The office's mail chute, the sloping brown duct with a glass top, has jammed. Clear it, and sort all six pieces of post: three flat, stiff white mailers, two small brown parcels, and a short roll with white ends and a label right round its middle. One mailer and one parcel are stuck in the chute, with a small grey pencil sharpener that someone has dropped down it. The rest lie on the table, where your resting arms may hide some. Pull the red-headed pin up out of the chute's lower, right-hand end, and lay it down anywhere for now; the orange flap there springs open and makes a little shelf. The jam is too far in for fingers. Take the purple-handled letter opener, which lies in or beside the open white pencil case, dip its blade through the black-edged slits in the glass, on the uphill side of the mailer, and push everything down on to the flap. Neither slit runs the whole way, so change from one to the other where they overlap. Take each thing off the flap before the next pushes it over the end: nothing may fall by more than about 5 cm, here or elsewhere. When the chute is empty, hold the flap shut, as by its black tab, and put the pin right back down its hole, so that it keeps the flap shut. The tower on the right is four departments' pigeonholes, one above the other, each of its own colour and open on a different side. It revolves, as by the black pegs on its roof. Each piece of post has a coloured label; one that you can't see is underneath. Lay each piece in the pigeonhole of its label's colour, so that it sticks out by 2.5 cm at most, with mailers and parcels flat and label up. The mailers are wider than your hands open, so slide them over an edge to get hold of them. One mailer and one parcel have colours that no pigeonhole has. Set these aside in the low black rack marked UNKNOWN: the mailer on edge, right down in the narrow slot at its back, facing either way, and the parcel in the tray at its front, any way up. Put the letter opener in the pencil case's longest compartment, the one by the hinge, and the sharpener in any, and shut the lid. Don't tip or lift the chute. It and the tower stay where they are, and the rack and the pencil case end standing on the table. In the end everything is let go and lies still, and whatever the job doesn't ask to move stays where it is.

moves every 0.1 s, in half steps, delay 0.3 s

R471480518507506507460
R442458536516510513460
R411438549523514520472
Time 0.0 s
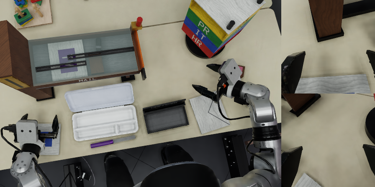C579 R549695304425546547561521577082e583671239 L430699275501552585600507495082e455671199

R407430554527516520491
R402428556527516522500
R400430555525516520500
R400432555526516518500
R400432557528516518500
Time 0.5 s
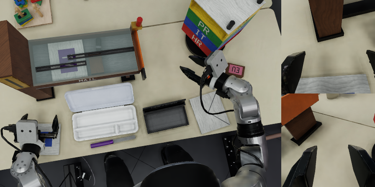C579 R532683315425526561566517573042e573675244 L430699275501552585600507495082e455671199

R407440552526516518500
R411444549524514516500
R443466528515508508500
R470486512508502501500
R488498498
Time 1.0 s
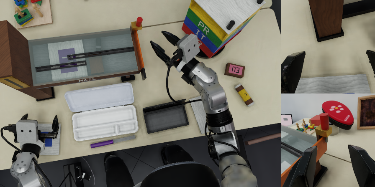C579 R511668327432502573573515567042e558676251 L430699275501552585600507495082e455671199

R484496496
R484494496
R484494496
R488496496
R492496497
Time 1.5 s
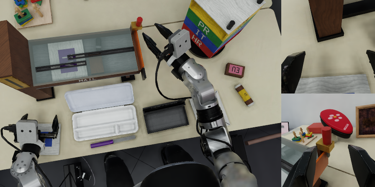C579 R509667329434499575574514565042e554675253 L430699275501552585600507495082e455671199

R496496497
R498496500
hold
hold
hold
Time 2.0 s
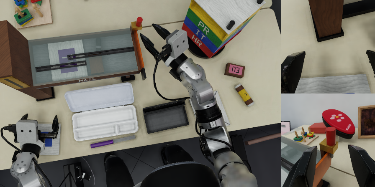C579 R508666329433499574574513566042e554675254 L430699275501552585600507495082e455671199

hold
R490500511
R483498520
R480500525
R487506518
R490506515
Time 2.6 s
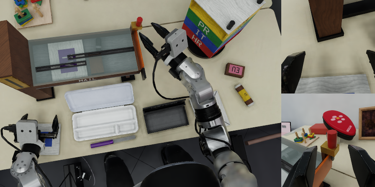C579 R506665330433498574573513567042e553674255 L430699275501552585600507495082e455671199

R492504513
R490502513
R490502513
R490502515
R492500515
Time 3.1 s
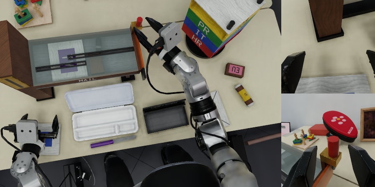C579 R503666334433499574573513567042e550671258 L430699275501552585600507495082e455671199

R496500510
R501502504
hold
hold
R502500502500502500465
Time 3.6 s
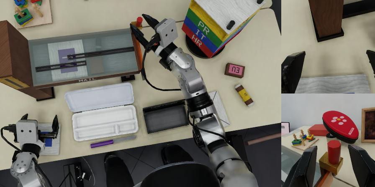C579 R501666336433499574573513567042e548669260 L430699275501552585600507495082e455671199

R502500502500502500465
R502500502500500500479
R500500500500500500492
R500500500500500500492
R500500500500500500492
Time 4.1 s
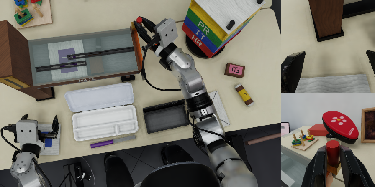C579 R501666336433499574573513567016e548669260 L430699275501552585600507495082e455671199

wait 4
R504478501
R508454501
R510434502
R510428502
R517442495495496491490
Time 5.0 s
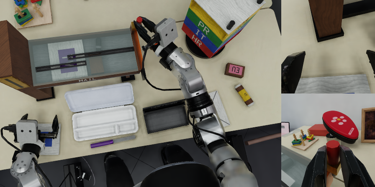C579 R502663336433500574573513567016e549668261 L430699275501552585600507495082e455671199

R524452486491490482490
R530474476486486472490
R527492468485482467490
R528510466483480463490
R528518466481478463490
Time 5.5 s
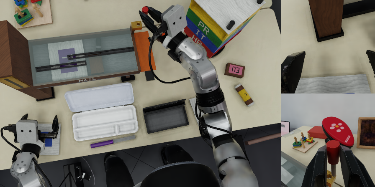C579 R506651335431508572572508569015e553663265 L430699275501552585600507495082e455671199

R530528466481480463490
R530538466481480463490
R530546466481480463490
R531546468483480463490
R533548469483482463490
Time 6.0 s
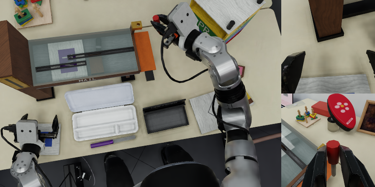C579 R513655328428537558562497579015e562655268 L430699275501552585600507495082e455671199

R537548471483484463490
R538548474483484463490
R540548474483484463490
R540548476483484463490
R540546476484484461490
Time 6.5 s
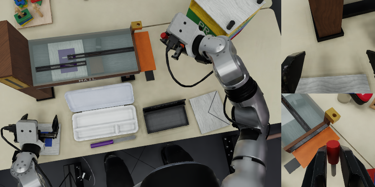C579 R520666320434563541546491588015e568649268 L430699275501552585600507495082e455671199

R542546476486486461490
R544548476486486461490
R544550476485486463490
R542552476485484463490
R546558479486486461490
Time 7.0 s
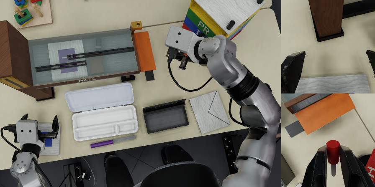C579 R527677313452584523530491595015e570644269 L430699275501552585600507495082e455671199

R545562481488486462490
R543566482489488464490
R537570481489486466490
R530554488492492474490
R528548492493494481490
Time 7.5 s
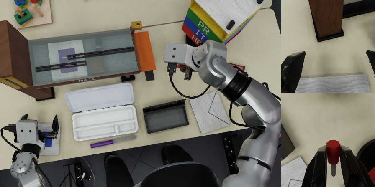C579 R535690307476597508514495599015e570644269 L430699275501552585600507495082e455671199

R523544495496498485490
R519542497496498487490
R516532500498498490490
R513526506501500494490
R511522508
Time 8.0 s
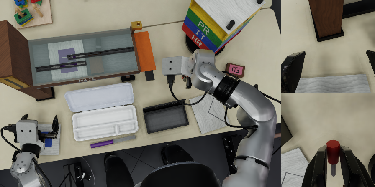C579 R539703302491600499505501600015e568647269 L430699275501552585600507495082e455671199

R507518509
R507514509
R505510509
R505510509
R505510509
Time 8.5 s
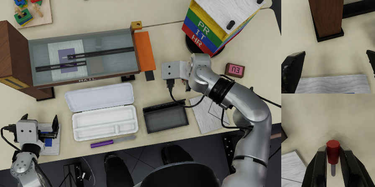C579 R540708302494600499503502600015e566650269 L430699275501552585600507495082e455671199

R507512507
R507506509
R505500509
R505498509
R503498509
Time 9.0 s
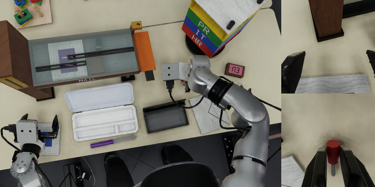C579 R540710302494600499503502600015e566651268 L430699275501552585600507495082e455671199

R505498509
R505498509
R503498507
hold
hold
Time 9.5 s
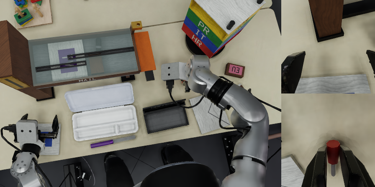C579 R541710302494600499504501600015e566652268 L430699275501552585600507495082e455671199

hold
hold
R500500500500500500540
R500500500500500500540
R500500500500500500534
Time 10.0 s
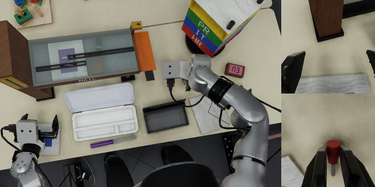C579 R541710303493600500505501600015e566652268 L430699275501552585600507495082e455671199

R500498500500500500515
R500472498
R502446498
R524442486500506502500
R545456469499510506500
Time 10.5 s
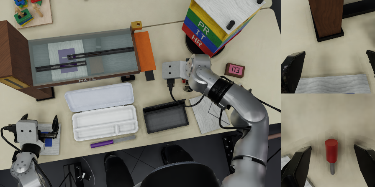C579 R541709303493600500505500600058e568651268 L430699275501552585600507495082e455671199

R544472464499510508500
R542482464500510510500
R550492465502512512500
R562494465504514513500
R561492485504514515500
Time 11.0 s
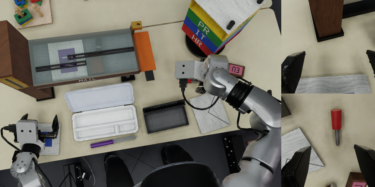C579 R550701298491600500511500599058e578646264 L430699275501552585600507495082e455671199

R562490504505514517500
R564490516505516517500
R564492534506516515500
R553492549504516513500
R549496550502514510500
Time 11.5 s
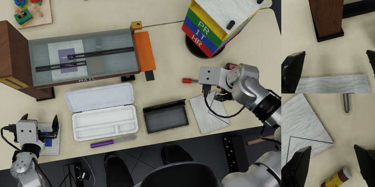C579 R566701294484599504524500597058e587645256 L430699275501552585600507495082e455671199

R541496539501510506500
R536498530501508506500
R531498525501508504500
R527498522501508504500
R523496520502506502500
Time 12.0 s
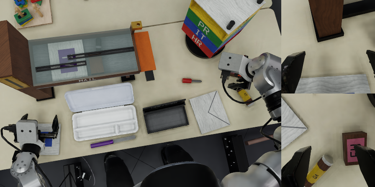C579 R575700304477597508532500595058e587646256 L430699275501552585600507495082e455671199

R520498515
R516498513500504502500
R517500511
R517500511500504502500
R517500509
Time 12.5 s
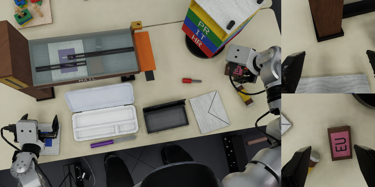C579 R578700309475596510536500593058e584646259 L430699275501552585600507495082e455671199

R514500504
R508500499
R505500497
hold
R505500497
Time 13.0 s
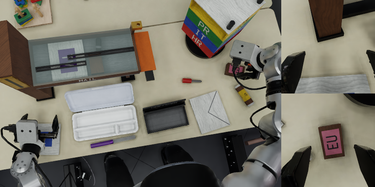C579 R581700311474596511538500593058e581647262 L430699275501552585600507495082e455671199

R505500497
R504500499
hold
hold
hold
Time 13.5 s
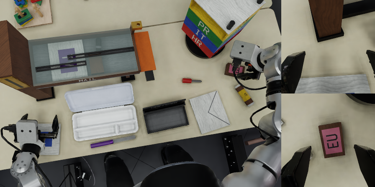C579 R581700310474596510537500593058e581647262 L430699275501552585600507495082e455671199

hold
hold
R498512502
R497526504
R500524502
R504522503
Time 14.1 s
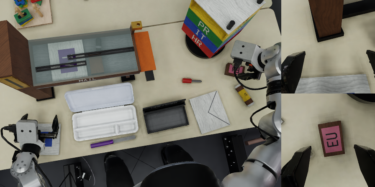C579 R581700310474596510537500593058e580647262 L430699275501552585600507495082e455671199

R504520501
R502522500
R504514501
R502514500
R502516500
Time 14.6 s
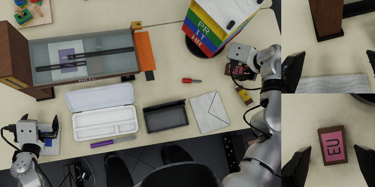C579 R580705311473596510537501593058e576649264 L430699275501552585600507495082e455671199

R502518500
R500518500
R502512500
R502508500
R502504502
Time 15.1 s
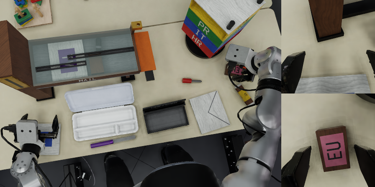C579 R580708311474596510537500593058e573650266 L430699275501552585600507495082e455671199

hold
hold
hold
hold
R500502498500500500466
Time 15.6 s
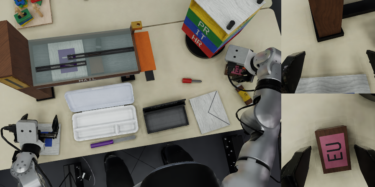C579 R580709311474596511538500593058e572651266 L430699275501552585600507495082e455671199

R502502498500500500466
R500502498500500500479
R502502498498500498487
R502502498498500498488
R502502498498500500488
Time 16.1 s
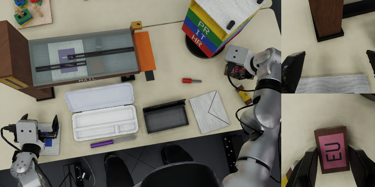C579 R580709311474596511537500593037e573651266 L430699275501552585600507495082e454671199

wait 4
R500474500 L498502502495512509460
R498472498 L498502502495512509460
R496448499502498500490e564478465 L498504502491520519460
R469440489508490501490e583472448 L498504502491522521477
R442432481512482504490 L495504503490526525489
R425440476511478508490 L498504502491524521500
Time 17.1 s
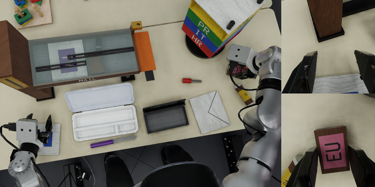C579 R582706310477597509538501592037e577649263 L430700275504555584599511488037e453669200

R423442474513476508490 L498506502491524519500
R425444472513476508490 L496504501489522519500
R426442470515476508490 L494504501489522521500
R424444468515476508490 L496504501489522521500
R426446466515476506490 L496504501491524521500
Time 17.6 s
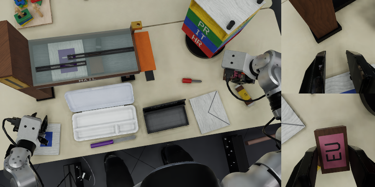C579 R572695302475596509524497597037e589643254 L429700275509561578592525469026e449666201

R427448464513476506490 L496504501491524521500
R427458462514478504490 L494504501491524521500
R425466462512478504490 L494504501491522521500
R423472460512480504490 L494504501491522521500
R425486460510482504490 L494504501489522521500
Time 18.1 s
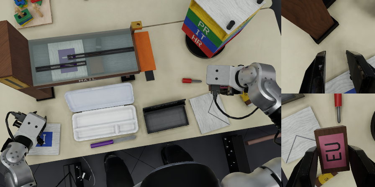C579 R557687293471595510507491599037e591639251 L429701276513569572580535452026e446663204

R426498458508484503490 L492502501489522521500
R429504459508486501490 L492504501489522521500
R436514458506490501490 L492504501491522521500
R438520458504492499490 L492504501491522521500
R443522463504494499490 L492502499491522519500
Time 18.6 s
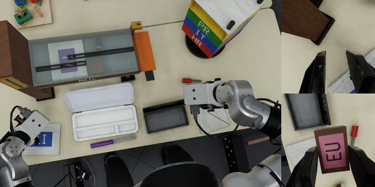C579 R541687283469595510493487599037e588642255 L428702276513576564565542436026e444660208

R463512476 L492500499492514513500
R472510482504498501490 L494500501494512511500
R472508486504498501490 L494500501494512511500
R468510483502496502490 L492500501494512513500
R475506490 L492500501494510511500
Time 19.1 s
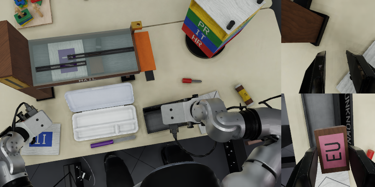C579 R531692274470595509487487598037e580649262 L427703276513581558550545426026e443658210

R479502493504498503490 L492498501496508510500
R479502491 L492496501497506508500
R481502489500498502490 L492496501497506508500
R485500492 L493496503499504506500
R490498496 L491498503496512514500
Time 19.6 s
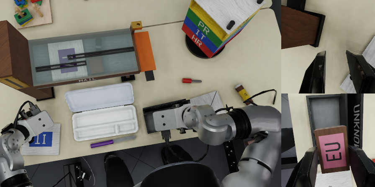C579 R526694271471595509485486598037e575652264 L427704276512584554540545420026e443658212

R492494501 L489498504490522523500
R491492503 L487500504488530528500
R491492505e503478507 L486504500485532530500
R491492505e503474507 L486506496483534530500
R494496499 L486506496483534532500
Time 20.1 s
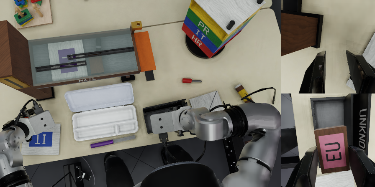C579 R526695270472596508484487598037e574650265 L426704277509587549524545414026e442656215

R497500495 L488504496488522522500
L490502496494508511500
R499498504 L492496501
R499498504 L491494503
L491494503
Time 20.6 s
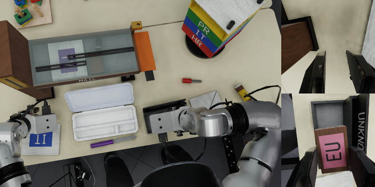C579 R525695270470595508484487598037e574648266 L425705276503592539498539408026e442655219

L491494503
L495494503
L498496502
hold
hold
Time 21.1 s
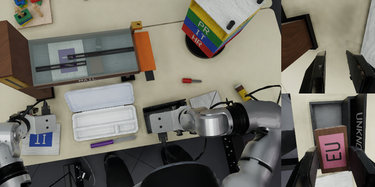C579 R525695270470595509484486598037e574648266 L424705276502592539499539408026e442654219

hold
R502512500
R504526503
R501534504
R500534502
R500522500e500490502
R498518500e499488504
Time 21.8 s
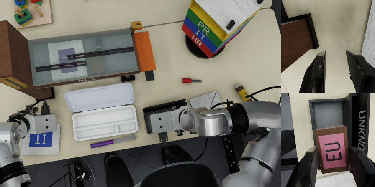C579 R525698270470595509484486598037e575648266 L424705277502592539498539408026e441654219

R499520496
R499524492
R499520496
R498518500
R496518499
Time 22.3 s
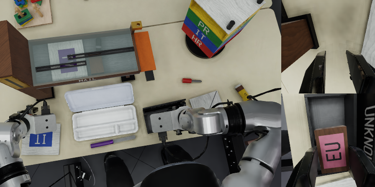C579 R525702271470595509485486598037e575647265 L425705277502592539499539408026e441654219

R496516497
R496510497
R496504497
R496502497
R496502497
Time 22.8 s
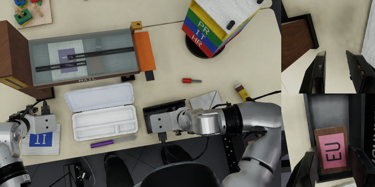C579 R525706271470595509485486598037e575649265 L425705277502592539499539408026e441654219

hold
hold
hold
hold
R500500498500500500514 L498512502
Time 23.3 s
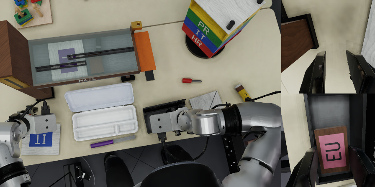C579 R525706271470595509485486598037e575649265 L425705277502592539499539408026e442654219

R500498498500500500506 L496524501
L494530499
L501530496
R501470496 L501520494
R501442492 L504514490496502499500
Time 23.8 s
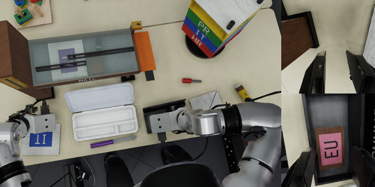C579 R525706271470595510485485598044e575649265 L424707277501592540499540408026e442655219

R506422503502502502500 L505510483492502501500
R512418516503508505500e518436499 L506510477488500500500
R513432518503510505500e521436493 L505506479488500500500
R514440524502512510500 L506506477488500498500
R517446535504516515500 L506506473486500500500
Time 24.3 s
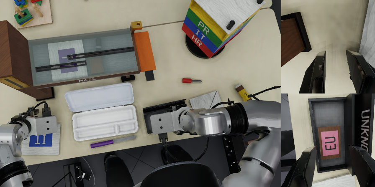C579 R526694272469595511486484598043e577644265 L424709275501593538498538407026e442656219

R522436554509520518500 L507506471486500500500
R509452544510514514500 L505506479488500500500
R511450548512518514500 L506504477490500498500
R514444551513522518500 L507504471492500499500
R518442555513524518500 L507504471492500499500
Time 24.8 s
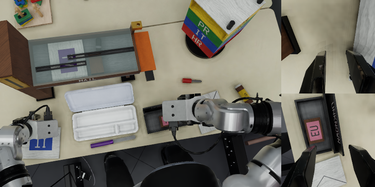C579 R530682279463591518498480598043e583633260 L425710270502595531498531405026e442655217

R514444551515526523500 L507504469
R514444551516530525500 L507504465
R518442551518538529500 L508504459
R515444549518538529500 L510502459
R513450545517538531500 L508502475
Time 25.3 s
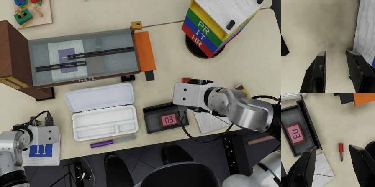C579 R534672288457584532518473595043e588629255 L426710264502596527498527404026e441653213

R514452543520538529500 L504502488
R514454539520538529500 L502504498
R513456536520538529500 L500504498
R513458534519538531500 L500504498
R511458532519538531500 L500504498
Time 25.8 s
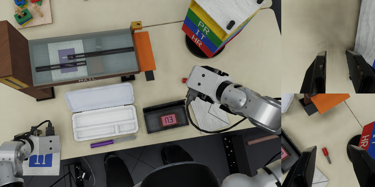C579 R537663296453570554548468582043e592628249 L427710259502596526498526404025e441650208

R511458532520538529500 L500504498
R513458532520538529500 L500504498
R515460533520538529500 L501504496
R517460533520538529500 L501502496
R517460531520538529500 L500502498
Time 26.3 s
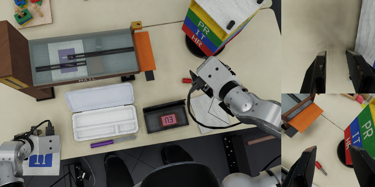C579 R539657302458552574573472562043e593627245 L427710259502596526499526404025e441650208

R517462531518538529500 L500502498
R517462531518538529500 L501502496
R517462531518540529500 L503502496
R520464529520540529500 L500502498
R522464530520540527500 L501502496
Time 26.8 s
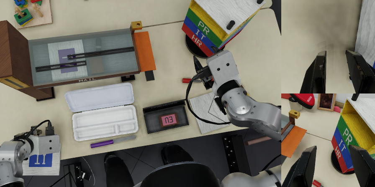C579 R542650308471535589591483537043e593630247 L426710259502596526499527404025e441650208

R521472548517534523500 L503502496
R518480568513530518500e471546544 L500502498
R521490574509520509500e474540536
R522494568508514501500 L501502496
R534490540507508497500 L500502498
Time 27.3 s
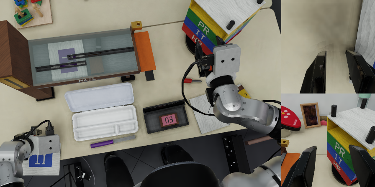C579 R543646316487522597599500513043e590636253 L426710259502596527499527404025e441650208

R534490513506502499500
R545490499504496499500
R547486495504490501500
R554488502504484501500
R561488509504480503500
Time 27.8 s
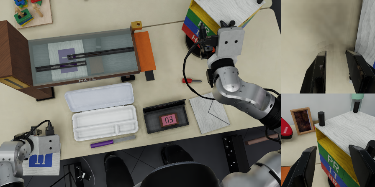C579 R548646323490520597599500510043e589638254 L426710259502596527499527404025e441650208

R559486521504478503500
R560488530504480503500e510494477
R546490529502484500500e503506492
R539490524502488498500
R525490506
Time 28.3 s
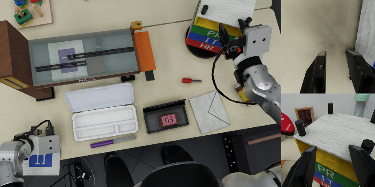C579 R559646325474519595596501526043e595633245 L426710259502596527499527404025e441650208

R519486493
R517480480
R514476478
R511472481506502503500
R508470485508502503500
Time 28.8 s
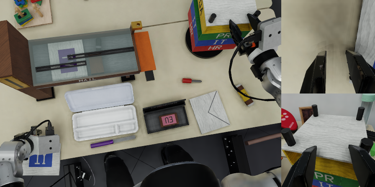C579 R564647326468521592595501532043e596632242 L426710259502596527499527404025e441650208

R508472487506502503500
R508474489506502501500e497474483
R508474489
R508472489506502501500
R505472495508502501500
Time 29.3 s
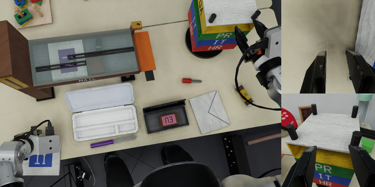C579 R566645321469521593595501531043e596626238 L426710259502596527499527404025e441650208

R504482501506502503500
R506492503
R508492503
R508492503
R510492504
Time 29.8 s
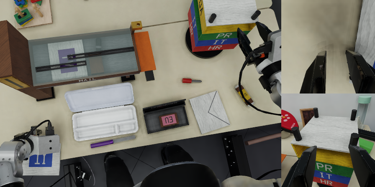C579 R566642319469519593595501532043e595621236 L426710259502596527499527404025e441650208

R508494503
R508494503
R504496503
hold
hold
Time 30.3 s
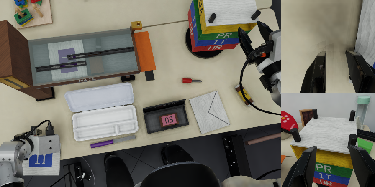C579 R566642320469518593595501531043e595621236 L426710259502596527499527404025e441650208

hold
hold
R509524483498498500500 L500488502500500500494
R519548469496494497500 L499474506500500500494
R522556463496494499500 L498466510
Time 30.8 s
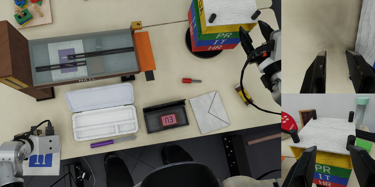C579 R567642320470518594595501531043e594620235 L426710259502596527499527404025e441650208

R524560461496494501500 L512456514500500498500
R527564458494494499500 L529456507497498495500
R529572454492494497500 L542452502497498493500
R522552465494496497500e509514495 L533460507501498494500
R522554465494496499500 L547472507500496490500
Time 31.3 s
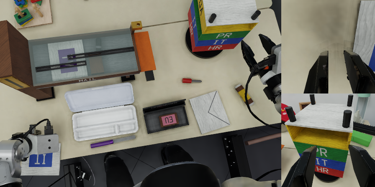C579 R572652313467521592594501534043e593617234 L429705259504597523500523403020e440648207

R525570457490494498500 L564484504496494487500
R534588449486496496500 L579490498492494485500
R526556464494496497500 L561492499496496489500
R524554463494496497500 L561494497494496489500
R527562458494494497500 L570496493492494487500
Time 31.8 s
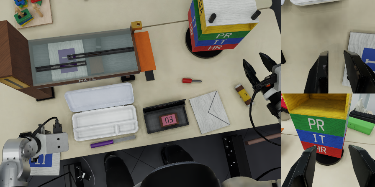C579 R576664305463525590593501538043e595621234 L440701258511598519506518402020e440645205

R530574450492494497500 L584496493491494482500
R522554463494496497500 L562498491492494487500
R522554461493496495500 L562498491492496489500
R525562455491494495500 L569500488490494486500
R530576448490494496500 L585498489488494484500
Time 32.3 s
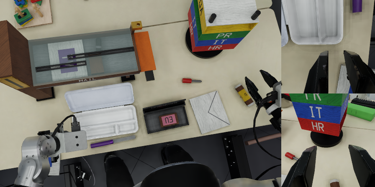C579 R581676298461528588591501541043e597627234 L455700256520597514511512401020e440647206

R525556459492496497500 L563502487490496488500
R525556459492494497500 L557502485490496488500
R527560456491494495500 L557504485490496488500
R530570450490494496500 L563500487490496488500
R529554458491498495500 L550502488491496491500
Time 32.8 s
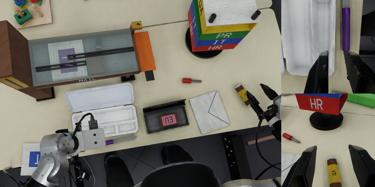C579 R586687291457530585589500545043e599636233 L469700255529595509516505401020e441650210

R524546463492498497500 L528502488493498495500
R519540467492498497500 L511502492
R517540468492498497500 L502498498
R516532472492498497500
R514528474492498497500
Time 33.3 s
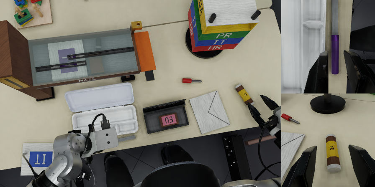C579 R590697284455533583588501548043e599644231 L477700253535594505519498402020e441654213

R512524476492500499500
R509522479494500499500e499514478
R509522479e499516478
R507520483 Le497488504
R504514488 Le497488504
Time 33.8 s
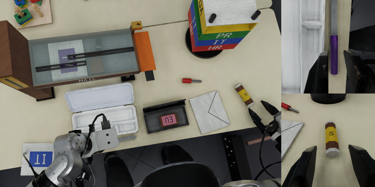C579 R592701281455535582588500548043e598648229 L478700253535593505519498402020e441654213

R502514486494498499500
R502512486492500499500
R500512486492500499500
R500510486494500499500
R500510486494498499500
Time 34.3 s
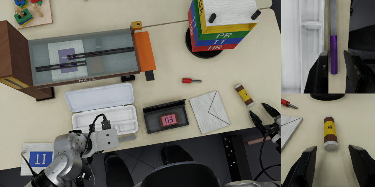C579 R593703280454535582587500549043e598651227 L478700253535594505518498402020e441653214

R500508490
R499506492
R501504496
hold
hold
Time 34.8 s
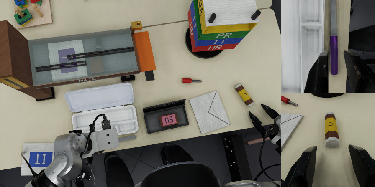C579 R593704279454537581587501549043e598651227 L478700253535593505518498402020e441653214

hold
R494504511 L502514500
R488508524 L502528500
R489508521 L502526502
R489512517498498502500 L502526502
R490512515 L502524500
R487512518 L504524503
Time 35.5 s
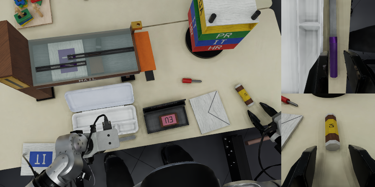C579 R591705282453537580586500550043e598651228 L478703253535593505518498402020e441654214

R490508511 L502516502
R492508511 L502516500
R492506513 L504514503
R492508515 L504518503
R492508515 L504518501
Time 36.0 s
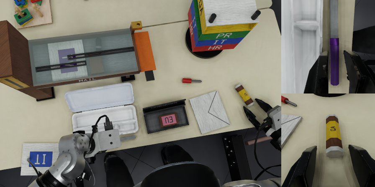C579 R590707284452538579586501551043e597653230 L478707253535594504519498402020e442656214

R492508511 L504514503
R495504507 L504508503
R495502503 L502504502
R497500504
R497500504
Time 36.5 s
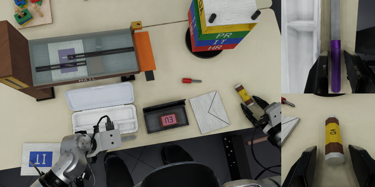C579 R588708287452538579586501551043e596654231 L479710253535594504518498402020e443658214

R497500504
R497500504
hold
hold
R500498502502500500467 L500500500500502500480
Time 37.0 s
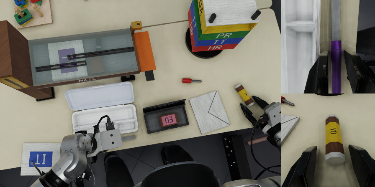C579 R588708287452538579586501551043e596654231 L479710253535594505518498402020e443658214

R500498502500500500467 L500500500500502500480
R500498502500500500479 L500500500500500500488
R500498502500500500488 L500500498500500500488
R500498500500500500488 L500500498500500500488
R500498500500500500488
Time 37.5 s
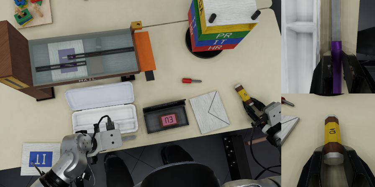C579 R588708287452538579586502551022e596655231 L479710253535594505518498402012e443658214

hold
hold
hold
hold
R500472500 L500472500
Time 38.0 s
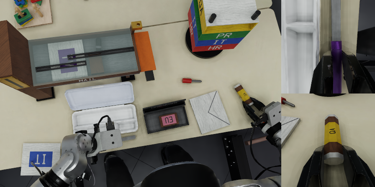C579 R588708287452538579586502551022e597652231 L479710253535593505518499402012e442657214

R498442502 L500444500
R476414512504510501490 L495416509503506507490
R450406523507520505490 L491406519510512514490
R428400531507526507490 L484410526515518523490
R422404532507530509490 L480420527514522524490
R420406534507532509490 L475430531516524529490
R420404536507532509490 L473436530515524531490e497436522
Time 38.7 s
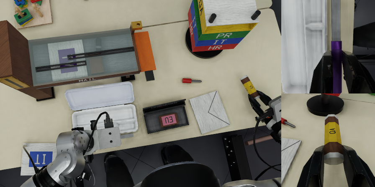C579 R585690291462536585591497542022e598636233 L477694256527596508511505401012e441650218

R428414531505528507490 L475448529514522526490e500442516
R437426525503524507490 L479462519509518522490
R448436522503522507490 L483472518505516517490
R463458515501514504490 L485478518506510513490
R463458515502512502490 L481474521510510516490
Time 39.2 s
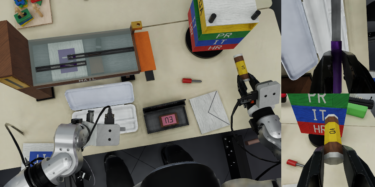C579 R571670299482530594598498519022e595622235 L472681262510598516490517402012e440638223

R461450518504516503490 L478468527513514520490e504470503
R458446520506514503490 L477464529515514521490e504466503
R472468510502508502490 L475468529513516522490
R487486504 L475470529512520524490
R492494501 L470458540519522531490
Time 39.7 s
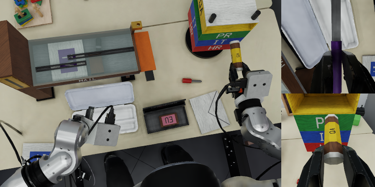C579 R563659304494528596600500506022e595622235 L469674267498597525476524406012e440634224

R491494503 L467454543521524534490
R491492503 L467456543521524534490e504480499
R491492503 L469456544521524532490e503478494
R494494501 L467458541519524531490
R498498502 L468462540517524531490
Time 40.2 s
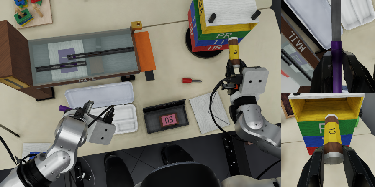C579 R562658304496529596600499504022e595624236 L464667274484592537453526416012e441631224

R498498500 L467454541519524531490
L469450544521524532490
L469448544523524532490
L467448543523524532490
L467446543523524532490
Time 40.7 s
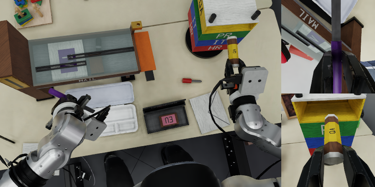C579 R562657304496528596600500505022e596624236 L459659281474581553432523431012e441628223

L469446544524526530490
L469448544523526532490
L467450541523524532490
L469454542525524532490
L467460541525524532490
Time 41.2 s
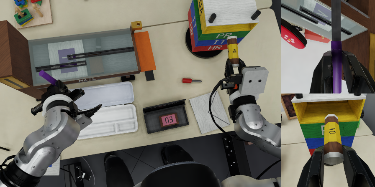C579 R561657304496528596600500505022e595624236 L453651290470566569415514450012e441627221

L468468540523524532490
L466474539523522532490
L474478526517514521490
L476478525517512519490
L478478525518512517490
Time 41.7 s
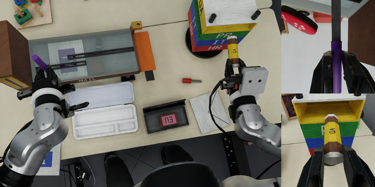C579 R562657304496528596600500505022e595624236 L448646298473548584405499470012e441626219

L474478524517510519490
L479476519514506514490
L481482515513504510490
L484492512511502508490
L484496512511502506490
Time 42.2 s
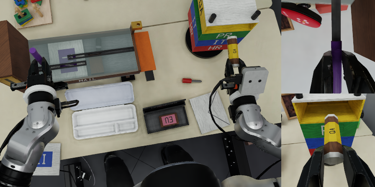C579 R562657304496528596600500505022e595624236 L445646302478539590403489480012e441627218

L486492512511502506490
L488488510509502505490
L487484508510498504490
L489484506508498501490
L491482505506498501490
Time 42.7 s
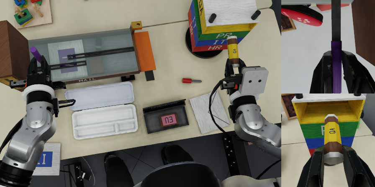C579 R562657304496528596600500505022e595624236 L444648303480535591402486484012e441628218

L491482505506498501490
L491482505506496501490
L491480505506496501490
L493482505506498501490
L497488504
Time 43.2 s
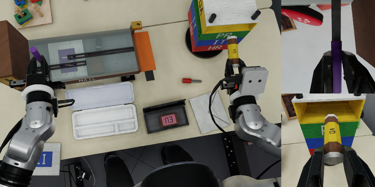C579 R562657304496528596600500505022e595624236 L444649304480535592402486484012e441628218

L500494502
hold
hold
hold
hold
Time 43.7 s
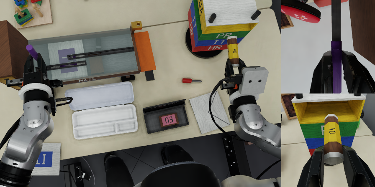C579 R562657304496528596600500505022e596624236 L443646304479532592403486483012e441628218

hold
R498500514
R495498530
R495498544
R500500551
R502500553
R502500555
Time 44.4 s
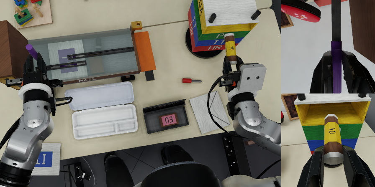C579 R560657308494527596600501506022e596628239 L443646304479532592403486483012e441628218

R502498553
R501498545
R502498537
R501498522
R499496520
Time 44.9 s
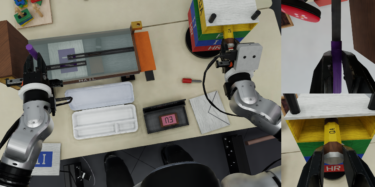C579 R559657319495528596600501505022e595636245 L443646304479532592403486483012e441628218

R497494518
R495492519e492520513
R497492520e492520513
R495488519
R497488520
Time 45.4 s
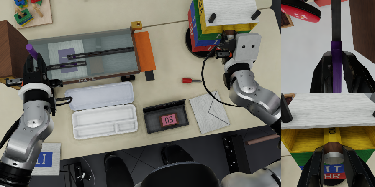C579 R560657324496529596600500505022e593639248 L443646304479532592403486483012e441628218

R496490514
R497490508
R495492503
R493492503
R493492503
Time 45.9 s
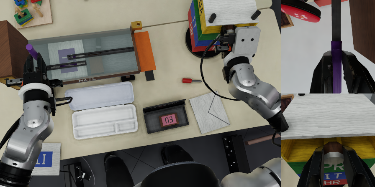C579 R560657327496529596600499504022e592641250 L443646304479532592403486483012e441628218

R493490503
R496492501
R498494502
R498496500
hold
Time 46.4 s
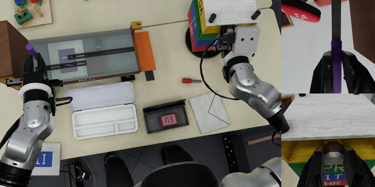C579 R559657327495529596600499505022e592641251 L443646304479532592403486483013e441628218

hold
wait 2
R502500500500500500514
R500500500500500500512
R502500500500500500509
hold
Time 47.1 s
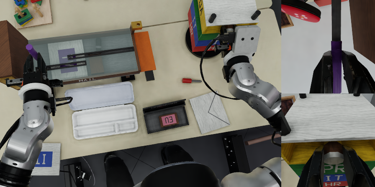C579 R559656327495528596600500505024e592641251 L443646304479532592403486483013e441628218

R502492472
R504486446
R481488438503486505500
R459494449509470509500e518492460
R446504469512460512500e512510474
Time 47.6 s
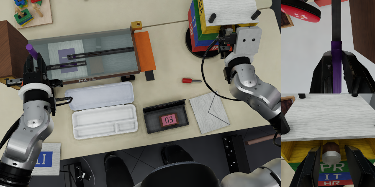C579 R561655323496528596600499504032e593640248 L443646304479532592403486483013e441628218

R444498483517458509500
R441498491519456509500
R445514489515456508500
R449520490513458508500
R451524488511458506500
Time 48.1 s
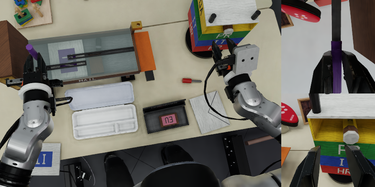C579 R551656316470520593595505530032e596640242 L443646304479532592402486483013e441628218

R450524486509458505500
R452526486509458505500
R450528486509458507500
R450526486511458508500
R450526486511456506500
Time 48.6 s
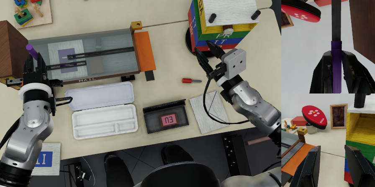C579 R540659314441508580581507558032e595647243 L443646304479532592402486483013e441628218

R452528484511456506500
R469522489506472503500
R471520489504476503500
R470516487506474503500
R467518489505472505500
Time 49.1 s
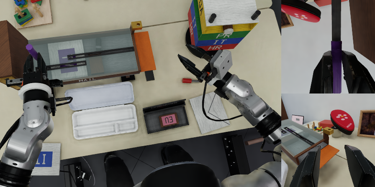C579 R530663312420497560560506580032e590655247 L443646304479532592402486483013e441628218

R481516491504482501500
R483512491502486500500
R481510489502486502500
R477510490502484502500
R479510491502484502500
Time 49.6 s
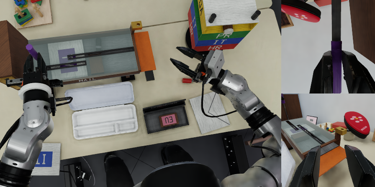C579 R525666311412493548548503588032e586659250 L443646304479532592402486483013e441628218

R479510491502484502500
R479510491502484502500
R485508492502488502500
R491504495500494500500
R493504493
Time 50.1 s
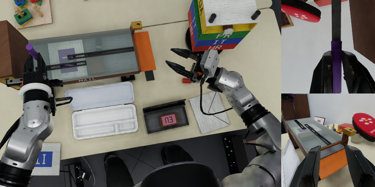C579 R521667310408490538538502592032e584661252 L443646304479532592402486483013e441628218

R493502493
R493502493
R493502493
R495502495
R496500497
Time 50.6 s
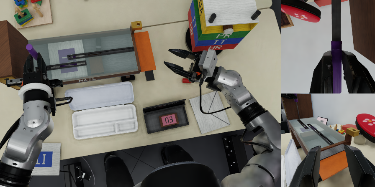C579 R521667309407490536536501593032e583662252 L443646304479532592402486483013e441628218

hold
hold
hold
hold
L498500500496498499490
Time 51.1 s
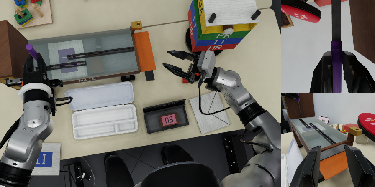C579 R520668309407490535535502594032e582662252 L443646304479532592402486483013e441628219

L498500502492498499490
L496502501494498499490
L496502499
hold
hold
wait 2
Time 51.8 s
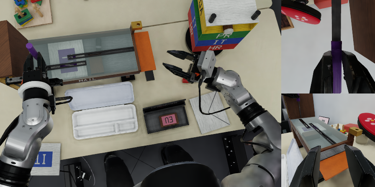C579 R520667309407490535535502594032e582662252 L443646304479535591403486483013e441628219

hold
hold
L498502500498500500490
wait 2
L498512502
L498524500
L496532501
L498530500
L498522502
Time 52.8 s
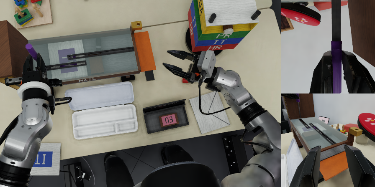C579 R520667309407490535535502594032e582662252 L442648304479536591403486482013e441628219

L502520500
L502518500
L504518501
L504518503
L504518503
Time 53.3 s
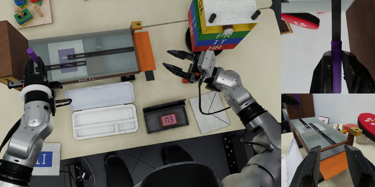C579 R520667309407490535535502594032e582662252 L441653304478536591403486482013e440629219

L502516500
L502510500
L502506500
L504504501
L504504501
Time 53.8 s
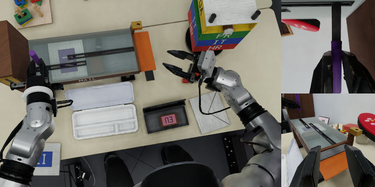C579 R520667309407490535535502594032e582662252 L441656304478536591403486482013e440630219

L504504501
L502504500
hold
hold
hold
hold
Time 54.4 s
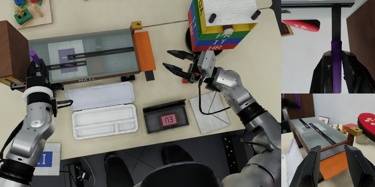C579 R520667309407490535535502594032e582662252 L441656304478536591403486482013e440630220

L522504503
L543506509
L557508511
L559508509
L562510507
L560510507
L557508509
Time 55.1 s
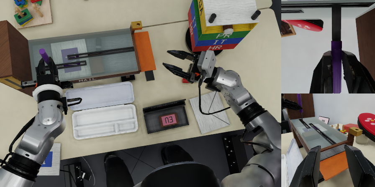C579 R520667309407490535535502594032e582662252 L449658306478535591403486482013e440633224

L557508509
L550508506
L540506504
L526504502
L518502501
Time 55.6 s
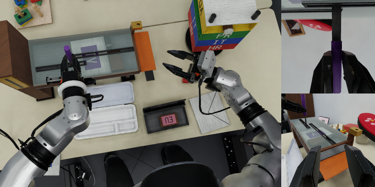C579 R520667309407490535535502594032e582662252 L462659308479535591402486483012e442637231

L506496499
L502490498
L500470498
L500450500
L502438500
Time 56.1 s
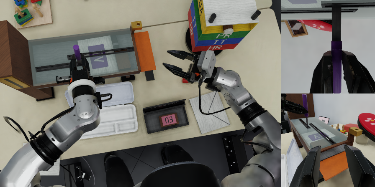C579 R520667309407490535535502594032e582662252 L465660308478536591403485482012e443638235

L502440500
L495458509
L491478517
L489492521
L495494519
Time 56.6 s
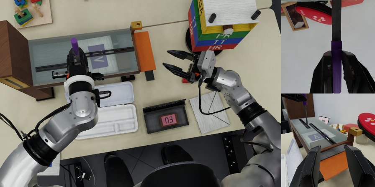C579 R520667309407490535535502594032e582662252 L465648309479535591402485483012e443634235

L494492515
L496500512
L496504510
L497510508
L497506506
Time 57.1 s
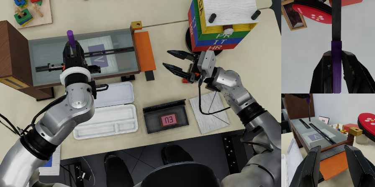C579 R520667309407490535535502594032e582662252 L463648313479536591403485483013e444633237

L497502504
L499496504
hold
hold
hold
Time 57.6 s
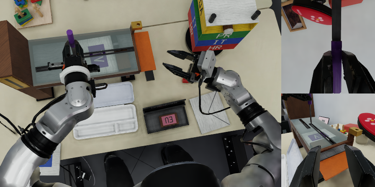C579 R520667309407490535535502594032e582662252 L463650313479536591403485483013e444634237

hold
hold
hold
hold
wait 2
L498500500
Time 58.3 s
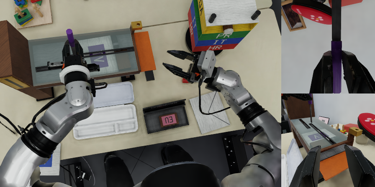C579 R520667309407490535535502594032e582662252 L463649314479535591403485483013e444634237

L496500499504500501490
L496502499
L494502499
L496514497
L494528497
L492534497
L494528499
L496520499
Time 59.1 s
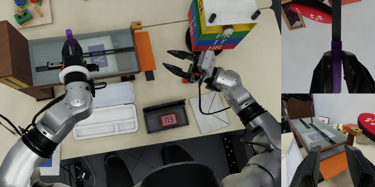C579 R520667309407490535535502594032e582662252 L462652314479534591403485483013e444635237

L498518500
L498518498
L498516498
L498516498
L498516498
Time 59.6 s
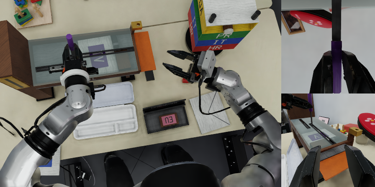C579 R520667309407490535535502594032e582662252 L461657314478534591403485482013e443637236

L500514498
L502510500
L502506500
L500504498
L502504498
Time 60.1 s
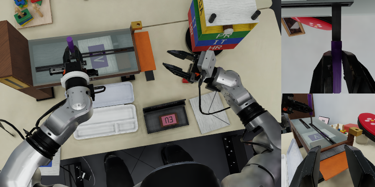C579 R520667309407490535535502594032e582662252 L461659314478534592403485482013e443638236

L502504498
hold
hold
hold
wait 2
L520506503
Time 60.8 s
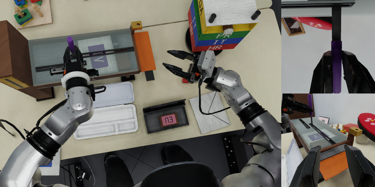C579 R520667309407490535535502594032e582662252 L461659314478533592403485482013e444639237

L540508506
L555510509
L555510509
L553510508
L551510508
L551510508
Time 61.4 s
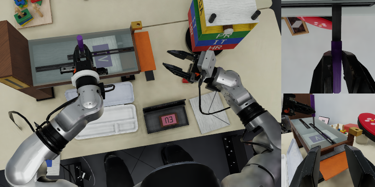C579 R520667309407490535535502594032e582662252 L469661315478533592403486482012e447641241

L553510508
L545510507
L537508508
L525506506
L520504503
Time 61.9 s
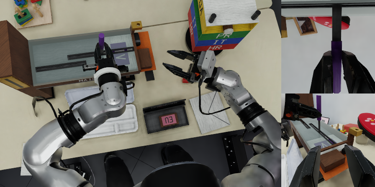C579 R520667309407490535535502594032e582662252 L481662317478533592403486482012e453644249

L508502501
L506502499
L490498496
L481494495
L475492494
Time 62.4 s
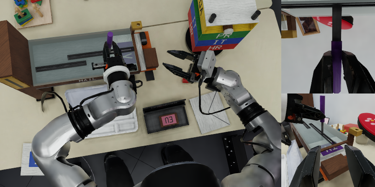C579 R520667309407490535535502594032e582662252 L484663318477533592403485481012e455645251

L475492494
L478492497
L482492497
L482492497
L483492495
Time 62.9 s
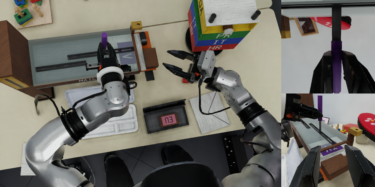C579 R520667309407490535535502594032e582662252 L480662317478534592403485482012e452644249

L482492497
L490492498
L496494499
L498494500
L498494500
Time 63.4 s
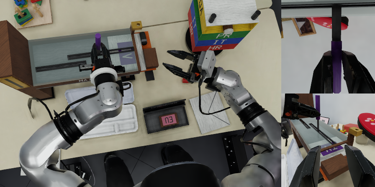C579 R520667309407490535535502594032e582662252 L476662316478534592403485483012e450643247

L498494500
L498494500
L500494500
L500494500
L500496500
L500496502
L500496502
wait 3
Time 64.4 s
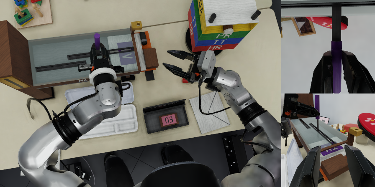C579 R520667309407490535535502594032e583662252 L476661316478534592403485483013e450643247

hold
R496510497494514499514
R493518493488530496514
R488524486485538494508
R484522485485540494500
R484524487485542494500
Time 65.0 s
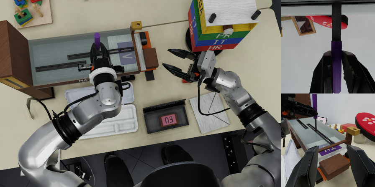C579 R520669309410492544544505590045e583662251 L476661316479534592403485483013e450643247

R486526486483542493500
R486528484483542493500
R484528483483542493500
R486528484483542491500
R487528482483540491500
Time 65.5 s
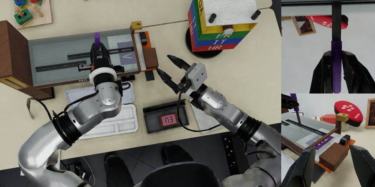C579 R518674307429503571571512570045e584664247 L476661316479534592403485483013e450643247

R492520487489526494500
R492518487491522495500
R494516489491524495500
R486516486491524495500
R490516488491524495500
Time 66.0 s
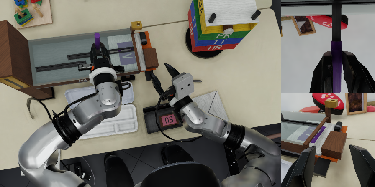C579 R517679305452515587588515546045e579670247 L476661316479534592403485483013e450643247

R492516489491524495500
R492516487491524495500e459528492
R494516489493518495500e465524491
R499510494497510495500
R503504496
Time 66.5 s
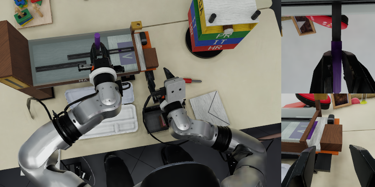C579 R515681304470523593595515527045e572674248 L476661316479534592403485483013e450643247

R499502496
R497502495
R497502495
R497502495
R497502495
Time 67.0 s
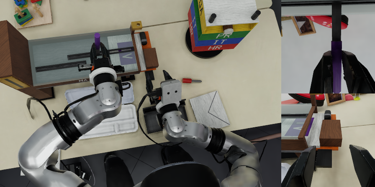C579 R515682303474525593596514523045e569676247 L476661316479534592403485483013e450643247

R496502497
hold
hold
hold
R494502513
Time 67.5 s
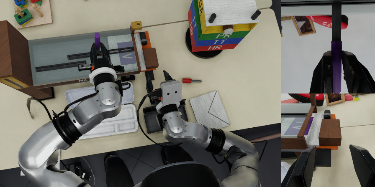C579 R515683303474525594596513523045e569676247 L476661316479534592403485483013e450643247

R490506523
R488506528502498500500
R494504523
R497500520
R497498520
R497498522
R497500522
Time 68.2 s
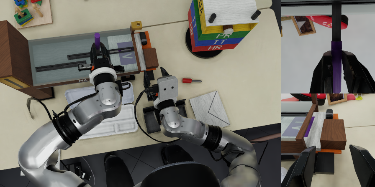C579 R513684307473525593596513524045e567676249 L476661316479534592403485483013e450643247

R497500522
R497498518
R498498512
R501498506
R501498504
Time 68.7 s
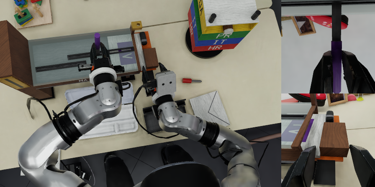C579 R512685310473524593596513524045e565675250 L476661316479534592403485483013e450643247

R501498504
R499498504
hold
hold
hold
R500500500500500500479
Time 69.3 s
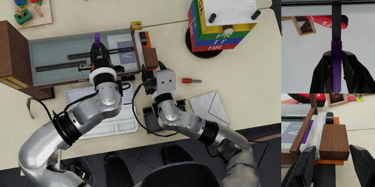C579 R512685311474524593596513524045e565675250 L476661316479534592403485483013e450643247

R500500500500500500479
R500500500500500500487
R500500500500500500488
R500500500500500500488
R500500500500500500488
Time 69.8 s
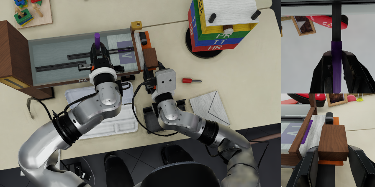C579 R512685311474524593596513524036e566675249 L476661316479534592403485483013e450643247

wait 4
R510484489
R519468479500500502490
R538476461497500518490
R555494456493502529490
R548500465495502530490
R546494467499502534490
R552500464498502538490
R550502467499504532490
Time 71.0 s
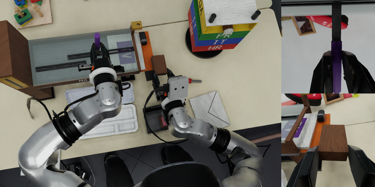C579 R520684304472525593594525522036e573675243 L476661316479534592403485483013e450643247

R547496469501504535490
R554500464498502536490
R552502467497502530490
R552498467499504534490
R554502464498504538490
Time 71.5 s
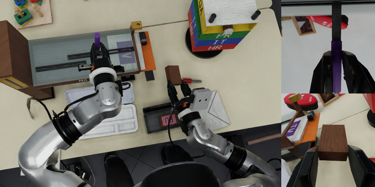C579 R532687296469522593586547517036e582674229 L476661316479534592403485483013e450643247

R552506467495504530490
R554504468497504532490
R558510462497504534490e517464444
R556512466495504530490
R556510468495504530490
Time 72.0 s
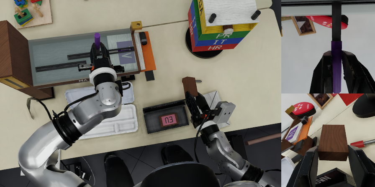C579 R542688289467516593573567514036e589668216 L476661316479534592403485483013e450643247

R560512463495504534490
R556514464494504527490
R558514462493504529490
R563516459493504533490
R556520462491504529490e497478465
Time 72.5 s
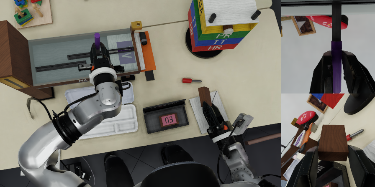C579 R555691281466512593554583509036e591661208 L476661316479534592403485483013e450643247

R559518461491504529490e491484464
R563518457491504533490
R557518460490502527490
R557518460491504529490
R555518460492502527490
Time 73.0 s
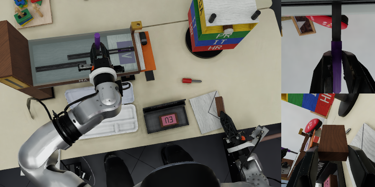C579 R566693274466506594534594506036e591657202 L476661316479534592403485483013e450643247

R557520458490504527490
R541514468491502517490
R535512471492502515490
R533510473492502513490
R533512473492502513490
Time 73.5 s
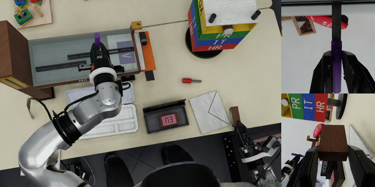C579 R576696268467502594514599503036e587659197 L476661316479534592403485483013e450643247

R528510476492502511490e489508492
R526510478493504509490e487510492
R524510477493502507490
R524508477493502505490
R521510479493502505490
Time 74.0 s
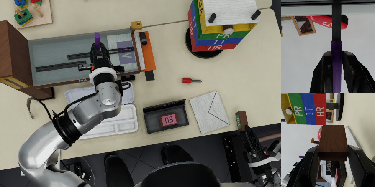C579 R581697265467500595504600501036e586660198 L476661316479534592403485483013e450643247

R519508481493502503490e493506495
R515506484494500501490e491506495
R512506486494502499490
R512506488494500497490
R508506487494502499490
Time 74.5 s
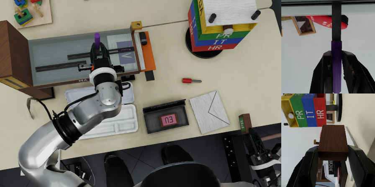C579 R583698263468499595499600501036e585662198 L476661316479534592403485483013e450643247

R508504487494502499490
R508504487
R505502493
R505500497
R505500497
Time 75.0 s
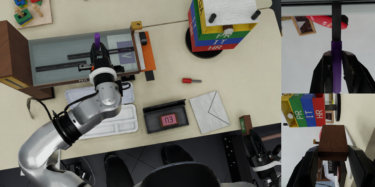C579 R584698262468501595500600499036e584663197 L476661316479534592403485483013e450643247

hold
hold
hold
hold
R500512502506500501490
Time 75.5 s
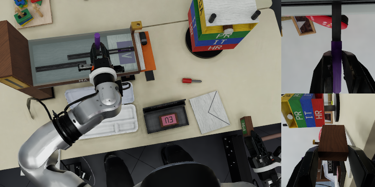C579 R584698262468502595500600498036e585663198 L476661316479534592403485483013e450643247

R499522504510498502490
R495528503510496502490
R495530495
R495526495502498500490e486524514
R493522495e486522512
R494520497
R498518498
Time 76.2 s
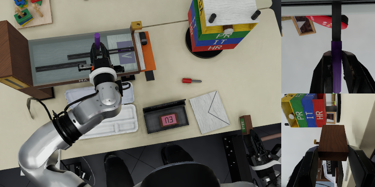C579 R585702263468495595499600505036e584667202 L476661316479534592403485483013e450643247

R496516499
R492512497
R492506499
R492504499
R492504499
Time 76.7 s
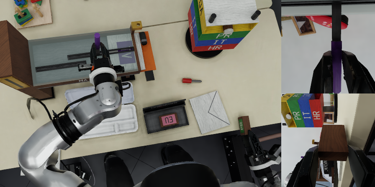C579 R585705263468495595499600504036e583670204 L476661316479534592403485483013e450643247

R492504499
R494502501
R496502501
hold
hold
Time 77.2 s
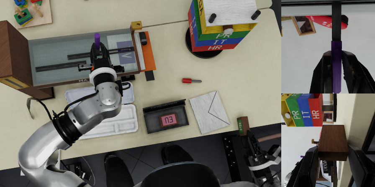C579 R584705262467495594499600504036e583670205 L476661316479534592403485483013e450643247

hold
hold
R500500498500500500515
R500500498500500500515
R500500498500500500511
hold
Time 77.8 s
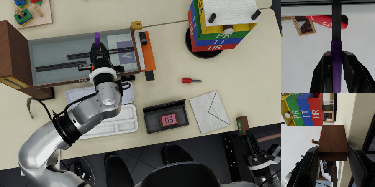C579 R584705263467495594499600505039e583670205 L476661316479534592403485483013e450643247

R510500477
R517498454
R517464458
R512426474
R491392491505496491500
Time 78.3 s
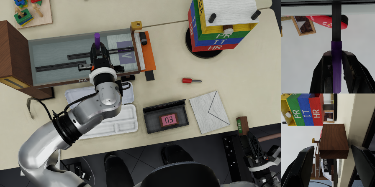C579 R585705259467495594498600505049e583667202 L476661316479534592403485483013e450643247

R476382498509492483500
R456402497509486471500
R444426495505484464500e460460445
R437448502504482458500e456478457
R434460506501480456500
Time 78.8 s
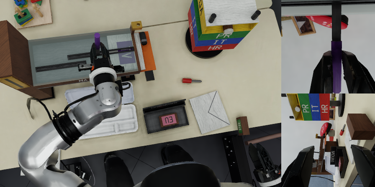C579 R583689252463501593508600502049e581657190 L476661316479534592403485483013e450643247

R433470526501478456500
R435478543500482458500
R451484539501488468500
R453486541501490470500
R450486547501490470500
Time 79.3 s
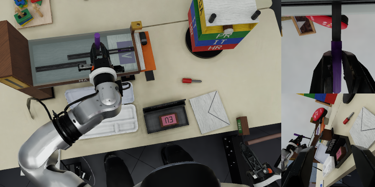C579 R569681255453513587536593505049e576652183 L476661316479534592403485483013e450643247

R451484545502488474500
R446486546500488474500
R442488550498488471500
R447486542500488476500
R445488540500488476500
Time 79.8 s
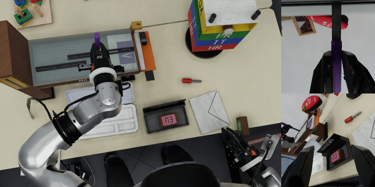C579 R559680265450525583555583508049e578656187 L476661316479534592403485483013e450643247

R442490546498488471500
R445490540498488475500
R448494538496490475500
R445496542494490473500
R448494538496488475500
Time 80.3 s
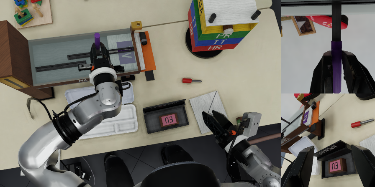C579 R547677276449536578571569515049e586663201 L476661316479534592403485483013e450643247

R450500537494490475500
R451506543492490472500
R448502547494490473500
R454510548492490472500
R455512554492492472500
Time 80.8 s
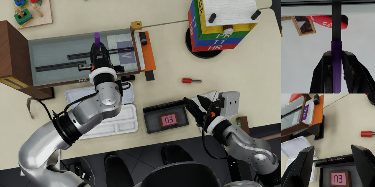C579 R535674287451546574582553521049e589667226 L476661316479534592403485483013e450643247

R454510562494490471500
R470508540493492479500
R475506543495492479500e430514550
R475498557499494478500
R464492573502492476500
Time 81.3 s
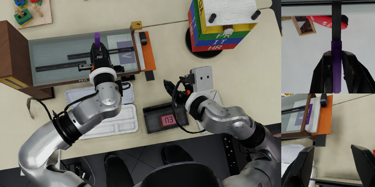C579 R524676298454557568588539527049e579667249 L476661316479534592403485483013e450643247

R478500551501496482500
R474502551500494484500
R468498560502494484500
R463494567505492483500
R473498555502496486500e448470533
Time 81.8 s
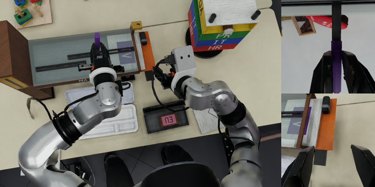C579 R518678308459565564591528530049e567665260 L476661316479534592403485483013e450643247

R479496545502496488500e456474524
R481488542503496492500
R487482543507498493500
R483484532505496493500
R482482526505496495500
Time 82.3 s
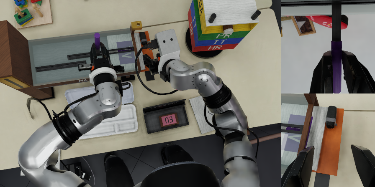C579 R512680319463570561592519534049e559660266 L476661316479534592403485483013e450643247

R484480522507496497500
R485480520507496497500
R482476522507496497500
R480474523507498497500
R485476518508498499500
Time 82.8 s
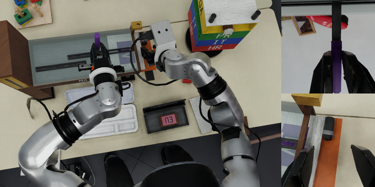C579 R511682323466572560592515535049e555655269 L476661316479534592403485483013e450643247

R488478512508498501500
R491474509508498503500
R491472509508498501500
R491472509508498501500
R491472509508498501500
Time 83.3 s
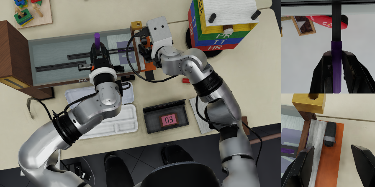C579 R509682325466573560592513536049e553653270 L476661316479534592403485483013e450643247

R493478505506498501500
R495486503
R498492502
R500494502
hold
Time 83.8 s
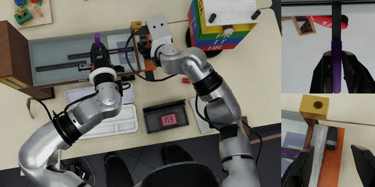C579 R508679326466571562592513537049e553652270 L476661316479534592403485483013e450643247

hold
hold
hold
R495510507500500502482
R492518513500500502482
R493526517500502500489
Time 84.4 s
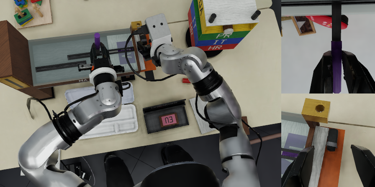C579 R508679326466571562592512537049e552651271 L476661316479534592403485483013e450643247

R495524509
R495520507
R493516507
R493518507
R493518507
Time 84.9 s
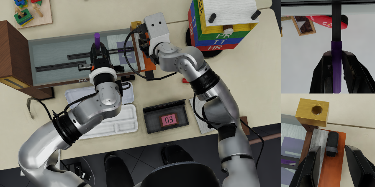C579 R507682329465570562592513537032e551651271 L476661316479534592403485483013e450643247

R495520507
R495516507
R497510504
R498506502
R498504500
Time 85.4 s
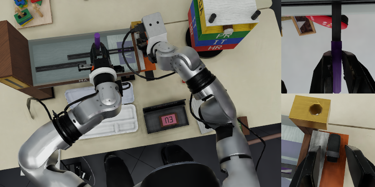C579 R506685330465570562592513537032e549650271 L476661316479534592403485483013e450643247

R498504498
R498504498
R496504497
R498506498
R500504500
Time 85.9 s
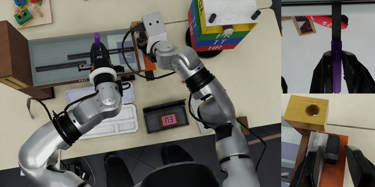C579 R506685331465570562592513537032e548650271 L476661316479534592403485483013e450643247

hold
hold
hold
hold
R500500500500500500474
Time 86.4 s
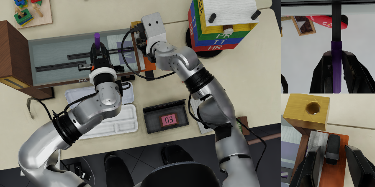C579 R506685331466570562592513536032e548650271 L476661316479534592403485483013e450643247

R500500500500500500474
R500500500500500500487
R500500500500500500491
R500500500500500500491
R500500500500500500491
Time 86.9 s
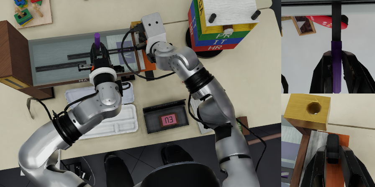C579 R506685331465570562592513537017e548650271 L476661316479534592403485483013e450643247

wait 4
R507482495
R512464490
R526460465506488503490
R537468447509478505490
R527476456511480506490
R518474450513474508490
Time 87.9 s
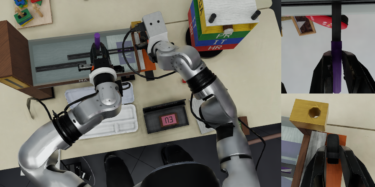C579 R508682329465570562592512538017e552651270 L476661316479534592403485483013e450643247

R527482443515470508490
R535486447515474508490
R518484438515468508490
R517486432515466508490
R518486448513474506490
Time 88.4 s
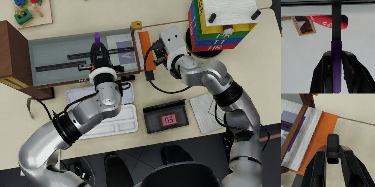C579 R518681318453564561584510554017e568657265 L476661316479534592403485483013e450643247

R500488445514472502490
R490494436512468500490
R494500446510474498490
R480502446507474495490
R466508444505474493490
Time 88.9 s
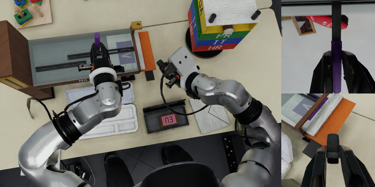C579 R519680304438558552568507573017e578659258 L476661316479534592403485483013e450643247

R466514442504474490490
R462516442502474488490
R459518441502474486490
R457520441500474486490
R457524437498474486490
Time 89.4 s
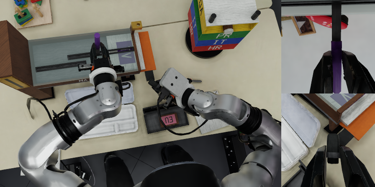C579 R512681291430559541551501586016e579660257 L476661316479534592403485483013e450643247

R457524435498474484490
R459524437498474484490
R457526441498474486490
R452530444498474488490
R447532447496474487490
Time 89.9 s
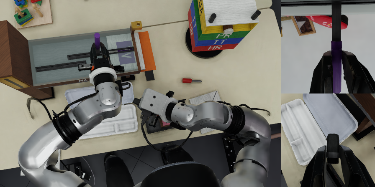C579 R500684278429565527531495595016e570662261 L476661316479534592403485483013e450643247

R441536461496476489490
R439538472493480491490
R443536479493484493490
R455530487495488495490
R463524492494490497490
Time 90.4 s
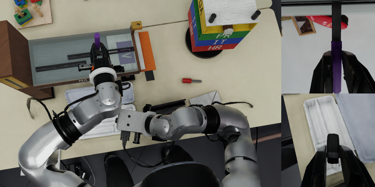C579 R488689267430571511510494599016e558662265 L476661316479534592403485483013e450643247

R467520493494492499490
R468516495496494499490
R474514496496496501490
R480510499496496501490
R482508499
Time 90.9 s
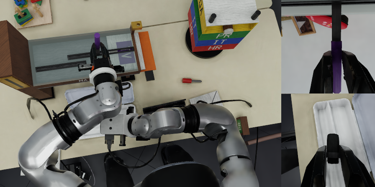C579 R479694264432573503501497600016e550661266 L476661316479534592403485483013e450643247

R482506497498498502490
R482506497498498502490
R484506498498496502490
R488504500
R492502501
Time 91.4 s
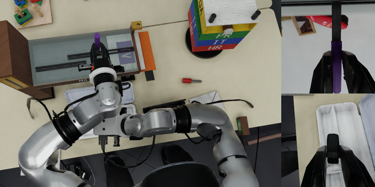C579 R475696264432573499497498600016e546661266 L476661316479534592403485483013e450643247

R494498501
R496496499
R498496500
hold
hold
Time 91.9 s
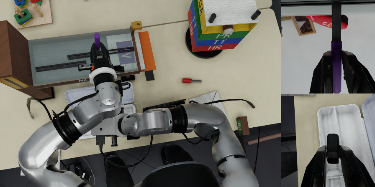C579 R474697264432573498496499600016e545660266 L476661316479534592403485483013e450643247

hold
hold
hold
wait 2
R498514498
R496526497
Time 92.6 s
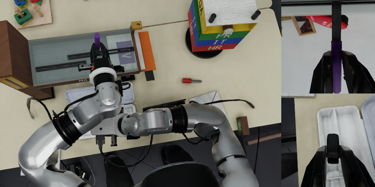C579 R474697264431572498496499600016e545661266 L476661316479534592403485483013e450643247

R496524499
R498524502
R500522502
R500522502
R500514502
R500514502
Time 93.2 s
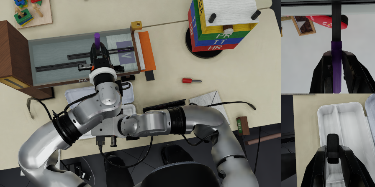C579 R473701263431572498496500600016e545662265 L476661316479534592403485483013e450643247

R500518500
R502520500
R502518500
R500512500
R500508502
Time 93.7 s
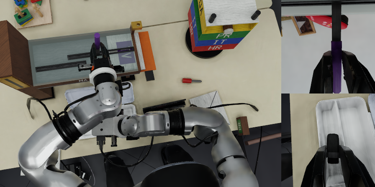C579 R473704263431572498497500600016e545663264 L476661316478534592403485483013e450643247

R500504500
R502504500
hold
hold
hold
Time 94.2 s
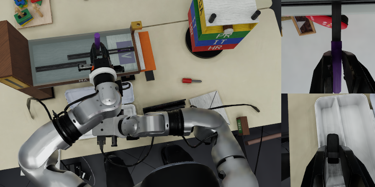C579 R473705263431572498496500600016e545664264 L476661316478534592403485483013e450643247

hold
hold
R500500500500500498514
R500500500500500500508
R502500500500500498505
hold
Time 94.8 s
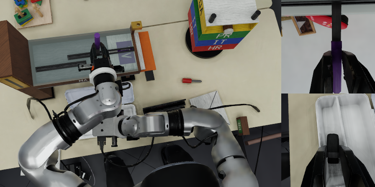C579 R473705263431572498496499600018e545664264 L476661316478534592403485483013e450643247

R514474500500502500500
R526448502
R539428498501516508500
R547430497504530515500
R553438496503536519500
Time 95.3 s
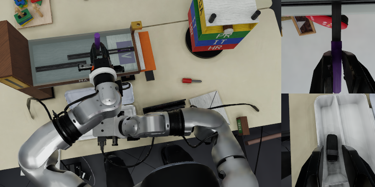C579 R475702263432573498496499600024e548664263 L476661316478534592403485483013e450643247

R552440502507538519500
R553444512509540518500
R554446518512540516500
R552446532512538516500
R552448542512538514500
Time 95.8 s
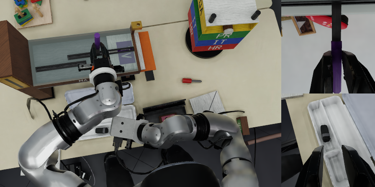C579 R487691264427566520524497597024e557669260 L476661316478534592403485483013e450643247

R536464532508526511500
R534464531506526511500
R540462541508530511500
R535468536507526509500
R537466536507528509500
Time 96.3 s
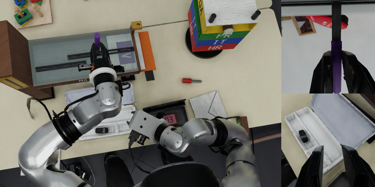C579 R497682272430557544548492587024e564671256 L476661316478534592403485483013e450643247

R542464541508530511500
R537470536507526509500
R539468538507528509500
R544464543508532511500
R539470536507526509500
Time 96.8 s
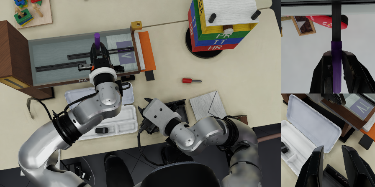C579 R506674282439549562567490574024e569670255 L476661316478534592403485483013e450643247

R539468538509528509500
R544464545509532509500
R539470538507528509500
R540468541507528509500
R546466545509532509500e517480507
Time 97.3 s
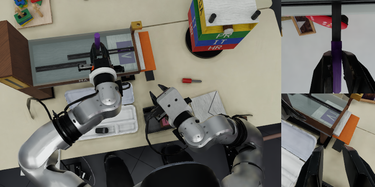C579 R515667290451541577581490557024e572668255 L476661316478534592403485483013e450643247

R540470541507528509500e517480507
R538468544509530509500 L516506502
R539462551509534509500 L532510505
R537466546509530507500 L532510505
R535466550507530507500 L527506506
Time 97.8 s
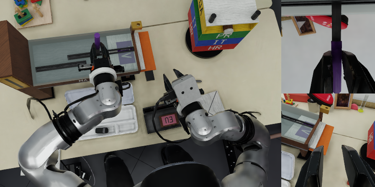C579 R523661299464534587591492540024e574665257 L477661316478534592403485483013e451643248

R536462556509534507500 L531508507
R533464552509530507500 L530508505
R532466554507532507500e489476521 L530508505
R531460559509534507500e484470526 L532506505
R526462555507532507500 L532508505
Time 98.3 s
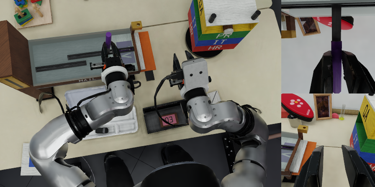C579 R529653310483526595598495519024e572662261 L485663318479533592403485483013e456645252

R527472559505530505500 L530508505
R526474567505528505500 L533508507
R523478560506524503500 L534508505
R517494563504514503500 L532508505
R512506569502506500500 L532506505
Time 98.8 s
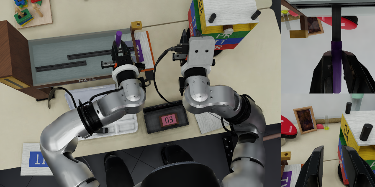C579 R535645322503520598600499497024e568657265 L491664319478533592403485482013e461646256

R518506551 L532506505
R523502524 L524506504
R525494496504498501500 L512502502
R527492482504496501500 L506502501
R531488470504490503500 L496492497
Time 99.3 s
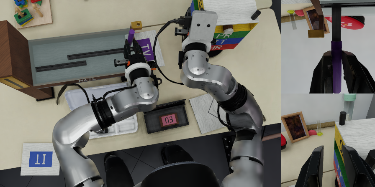C579 R538646333508520598600499492024e567654267 L498665320478533592403485482013e466647258

R535490467504488501500 L492482497
R544488466504484501500 L496460497
R548490467502480502500 L504444499
R553488474502478502500 L504436499
R556488480502478502500 L501438496
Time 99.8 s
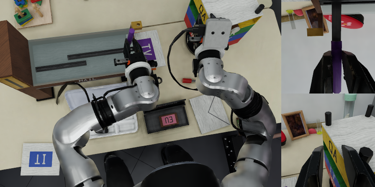C579 R545646327500519598600499500024e577655261 L497662320478533592403485482013e466645259

R556486494504476503500 L497460495
R560486505504476503500 L499484496
R558486519504478503500
R561486528504484503500
R547488525504488501500
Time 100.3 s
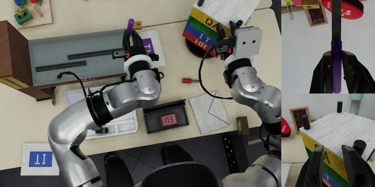C579 R555646323480520596598500520024e589652251 L497651320478533592403485482013e466639259

R539490520504492501500
R528486504 Le498486500
R520484491 Le498484500
R518478478
R514476476 L502508500
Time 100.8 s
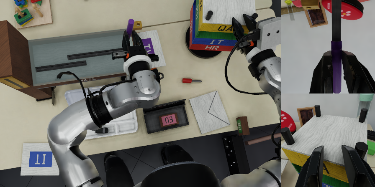C579 R563646327470520593595502531024e593649247 L497650320478533592403484482013e466638259

R512474478
R511476481
R511476483
R510478485
R508480485e503502492
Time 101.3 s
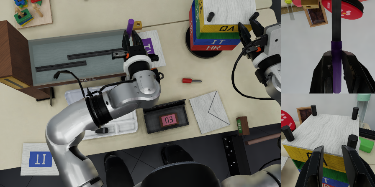C579 R566645323471520593595502530024e595649243 L497651320478533592403485483013e466637259

R508482485e503502492 Le500484500
R507486491 Le500484500
R509490497
R506490501
R506492501
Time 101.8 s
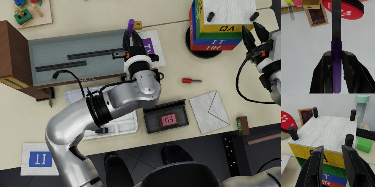C579 R567643320470520594595502530024e595649241 L497650320478533592403485482013e466636259

R506492501
R506492501
R504492501
R504496501
hold
hold
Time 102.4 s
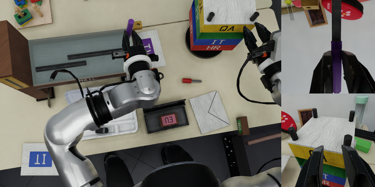C579 R567642320471519594596501529024e596649241 L497651320478534592403485482013e466635259

hold
hold
R508518477500504500518 L481492479495492491490
R513538455500506500518 L464486458489484482490
R507530453504504501511 L464484456489484480490
R505520452508504499500 L473492455487486480490
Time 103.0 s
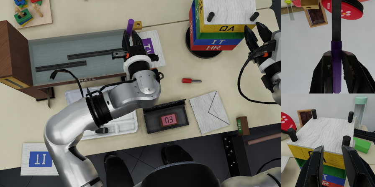C579 R568643319472520594596501528031e596650238 L496651319477534591403485481013e464634258

R512526449506506499500 L471496455487484480490e473468478
R513540441504506499500 L465498454485482477490e470454469
R513536441506506499500 L469510455483482479490
R511538439507504497500 L472528457479482477490
R511540441505504497500 L474528460481482479490
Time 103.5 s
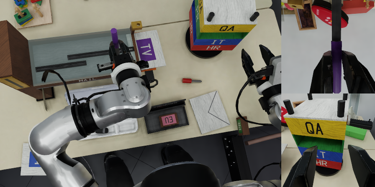C579 R572654307478521595597503522041e595657226 L488645310472544585405498469013e459630254

R509542443505504497500 L476528462483480477490
R507546442504504499500 L481530465483480479490
R507548442502504498500 L481532467481480479490
R503552442 L481534467481480479490
R501554441502500498500 L481536467483480477490
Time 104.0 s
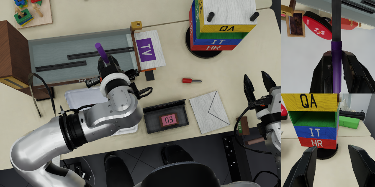C579 R577664294484519597599502516041e589664208 L482649301469558576410509456013e454623249

R501556443 L485536469485480477490
R503558444500500498500 L485536469483480479490
R501560441500500498500 L485538467483480479490e492490485
R501560441500502500500 L485536467483480479490e491488482
R499562441 L483538467481480479490
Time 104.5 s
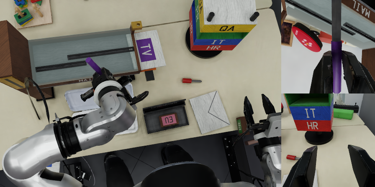C579 R580675282487517598599501513041e578665193 L479655294470570565420518443013e452622245

R499562441498500502500 L483542467481480477490
R501562441 L485538469483480477490
R501562439500502502500 L488534470485482477490
R502562438 L488534470483482477490e491494478
R502562438498502502500 L486534470483482479490e491490476
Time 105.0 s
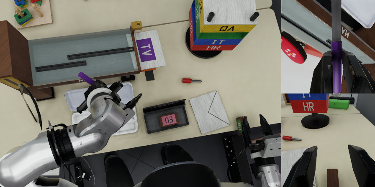C579 R583688270490517598600500510041e567665187 L475661287473581552433523430013e449621241

R502562438498502502500 L483540463479478477490
R502562438497504504500 L482548459478476474490
R500550447 L487538468483482479490
R499528465 L489536468483482477490
R495510483 L487540464480478473490
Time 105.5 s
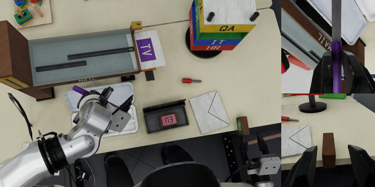C579 R585701258493517598600500508041e562667186 L472668281481590539449525418013e446621236

R493502491 L488548462477474468490
R493500493 L493552467477474468490
R493502493 L496554475477472466490
R493502493 L499556480477472466490
R493502495 L504558488477472466490
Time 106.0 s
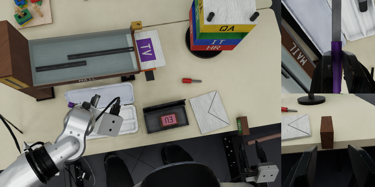C579 R586704254493517598600499507041e561668187 L469676273495597525469522408013e443625230

R492500497 L507560493479472466490
R496500499 L510560500479474468490
L512554502482478473490
L514544504483482477490
L508528501490488486490
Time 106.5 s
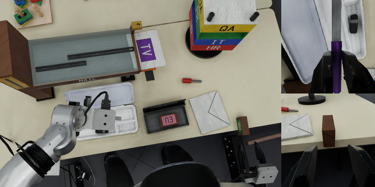C579 R585704253493518598600501507041e561668187 L470687271514598511494512401013e442628230

L508524499490490486490
L507524497492492489490
L507526497490492488490
L507524497492492489490
L507522497492492489490
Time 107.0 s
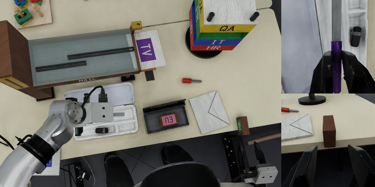C579 R585704253493518598600501507041e560668187 L471693273525597506505505400013e442632233

L509522497492492489490
L509522497492494489490
L507516497493496493490
L505510497495498495490
L505506495
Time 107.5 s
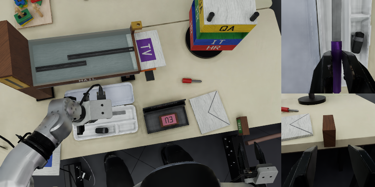C579 R585704253493518598600501507041e560668187 L472697273531595503511500401013e443634234

L503506492
L503506492
L503506492
L503504494
L503502496
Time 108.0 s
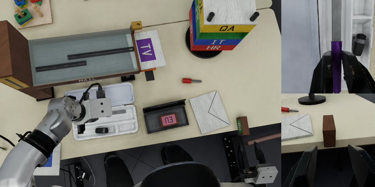C579 R585704253493518598600501507041e560668187 L472698273532595503512499401013e443635235

hold
hold
R496502512 L500514498
R492506525 L500526500
R491506521 L500522502
R493506521 L497518504
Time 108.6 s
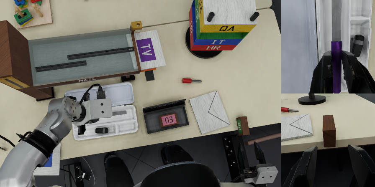C579 R585704254493517598600501507041e561668187 L473699272533594501512497401013e443635235

R495506519 L497516504
R492506523 L498518502
R494504513 L497512504
R496502514 L495512503
R496502516 L497512504
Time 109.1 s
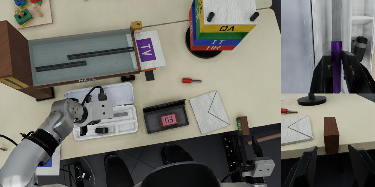C579 R583705259493517598600502506041e561670189 L473704272533594501512497401013e443637236

R495502519 L498514502
R495502517 L498514502
R496502514 L498510502
R497500508 L497506504
R495500503 L497502504
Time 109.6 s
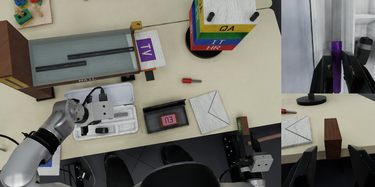C579 R583706262493517598600502506041e561671190 L473707272533594501512497401013e444639237

R496500501
R498498502
R498498502
hold
hold
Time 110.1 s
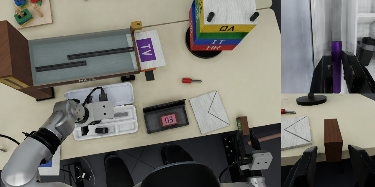C579 R583706262493518598600502507041e562671191 L473707273533594501512497401013e444639237

R498502500500500500468
R500500500500500500468
R500500500500500500480
R500500500500500500490
R500500500500500500490
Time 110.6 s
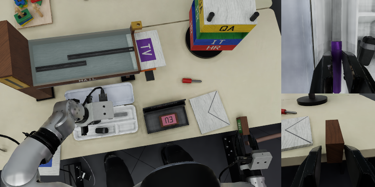C579 R583706263493517598600501507020e562671190 L473707273533594502512498401013e444639237

R500500500500500500490
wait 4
R498470502 L500498500502500500514
R497440504499500504490 L500498500502500500508
R497446508 L498498500500500500505
R488450526505500521490
R482456540503502535490
R475452547501504545490 L494472499
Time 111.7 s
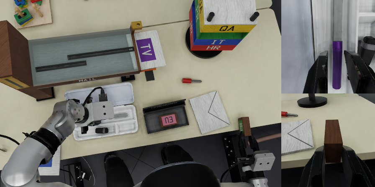C579 R583700262492519598600502507020e562668188 L473707273533594502512498401020e444639236

R473458546499504548490 L490444496
R473466542499502544490 L486428484505494493500
R475470541500502540490 L491428466509490483500
R481474533501502535490 L496438463509490481500
R480470535500502538490 L499448469514490476500
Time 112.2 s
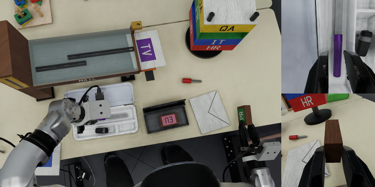C579 R579692271490517598595530505020e566667188 L470700272532595504513500401020e442635232

R480466539500502542490 L491456476517488470500
R475462545501502547490 L479464489521484467500
R475462547501502547490 L478472501524482465500
R475462547501502547490 L472484510524480465500
R475462545499502546490 L468486513524478465500
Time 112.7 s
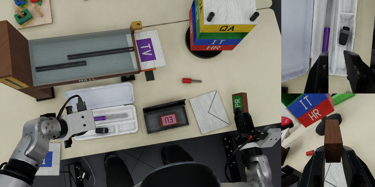C579 R574686279487514598583556503020e569670192 L466688266546587519525508403020e441629218

R475462545499502548490 L464492521524478465500
R475460545499502548490 L460494524524478465500
R475460545499502548490 L456508536524476465500
R475462545499502548490 L453516545525476467500
R475464543499502544490 L451528557522478473500
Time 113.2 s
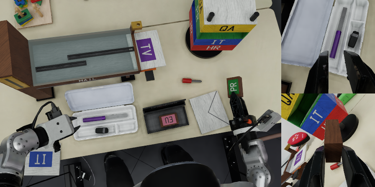C579 R569679289485511598559581500020e571675201 L459686269562568539541514410020e441631216

R478470539500502542490e479526547 L450530559519480479500
R481476529499502534490e476522539 L456526552516482486500
R483476530499502532490 L465510531511486494500
R483476530501500531490 L476498514506490501500
R483474530501502533490 L485496504502494502500
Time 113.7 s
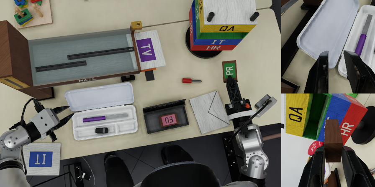C579 R564673298484507599531595498020e570680210 L453694279569548554555515418020e440643225

R487484518501500522490 L492500499
R487484516501500518490 L490502496
R487486516502498516490e476510527 L492502497
R485482518502498516490e471510530 L492502497
R487484516502498514490 L494502499
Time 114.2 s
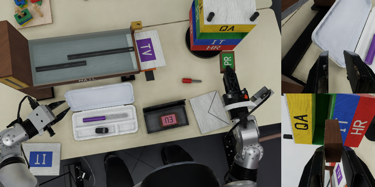C579 R562670303485506599514599496020e566683217 L451693281567546558557517420020e441648227

R490484515502500514490 L496500499
R488484514502500516490
R488482514504500515490
R488486510503498509490
R489490506503496505490
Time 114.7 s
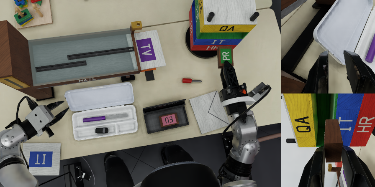C579 R560668306486505599503600496020e562684221 L450694281566547559558517421020e441647227

R489490504504496503490e488502510
R489488504504496503490e488502510
R491488503
R493490503
R491490503
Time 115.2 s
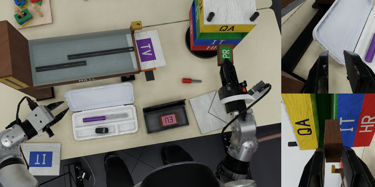C579 R560667307486504599499600496020e561684222 L450694281566547559558517421020e441647227

R494492501
R496496499
R496498499
R496498499
hold
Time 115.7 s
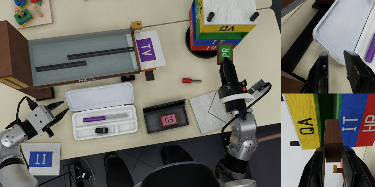C579 R559666307485503599500600497020e560685223 L450694281566547559558517421020e441647227

hold
hold
hold
R498498510502500502490 L503502505500500500540
R497496522504498503490 L507506509500500500540
R498502536 L514508516500500500533
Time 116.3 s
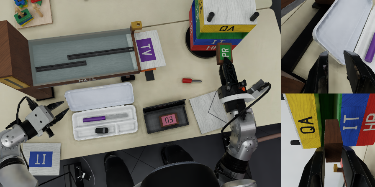C579 R559666307485503599499600497020e560685224 L450694281566547559558517421020e441648227

R501508545 L517510521500502498514
R502510551e489496547 L524516526
R504512551e486494548 L530520529
R508514542 L529512523
R509518532 L528508512
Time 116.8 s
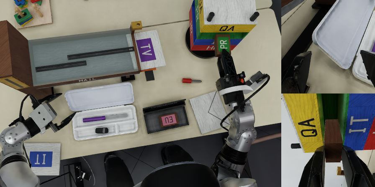C579 R557665315483500599497600500020e560684230 L453696283567547558558517420066e442648228

R506514525 L524490490
R505510523 L514476472
R504508515e485496516 L513470457
R503504507e480498513 L519472454
R504502503 L521478453
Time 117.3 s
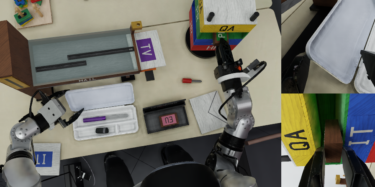C579 R558667322483501599498600498020e558683236 L456695284565547559559518421066e442646228

R504502501 L520482450
R502502502 L520492446
L519498444
L508496449
Re487498506 L499492457
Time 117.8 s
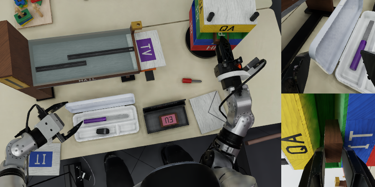C579 R558668322484501599498600499020e556683238 L458691273565547559559518421066e440638220

Re487498506 L494492471
L491490478
L486488486
L483490489
L485492492
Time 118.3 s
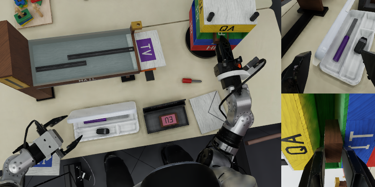C579 R558668323484501599498600499020e554683239 L457689265567546558558517420066e439635216

L485492492
L485492490
L485492490
L489494492
L495498495
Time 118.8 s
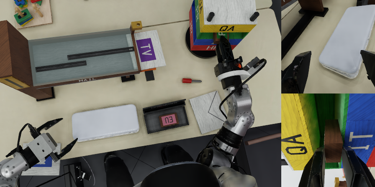C579 R558668323484501599498600499020e554683239 L454687263567546558558518420066e440635215

hold
hold
hold
hold
hold
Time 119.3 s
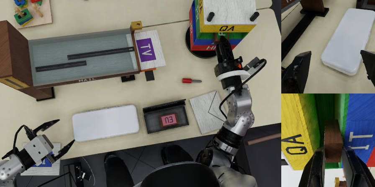C579 R558668323484501599498600499020e554683239 L453686262567546559558517420066e440634215

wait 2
R500500500502500500517 L492510474506492513460
R500500500502500500517 L484518449514484526460
R500498498502500500513 L485524427519484535473
R500496498 L491524426521486534492
R511494471502494498500 L492524422519488533500
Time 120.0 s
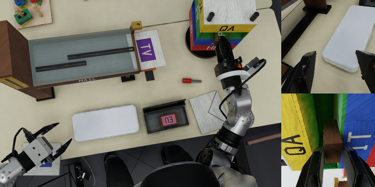C579 R558668323484502599498600498034e554683238 L450688259558549565562525425034e440633213

R521492445503490496500 L488524419517486535500
R510480435501490480500 L486526419519486537500
R495468443503496466500 L486526421519486537500
R480462456503500456500e494504487 L487528425519486537500
R477468464501502454500e491502495 L486526431519486537500
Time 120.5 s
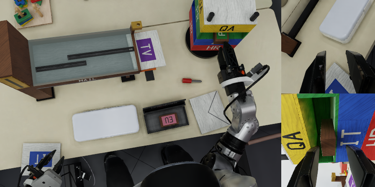C579 R561669315481504598502600497036e556684235 L446693243533550580562552442026e440632210

R475472478499502451500 L483528441518484539500
R478474486499504451500 L479526450516484539500
R474476498497504451500 L476526460516482539500
R473476504497504451500 L471524465516482539500
R472476508497504451500 L469522479520482540500
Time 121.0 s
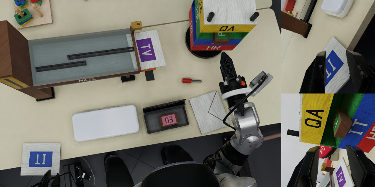C579 R556661309483509598535594497036e556684233 L441698232508542591550577460026e440639207

R472480508497504451500 L465518501526482540500
R472480508497504451500 L467518507526482540500
R474480508497504451500 L466518499522482540500
R474480510497506451500 L466520495520482540500
R474482510495506451500 L467522491518482539500
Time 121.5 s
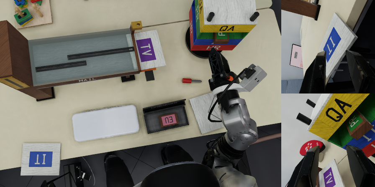C579 R550655310489515598566575496036e557682241 L435704227482527595533592480026e443649199

R474482512495506451500 L469522491516482541500
R475484516495506451500 L469522489516482541500
R476486523495506453500 L481514489508490528500
R476484527493506452500 L491506491500498514500
R474484538493508450500 L499498494495504503500
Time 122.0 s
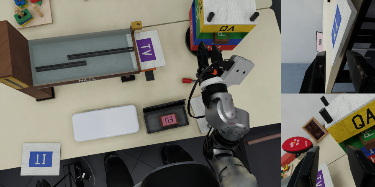C579 R543649312497517598588547494036e556676252 L428709227462504592507600499026e450660192

R473486546493508450500 L505504493
R476490561495508453500 L507506491e513500484
R479490572495508455500 L507506491e515502480
R490496553496506471500 L505502495
R503508557496506485500
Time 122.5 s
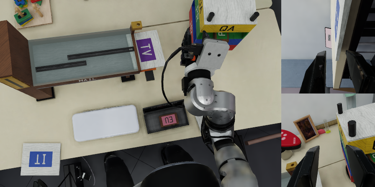C579 R535643320505518598599513492036e554667262 L426709226460500592501600500026e454664191

R512510569499506496500e504480511 L502502498
R523504558502506500500e507484509 L502502498
R529502533
R532494503504500503500
R534490487502500502500 Le514504488
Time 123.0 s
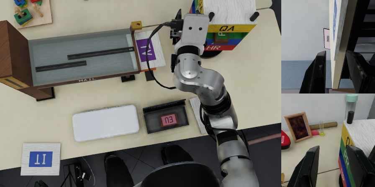C579 R533645333509520598600499491036e555661266 L427709226461501592501600499026e455665189

R535488471502492502500 Le514506488
R538488463502488502500
R551488461504486503500 L495498503
R558488462504486503500
R563488469504482503500
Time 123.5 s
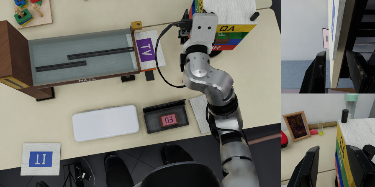C579 R538646330503520598600499497036e560662264 L427709226461501592502600499026e457665187

R566488476502482502500
R568488490501480504500
R571486501501480504500 Le512504490
R569486513503480507500 Le514504490
R571486523503482507500
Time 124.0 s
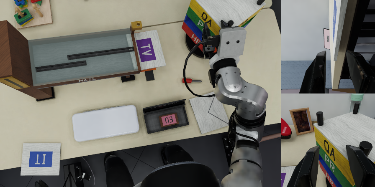C579 R550646323487520597599498513036e573663258 L427709226461501592501600499026e457665187

R559486525505488505500 L498496502
R549486524503492505500
R531484507
R526482492
R525478480504506501500
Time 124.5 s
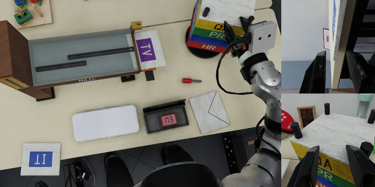C579 R560646326471520594596501529036e585659252 L427710226461501592501600499026e458665186

R524474475504506501500
R523472479506504501500
R521474483506504503500 Le511506494
R521476485506504503500 Le511506494
R519476485506504503500
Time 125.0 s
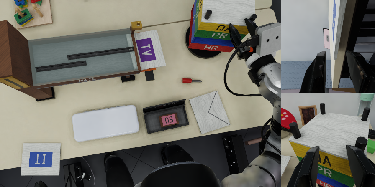C579 R562645323470521593595501531036e587658250 L427709225461501592501600499026e458665186

R521478485504506501500 L496498501
R521478485504506501500
R520480491504506503500
R517484497504504503500
R516486500504504503500
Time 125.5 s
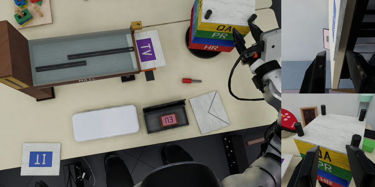C579 R563643319470520593595501531036e588658248 L427710226462502592502600499026e459666185

R516486500504504501500
R516486500504506501500
R518486503504506501500
R512490502
R508494501
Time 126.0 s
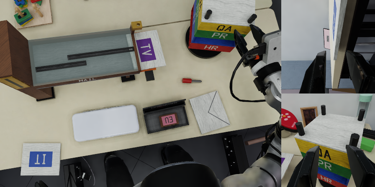C579 R564643318470520593595501530036e588658248 L427709226461501592501600499026e460666185

R504496501
hold
hold
hold
L496502514
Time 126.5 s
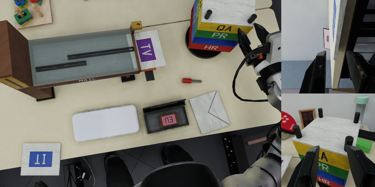C579 R565642319472519594596501529036e589658248 L427710226461501592501600499026e460666185

L490502525
L491502521
L489498521
L487498520
L487498520
L490496515
L490496513
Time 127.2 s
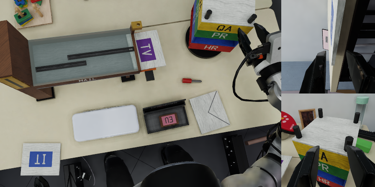C579 R565641319472519594596501529036e589658248 L426711230462502592502600498026e459667187

L488496514
L487494518
L487494518
L490494513
L493494507
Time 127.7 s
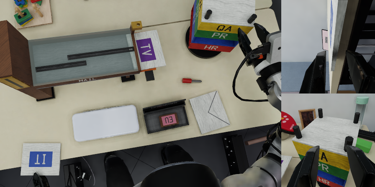C579 R565641319472519594596501529036e589658248 L424711233462502592502600499026e458667188

L495494505e505504497
L495494503e507504497
L497494504
L498496502
hold
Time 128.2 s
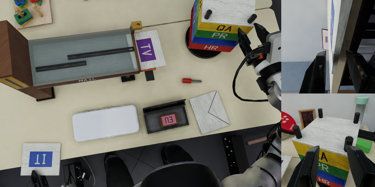C579 R565641319472519594596501529036e589658248 L423711234461502592502600499026e458668188

L500498500502498502474
L500498500502498502474
L500498500500498502487
L500500500500500500495
L500500500500500500495
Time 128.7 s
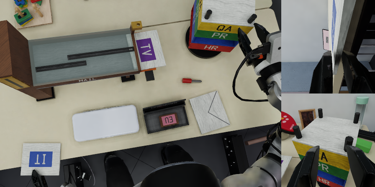C579 R565641319472519594596501529036e589658248 L423710234461501592501600499006e459668188

L500500500500500500495
hold
hold
hold
hold
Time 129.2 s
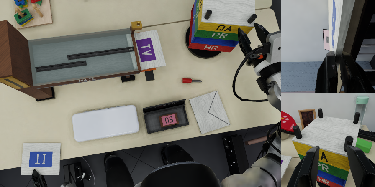C579 R565641319472519594596501529036e589658247 L423710234461501592501600499006e459667187

R490508488509494491491 L503472509
R479516477519488481491 L505444517500502500495
R479512479519488483494 L503446523
R478502482519488485500 L521450536508508501495
R478506482519488485500 L543458535504514501495
R477516478519488483500 L561450538502520500495
R482508485514492488500 L543464533504516501495
R482504485516492488500 L547464534504516501495
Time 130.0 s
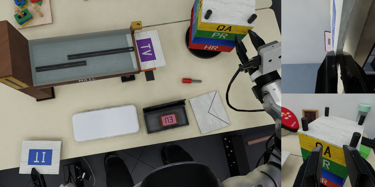C579 R562645315467512594593486534027e590661241 L427702237464503593502600498006e459660181

R482510483516490486500 L554466533502518502495
R479516477519488483500 L569456539502522502495
R484508483514490486500 L550466532504516503495
R482506483514490486500 L552466530504516501495
R483510481515490484500 L558464531502518500495
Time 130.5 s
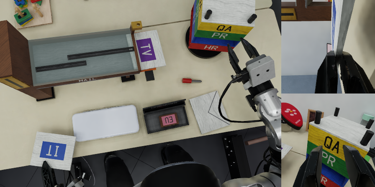C579 R558648311461505592588472539027e591664234 L439694243476503597501600497006e459654177

R479516477517488482500 L571456537502522500495
R482510483514492488500 L552466528504516501495
R482510483514492488500 L554468531504518501495
R481514481515490484500 L560468533502520500495
R479518477517488482500 L575462540502524500495
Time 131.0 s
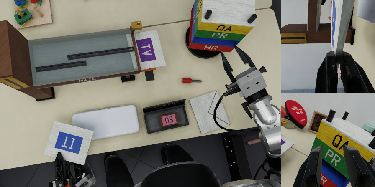C579 R555650307455500589581458541027e591665228 L450687249488502599501600498006e459650176

R483512481514490488500 L556470529502516500495
R485514481512492488500 L556474533502516498495
R483516479514490486500 L563472540502518498495
R479520477517488482500 L576468548502524498495
R484514483512492488500 L556476531502518500495
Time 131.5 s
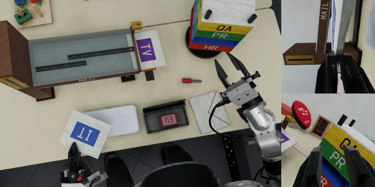C579 R551652303449496586573445541027e591666224 L461682255499503600500600497006e459650176

R485516481512492488500 L556478533502518500495
R483518479512492486500 L560478542502518498495
R482522475515490482500 L573472552504522499495
R487514482512492488500 L554482533502516498495
R487516482512492488500 L554484533500516498495
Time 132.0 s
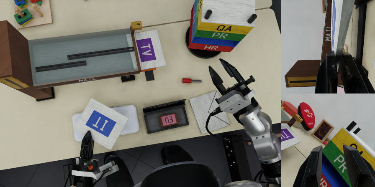C579 R548655300442493581563433538027e591667221 L473678264514502599500600498006e457655180

R483516479512490488500 L561482540500518498495
R480522475515490484500 L571474551503522496495
R487516482510492489500 L554484533500516498495
R487516482510492487500 L554486533500516498495e512544540
R485518479512490486500 L561482540502518498495
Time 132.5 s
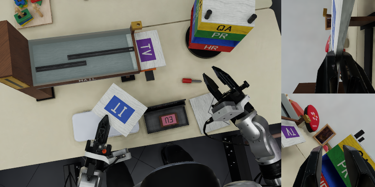C579 R544657296436491576551421534027e590667219 L485675274527502596500600498006e456665188

R480522475515490482500 L571476551504522499495
R485518479510492487500 L554488531500518500495
R483518477512492488500 L554488531500518500495
R482520475515488484500 L559484537500520500495
R480522475515488484500 L560478542502520498495
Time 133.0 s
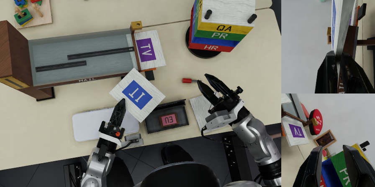C579 R541660292430491570539413528027e590667218 L496673283537502593500600498006e458674200

R476526470517486480500 L539490520500512498495
R473528465522486477500 L521494505500506498495
R471528463522484475500 L512490500
R475526468519486479500 L510486500504504499495
R478522472515488482500 L508484499506504499495
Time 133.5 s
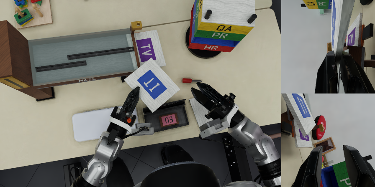C579 R536664287422493562523404518027e590667218 L504672289545504589499600496006e460678210

R487516482507494491500 L508482499506504499495
R488512484507494493500 L508484499506504499495
R488508484507494495500 L506488499
R489510482507494493500 L504494501
R488510484507494495500 L502496500
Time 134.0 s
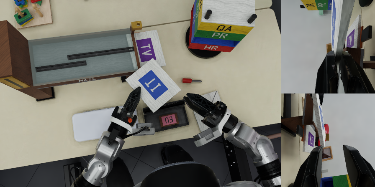C579 R532668282417497555509401507027e590667217 L504671289546503589499600497006e460678210

R488510484507494495500
R486510484505494495500
R492506489
R495502491
R497498493
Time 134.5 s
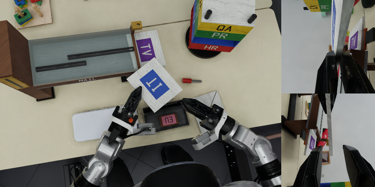C579 R530670280414499551501400501027e590667217 L505671289547501588500600499006e460678211

R499498494
R499498494
R499498496
R498498498
hold
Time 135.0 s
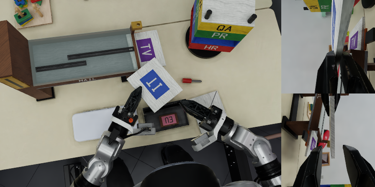C579 R530671279413500550500400500027e590667217 L505671289547501588500600499006e460678211

hold
hold
hold
R487500504
R474500508
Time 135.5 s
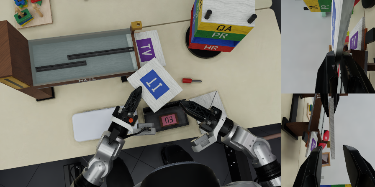C579 R529670279413499550501400501027e589668217 L505670289547501588500600499006e460678211

R476500509
R480504509501502496500
R480506509
R480504511
R487504506
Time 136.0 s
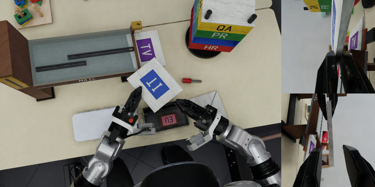C579 R526670280414498550503400501027e588670219 L505670289547501588500600499006e460678211

R489504506
R487504508
R484502510
R484504510
R491506509
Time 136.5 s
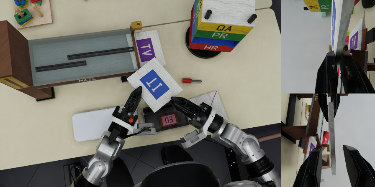C579 R522670281414498551503400501027e586672220 L505670289547501588500600499006e460678211

R495506505
R500506502
R500504502
R500504502
R500504502
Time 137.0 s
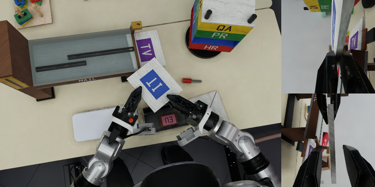C579 R520670282414498550503400501027e585673222 L505670289547501588500600499006e460678211

hold
hold
R500500500500500500473
R498500500500500500473
R500500500500500500486
R500500500500500500495
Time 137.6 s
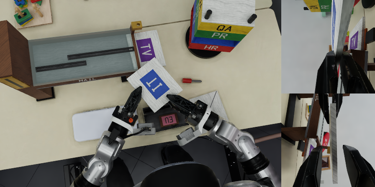C579 R520670283414499551501400501014e585673222 L505670289547501588500600499006e460678211

R500500500500500500495
R500500500500500500495
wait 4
L500500500500500500521
L500500498500500500521
L498502498498500500515
L498504498
R524500518500502500495 L487506478
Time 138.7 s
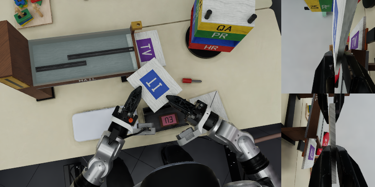C579 R520671283414499551501400501006e585673223 L505670289547500588500600500023e459678210

R545502533500506500495 L474504456
R561502536500520502495 L456498447493498493500
R564504530501532504495 L445490451488498484500
R561506522501540504495 L438490468482496475500
R556504519506542501495 L436490482478496470500
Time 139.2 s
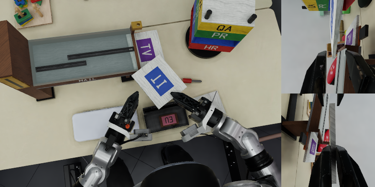C579 R526672286416501554500400501006e586671222 L501672283546504588500600495025e457674204

R552502514506544499495 L435490490477496468500
R552502514506544499495 L432494492474496470500
R554504514504542499495 L431496491474494470500e488460476
R553504512504540499495 L432494494476494470500e493468479
R535502507504528499495 L452494497485496479500
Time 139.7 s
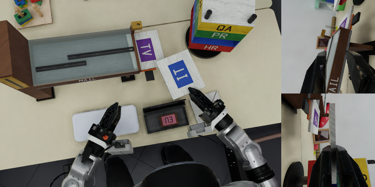C579 R538675290437500577502400502006e584672213 L487672277546511588520595478025e450663195

R529500507504524499495 L458496498486496484500
R527502506502522498495 L458500496486496486500
R528504504502524500495 L457502493484496485500
R520502501500518500495 L464500496488496488500
R516502500500514498495 L476498498493496493500
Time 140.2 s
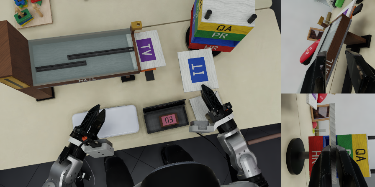C579 R547677292457500590502400501006e580674208 L478671276546516587536587466025e449657192

R514502500500512498495 L486500502
R516504500500514500495 L490500500
R514504500502514500495 L490502500
R514504502502514500495 L490502500
R514502500500512498495 L492502501
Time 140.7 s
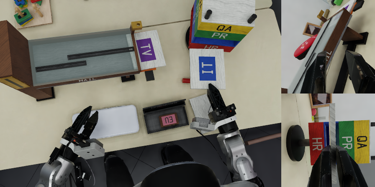C579 R552678293468500595502400501006e577675206 L474671275546517587541583462025e448655191

R508502499500508498495 L494502501
L496502501
L496502501
R496498497
R496498497
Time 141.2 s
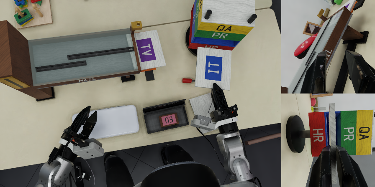C579 R555679293476500597501400500006e575676205 L473671275545518587541583462025e448655191

R496498499
R498498500
hold
hold
hold
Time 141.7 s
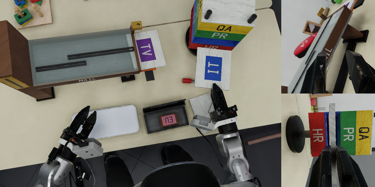C579 R554679293476500597501400500006e574676205 L473672275545518587541583462025e448655191

hold
R502500512
R505502523
R509506548
R514510565
R516510577
R521514574494504501495
R518514551494504501495
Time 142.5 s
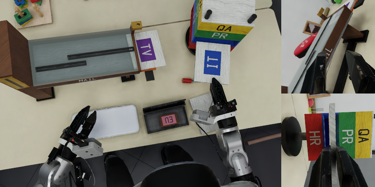C579 R554677300474497597501400497006e575678211 L473671275545518588541583462025e448655191

R518512543494504499495
R514508541
R514504543
R513506536
R510502526
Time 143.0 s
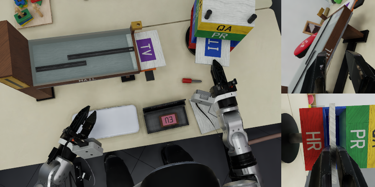C579 R556679312476499597501400499006e576679223 L473671275545518588541583462025e448655191

R509502522
R507500519
R507500521
R506500515
R506502515
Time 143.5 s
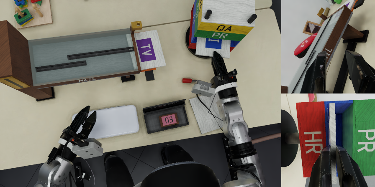C579 R557680318476501597501400501006e576679229 L473671275545518588541583462025e448655191

R505502517
R505502517
R506502511
R505502507
R505500505
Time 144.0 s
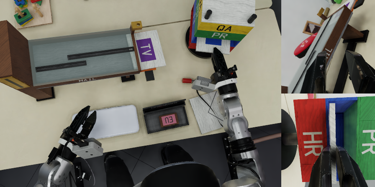C579 R557681321476500597501400500006e575679231 L473671275545518588541583462025e448655191

R505500505
R505500505
R505500505
R503500505
R504502503
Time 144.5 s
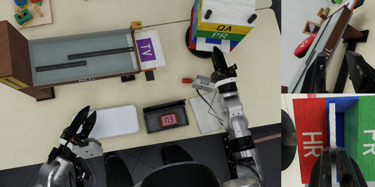C579 R557681321476500597501400500006e575679232 L473671275545518588541583462025e448655191

hold
hold
hold
R502502500500500500521
R500500500500500500521
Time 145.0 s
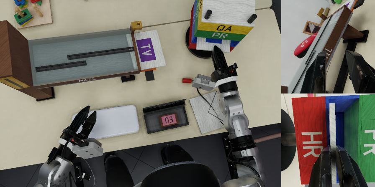C579 R557681321476500597501400500006e576679232 L473671275545518588541583462025e448655191

R500498500502500500516
R498494498
R495492469502500502500
R491490442
R482456445490496515500
R475422464480494523500
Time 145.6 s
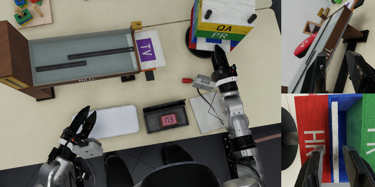C579 R558682320476501597501400501026e576678231 L473671275545518587541583462025e448655191

R475402478475492533500
R481404481470492534500
R480408483470494536500
R480414483468494536500
R482430487472500538500
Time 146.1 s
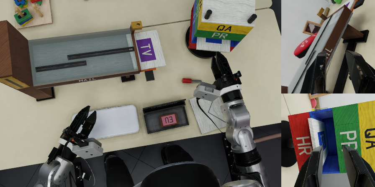C579 R554668312472511595517403516026e577678228 L473671275545518587541583462025e448655191

R483442493474506540500
R481460503477512543500e456492574
R482472509481516542500e449492567
R483486516486520540500
R483490518488524539500
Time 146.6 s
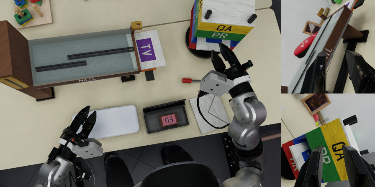C579 R548650310466519592543416533026e574676242 L473671275545518587541583462025e448655191

R480496523490526539500
R482498526490526537500
R482502526492528537500
R482500526495528536500
R480500525495528536500
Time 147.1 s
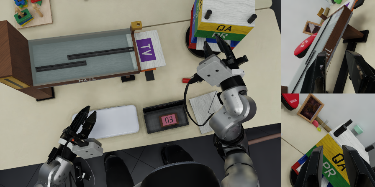C579 R544646314475516595572437530026e561673254 L473671275545518587541583462025e448655191

R480498525495528534500e404488503
R480498525497528534500e398484494
R484496526497530534500
R486490528497530530500
R474490526497524532500
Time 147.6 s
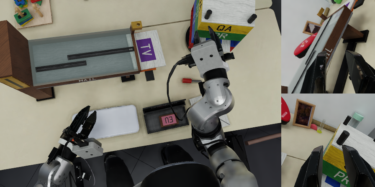C579 R539645319489515598592464516026e545670257 L473671275545518587541583462025e448655191

R472494526497522534500
R470492526499522534500
R473494542500520528500
R477498559499516522500
R485502569500506510500
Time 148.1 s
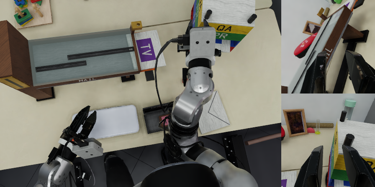C579 R537644325508518598599491493026e529664256 L473671275545518587541583462025e448655191

R490506565
R499498534505494497500
R500492502505492497500
R509486479505492497500
R517484468503494494500
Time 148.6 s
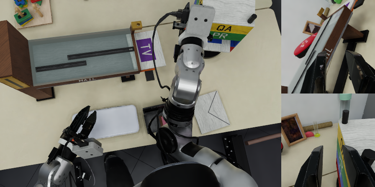C579 R537647337513521597599502487026e525658257 L473671275545518587541583462025e448655191

R526486460503490492500
R531486454503486492500
R542484454503484492500
R544484454503484494500
R544488462503480496500
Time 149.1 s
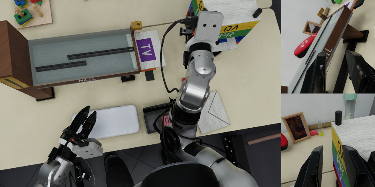C579 R541647331503520598600503496026e530662258 L473671275545518587541583462025e448655191

R529490470500472498500
R532490487502470498500e563502514
R537492498502472498500e551498510
R543498511500472498500
R552498520501474496500
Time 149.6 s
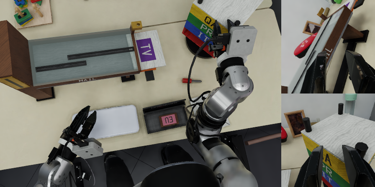C579 R555645324491519598600502509026e546666262 L473671275545518587541583462025e448655191

R538498530500470498500
R529500537500470498500
R517500533500476498500
R508498528500480498500
R498494510501488496500
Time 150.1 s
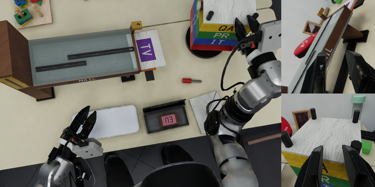C579 R566645328473518595596502527026e557664264 L473671275545518587541583462025e448655191

R495488493501492496500
R495484481501496496500e528500492
R497484477e532502491
R491484480501494496500
R486486486500494498500
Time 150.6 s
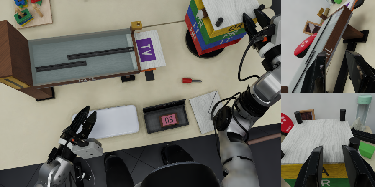C579 R570645328468518593595503532026e562662264 L473671275545518587541583462025e448655191

R490488486500494498500
R492492487
R496492487
R496492489e524498491
R493494493e519498493
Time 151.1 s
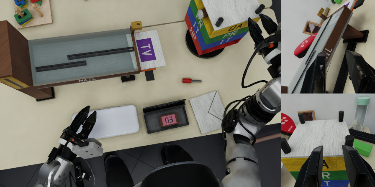C579 R571642324467518593594503533026e567662263 L473671275545518587541583462025e448655191

R488496498
R486500502
R490500502
R491500503
R491500503
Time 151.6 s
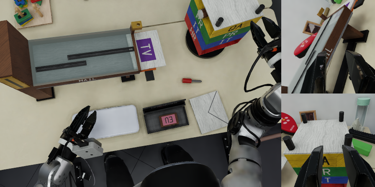C579 R571641323466517592594503534026e570662261 L473671275545518587541583462025e448655191

R493500503
R496498501
hold
hold
hold
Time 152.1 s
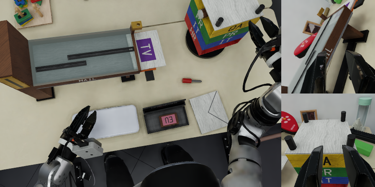C579 R570641323465518592594502535026e570662261 L473671275545518587541583462025e448655191

hold
R495522493500494486500
R490542484500488472500
R483554477500482460500
R477550476502478458500
R477550478502476460500e525530453
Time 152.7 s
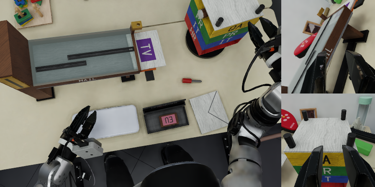C579 R570645322465522591593496537026e571664259 L473671275545518587541583462025e448655191

R477552478502476460500e528526452
R477550476502478460500
R477548476504478460500
R483548477504480460500
R483550477504478460500
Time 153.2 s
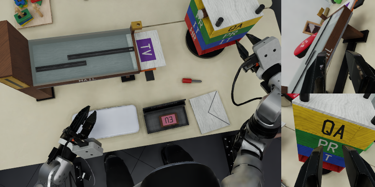C579 R566658317459535584580470552026e575671250 L473671275545518587541583462025e448655191

R485550477502480460500
R485552477502480460500
R487552478504482458500
R489550478504482458500e520500461
R489550478504482458500e522496465
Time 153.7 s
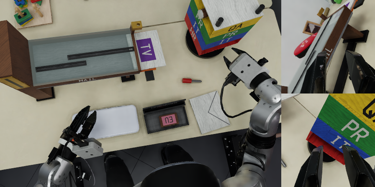C579 R561671311457548577558450564026e578674240 L473672275545518587541583462025e448655191

R489550478502480458500
R487552480502480460500
R491550480502482458500
R491554478502482458500
R493554477502482458500
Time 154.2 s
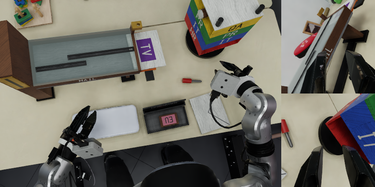C579 R558683306462560570529436571026e582674233 L473672275545518587541583462025e448655191

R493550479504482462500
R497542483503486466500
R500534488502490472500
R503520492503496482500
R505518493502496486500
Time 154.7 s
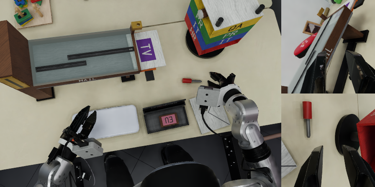C579 R555695301471570566499431573026e583674230 L473672275545518587541583462025e448655191

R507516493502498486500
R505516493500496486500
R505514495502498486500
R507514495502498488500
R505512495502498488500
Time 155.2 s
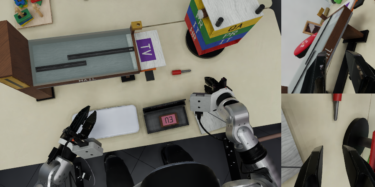C579 R554700299475573564487432572026e583674229 L473672275545518587541583462025e448655191

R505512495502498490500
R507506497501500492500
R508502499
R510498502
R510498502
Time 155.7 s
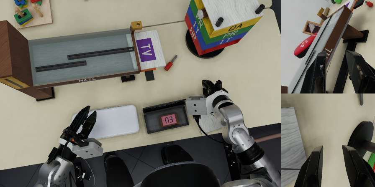C579 R553703298478575563479433572026e583674229 L473672275545518587541583462025e448655191

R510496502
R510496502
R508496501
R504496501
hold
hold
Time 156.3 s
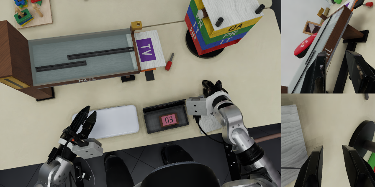C579 R554703298480575563479434572026e583674229 L473672275545518587541583462025e448655191

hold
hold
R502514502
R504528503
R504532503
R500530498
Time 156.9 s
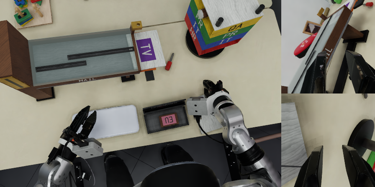C579 R554703298480574564479433571026e583674228 L473672275545518587541583462025e448655191

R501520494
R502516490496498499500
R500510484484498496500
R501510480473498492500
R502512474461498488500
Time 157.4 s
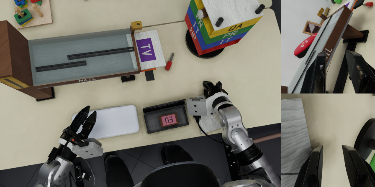C579 R555708298480574564480433571026e583674229 L473672275545518587541583462025e448655191

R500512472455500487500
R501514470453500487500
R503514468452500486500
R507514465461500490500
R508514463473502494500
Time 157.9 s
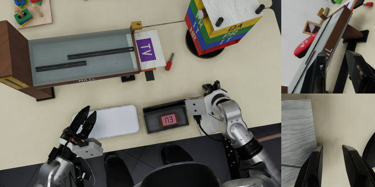C579 R555708294486589544474453584026e583673233 L473672275545518587541583462025e448655191

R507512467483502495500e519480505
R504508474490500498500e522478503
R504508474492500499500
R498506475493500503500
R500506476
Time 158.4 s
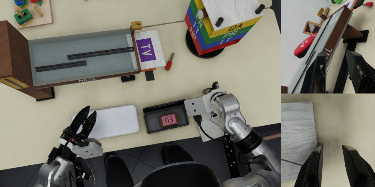C579 R557709289492595529472470591026e584671237 L473672275545518587541583462025e448655191

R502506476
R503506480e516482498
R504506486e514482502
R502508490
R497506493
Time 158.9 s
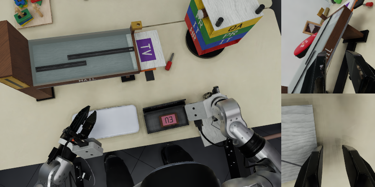C579 R556709286491596528472470591026e586669236 L473672275545518587541583462025e448655191

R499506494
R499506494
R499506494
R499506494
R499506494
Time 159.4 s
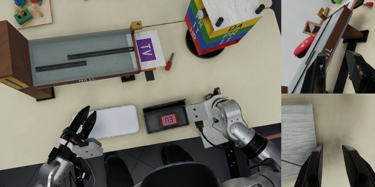C579 R557709285491596528472471592026e588667237 L473672275545518587541583462025e448655191

R498488500
R497470506
R503448496510500504500
R510438485521502505500e536460475
R515452466533500509500e543460434
R512470461542498515500
R511482457548498519500
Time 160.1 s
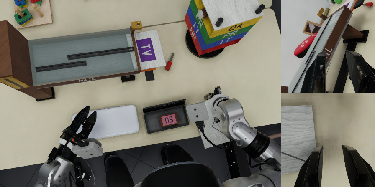C579 R558704283490595529472469591026e590664233 L473672275545518587541583462025e448655191

R511474469554496514500
R512472474555496513500
R511476469554496514500
R511478465554496514500
R512484459550496514500
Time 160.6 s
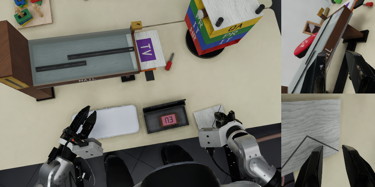C579 R562702271482581555478442578026e595655211 L473672275545518587541583462025e448655191

R513488455548494514500
R514492450547494513500e468476446
R515496444545496513500e468488457
R516498438542496515500
R514504433538496514500
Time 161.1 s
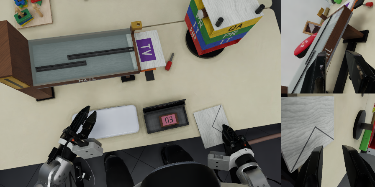C579 R566698262474552581485415550026e590646194 L473672275545518587541583462025e448655191

R517508430536496516500
R514522437536498516500
R511536445534498513500
R507534457519500509500
R501538468507498505500
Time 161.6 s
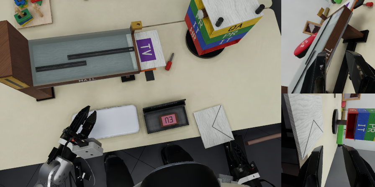C579 R569697252468517593494402516026e585649189 L473672275545518587541583462025e448655191

R499536480501498504500
R498540486501500504500
R498536484499500504500
R498530484
R498528484498500502500
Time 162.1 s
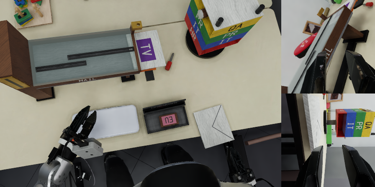C579 R570703250467501594499400501026e582659192 L473672275545518587541583462025e448655191

R498526484
R498526486498500502500
R498524486
R498518486
R498512484
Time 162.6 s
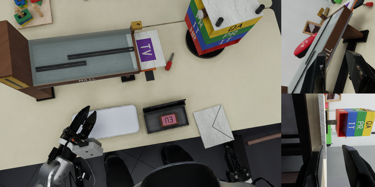C579 R570707250467497594500400497026e581664195 L473672275545518587541583462025e448655191

R498508484
R498508484
R498508484
R498508488
R499504494
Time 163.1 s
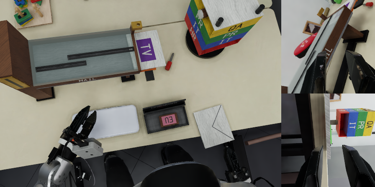C579 R569709250467497594501400497026e580666196 L473672275545518587541583462025e448655191

R501502496
hold
hold
hold
R494502511502500500500
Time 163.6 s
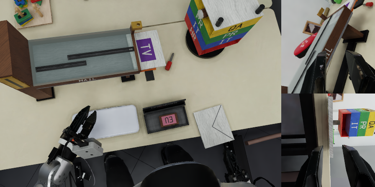C579 R569709248467499594501400499026e580666196 L473672275545518587541583462025e448655191

R486502522502502500500
R487504520
R488500522
R490500523
R490498525
R493498517
R495498517
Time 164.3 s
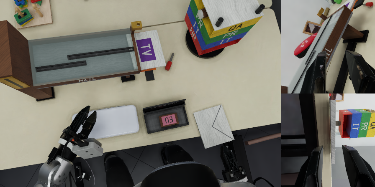C579 R567710252467499595501400499026e579667196 L473672275545518587541583462025e448655191

R495498519
R494498523
R497498522
R497496518
R500496512
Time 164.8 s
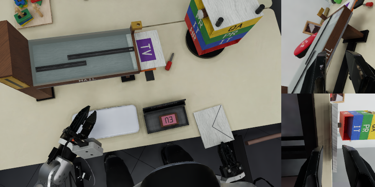C579 R565710255467500594501400500026e579668197 L473672275545518587541583462025e448655191

R501496508
R503496507
R503496507
R503496507
R501498506
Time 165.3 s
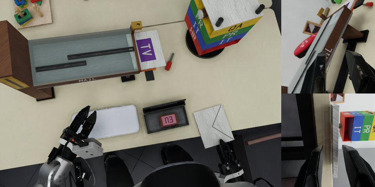C579 R565710256467499594501400500026e579668197 L473672275545518587541583462025e448655191

R501498504
hold
hold
R500500500500502500474
R500500500500502500474
R500500500500500500487
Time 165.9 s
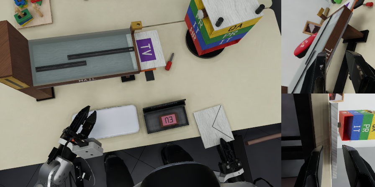C579 R565710257468498595501400499026e579668197 L473672275545518587541583462025e448655191

R500502498498500500495
R500502498498500500495
R500502498498500500495
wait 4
R500474502497500508495
R501444506494500515495
R500436514493500529495
R498442526496502540495
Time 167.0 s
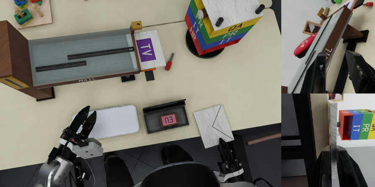C579 R565709256468500595501400500006e580667197 L473672275545518587541583462025e448655191

R500458524493502545495
R503464521491502547495
R505464521491502547495
R505466519491504547495
R505466521491504547495
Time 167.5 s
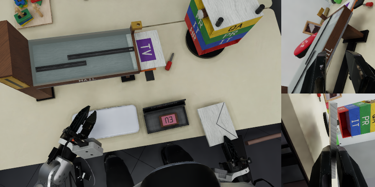C579 R566700259468501595526404510006e584660194 L473672275545518587541583462025e448655191

R505468521491504547495
R505468523491504547495
R505468523491504547495
R504470525491504547495
R504472525491502547495
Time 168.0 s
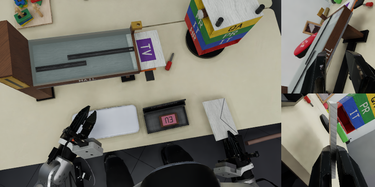C579 R567695262470501595556420519006e588657197 L473672275545518587541583462025e448655191

R504474527491502547495
R504474527491504547495
R504474529491504547495
R504474529491504547495
R504476529491504547495
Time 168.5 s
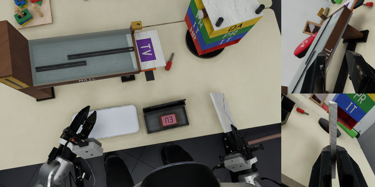C579 R568691267470502595579444525006e591655200 L473672275545518587541583462025e448655191

R504478529490504549495
R504478529491504547495
R504480527489504547495
R504482527489504547495
R504484529491504547495
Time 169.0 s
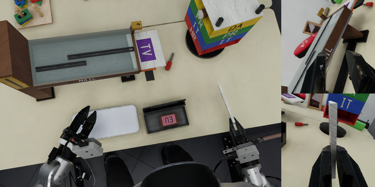C579 R569687272471501596593476528006e594653205 L473672275545518587541583462025e448655191

R504486529491504547495
R504486527491504547495
R504488527489504547495
R504490529489504547495
R504492529491502545495
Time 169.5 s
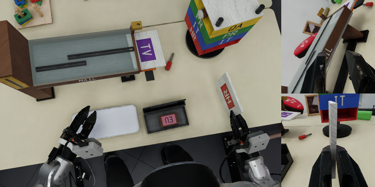C579 R569686277472502596596511527006e596652211 L473672275545518587541583462025e448655191

R504492529491502545495
R502494529491502545495
R500494528489502545495
R500496528489502545495
R499494530491502545495
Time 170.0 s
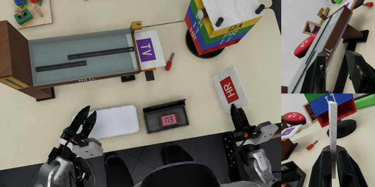C579 R570686281474503596586545522006e597652214 L473672275545518587541583462025e448655191

R501492533493502545495
R501492531493502545495
R500492528491500545495e494516489
R500492528493500545495e483532469
R499490530495500544495
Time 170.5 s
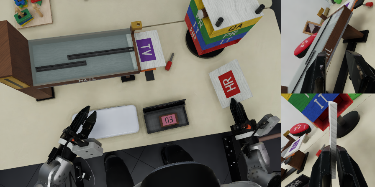C579 R571688286475504597567573514006e596654215 L473672275545518587541583462025e448655191

R503490531496500542495
R506492529494498540495
R506494527494498540495
R505490521496498524495
R505490519496498524495
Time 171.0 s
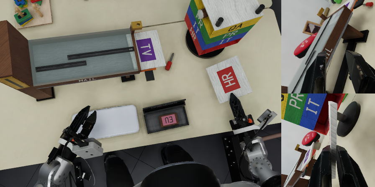C579 R571689289476504597536593506006e591662209 L473672275545518587541583462025e448655191

R507492519496500528495e453550505
R505494517496500524495
R508496515494498523495
R507496517494498527495
R506494515496500526495
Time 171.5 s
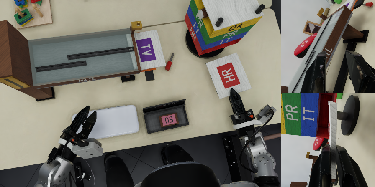C579 R571690293475503597512599500006e581672207 L473672275545518587541583462025e448655191

R505492507498500510495
R504492503
R501490506
R499488506
R499488506
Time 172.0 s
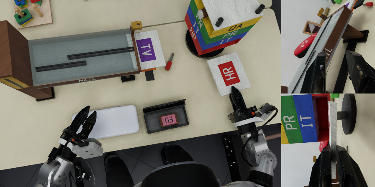C579 R572692294475504597499600495006e574678210 L473672275545518587541583462025e448655191

R499490506
R497492504
R498496502
hold
hold
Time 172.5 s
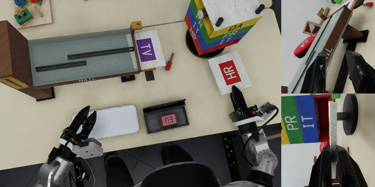C579 R572690295475503597500600497006e574678210 L473672275545518587541583462025e448655191

hold
R496498512
R494496523500496500495
R487500543
R484506554e483520558
R479510568e471522570
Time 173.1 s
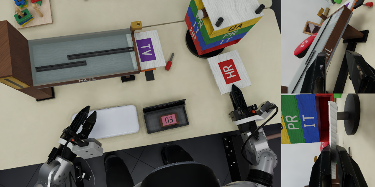C579 R571689297474502597500600498006e573679213 L473672275545518587541583462025e448655191

R481512570
R489514547
R488514541
R486510540
R481506544e478502549
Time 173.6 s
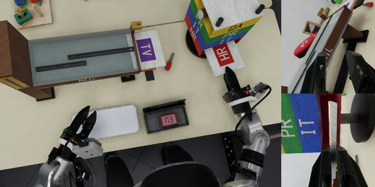C579 R567689310473501596499600498006e570682225 L473672275545518587541583462025e448655191

R487506534e477502541
R493508521
R496510516
R489506517
R487502520
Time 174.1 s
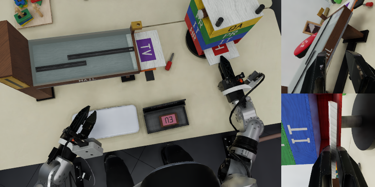C579 R565690318474503596500600497006e567682233 L473672275545518587541583462025e448655191

R487502518
R489504517
R489506517
R489506517
R490506511
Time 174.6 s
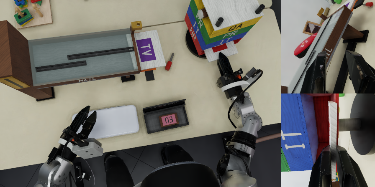C579 R564691321474502596499600497006e567682236 L473672275545518587541583462025e448655191

R491504505
R491504503
R491504503
R491504503
R493504503
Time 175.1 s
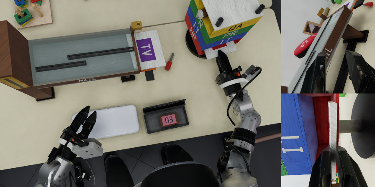C579 R564691322474502596499600498006e567681238 L473672275545518587541583462025e448655191

R494504501
R496504499
R496502499
hold
hold
R498500500500498500526
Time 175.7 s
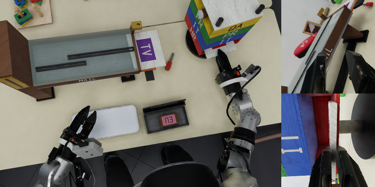C579 R564691323473502596499600498006e567681238 L473672275545518587541583462025e448655191

R498500500500498500526
R500496500504500503519
R506492501
R512492472502502500500
R519494442
R494476432495494493500
R466458442492486489500
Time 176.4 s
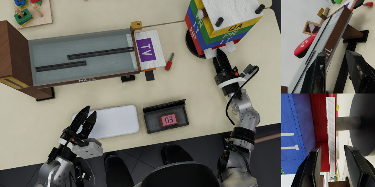C579 R563693321472504596500600495030e566681236 L473672275545518587541583462025e448655191

R455454453490484486500e466512472
R449458462488482486500e463510490
R450466470484484483500
R455470475486484484500
R466478483491490491500
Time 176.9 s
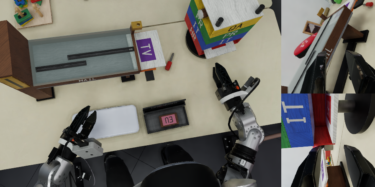C579 R557688309465515592508599487030e564684227 L473672275545518587541583462025e448655191

R465482489493490493500
R467486493493490493500
R468486495493490495500
R473488494494492497500e481500515
R477490494494494497500e479500515
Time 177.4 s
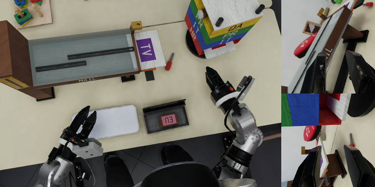C579 R551684305461527588520596479030e560684227 L473672275545518587541583462025e448655191

R479490495497494495500
R488494496496496497500
R490496498
R494498497
R496500497
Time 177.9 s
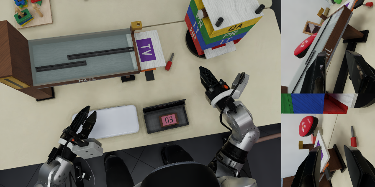C579 R546683305458533585524594476030e557685230 L473672275545518587541583462025e448655191

R494498497e507500497
R494498499e509500495
R494498499e509500495
R496498499e509500495
R498496500e511500496
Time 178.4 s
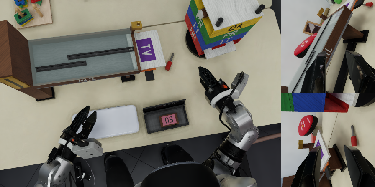C579 R546682305458533585524594475030e555685231 L473672275545518587541583462025e448655191

Re511500494
R498496500
R498496500
Re509500495
Re511500494
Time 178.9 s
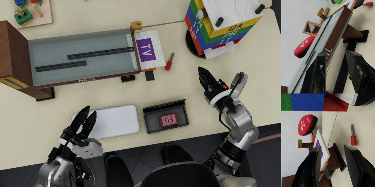C579 R546683305458533584524594475030e555685231 L473672275545518587541583462025e448655191

Re511500494
Re511500494
R498496502e502500500
R491492505502498500500e506500501
R482486511e512498504
R471480516504496501500e519498505
R463480519e523496506
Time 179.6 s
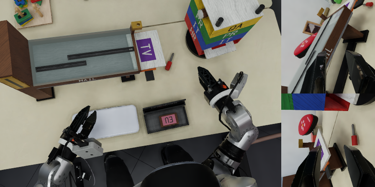C579 R546682305458533584524594475030e556684231 L473672275545518587541583462025e448655191

R455484517502496498500e527496506
R449490514e529494507
R448498510499498496500e532494505
R449508504497502493500e532492505
R452516499497502491500e532492505
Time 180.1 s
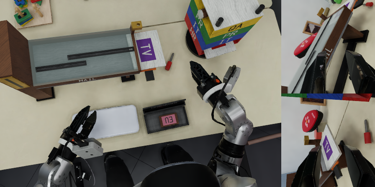C579 R537678308453530583523595479030e560684232 L473672275545518587541583462025e448655191

R459522492497504491500e530492503
R467526489500504490500e526492500
R476526486500506490500e522492499
R484524487502506490500e520492499
R493516491503506492500e516494500
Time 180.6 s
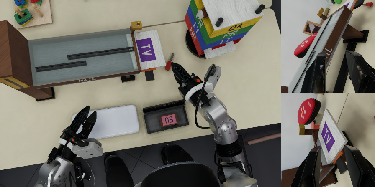C579 R525681306451535580525593474030e567682233 L473672275545518587541583462025e448655191

R501508496505506493500e510496500
R506498503507506493500e504498501
R511494508507506493500
R513492510509506493500
R515490510509506493500
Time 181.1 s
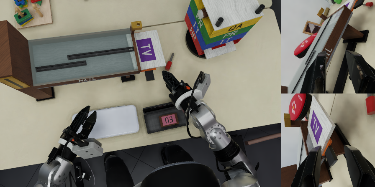C579 R521686302452539579527592471030e571681233 L473672275545518587541583462025e448655191

R513490510509506493500
R515490510509506493500
R513492510507504495500
R507494507
R504496503
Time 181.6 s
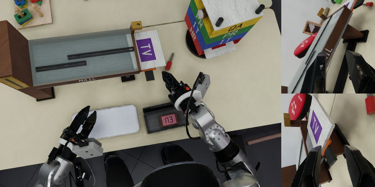C579 R522686303454539580529592472030e571681233 L473672275545518587541583462025e448655191

hold
hold
hold
hold
R494504513
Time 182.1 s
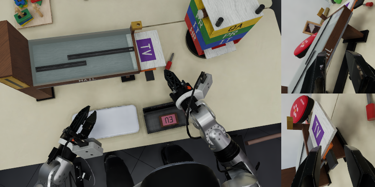C579 R523685303456538581529592474030e571681233 L473672275545518587541583462025e448655191

R488510524500502502500
R491512521
R491516517
R489512517e469510503
R487512518e463510502
R496510514
R500510512
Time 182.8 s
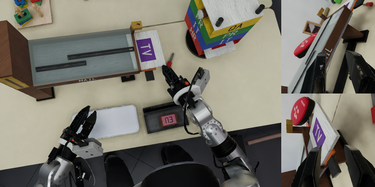C579 R521686308456537582529592474030e568681236 L473672275545518587541583462025e448655191

R494508511
R490508513
R490510515e473504504
R490508511e472506500
R495506505
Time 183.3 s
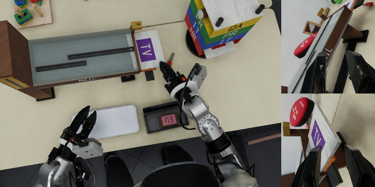C579 R520688311456537582528592473030e563682237 L473672275545518587541583462025e448655191

hold
hold
R494500499
R494500499
R496500499
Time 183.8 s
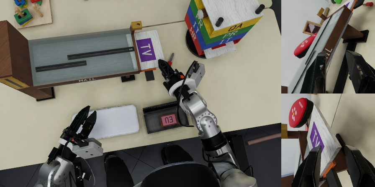C579 R519689312457537582528592473030e561683237 L473672275545518587541583462025e448655191

R496500497
R496500497
hold
R496480499514494504470
R496462499527492506470
R496450499535490507483
R496456497534490503489
R498470498524494500492
R500482498516496500493e493504491
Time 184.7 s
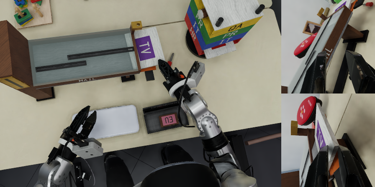C579 R518683312452524584525596486009e561683236 L473672275545518587541583462025e448655191

R502494498508498501494e491504493
R508500501502500498495
R506500501
R506502501
R506502501
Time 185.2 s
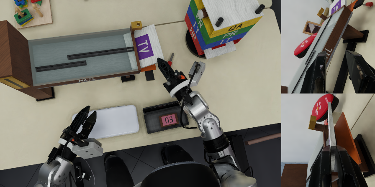C579 R517679312448514584524597499006e561683235 L473672275545518587541583462025e448655191

R506502501
R504502501
hold
hold
hold
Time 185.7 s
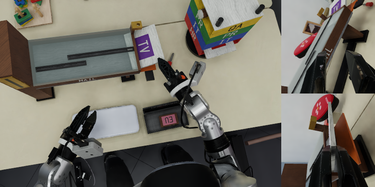C579 R517679312449514585525597499006e562683235 L473672275545518587541583462025e448655191

R516502502
R532500505
R546496503
R551490500
R551472484504496501495
R549452469510490500495e530494476
R534450465521480495495e529492482
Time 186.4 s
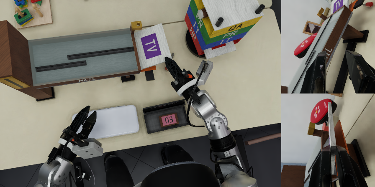C579 R525679313450516585527596498006e566682234 L473672275545518587541583462025e448655191

R521456471528472492495
R512470476530466488495
R510476477530466488495
R512482478530468488495e526484504
R514484478530470488495e521484505
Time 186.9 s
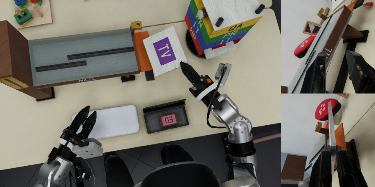C579 R532672307439510579534593515006e574679231 L473672275545518587541583462025e448655191

R518484478528470486495
R518482478528468486495
R515480480530468486495
R515480480530470488495
R515482480530470486495
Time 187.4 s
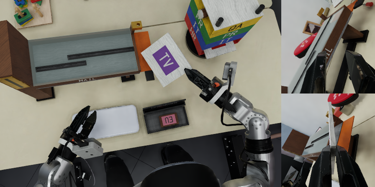C579 R534670301422503562537582543006e582674233 L473672275545518587541583462025e448655191

R515482480530470486495
R511486481530470486495
R511486481530470488495
R509488483530470486495
R507488483530470486495
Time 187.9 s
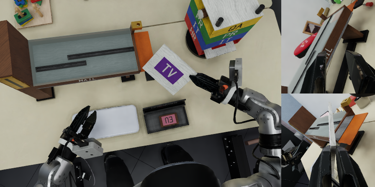C579 R537668296409502542533566568006e587668236 L473672275545518587541583462025e448655191

R505490483530470486495
R505492483530470486495
R503494482533470485495
R501494482533470485495
R499496482531470485495
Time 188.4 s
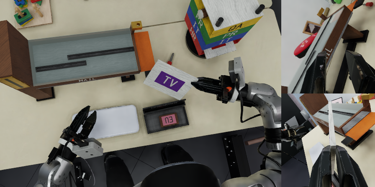C579 R537667291402506520521546586006e590664239 L473672275545518587541583462025e448655191

R498496484530470486495
R498498484530470486495
R498498484531472485495
R498498484531472485495
R498498484533470485495
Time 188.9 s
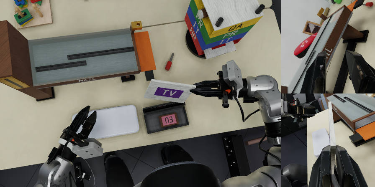C579 R535668286401516499502524597006e590661242 L473672275545518587541583462025e448655191

R498500490526476490495e506476513
R499506496517486493495e507476509
R496506497509492497495
R492504499508494501495
R496502501508494501495
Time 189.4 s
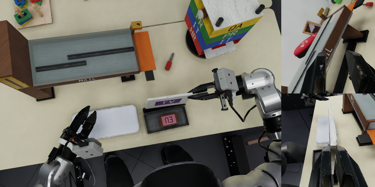C579 R534670282406530483485506599006e590659245 L473672275545518587541583462025e448655191

R497500504508496501495
R501494506e503488505
R503490507e506486503
R503488507
R501486508501504504495
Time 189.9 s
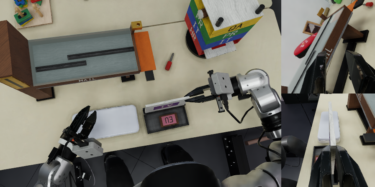C579 R533673281407532480480503598006e590657246 L473672275545518587541583462025e448655191

R503486509
R503488509
R501492504
R502496502
hold
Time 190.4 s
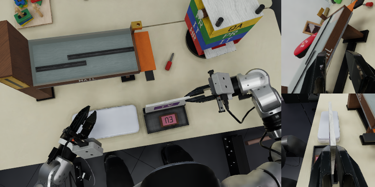C579 R533672281407531481481503598006e591656246 L473672275545518587541583462025e448655191

hold
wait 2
R502512500
R502526500
R502532500500498498495
R500532500
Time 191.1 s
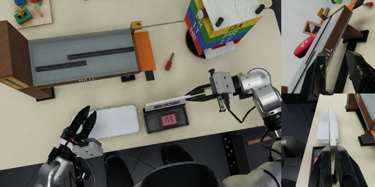C579 R533671282407531482481502598006e590656246 L473672275545518587541583462025e448655191

R500524502e499496508
R497518504e498492510
R498518502
R496520501
R496522501
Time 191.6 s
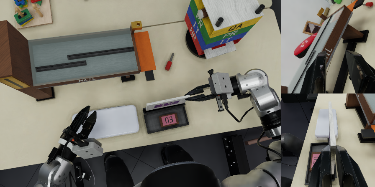C579 R534676283407532481481501598006e589657247 L473672275545518587541583462025e448655191

R498524500
R498530498
R498536498
R498530498e497500504
R498528498e499496504
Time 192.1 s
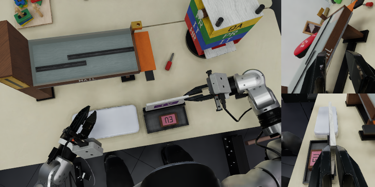C579 R533680283407531481481502598006e589658247 L473672275545518587541583462025e448655191

R498526498
R497524495
R497522495
R497520495
R497522495
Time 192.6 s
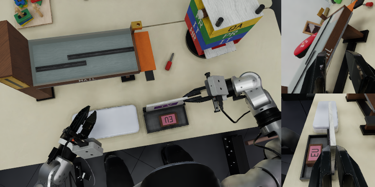C579 R533685283407531481481502598006e588659248 L473672275545518587541583462025e448655191

R499522496
R499520496
R499514496e499496504
R499510496e501494504
R497506495
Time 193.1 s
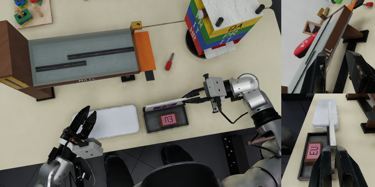C579 R533688283407531482481501598006e587660248 L473672275545518587541583462025e448655191

R497504495
R496502497
hold
hold
hold
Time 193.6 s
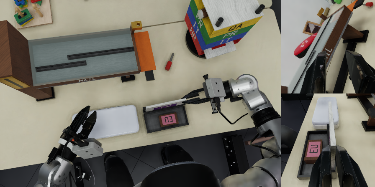C579 R533689283407532481481502598006e587660248 L473672275545518587541583462025e448655191

hold
hold
R500500500500500500515
R500500500500500500515
R500500500500500500512
hold
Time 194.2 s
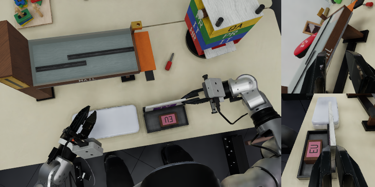C579 R533689283407532481481502598008e587660249 L473672275545518587541583462025e448655191

R525488508500502498500
R550474514498506498500
R546472531495520495500
R526476540489534492500
R502488541485540490500e519464497
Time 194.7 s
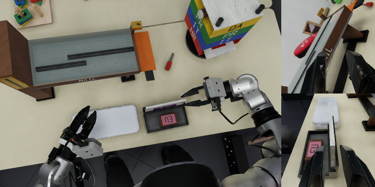C579 R536688283407533481481502598019e588658248 L473672275545518587541583462025e448655191

R492490541485542490500e517466497
R486498538483542489500
R486500538483544489500
R488498539483544489500
R488498539483544489500
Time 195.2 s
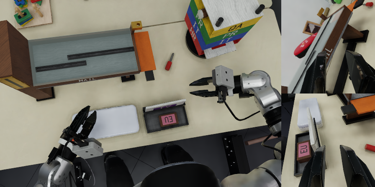C579 R538684292408538503508512599019e591652248 L473672275545518587541583462025e448655191

R490500537484544487500
R492500537486544488500
R493504535486542488500
R493506533486542488500
R491508531485542490500
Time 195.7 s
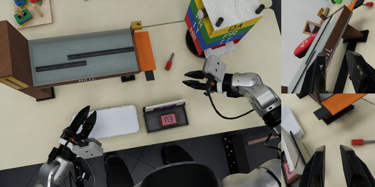C579 R534685300417548527541521589019e591650249 L473672275545518587541583462025e448655191

R492510527485544490500
R492512525485544490500
R492514525486542488500
R494516523488542488500
R495520521488544488500
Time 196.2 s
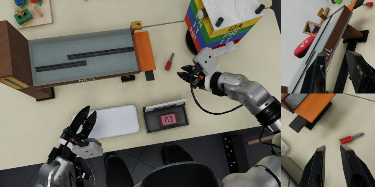C579 R532687306433559545568525569019e588652253 L473672275545518587541583462025e448655191

R499522520486544488500
R497522520485544490500
R499526518486544488500
R498530516488544488500
R500528516488542488500e450542508
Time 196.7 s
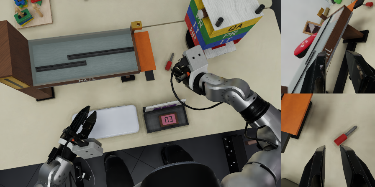C579 R529692310454569555587524542019e581657257 L473672275545518587541583462025e448655191

R502522514489536490500e451540505
R504516515493530493500
R514508516499522492500
R506508511499518494500
R504508511497520493500
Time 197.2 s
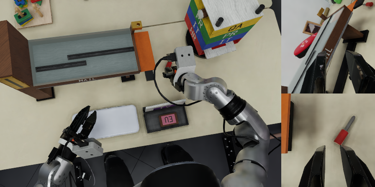C579 R527698311475578557597521515019e571664259 L473672275545518587541583462025e448655191

R500510512495522493500e461520502
R498512512495522493500e457520501
R504506511499516494500
R513502508501510492500
R505496507
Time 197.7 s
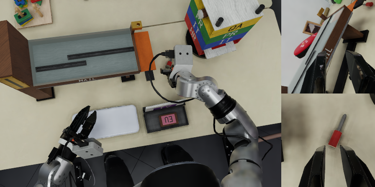C579 R525701312484581556598519501019e566667260 L473672275545518587541583462025e448655191

R501498504
R501496504
R499496504
R499496504
R499496504
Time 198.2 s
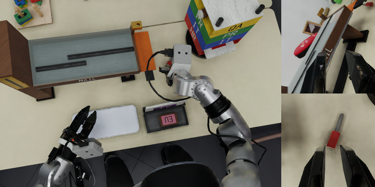C579 R527702313489582556599515496019e564668259 L473672275545518587541583462025e448655191

hold
hold
hold
hold
R499514504500500502511
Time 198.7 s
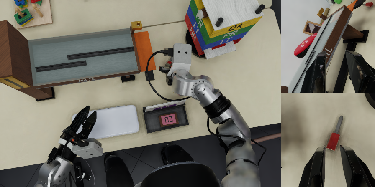C579 R527701314490582557599515496019e563668260 L473672275545518587541583462025e448655191

R499524508500500500511
R500532510500500500506
R501526506
R501520504
R499518504
R499518504
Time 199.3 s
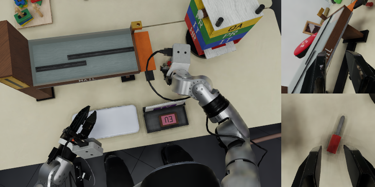C579 R527705315489581557599516496029e563668260 L473672275545518587541583462025e448655191

R499520504
R499520504
R499516504
R500510502
R500506500
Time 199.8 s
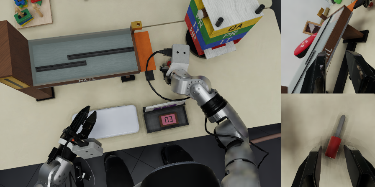C579 R527708316489581557599516496029e562668260 L473672275545518587541583462025e448655191

R500504498
hold
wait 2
R500502498500500498477
R500502500500500500477
R500502500500500500487
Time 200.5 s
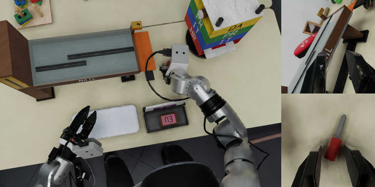C579 R527709316489581557599516496029e561668260 L473672275545518587541583462025e448655191

R500502500498500500491
R500502498498500500491
R500500500500500500491
hold
hold
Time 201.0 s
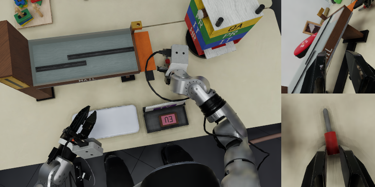C579 R527710317490581557599515496016e562668259 L473672275545518587541583462025e448655191

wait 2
R521486493500502500490
R544472489500504498490
R561464475500512498490
R560462465500518498490
R559464459500522500490
R561464459502526498490
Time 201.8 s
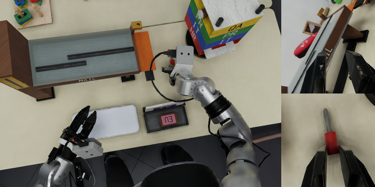C579 R534707314493582557599513493016e566669257 L473672275545518587541583462025e448655191

R567466460502528498490e525520455
R567468462502528498490e521520457
R573478471503530496490
R579488476503530494490
R574496481503528494490
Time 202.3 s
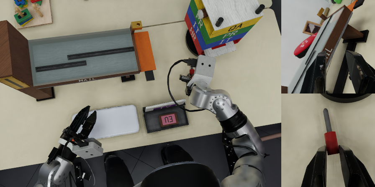C579 R548702304506582556596510475016e574672249 L473672275545518587541583462025e448655191

R573504489503530494490
R568510494503530494490
R567512498501528494490
R555512498501522496490
R543514499501516496490
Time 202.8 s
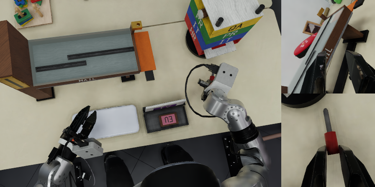C579 R562702299520581554590507456016e578674242 L473672275545518587541583462025e448655191

R535518497501514496490
R533518499501512496490
R529516498499510496490
R525516498498510498490
R521512497498508498490
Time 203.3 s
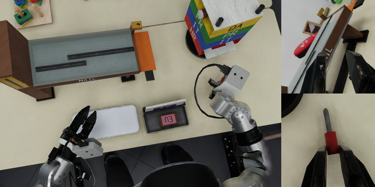C579 R570705299528581552584505446016e579674239 L473672275545518587541583462025e448655191

R516514498
R510516498
R509518497e491510491
R507514497
R509508497
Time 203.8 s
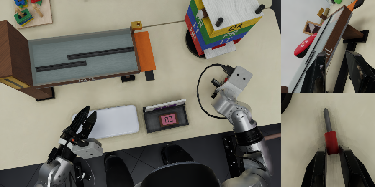C579 R572707299530581551582504443016e579675238 L473672275545518587541583462025e448655191

R512504498
R509504497
R509504497
R507504497
R507502497
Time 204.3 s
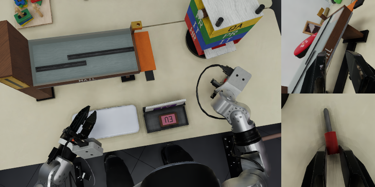C579 R572709299530581550582504443016e578676238 L473672275545518587541583462025e448655191

R504500499
hold
hold
hold
R500500500502500500515 L517510509489496490475
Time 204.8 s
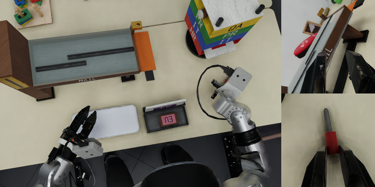C579 R573709299531581550582504443016e578676238 L473672275545518587541583462025e448655192

R500500500500500500515 L533520519476490482475
R500498500500500500512 L547528525467486475488
L549536524464484472500
R498476500498494498500 L549542522462484472500
R498456502497490493500 L547544521462484472500
R498440502494478487500 L548544519462484472500
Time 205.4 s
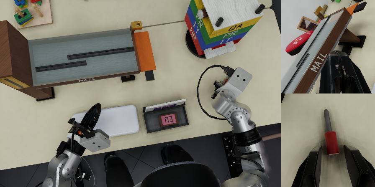C579 R573709299531581550582504443029e579675238 L479674280542524588553572455000e447659197

R496438497489470482500 L550544518460486474500
R497460495475438464500 L550544518460486474500
R495484495464412448500 L550546518461486476500
R495506493454394434500 L548546516461486476500
R494516489450392432500 L546544517461486476500
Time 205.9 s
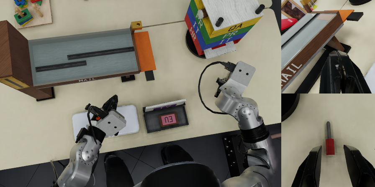C579 R574697300532579552591490460029e582669243 L490680286539537585572545447000e451669210

R498518488450394430500 L544542519463486478500
R504516486455402434500e500450536 L540538518467488481500
R510512489467430448500e504454527 L528530512476492488500
R516508490474444456500 L522522512479492489500
R503512492475450464500 L522516514485494490500
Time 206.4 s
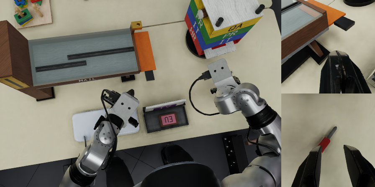C579 R571697300527581553574447542029e585658252 L501687291539550577584516448000e461678224

R509504497481454465500 L524512514487494490500e520502525
R509504497484462471500 L519510511489496492500e513498520
R509508497486468476500e498452514 L521506507489498492500
R506506499491478482500 L515502506493498495500
R507510495479452466500 L514500504
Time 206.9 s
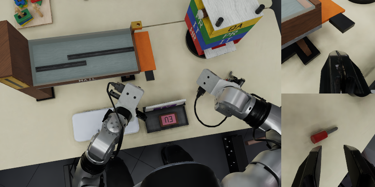C579 R572697299529581551535441573029e585647257 L505691294539557573588503452000e468681229

R507508495468422446500 L510498502
R510504500468420457500 L510494502
R516522486465442474500 L510494502e489494504
R519524485467460491500 L510494502e487494504
R507516495470460497500 L512492500504506499500
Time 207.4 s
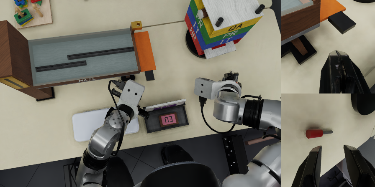C579 R570696301526581553486449585029e584635260 L505692294538559571589499454000e470681231

R506510501474462500500 L510494500
R506508503474462500500 L504496501
R504506503474460498500
R505504505476460498500
R505504505476462498500
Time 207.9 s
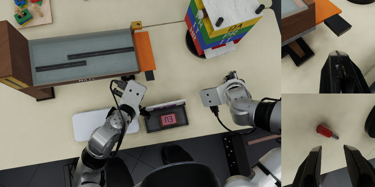C579 R572699298513591539460469586029e585626258 L507692294540558571588499452000e469680231

R507502507476462500500
R507500507476462500500
R507500509476462500500
R505498509478462501500 Le487492504
R507498509478462501500 Le485492504
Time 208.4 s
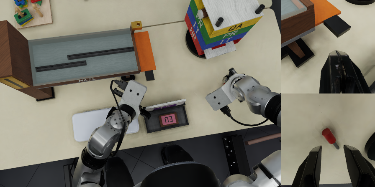C579 R572700297503597523437484576029e585625257 L507692294540557572588499452000e468680231

R507498507476464500500
R507496509476464500500
R506494511478464501500
R506492511479464503500
R506492511488478502500
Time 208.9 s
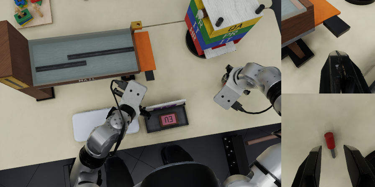C579 R571701297497600503417496556029e581627261 L507692294540557572587499452000e467679232

R506488513498492502500
R506488511
R504494511
R504494511
R504494513507502497500
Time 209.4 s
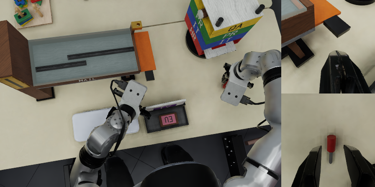C579 R572701297496599491409500542029e576632266 L507692294540557572588499452000e467679232

R504494511
R503496507
R504500501
hold
hold
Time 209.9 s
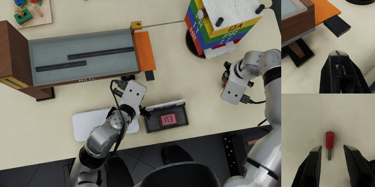C579 R572700298497600493409500542029e576632266 L507692294540557572588499452000e467679232

hold
hold
R502512500500504502500
R502526500500506500500
R502524502
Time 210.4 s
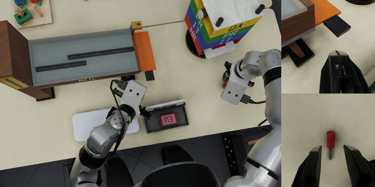C579 R572700298497600493410500543029e576632266 L507692294540557572588499452000e466679232

R497520504
R497520504
R500522502500502502500
R500516502
R498512502
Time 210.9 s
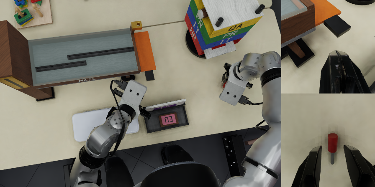C579 R573705298497600493411500545029e576634266 L507692294540557572588499452000e466679232

R496514499
R498518500
R500518502
R500512502
R498506500
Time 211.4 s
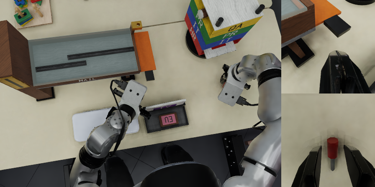C579 R573708298496600493411500546029e575637267 L507692294540557572588499452000e466679232

hold
hold
hold
R500502500500500500477
R500502500500500500477
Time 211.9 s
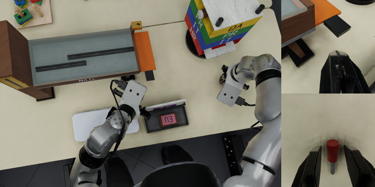C579 R573709298496600493411500546029e574639267 L507692294540557572588499452000e466679232

R500502500498500500487
R500500500498500500492
R500500500500500500493
R498502498500500500493
hold
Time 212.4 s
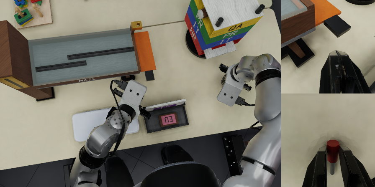C579 R573709299496600493411500545014e574639267 L507692294540557572588499452000e466679232

hold
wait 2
R501472492
R502442488
R495424479499508508490 L503502507494492489500
R483428467495516517490 L506506513485484479500
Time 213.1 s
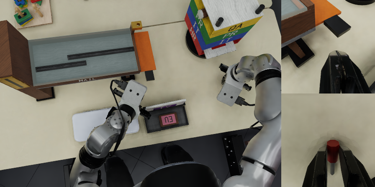C579 R573709298496600493411500545014e575636266 L507692294540557572588499452000e467679232

R480452471495516517490 L506506513487486480500
R470460469494520523490 L504510511483484477500
R465462464495526530490 L506508513482482473500
R459454463495532536490 L511510518479478466500e527504508
R453456466494532538490 L510512516479478468500e521502509
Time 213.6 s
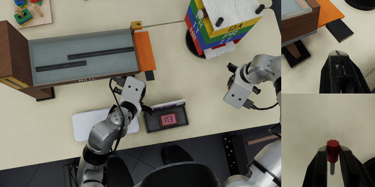C579 R571695293487599491415494553014e582626260 L508692297540558571591487460000e472680233

R449456478492530537490 L518504513486486476500
R448456486492532537490 L521498511492494487500
R445458500494532538490 L525494508502504502500
R446460506494532538490 L530492505509510509500
R447462516494532538490 L536488502514514516500
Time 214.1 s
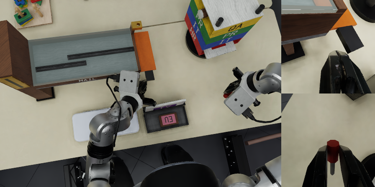C579 R563686286462592492434478572014e589623252 L509694300540560570591466476000e476681234

R446460522494532538490 L540480502516516517500
R445458528496534538490 L538470504516518517500
R445458530496534540490 L526468504515516519500
R445458530496534540490 L526458502516516515500
R444458532496534540490 L528452500517516509500
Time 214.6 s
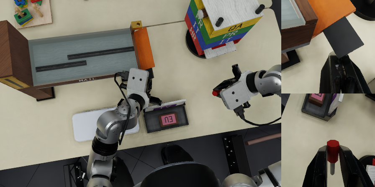C579 R553679288439579500460469586014e590622249 L512694301536561571593480469000e477680237

R444456532496532540490 L526446500514514502500e494484523
R447458530494532538490 L508458499506508501500e490484523
R447458530494532538490 L501476494
R445458528494532538490 L497482495
R447456528496532540490 L494486497
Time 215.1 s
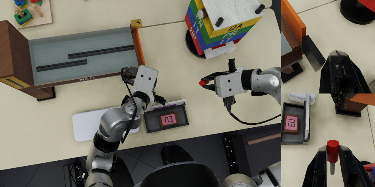C579 R543672293422561514491467594014e590622249 L515685302537557573591492460000e477677242

R447456528496532540490 L494486497e481490507
R446456532496532540490 L494486499e475488506
R446458534494532538490 L496488499
R446458538494532538490 L498494500
R447458542494532538490
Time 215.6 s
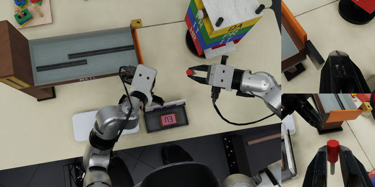C579 R533665299414540532522473594014e589623251 L514682301539558572591491459000e475675243

R446458550496532540490 Le483490503
R447456557498532540490 Le481490503
R447458565498532538490
R452458574498532538490
R467464556500524528490
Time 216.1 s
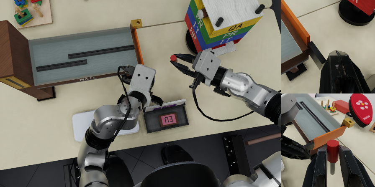C579 R521661308416522550549488587014e585625257 L514682301539557572591491459000e472674244

R470462560502522527490
R468464564502524527490
R466466566502522529490e463540527
R474466561502520525490e471540520 Le488492502
R478464553503516521490 Le488492502
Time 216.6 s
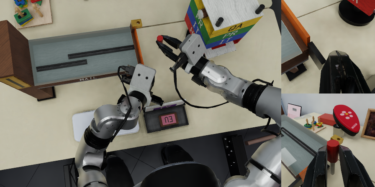C579 R512658320424510564564502576014e577630265 L514682301539557572591490459000e470673244

R475464543503512517490
R482470536504510515490
R489476531502508510490
R493476521503506509490e494524501
R493478517503504507490e498524500
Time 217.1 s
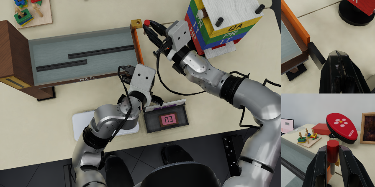C579 R507657330431502572572511569014e570638269 L514682301539557572591490459000e469673244

R488474512505500505490
R484470514507500505490
R486480514505500505490
R486480514505500505490
R494480511505500505490
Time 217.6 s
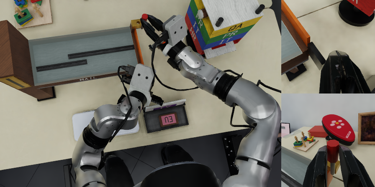C579 R505658334433502574574513566014e567642270 L514682301539557572591490459000e469673244

R500476510505502505490e500508498
R503476509505502505490e502506498
R503474507506502503490
R503474507504502503490
R503474507503502505490
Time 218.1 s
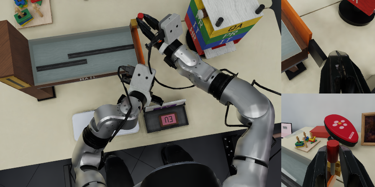C579 R503659334432501573572514568014e565643271 L514682301539557572591490459000e469672244

R503476507505502505490
R503480505505502505490
R501486504
R498494500
R495504495
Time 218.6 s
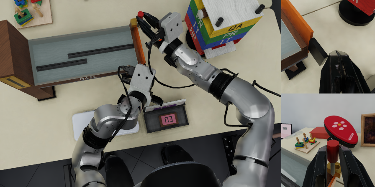C579 R504656335433499574573514567014e565644271 L514682301539557572591490459000e469672244

R495506495
R496506497
R496504497
R498504498
R498504498
hold
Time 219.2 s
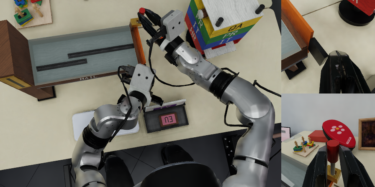C579 R504655336433498574574513566014e565643271 L514682301539557572591490459000e469672245

hold
L501500506
L502500510
L503500517
L503500519
L502500512
L501502506
hold
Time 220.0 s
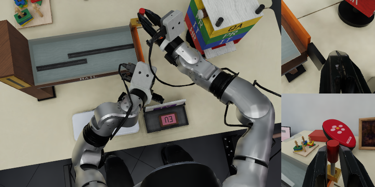C579 R504655336433498574574513566014e565643271 L514681303539558572590490458000e469672246

hold
hold
hold
hold
hold
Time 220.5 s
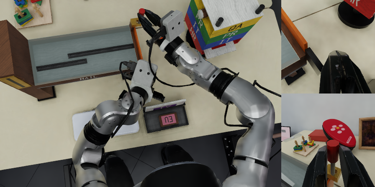C579 R504655336433498574574513566014e565644271 L515681304540558572590490458000e470671246

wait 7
R499502506
R496502510498498500490
R496502514498496500490
R501500518498496500490
R500498514
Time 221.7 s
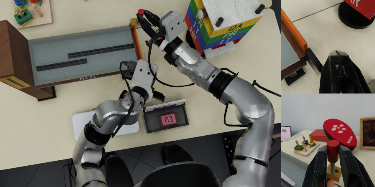C579 R503656335432498573572513568014e564644271 L515681304539557572590490458000e470671246

R503498509e496510499
R503498505e500508498
R502496502
R500496502
R502496502
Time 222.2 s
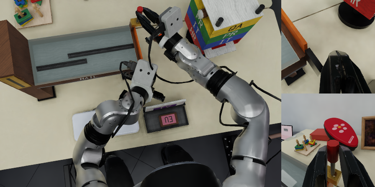C579 R503657337431499572571514569014e563645271 L515681304539557572590490458000e470671246

R500496502
hold
hold
hold
hold
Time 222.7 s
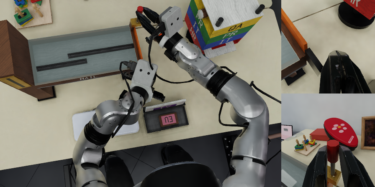C579 R503656338431499572571514569014e563645271 L515681304539557572590490458000e470671246

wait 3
R500502500
R500506500
R500508500
R502510500
R504516501
R502520500
R500518498
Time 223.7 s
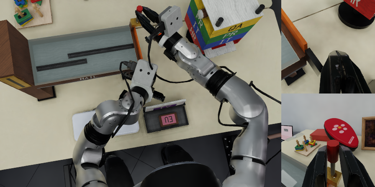C579 R503656338431499572571514569015e562646271 L515681304539557572590490458000e470671246

R498518498
R498524498
R500522498
R498520498
R498520498
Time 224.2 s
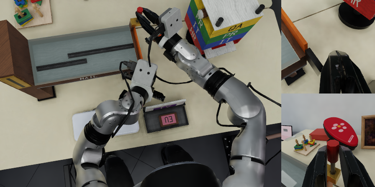C579 R503659338431498572571514568015e561647271 L515681304539557572591490459000e470671246

R498520498e497520495
R498522498e497520495
R500518498
R500518498
R500518498
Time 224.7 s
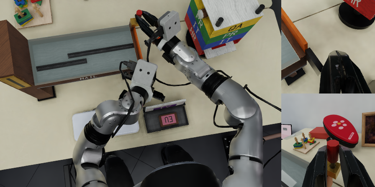C579 R502662338431498572571514568015e560650270 L515681304539557572591490459000e470671246

R500520498
R500518498
R500514498
R500510498
R500508498
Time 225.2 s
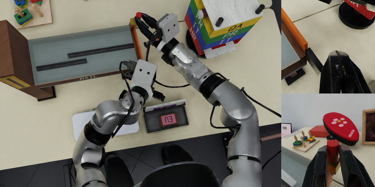C579 R502665338431498572571514569015e559652270 L515681304539557572591490459000e470671246

R500508498
R500508498
R500508498
R500508498
R500508498
R502508498
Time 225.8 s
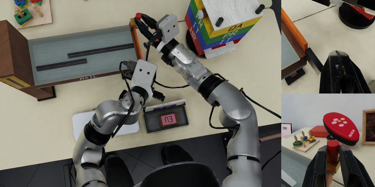C579 R502665338431498572571514569015e559652270 L515681304539557572591490459000e470671246

R502506500
R502506500
R502506500
R500506498
R500506500
R502506500
R502506500
R500504500
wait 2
R500504500498500500518 L496490487
R500504500498500500518 L494480473
R500498500500500502514 L482466459504500501500
R498480502505500505500 L477458450509504497500
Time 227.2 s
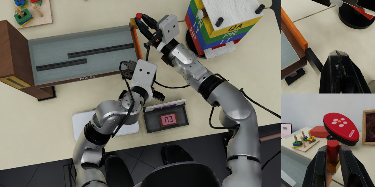C579 R502666338431499572571514569018e559653270 L515681304539558572591490459000e469671245

R513478484505500505500 L466458446519508495500
R529478468505500505500 L458462447528512492500e438508432
R527484468 L476470462525512494500e448502443
R526484460500500498500 L478468470527510494500
R540480453501502496500 L481468469528512490500
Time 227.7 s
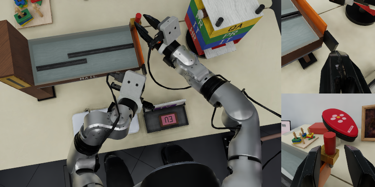C579 R506667336432500574573514567031e563652269 L504677294536553577592495460000e464673239

R545484458501504494500 L474474474525510494500
R537484455499502494500 L492472487519508495500
R547478457499506492500 L509480497511508494500
R557476458498508490500 L515490496503506494500
R552478453498508490500 L513496496501506494500
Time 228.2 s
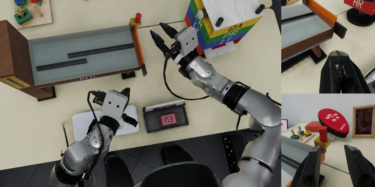C579 R515664328434502575575512566031e577647264 L496673289539540583591501458000e455673225

R549480457498506490500 L515498494499506496500
R546482463498506490500 L515498494499506496500
R533486471497504493500 L513498496499506496500e492492499
R526490476497504495500 L509500495e490492496
R525492482499504496500 L504498499
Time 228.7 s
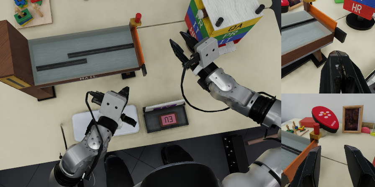C579 R529660320440509579580505560031e587640257 L497671289540538583590500456000e454673224

R523492483499504496500
R518494487
R516494488498504498500
R516494490
R516494490500504498500
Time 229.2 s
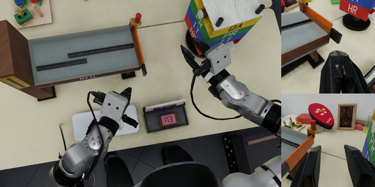C579 R534658315442513581582503558031e591635251 L498671289542538582589499455000e454672224

R515494492
R513492494500502498500
R509494497
R504496499
R502496500
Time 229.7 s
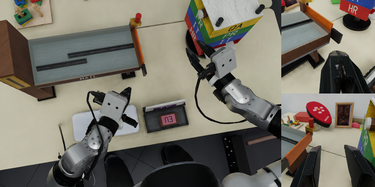C579 R537657314445514582583501556031e593633249 L498671289542538582589499455000e453672224

R502496500
R502496500
R502496500
hold
hold
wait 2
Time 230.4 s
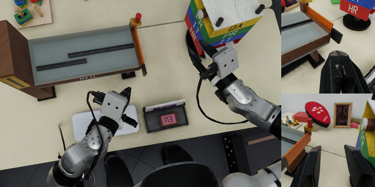C579 R537657314445514582583501556031e593632248 L498671289542538582589499455000e453672224

hold
hold
hold
hold
hold
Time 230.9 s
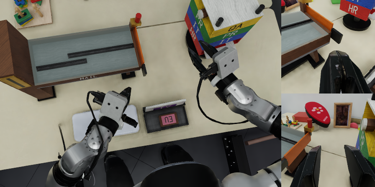C579 R537657314445514582583501556031e593632248 L498671289542538582589499455000e453672224

hold
hold
hold
hold
hold
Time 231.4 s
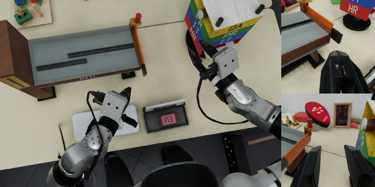C579 R537657314445514582583501556031e593632248 L498671289542538582589499455000e453672224

done
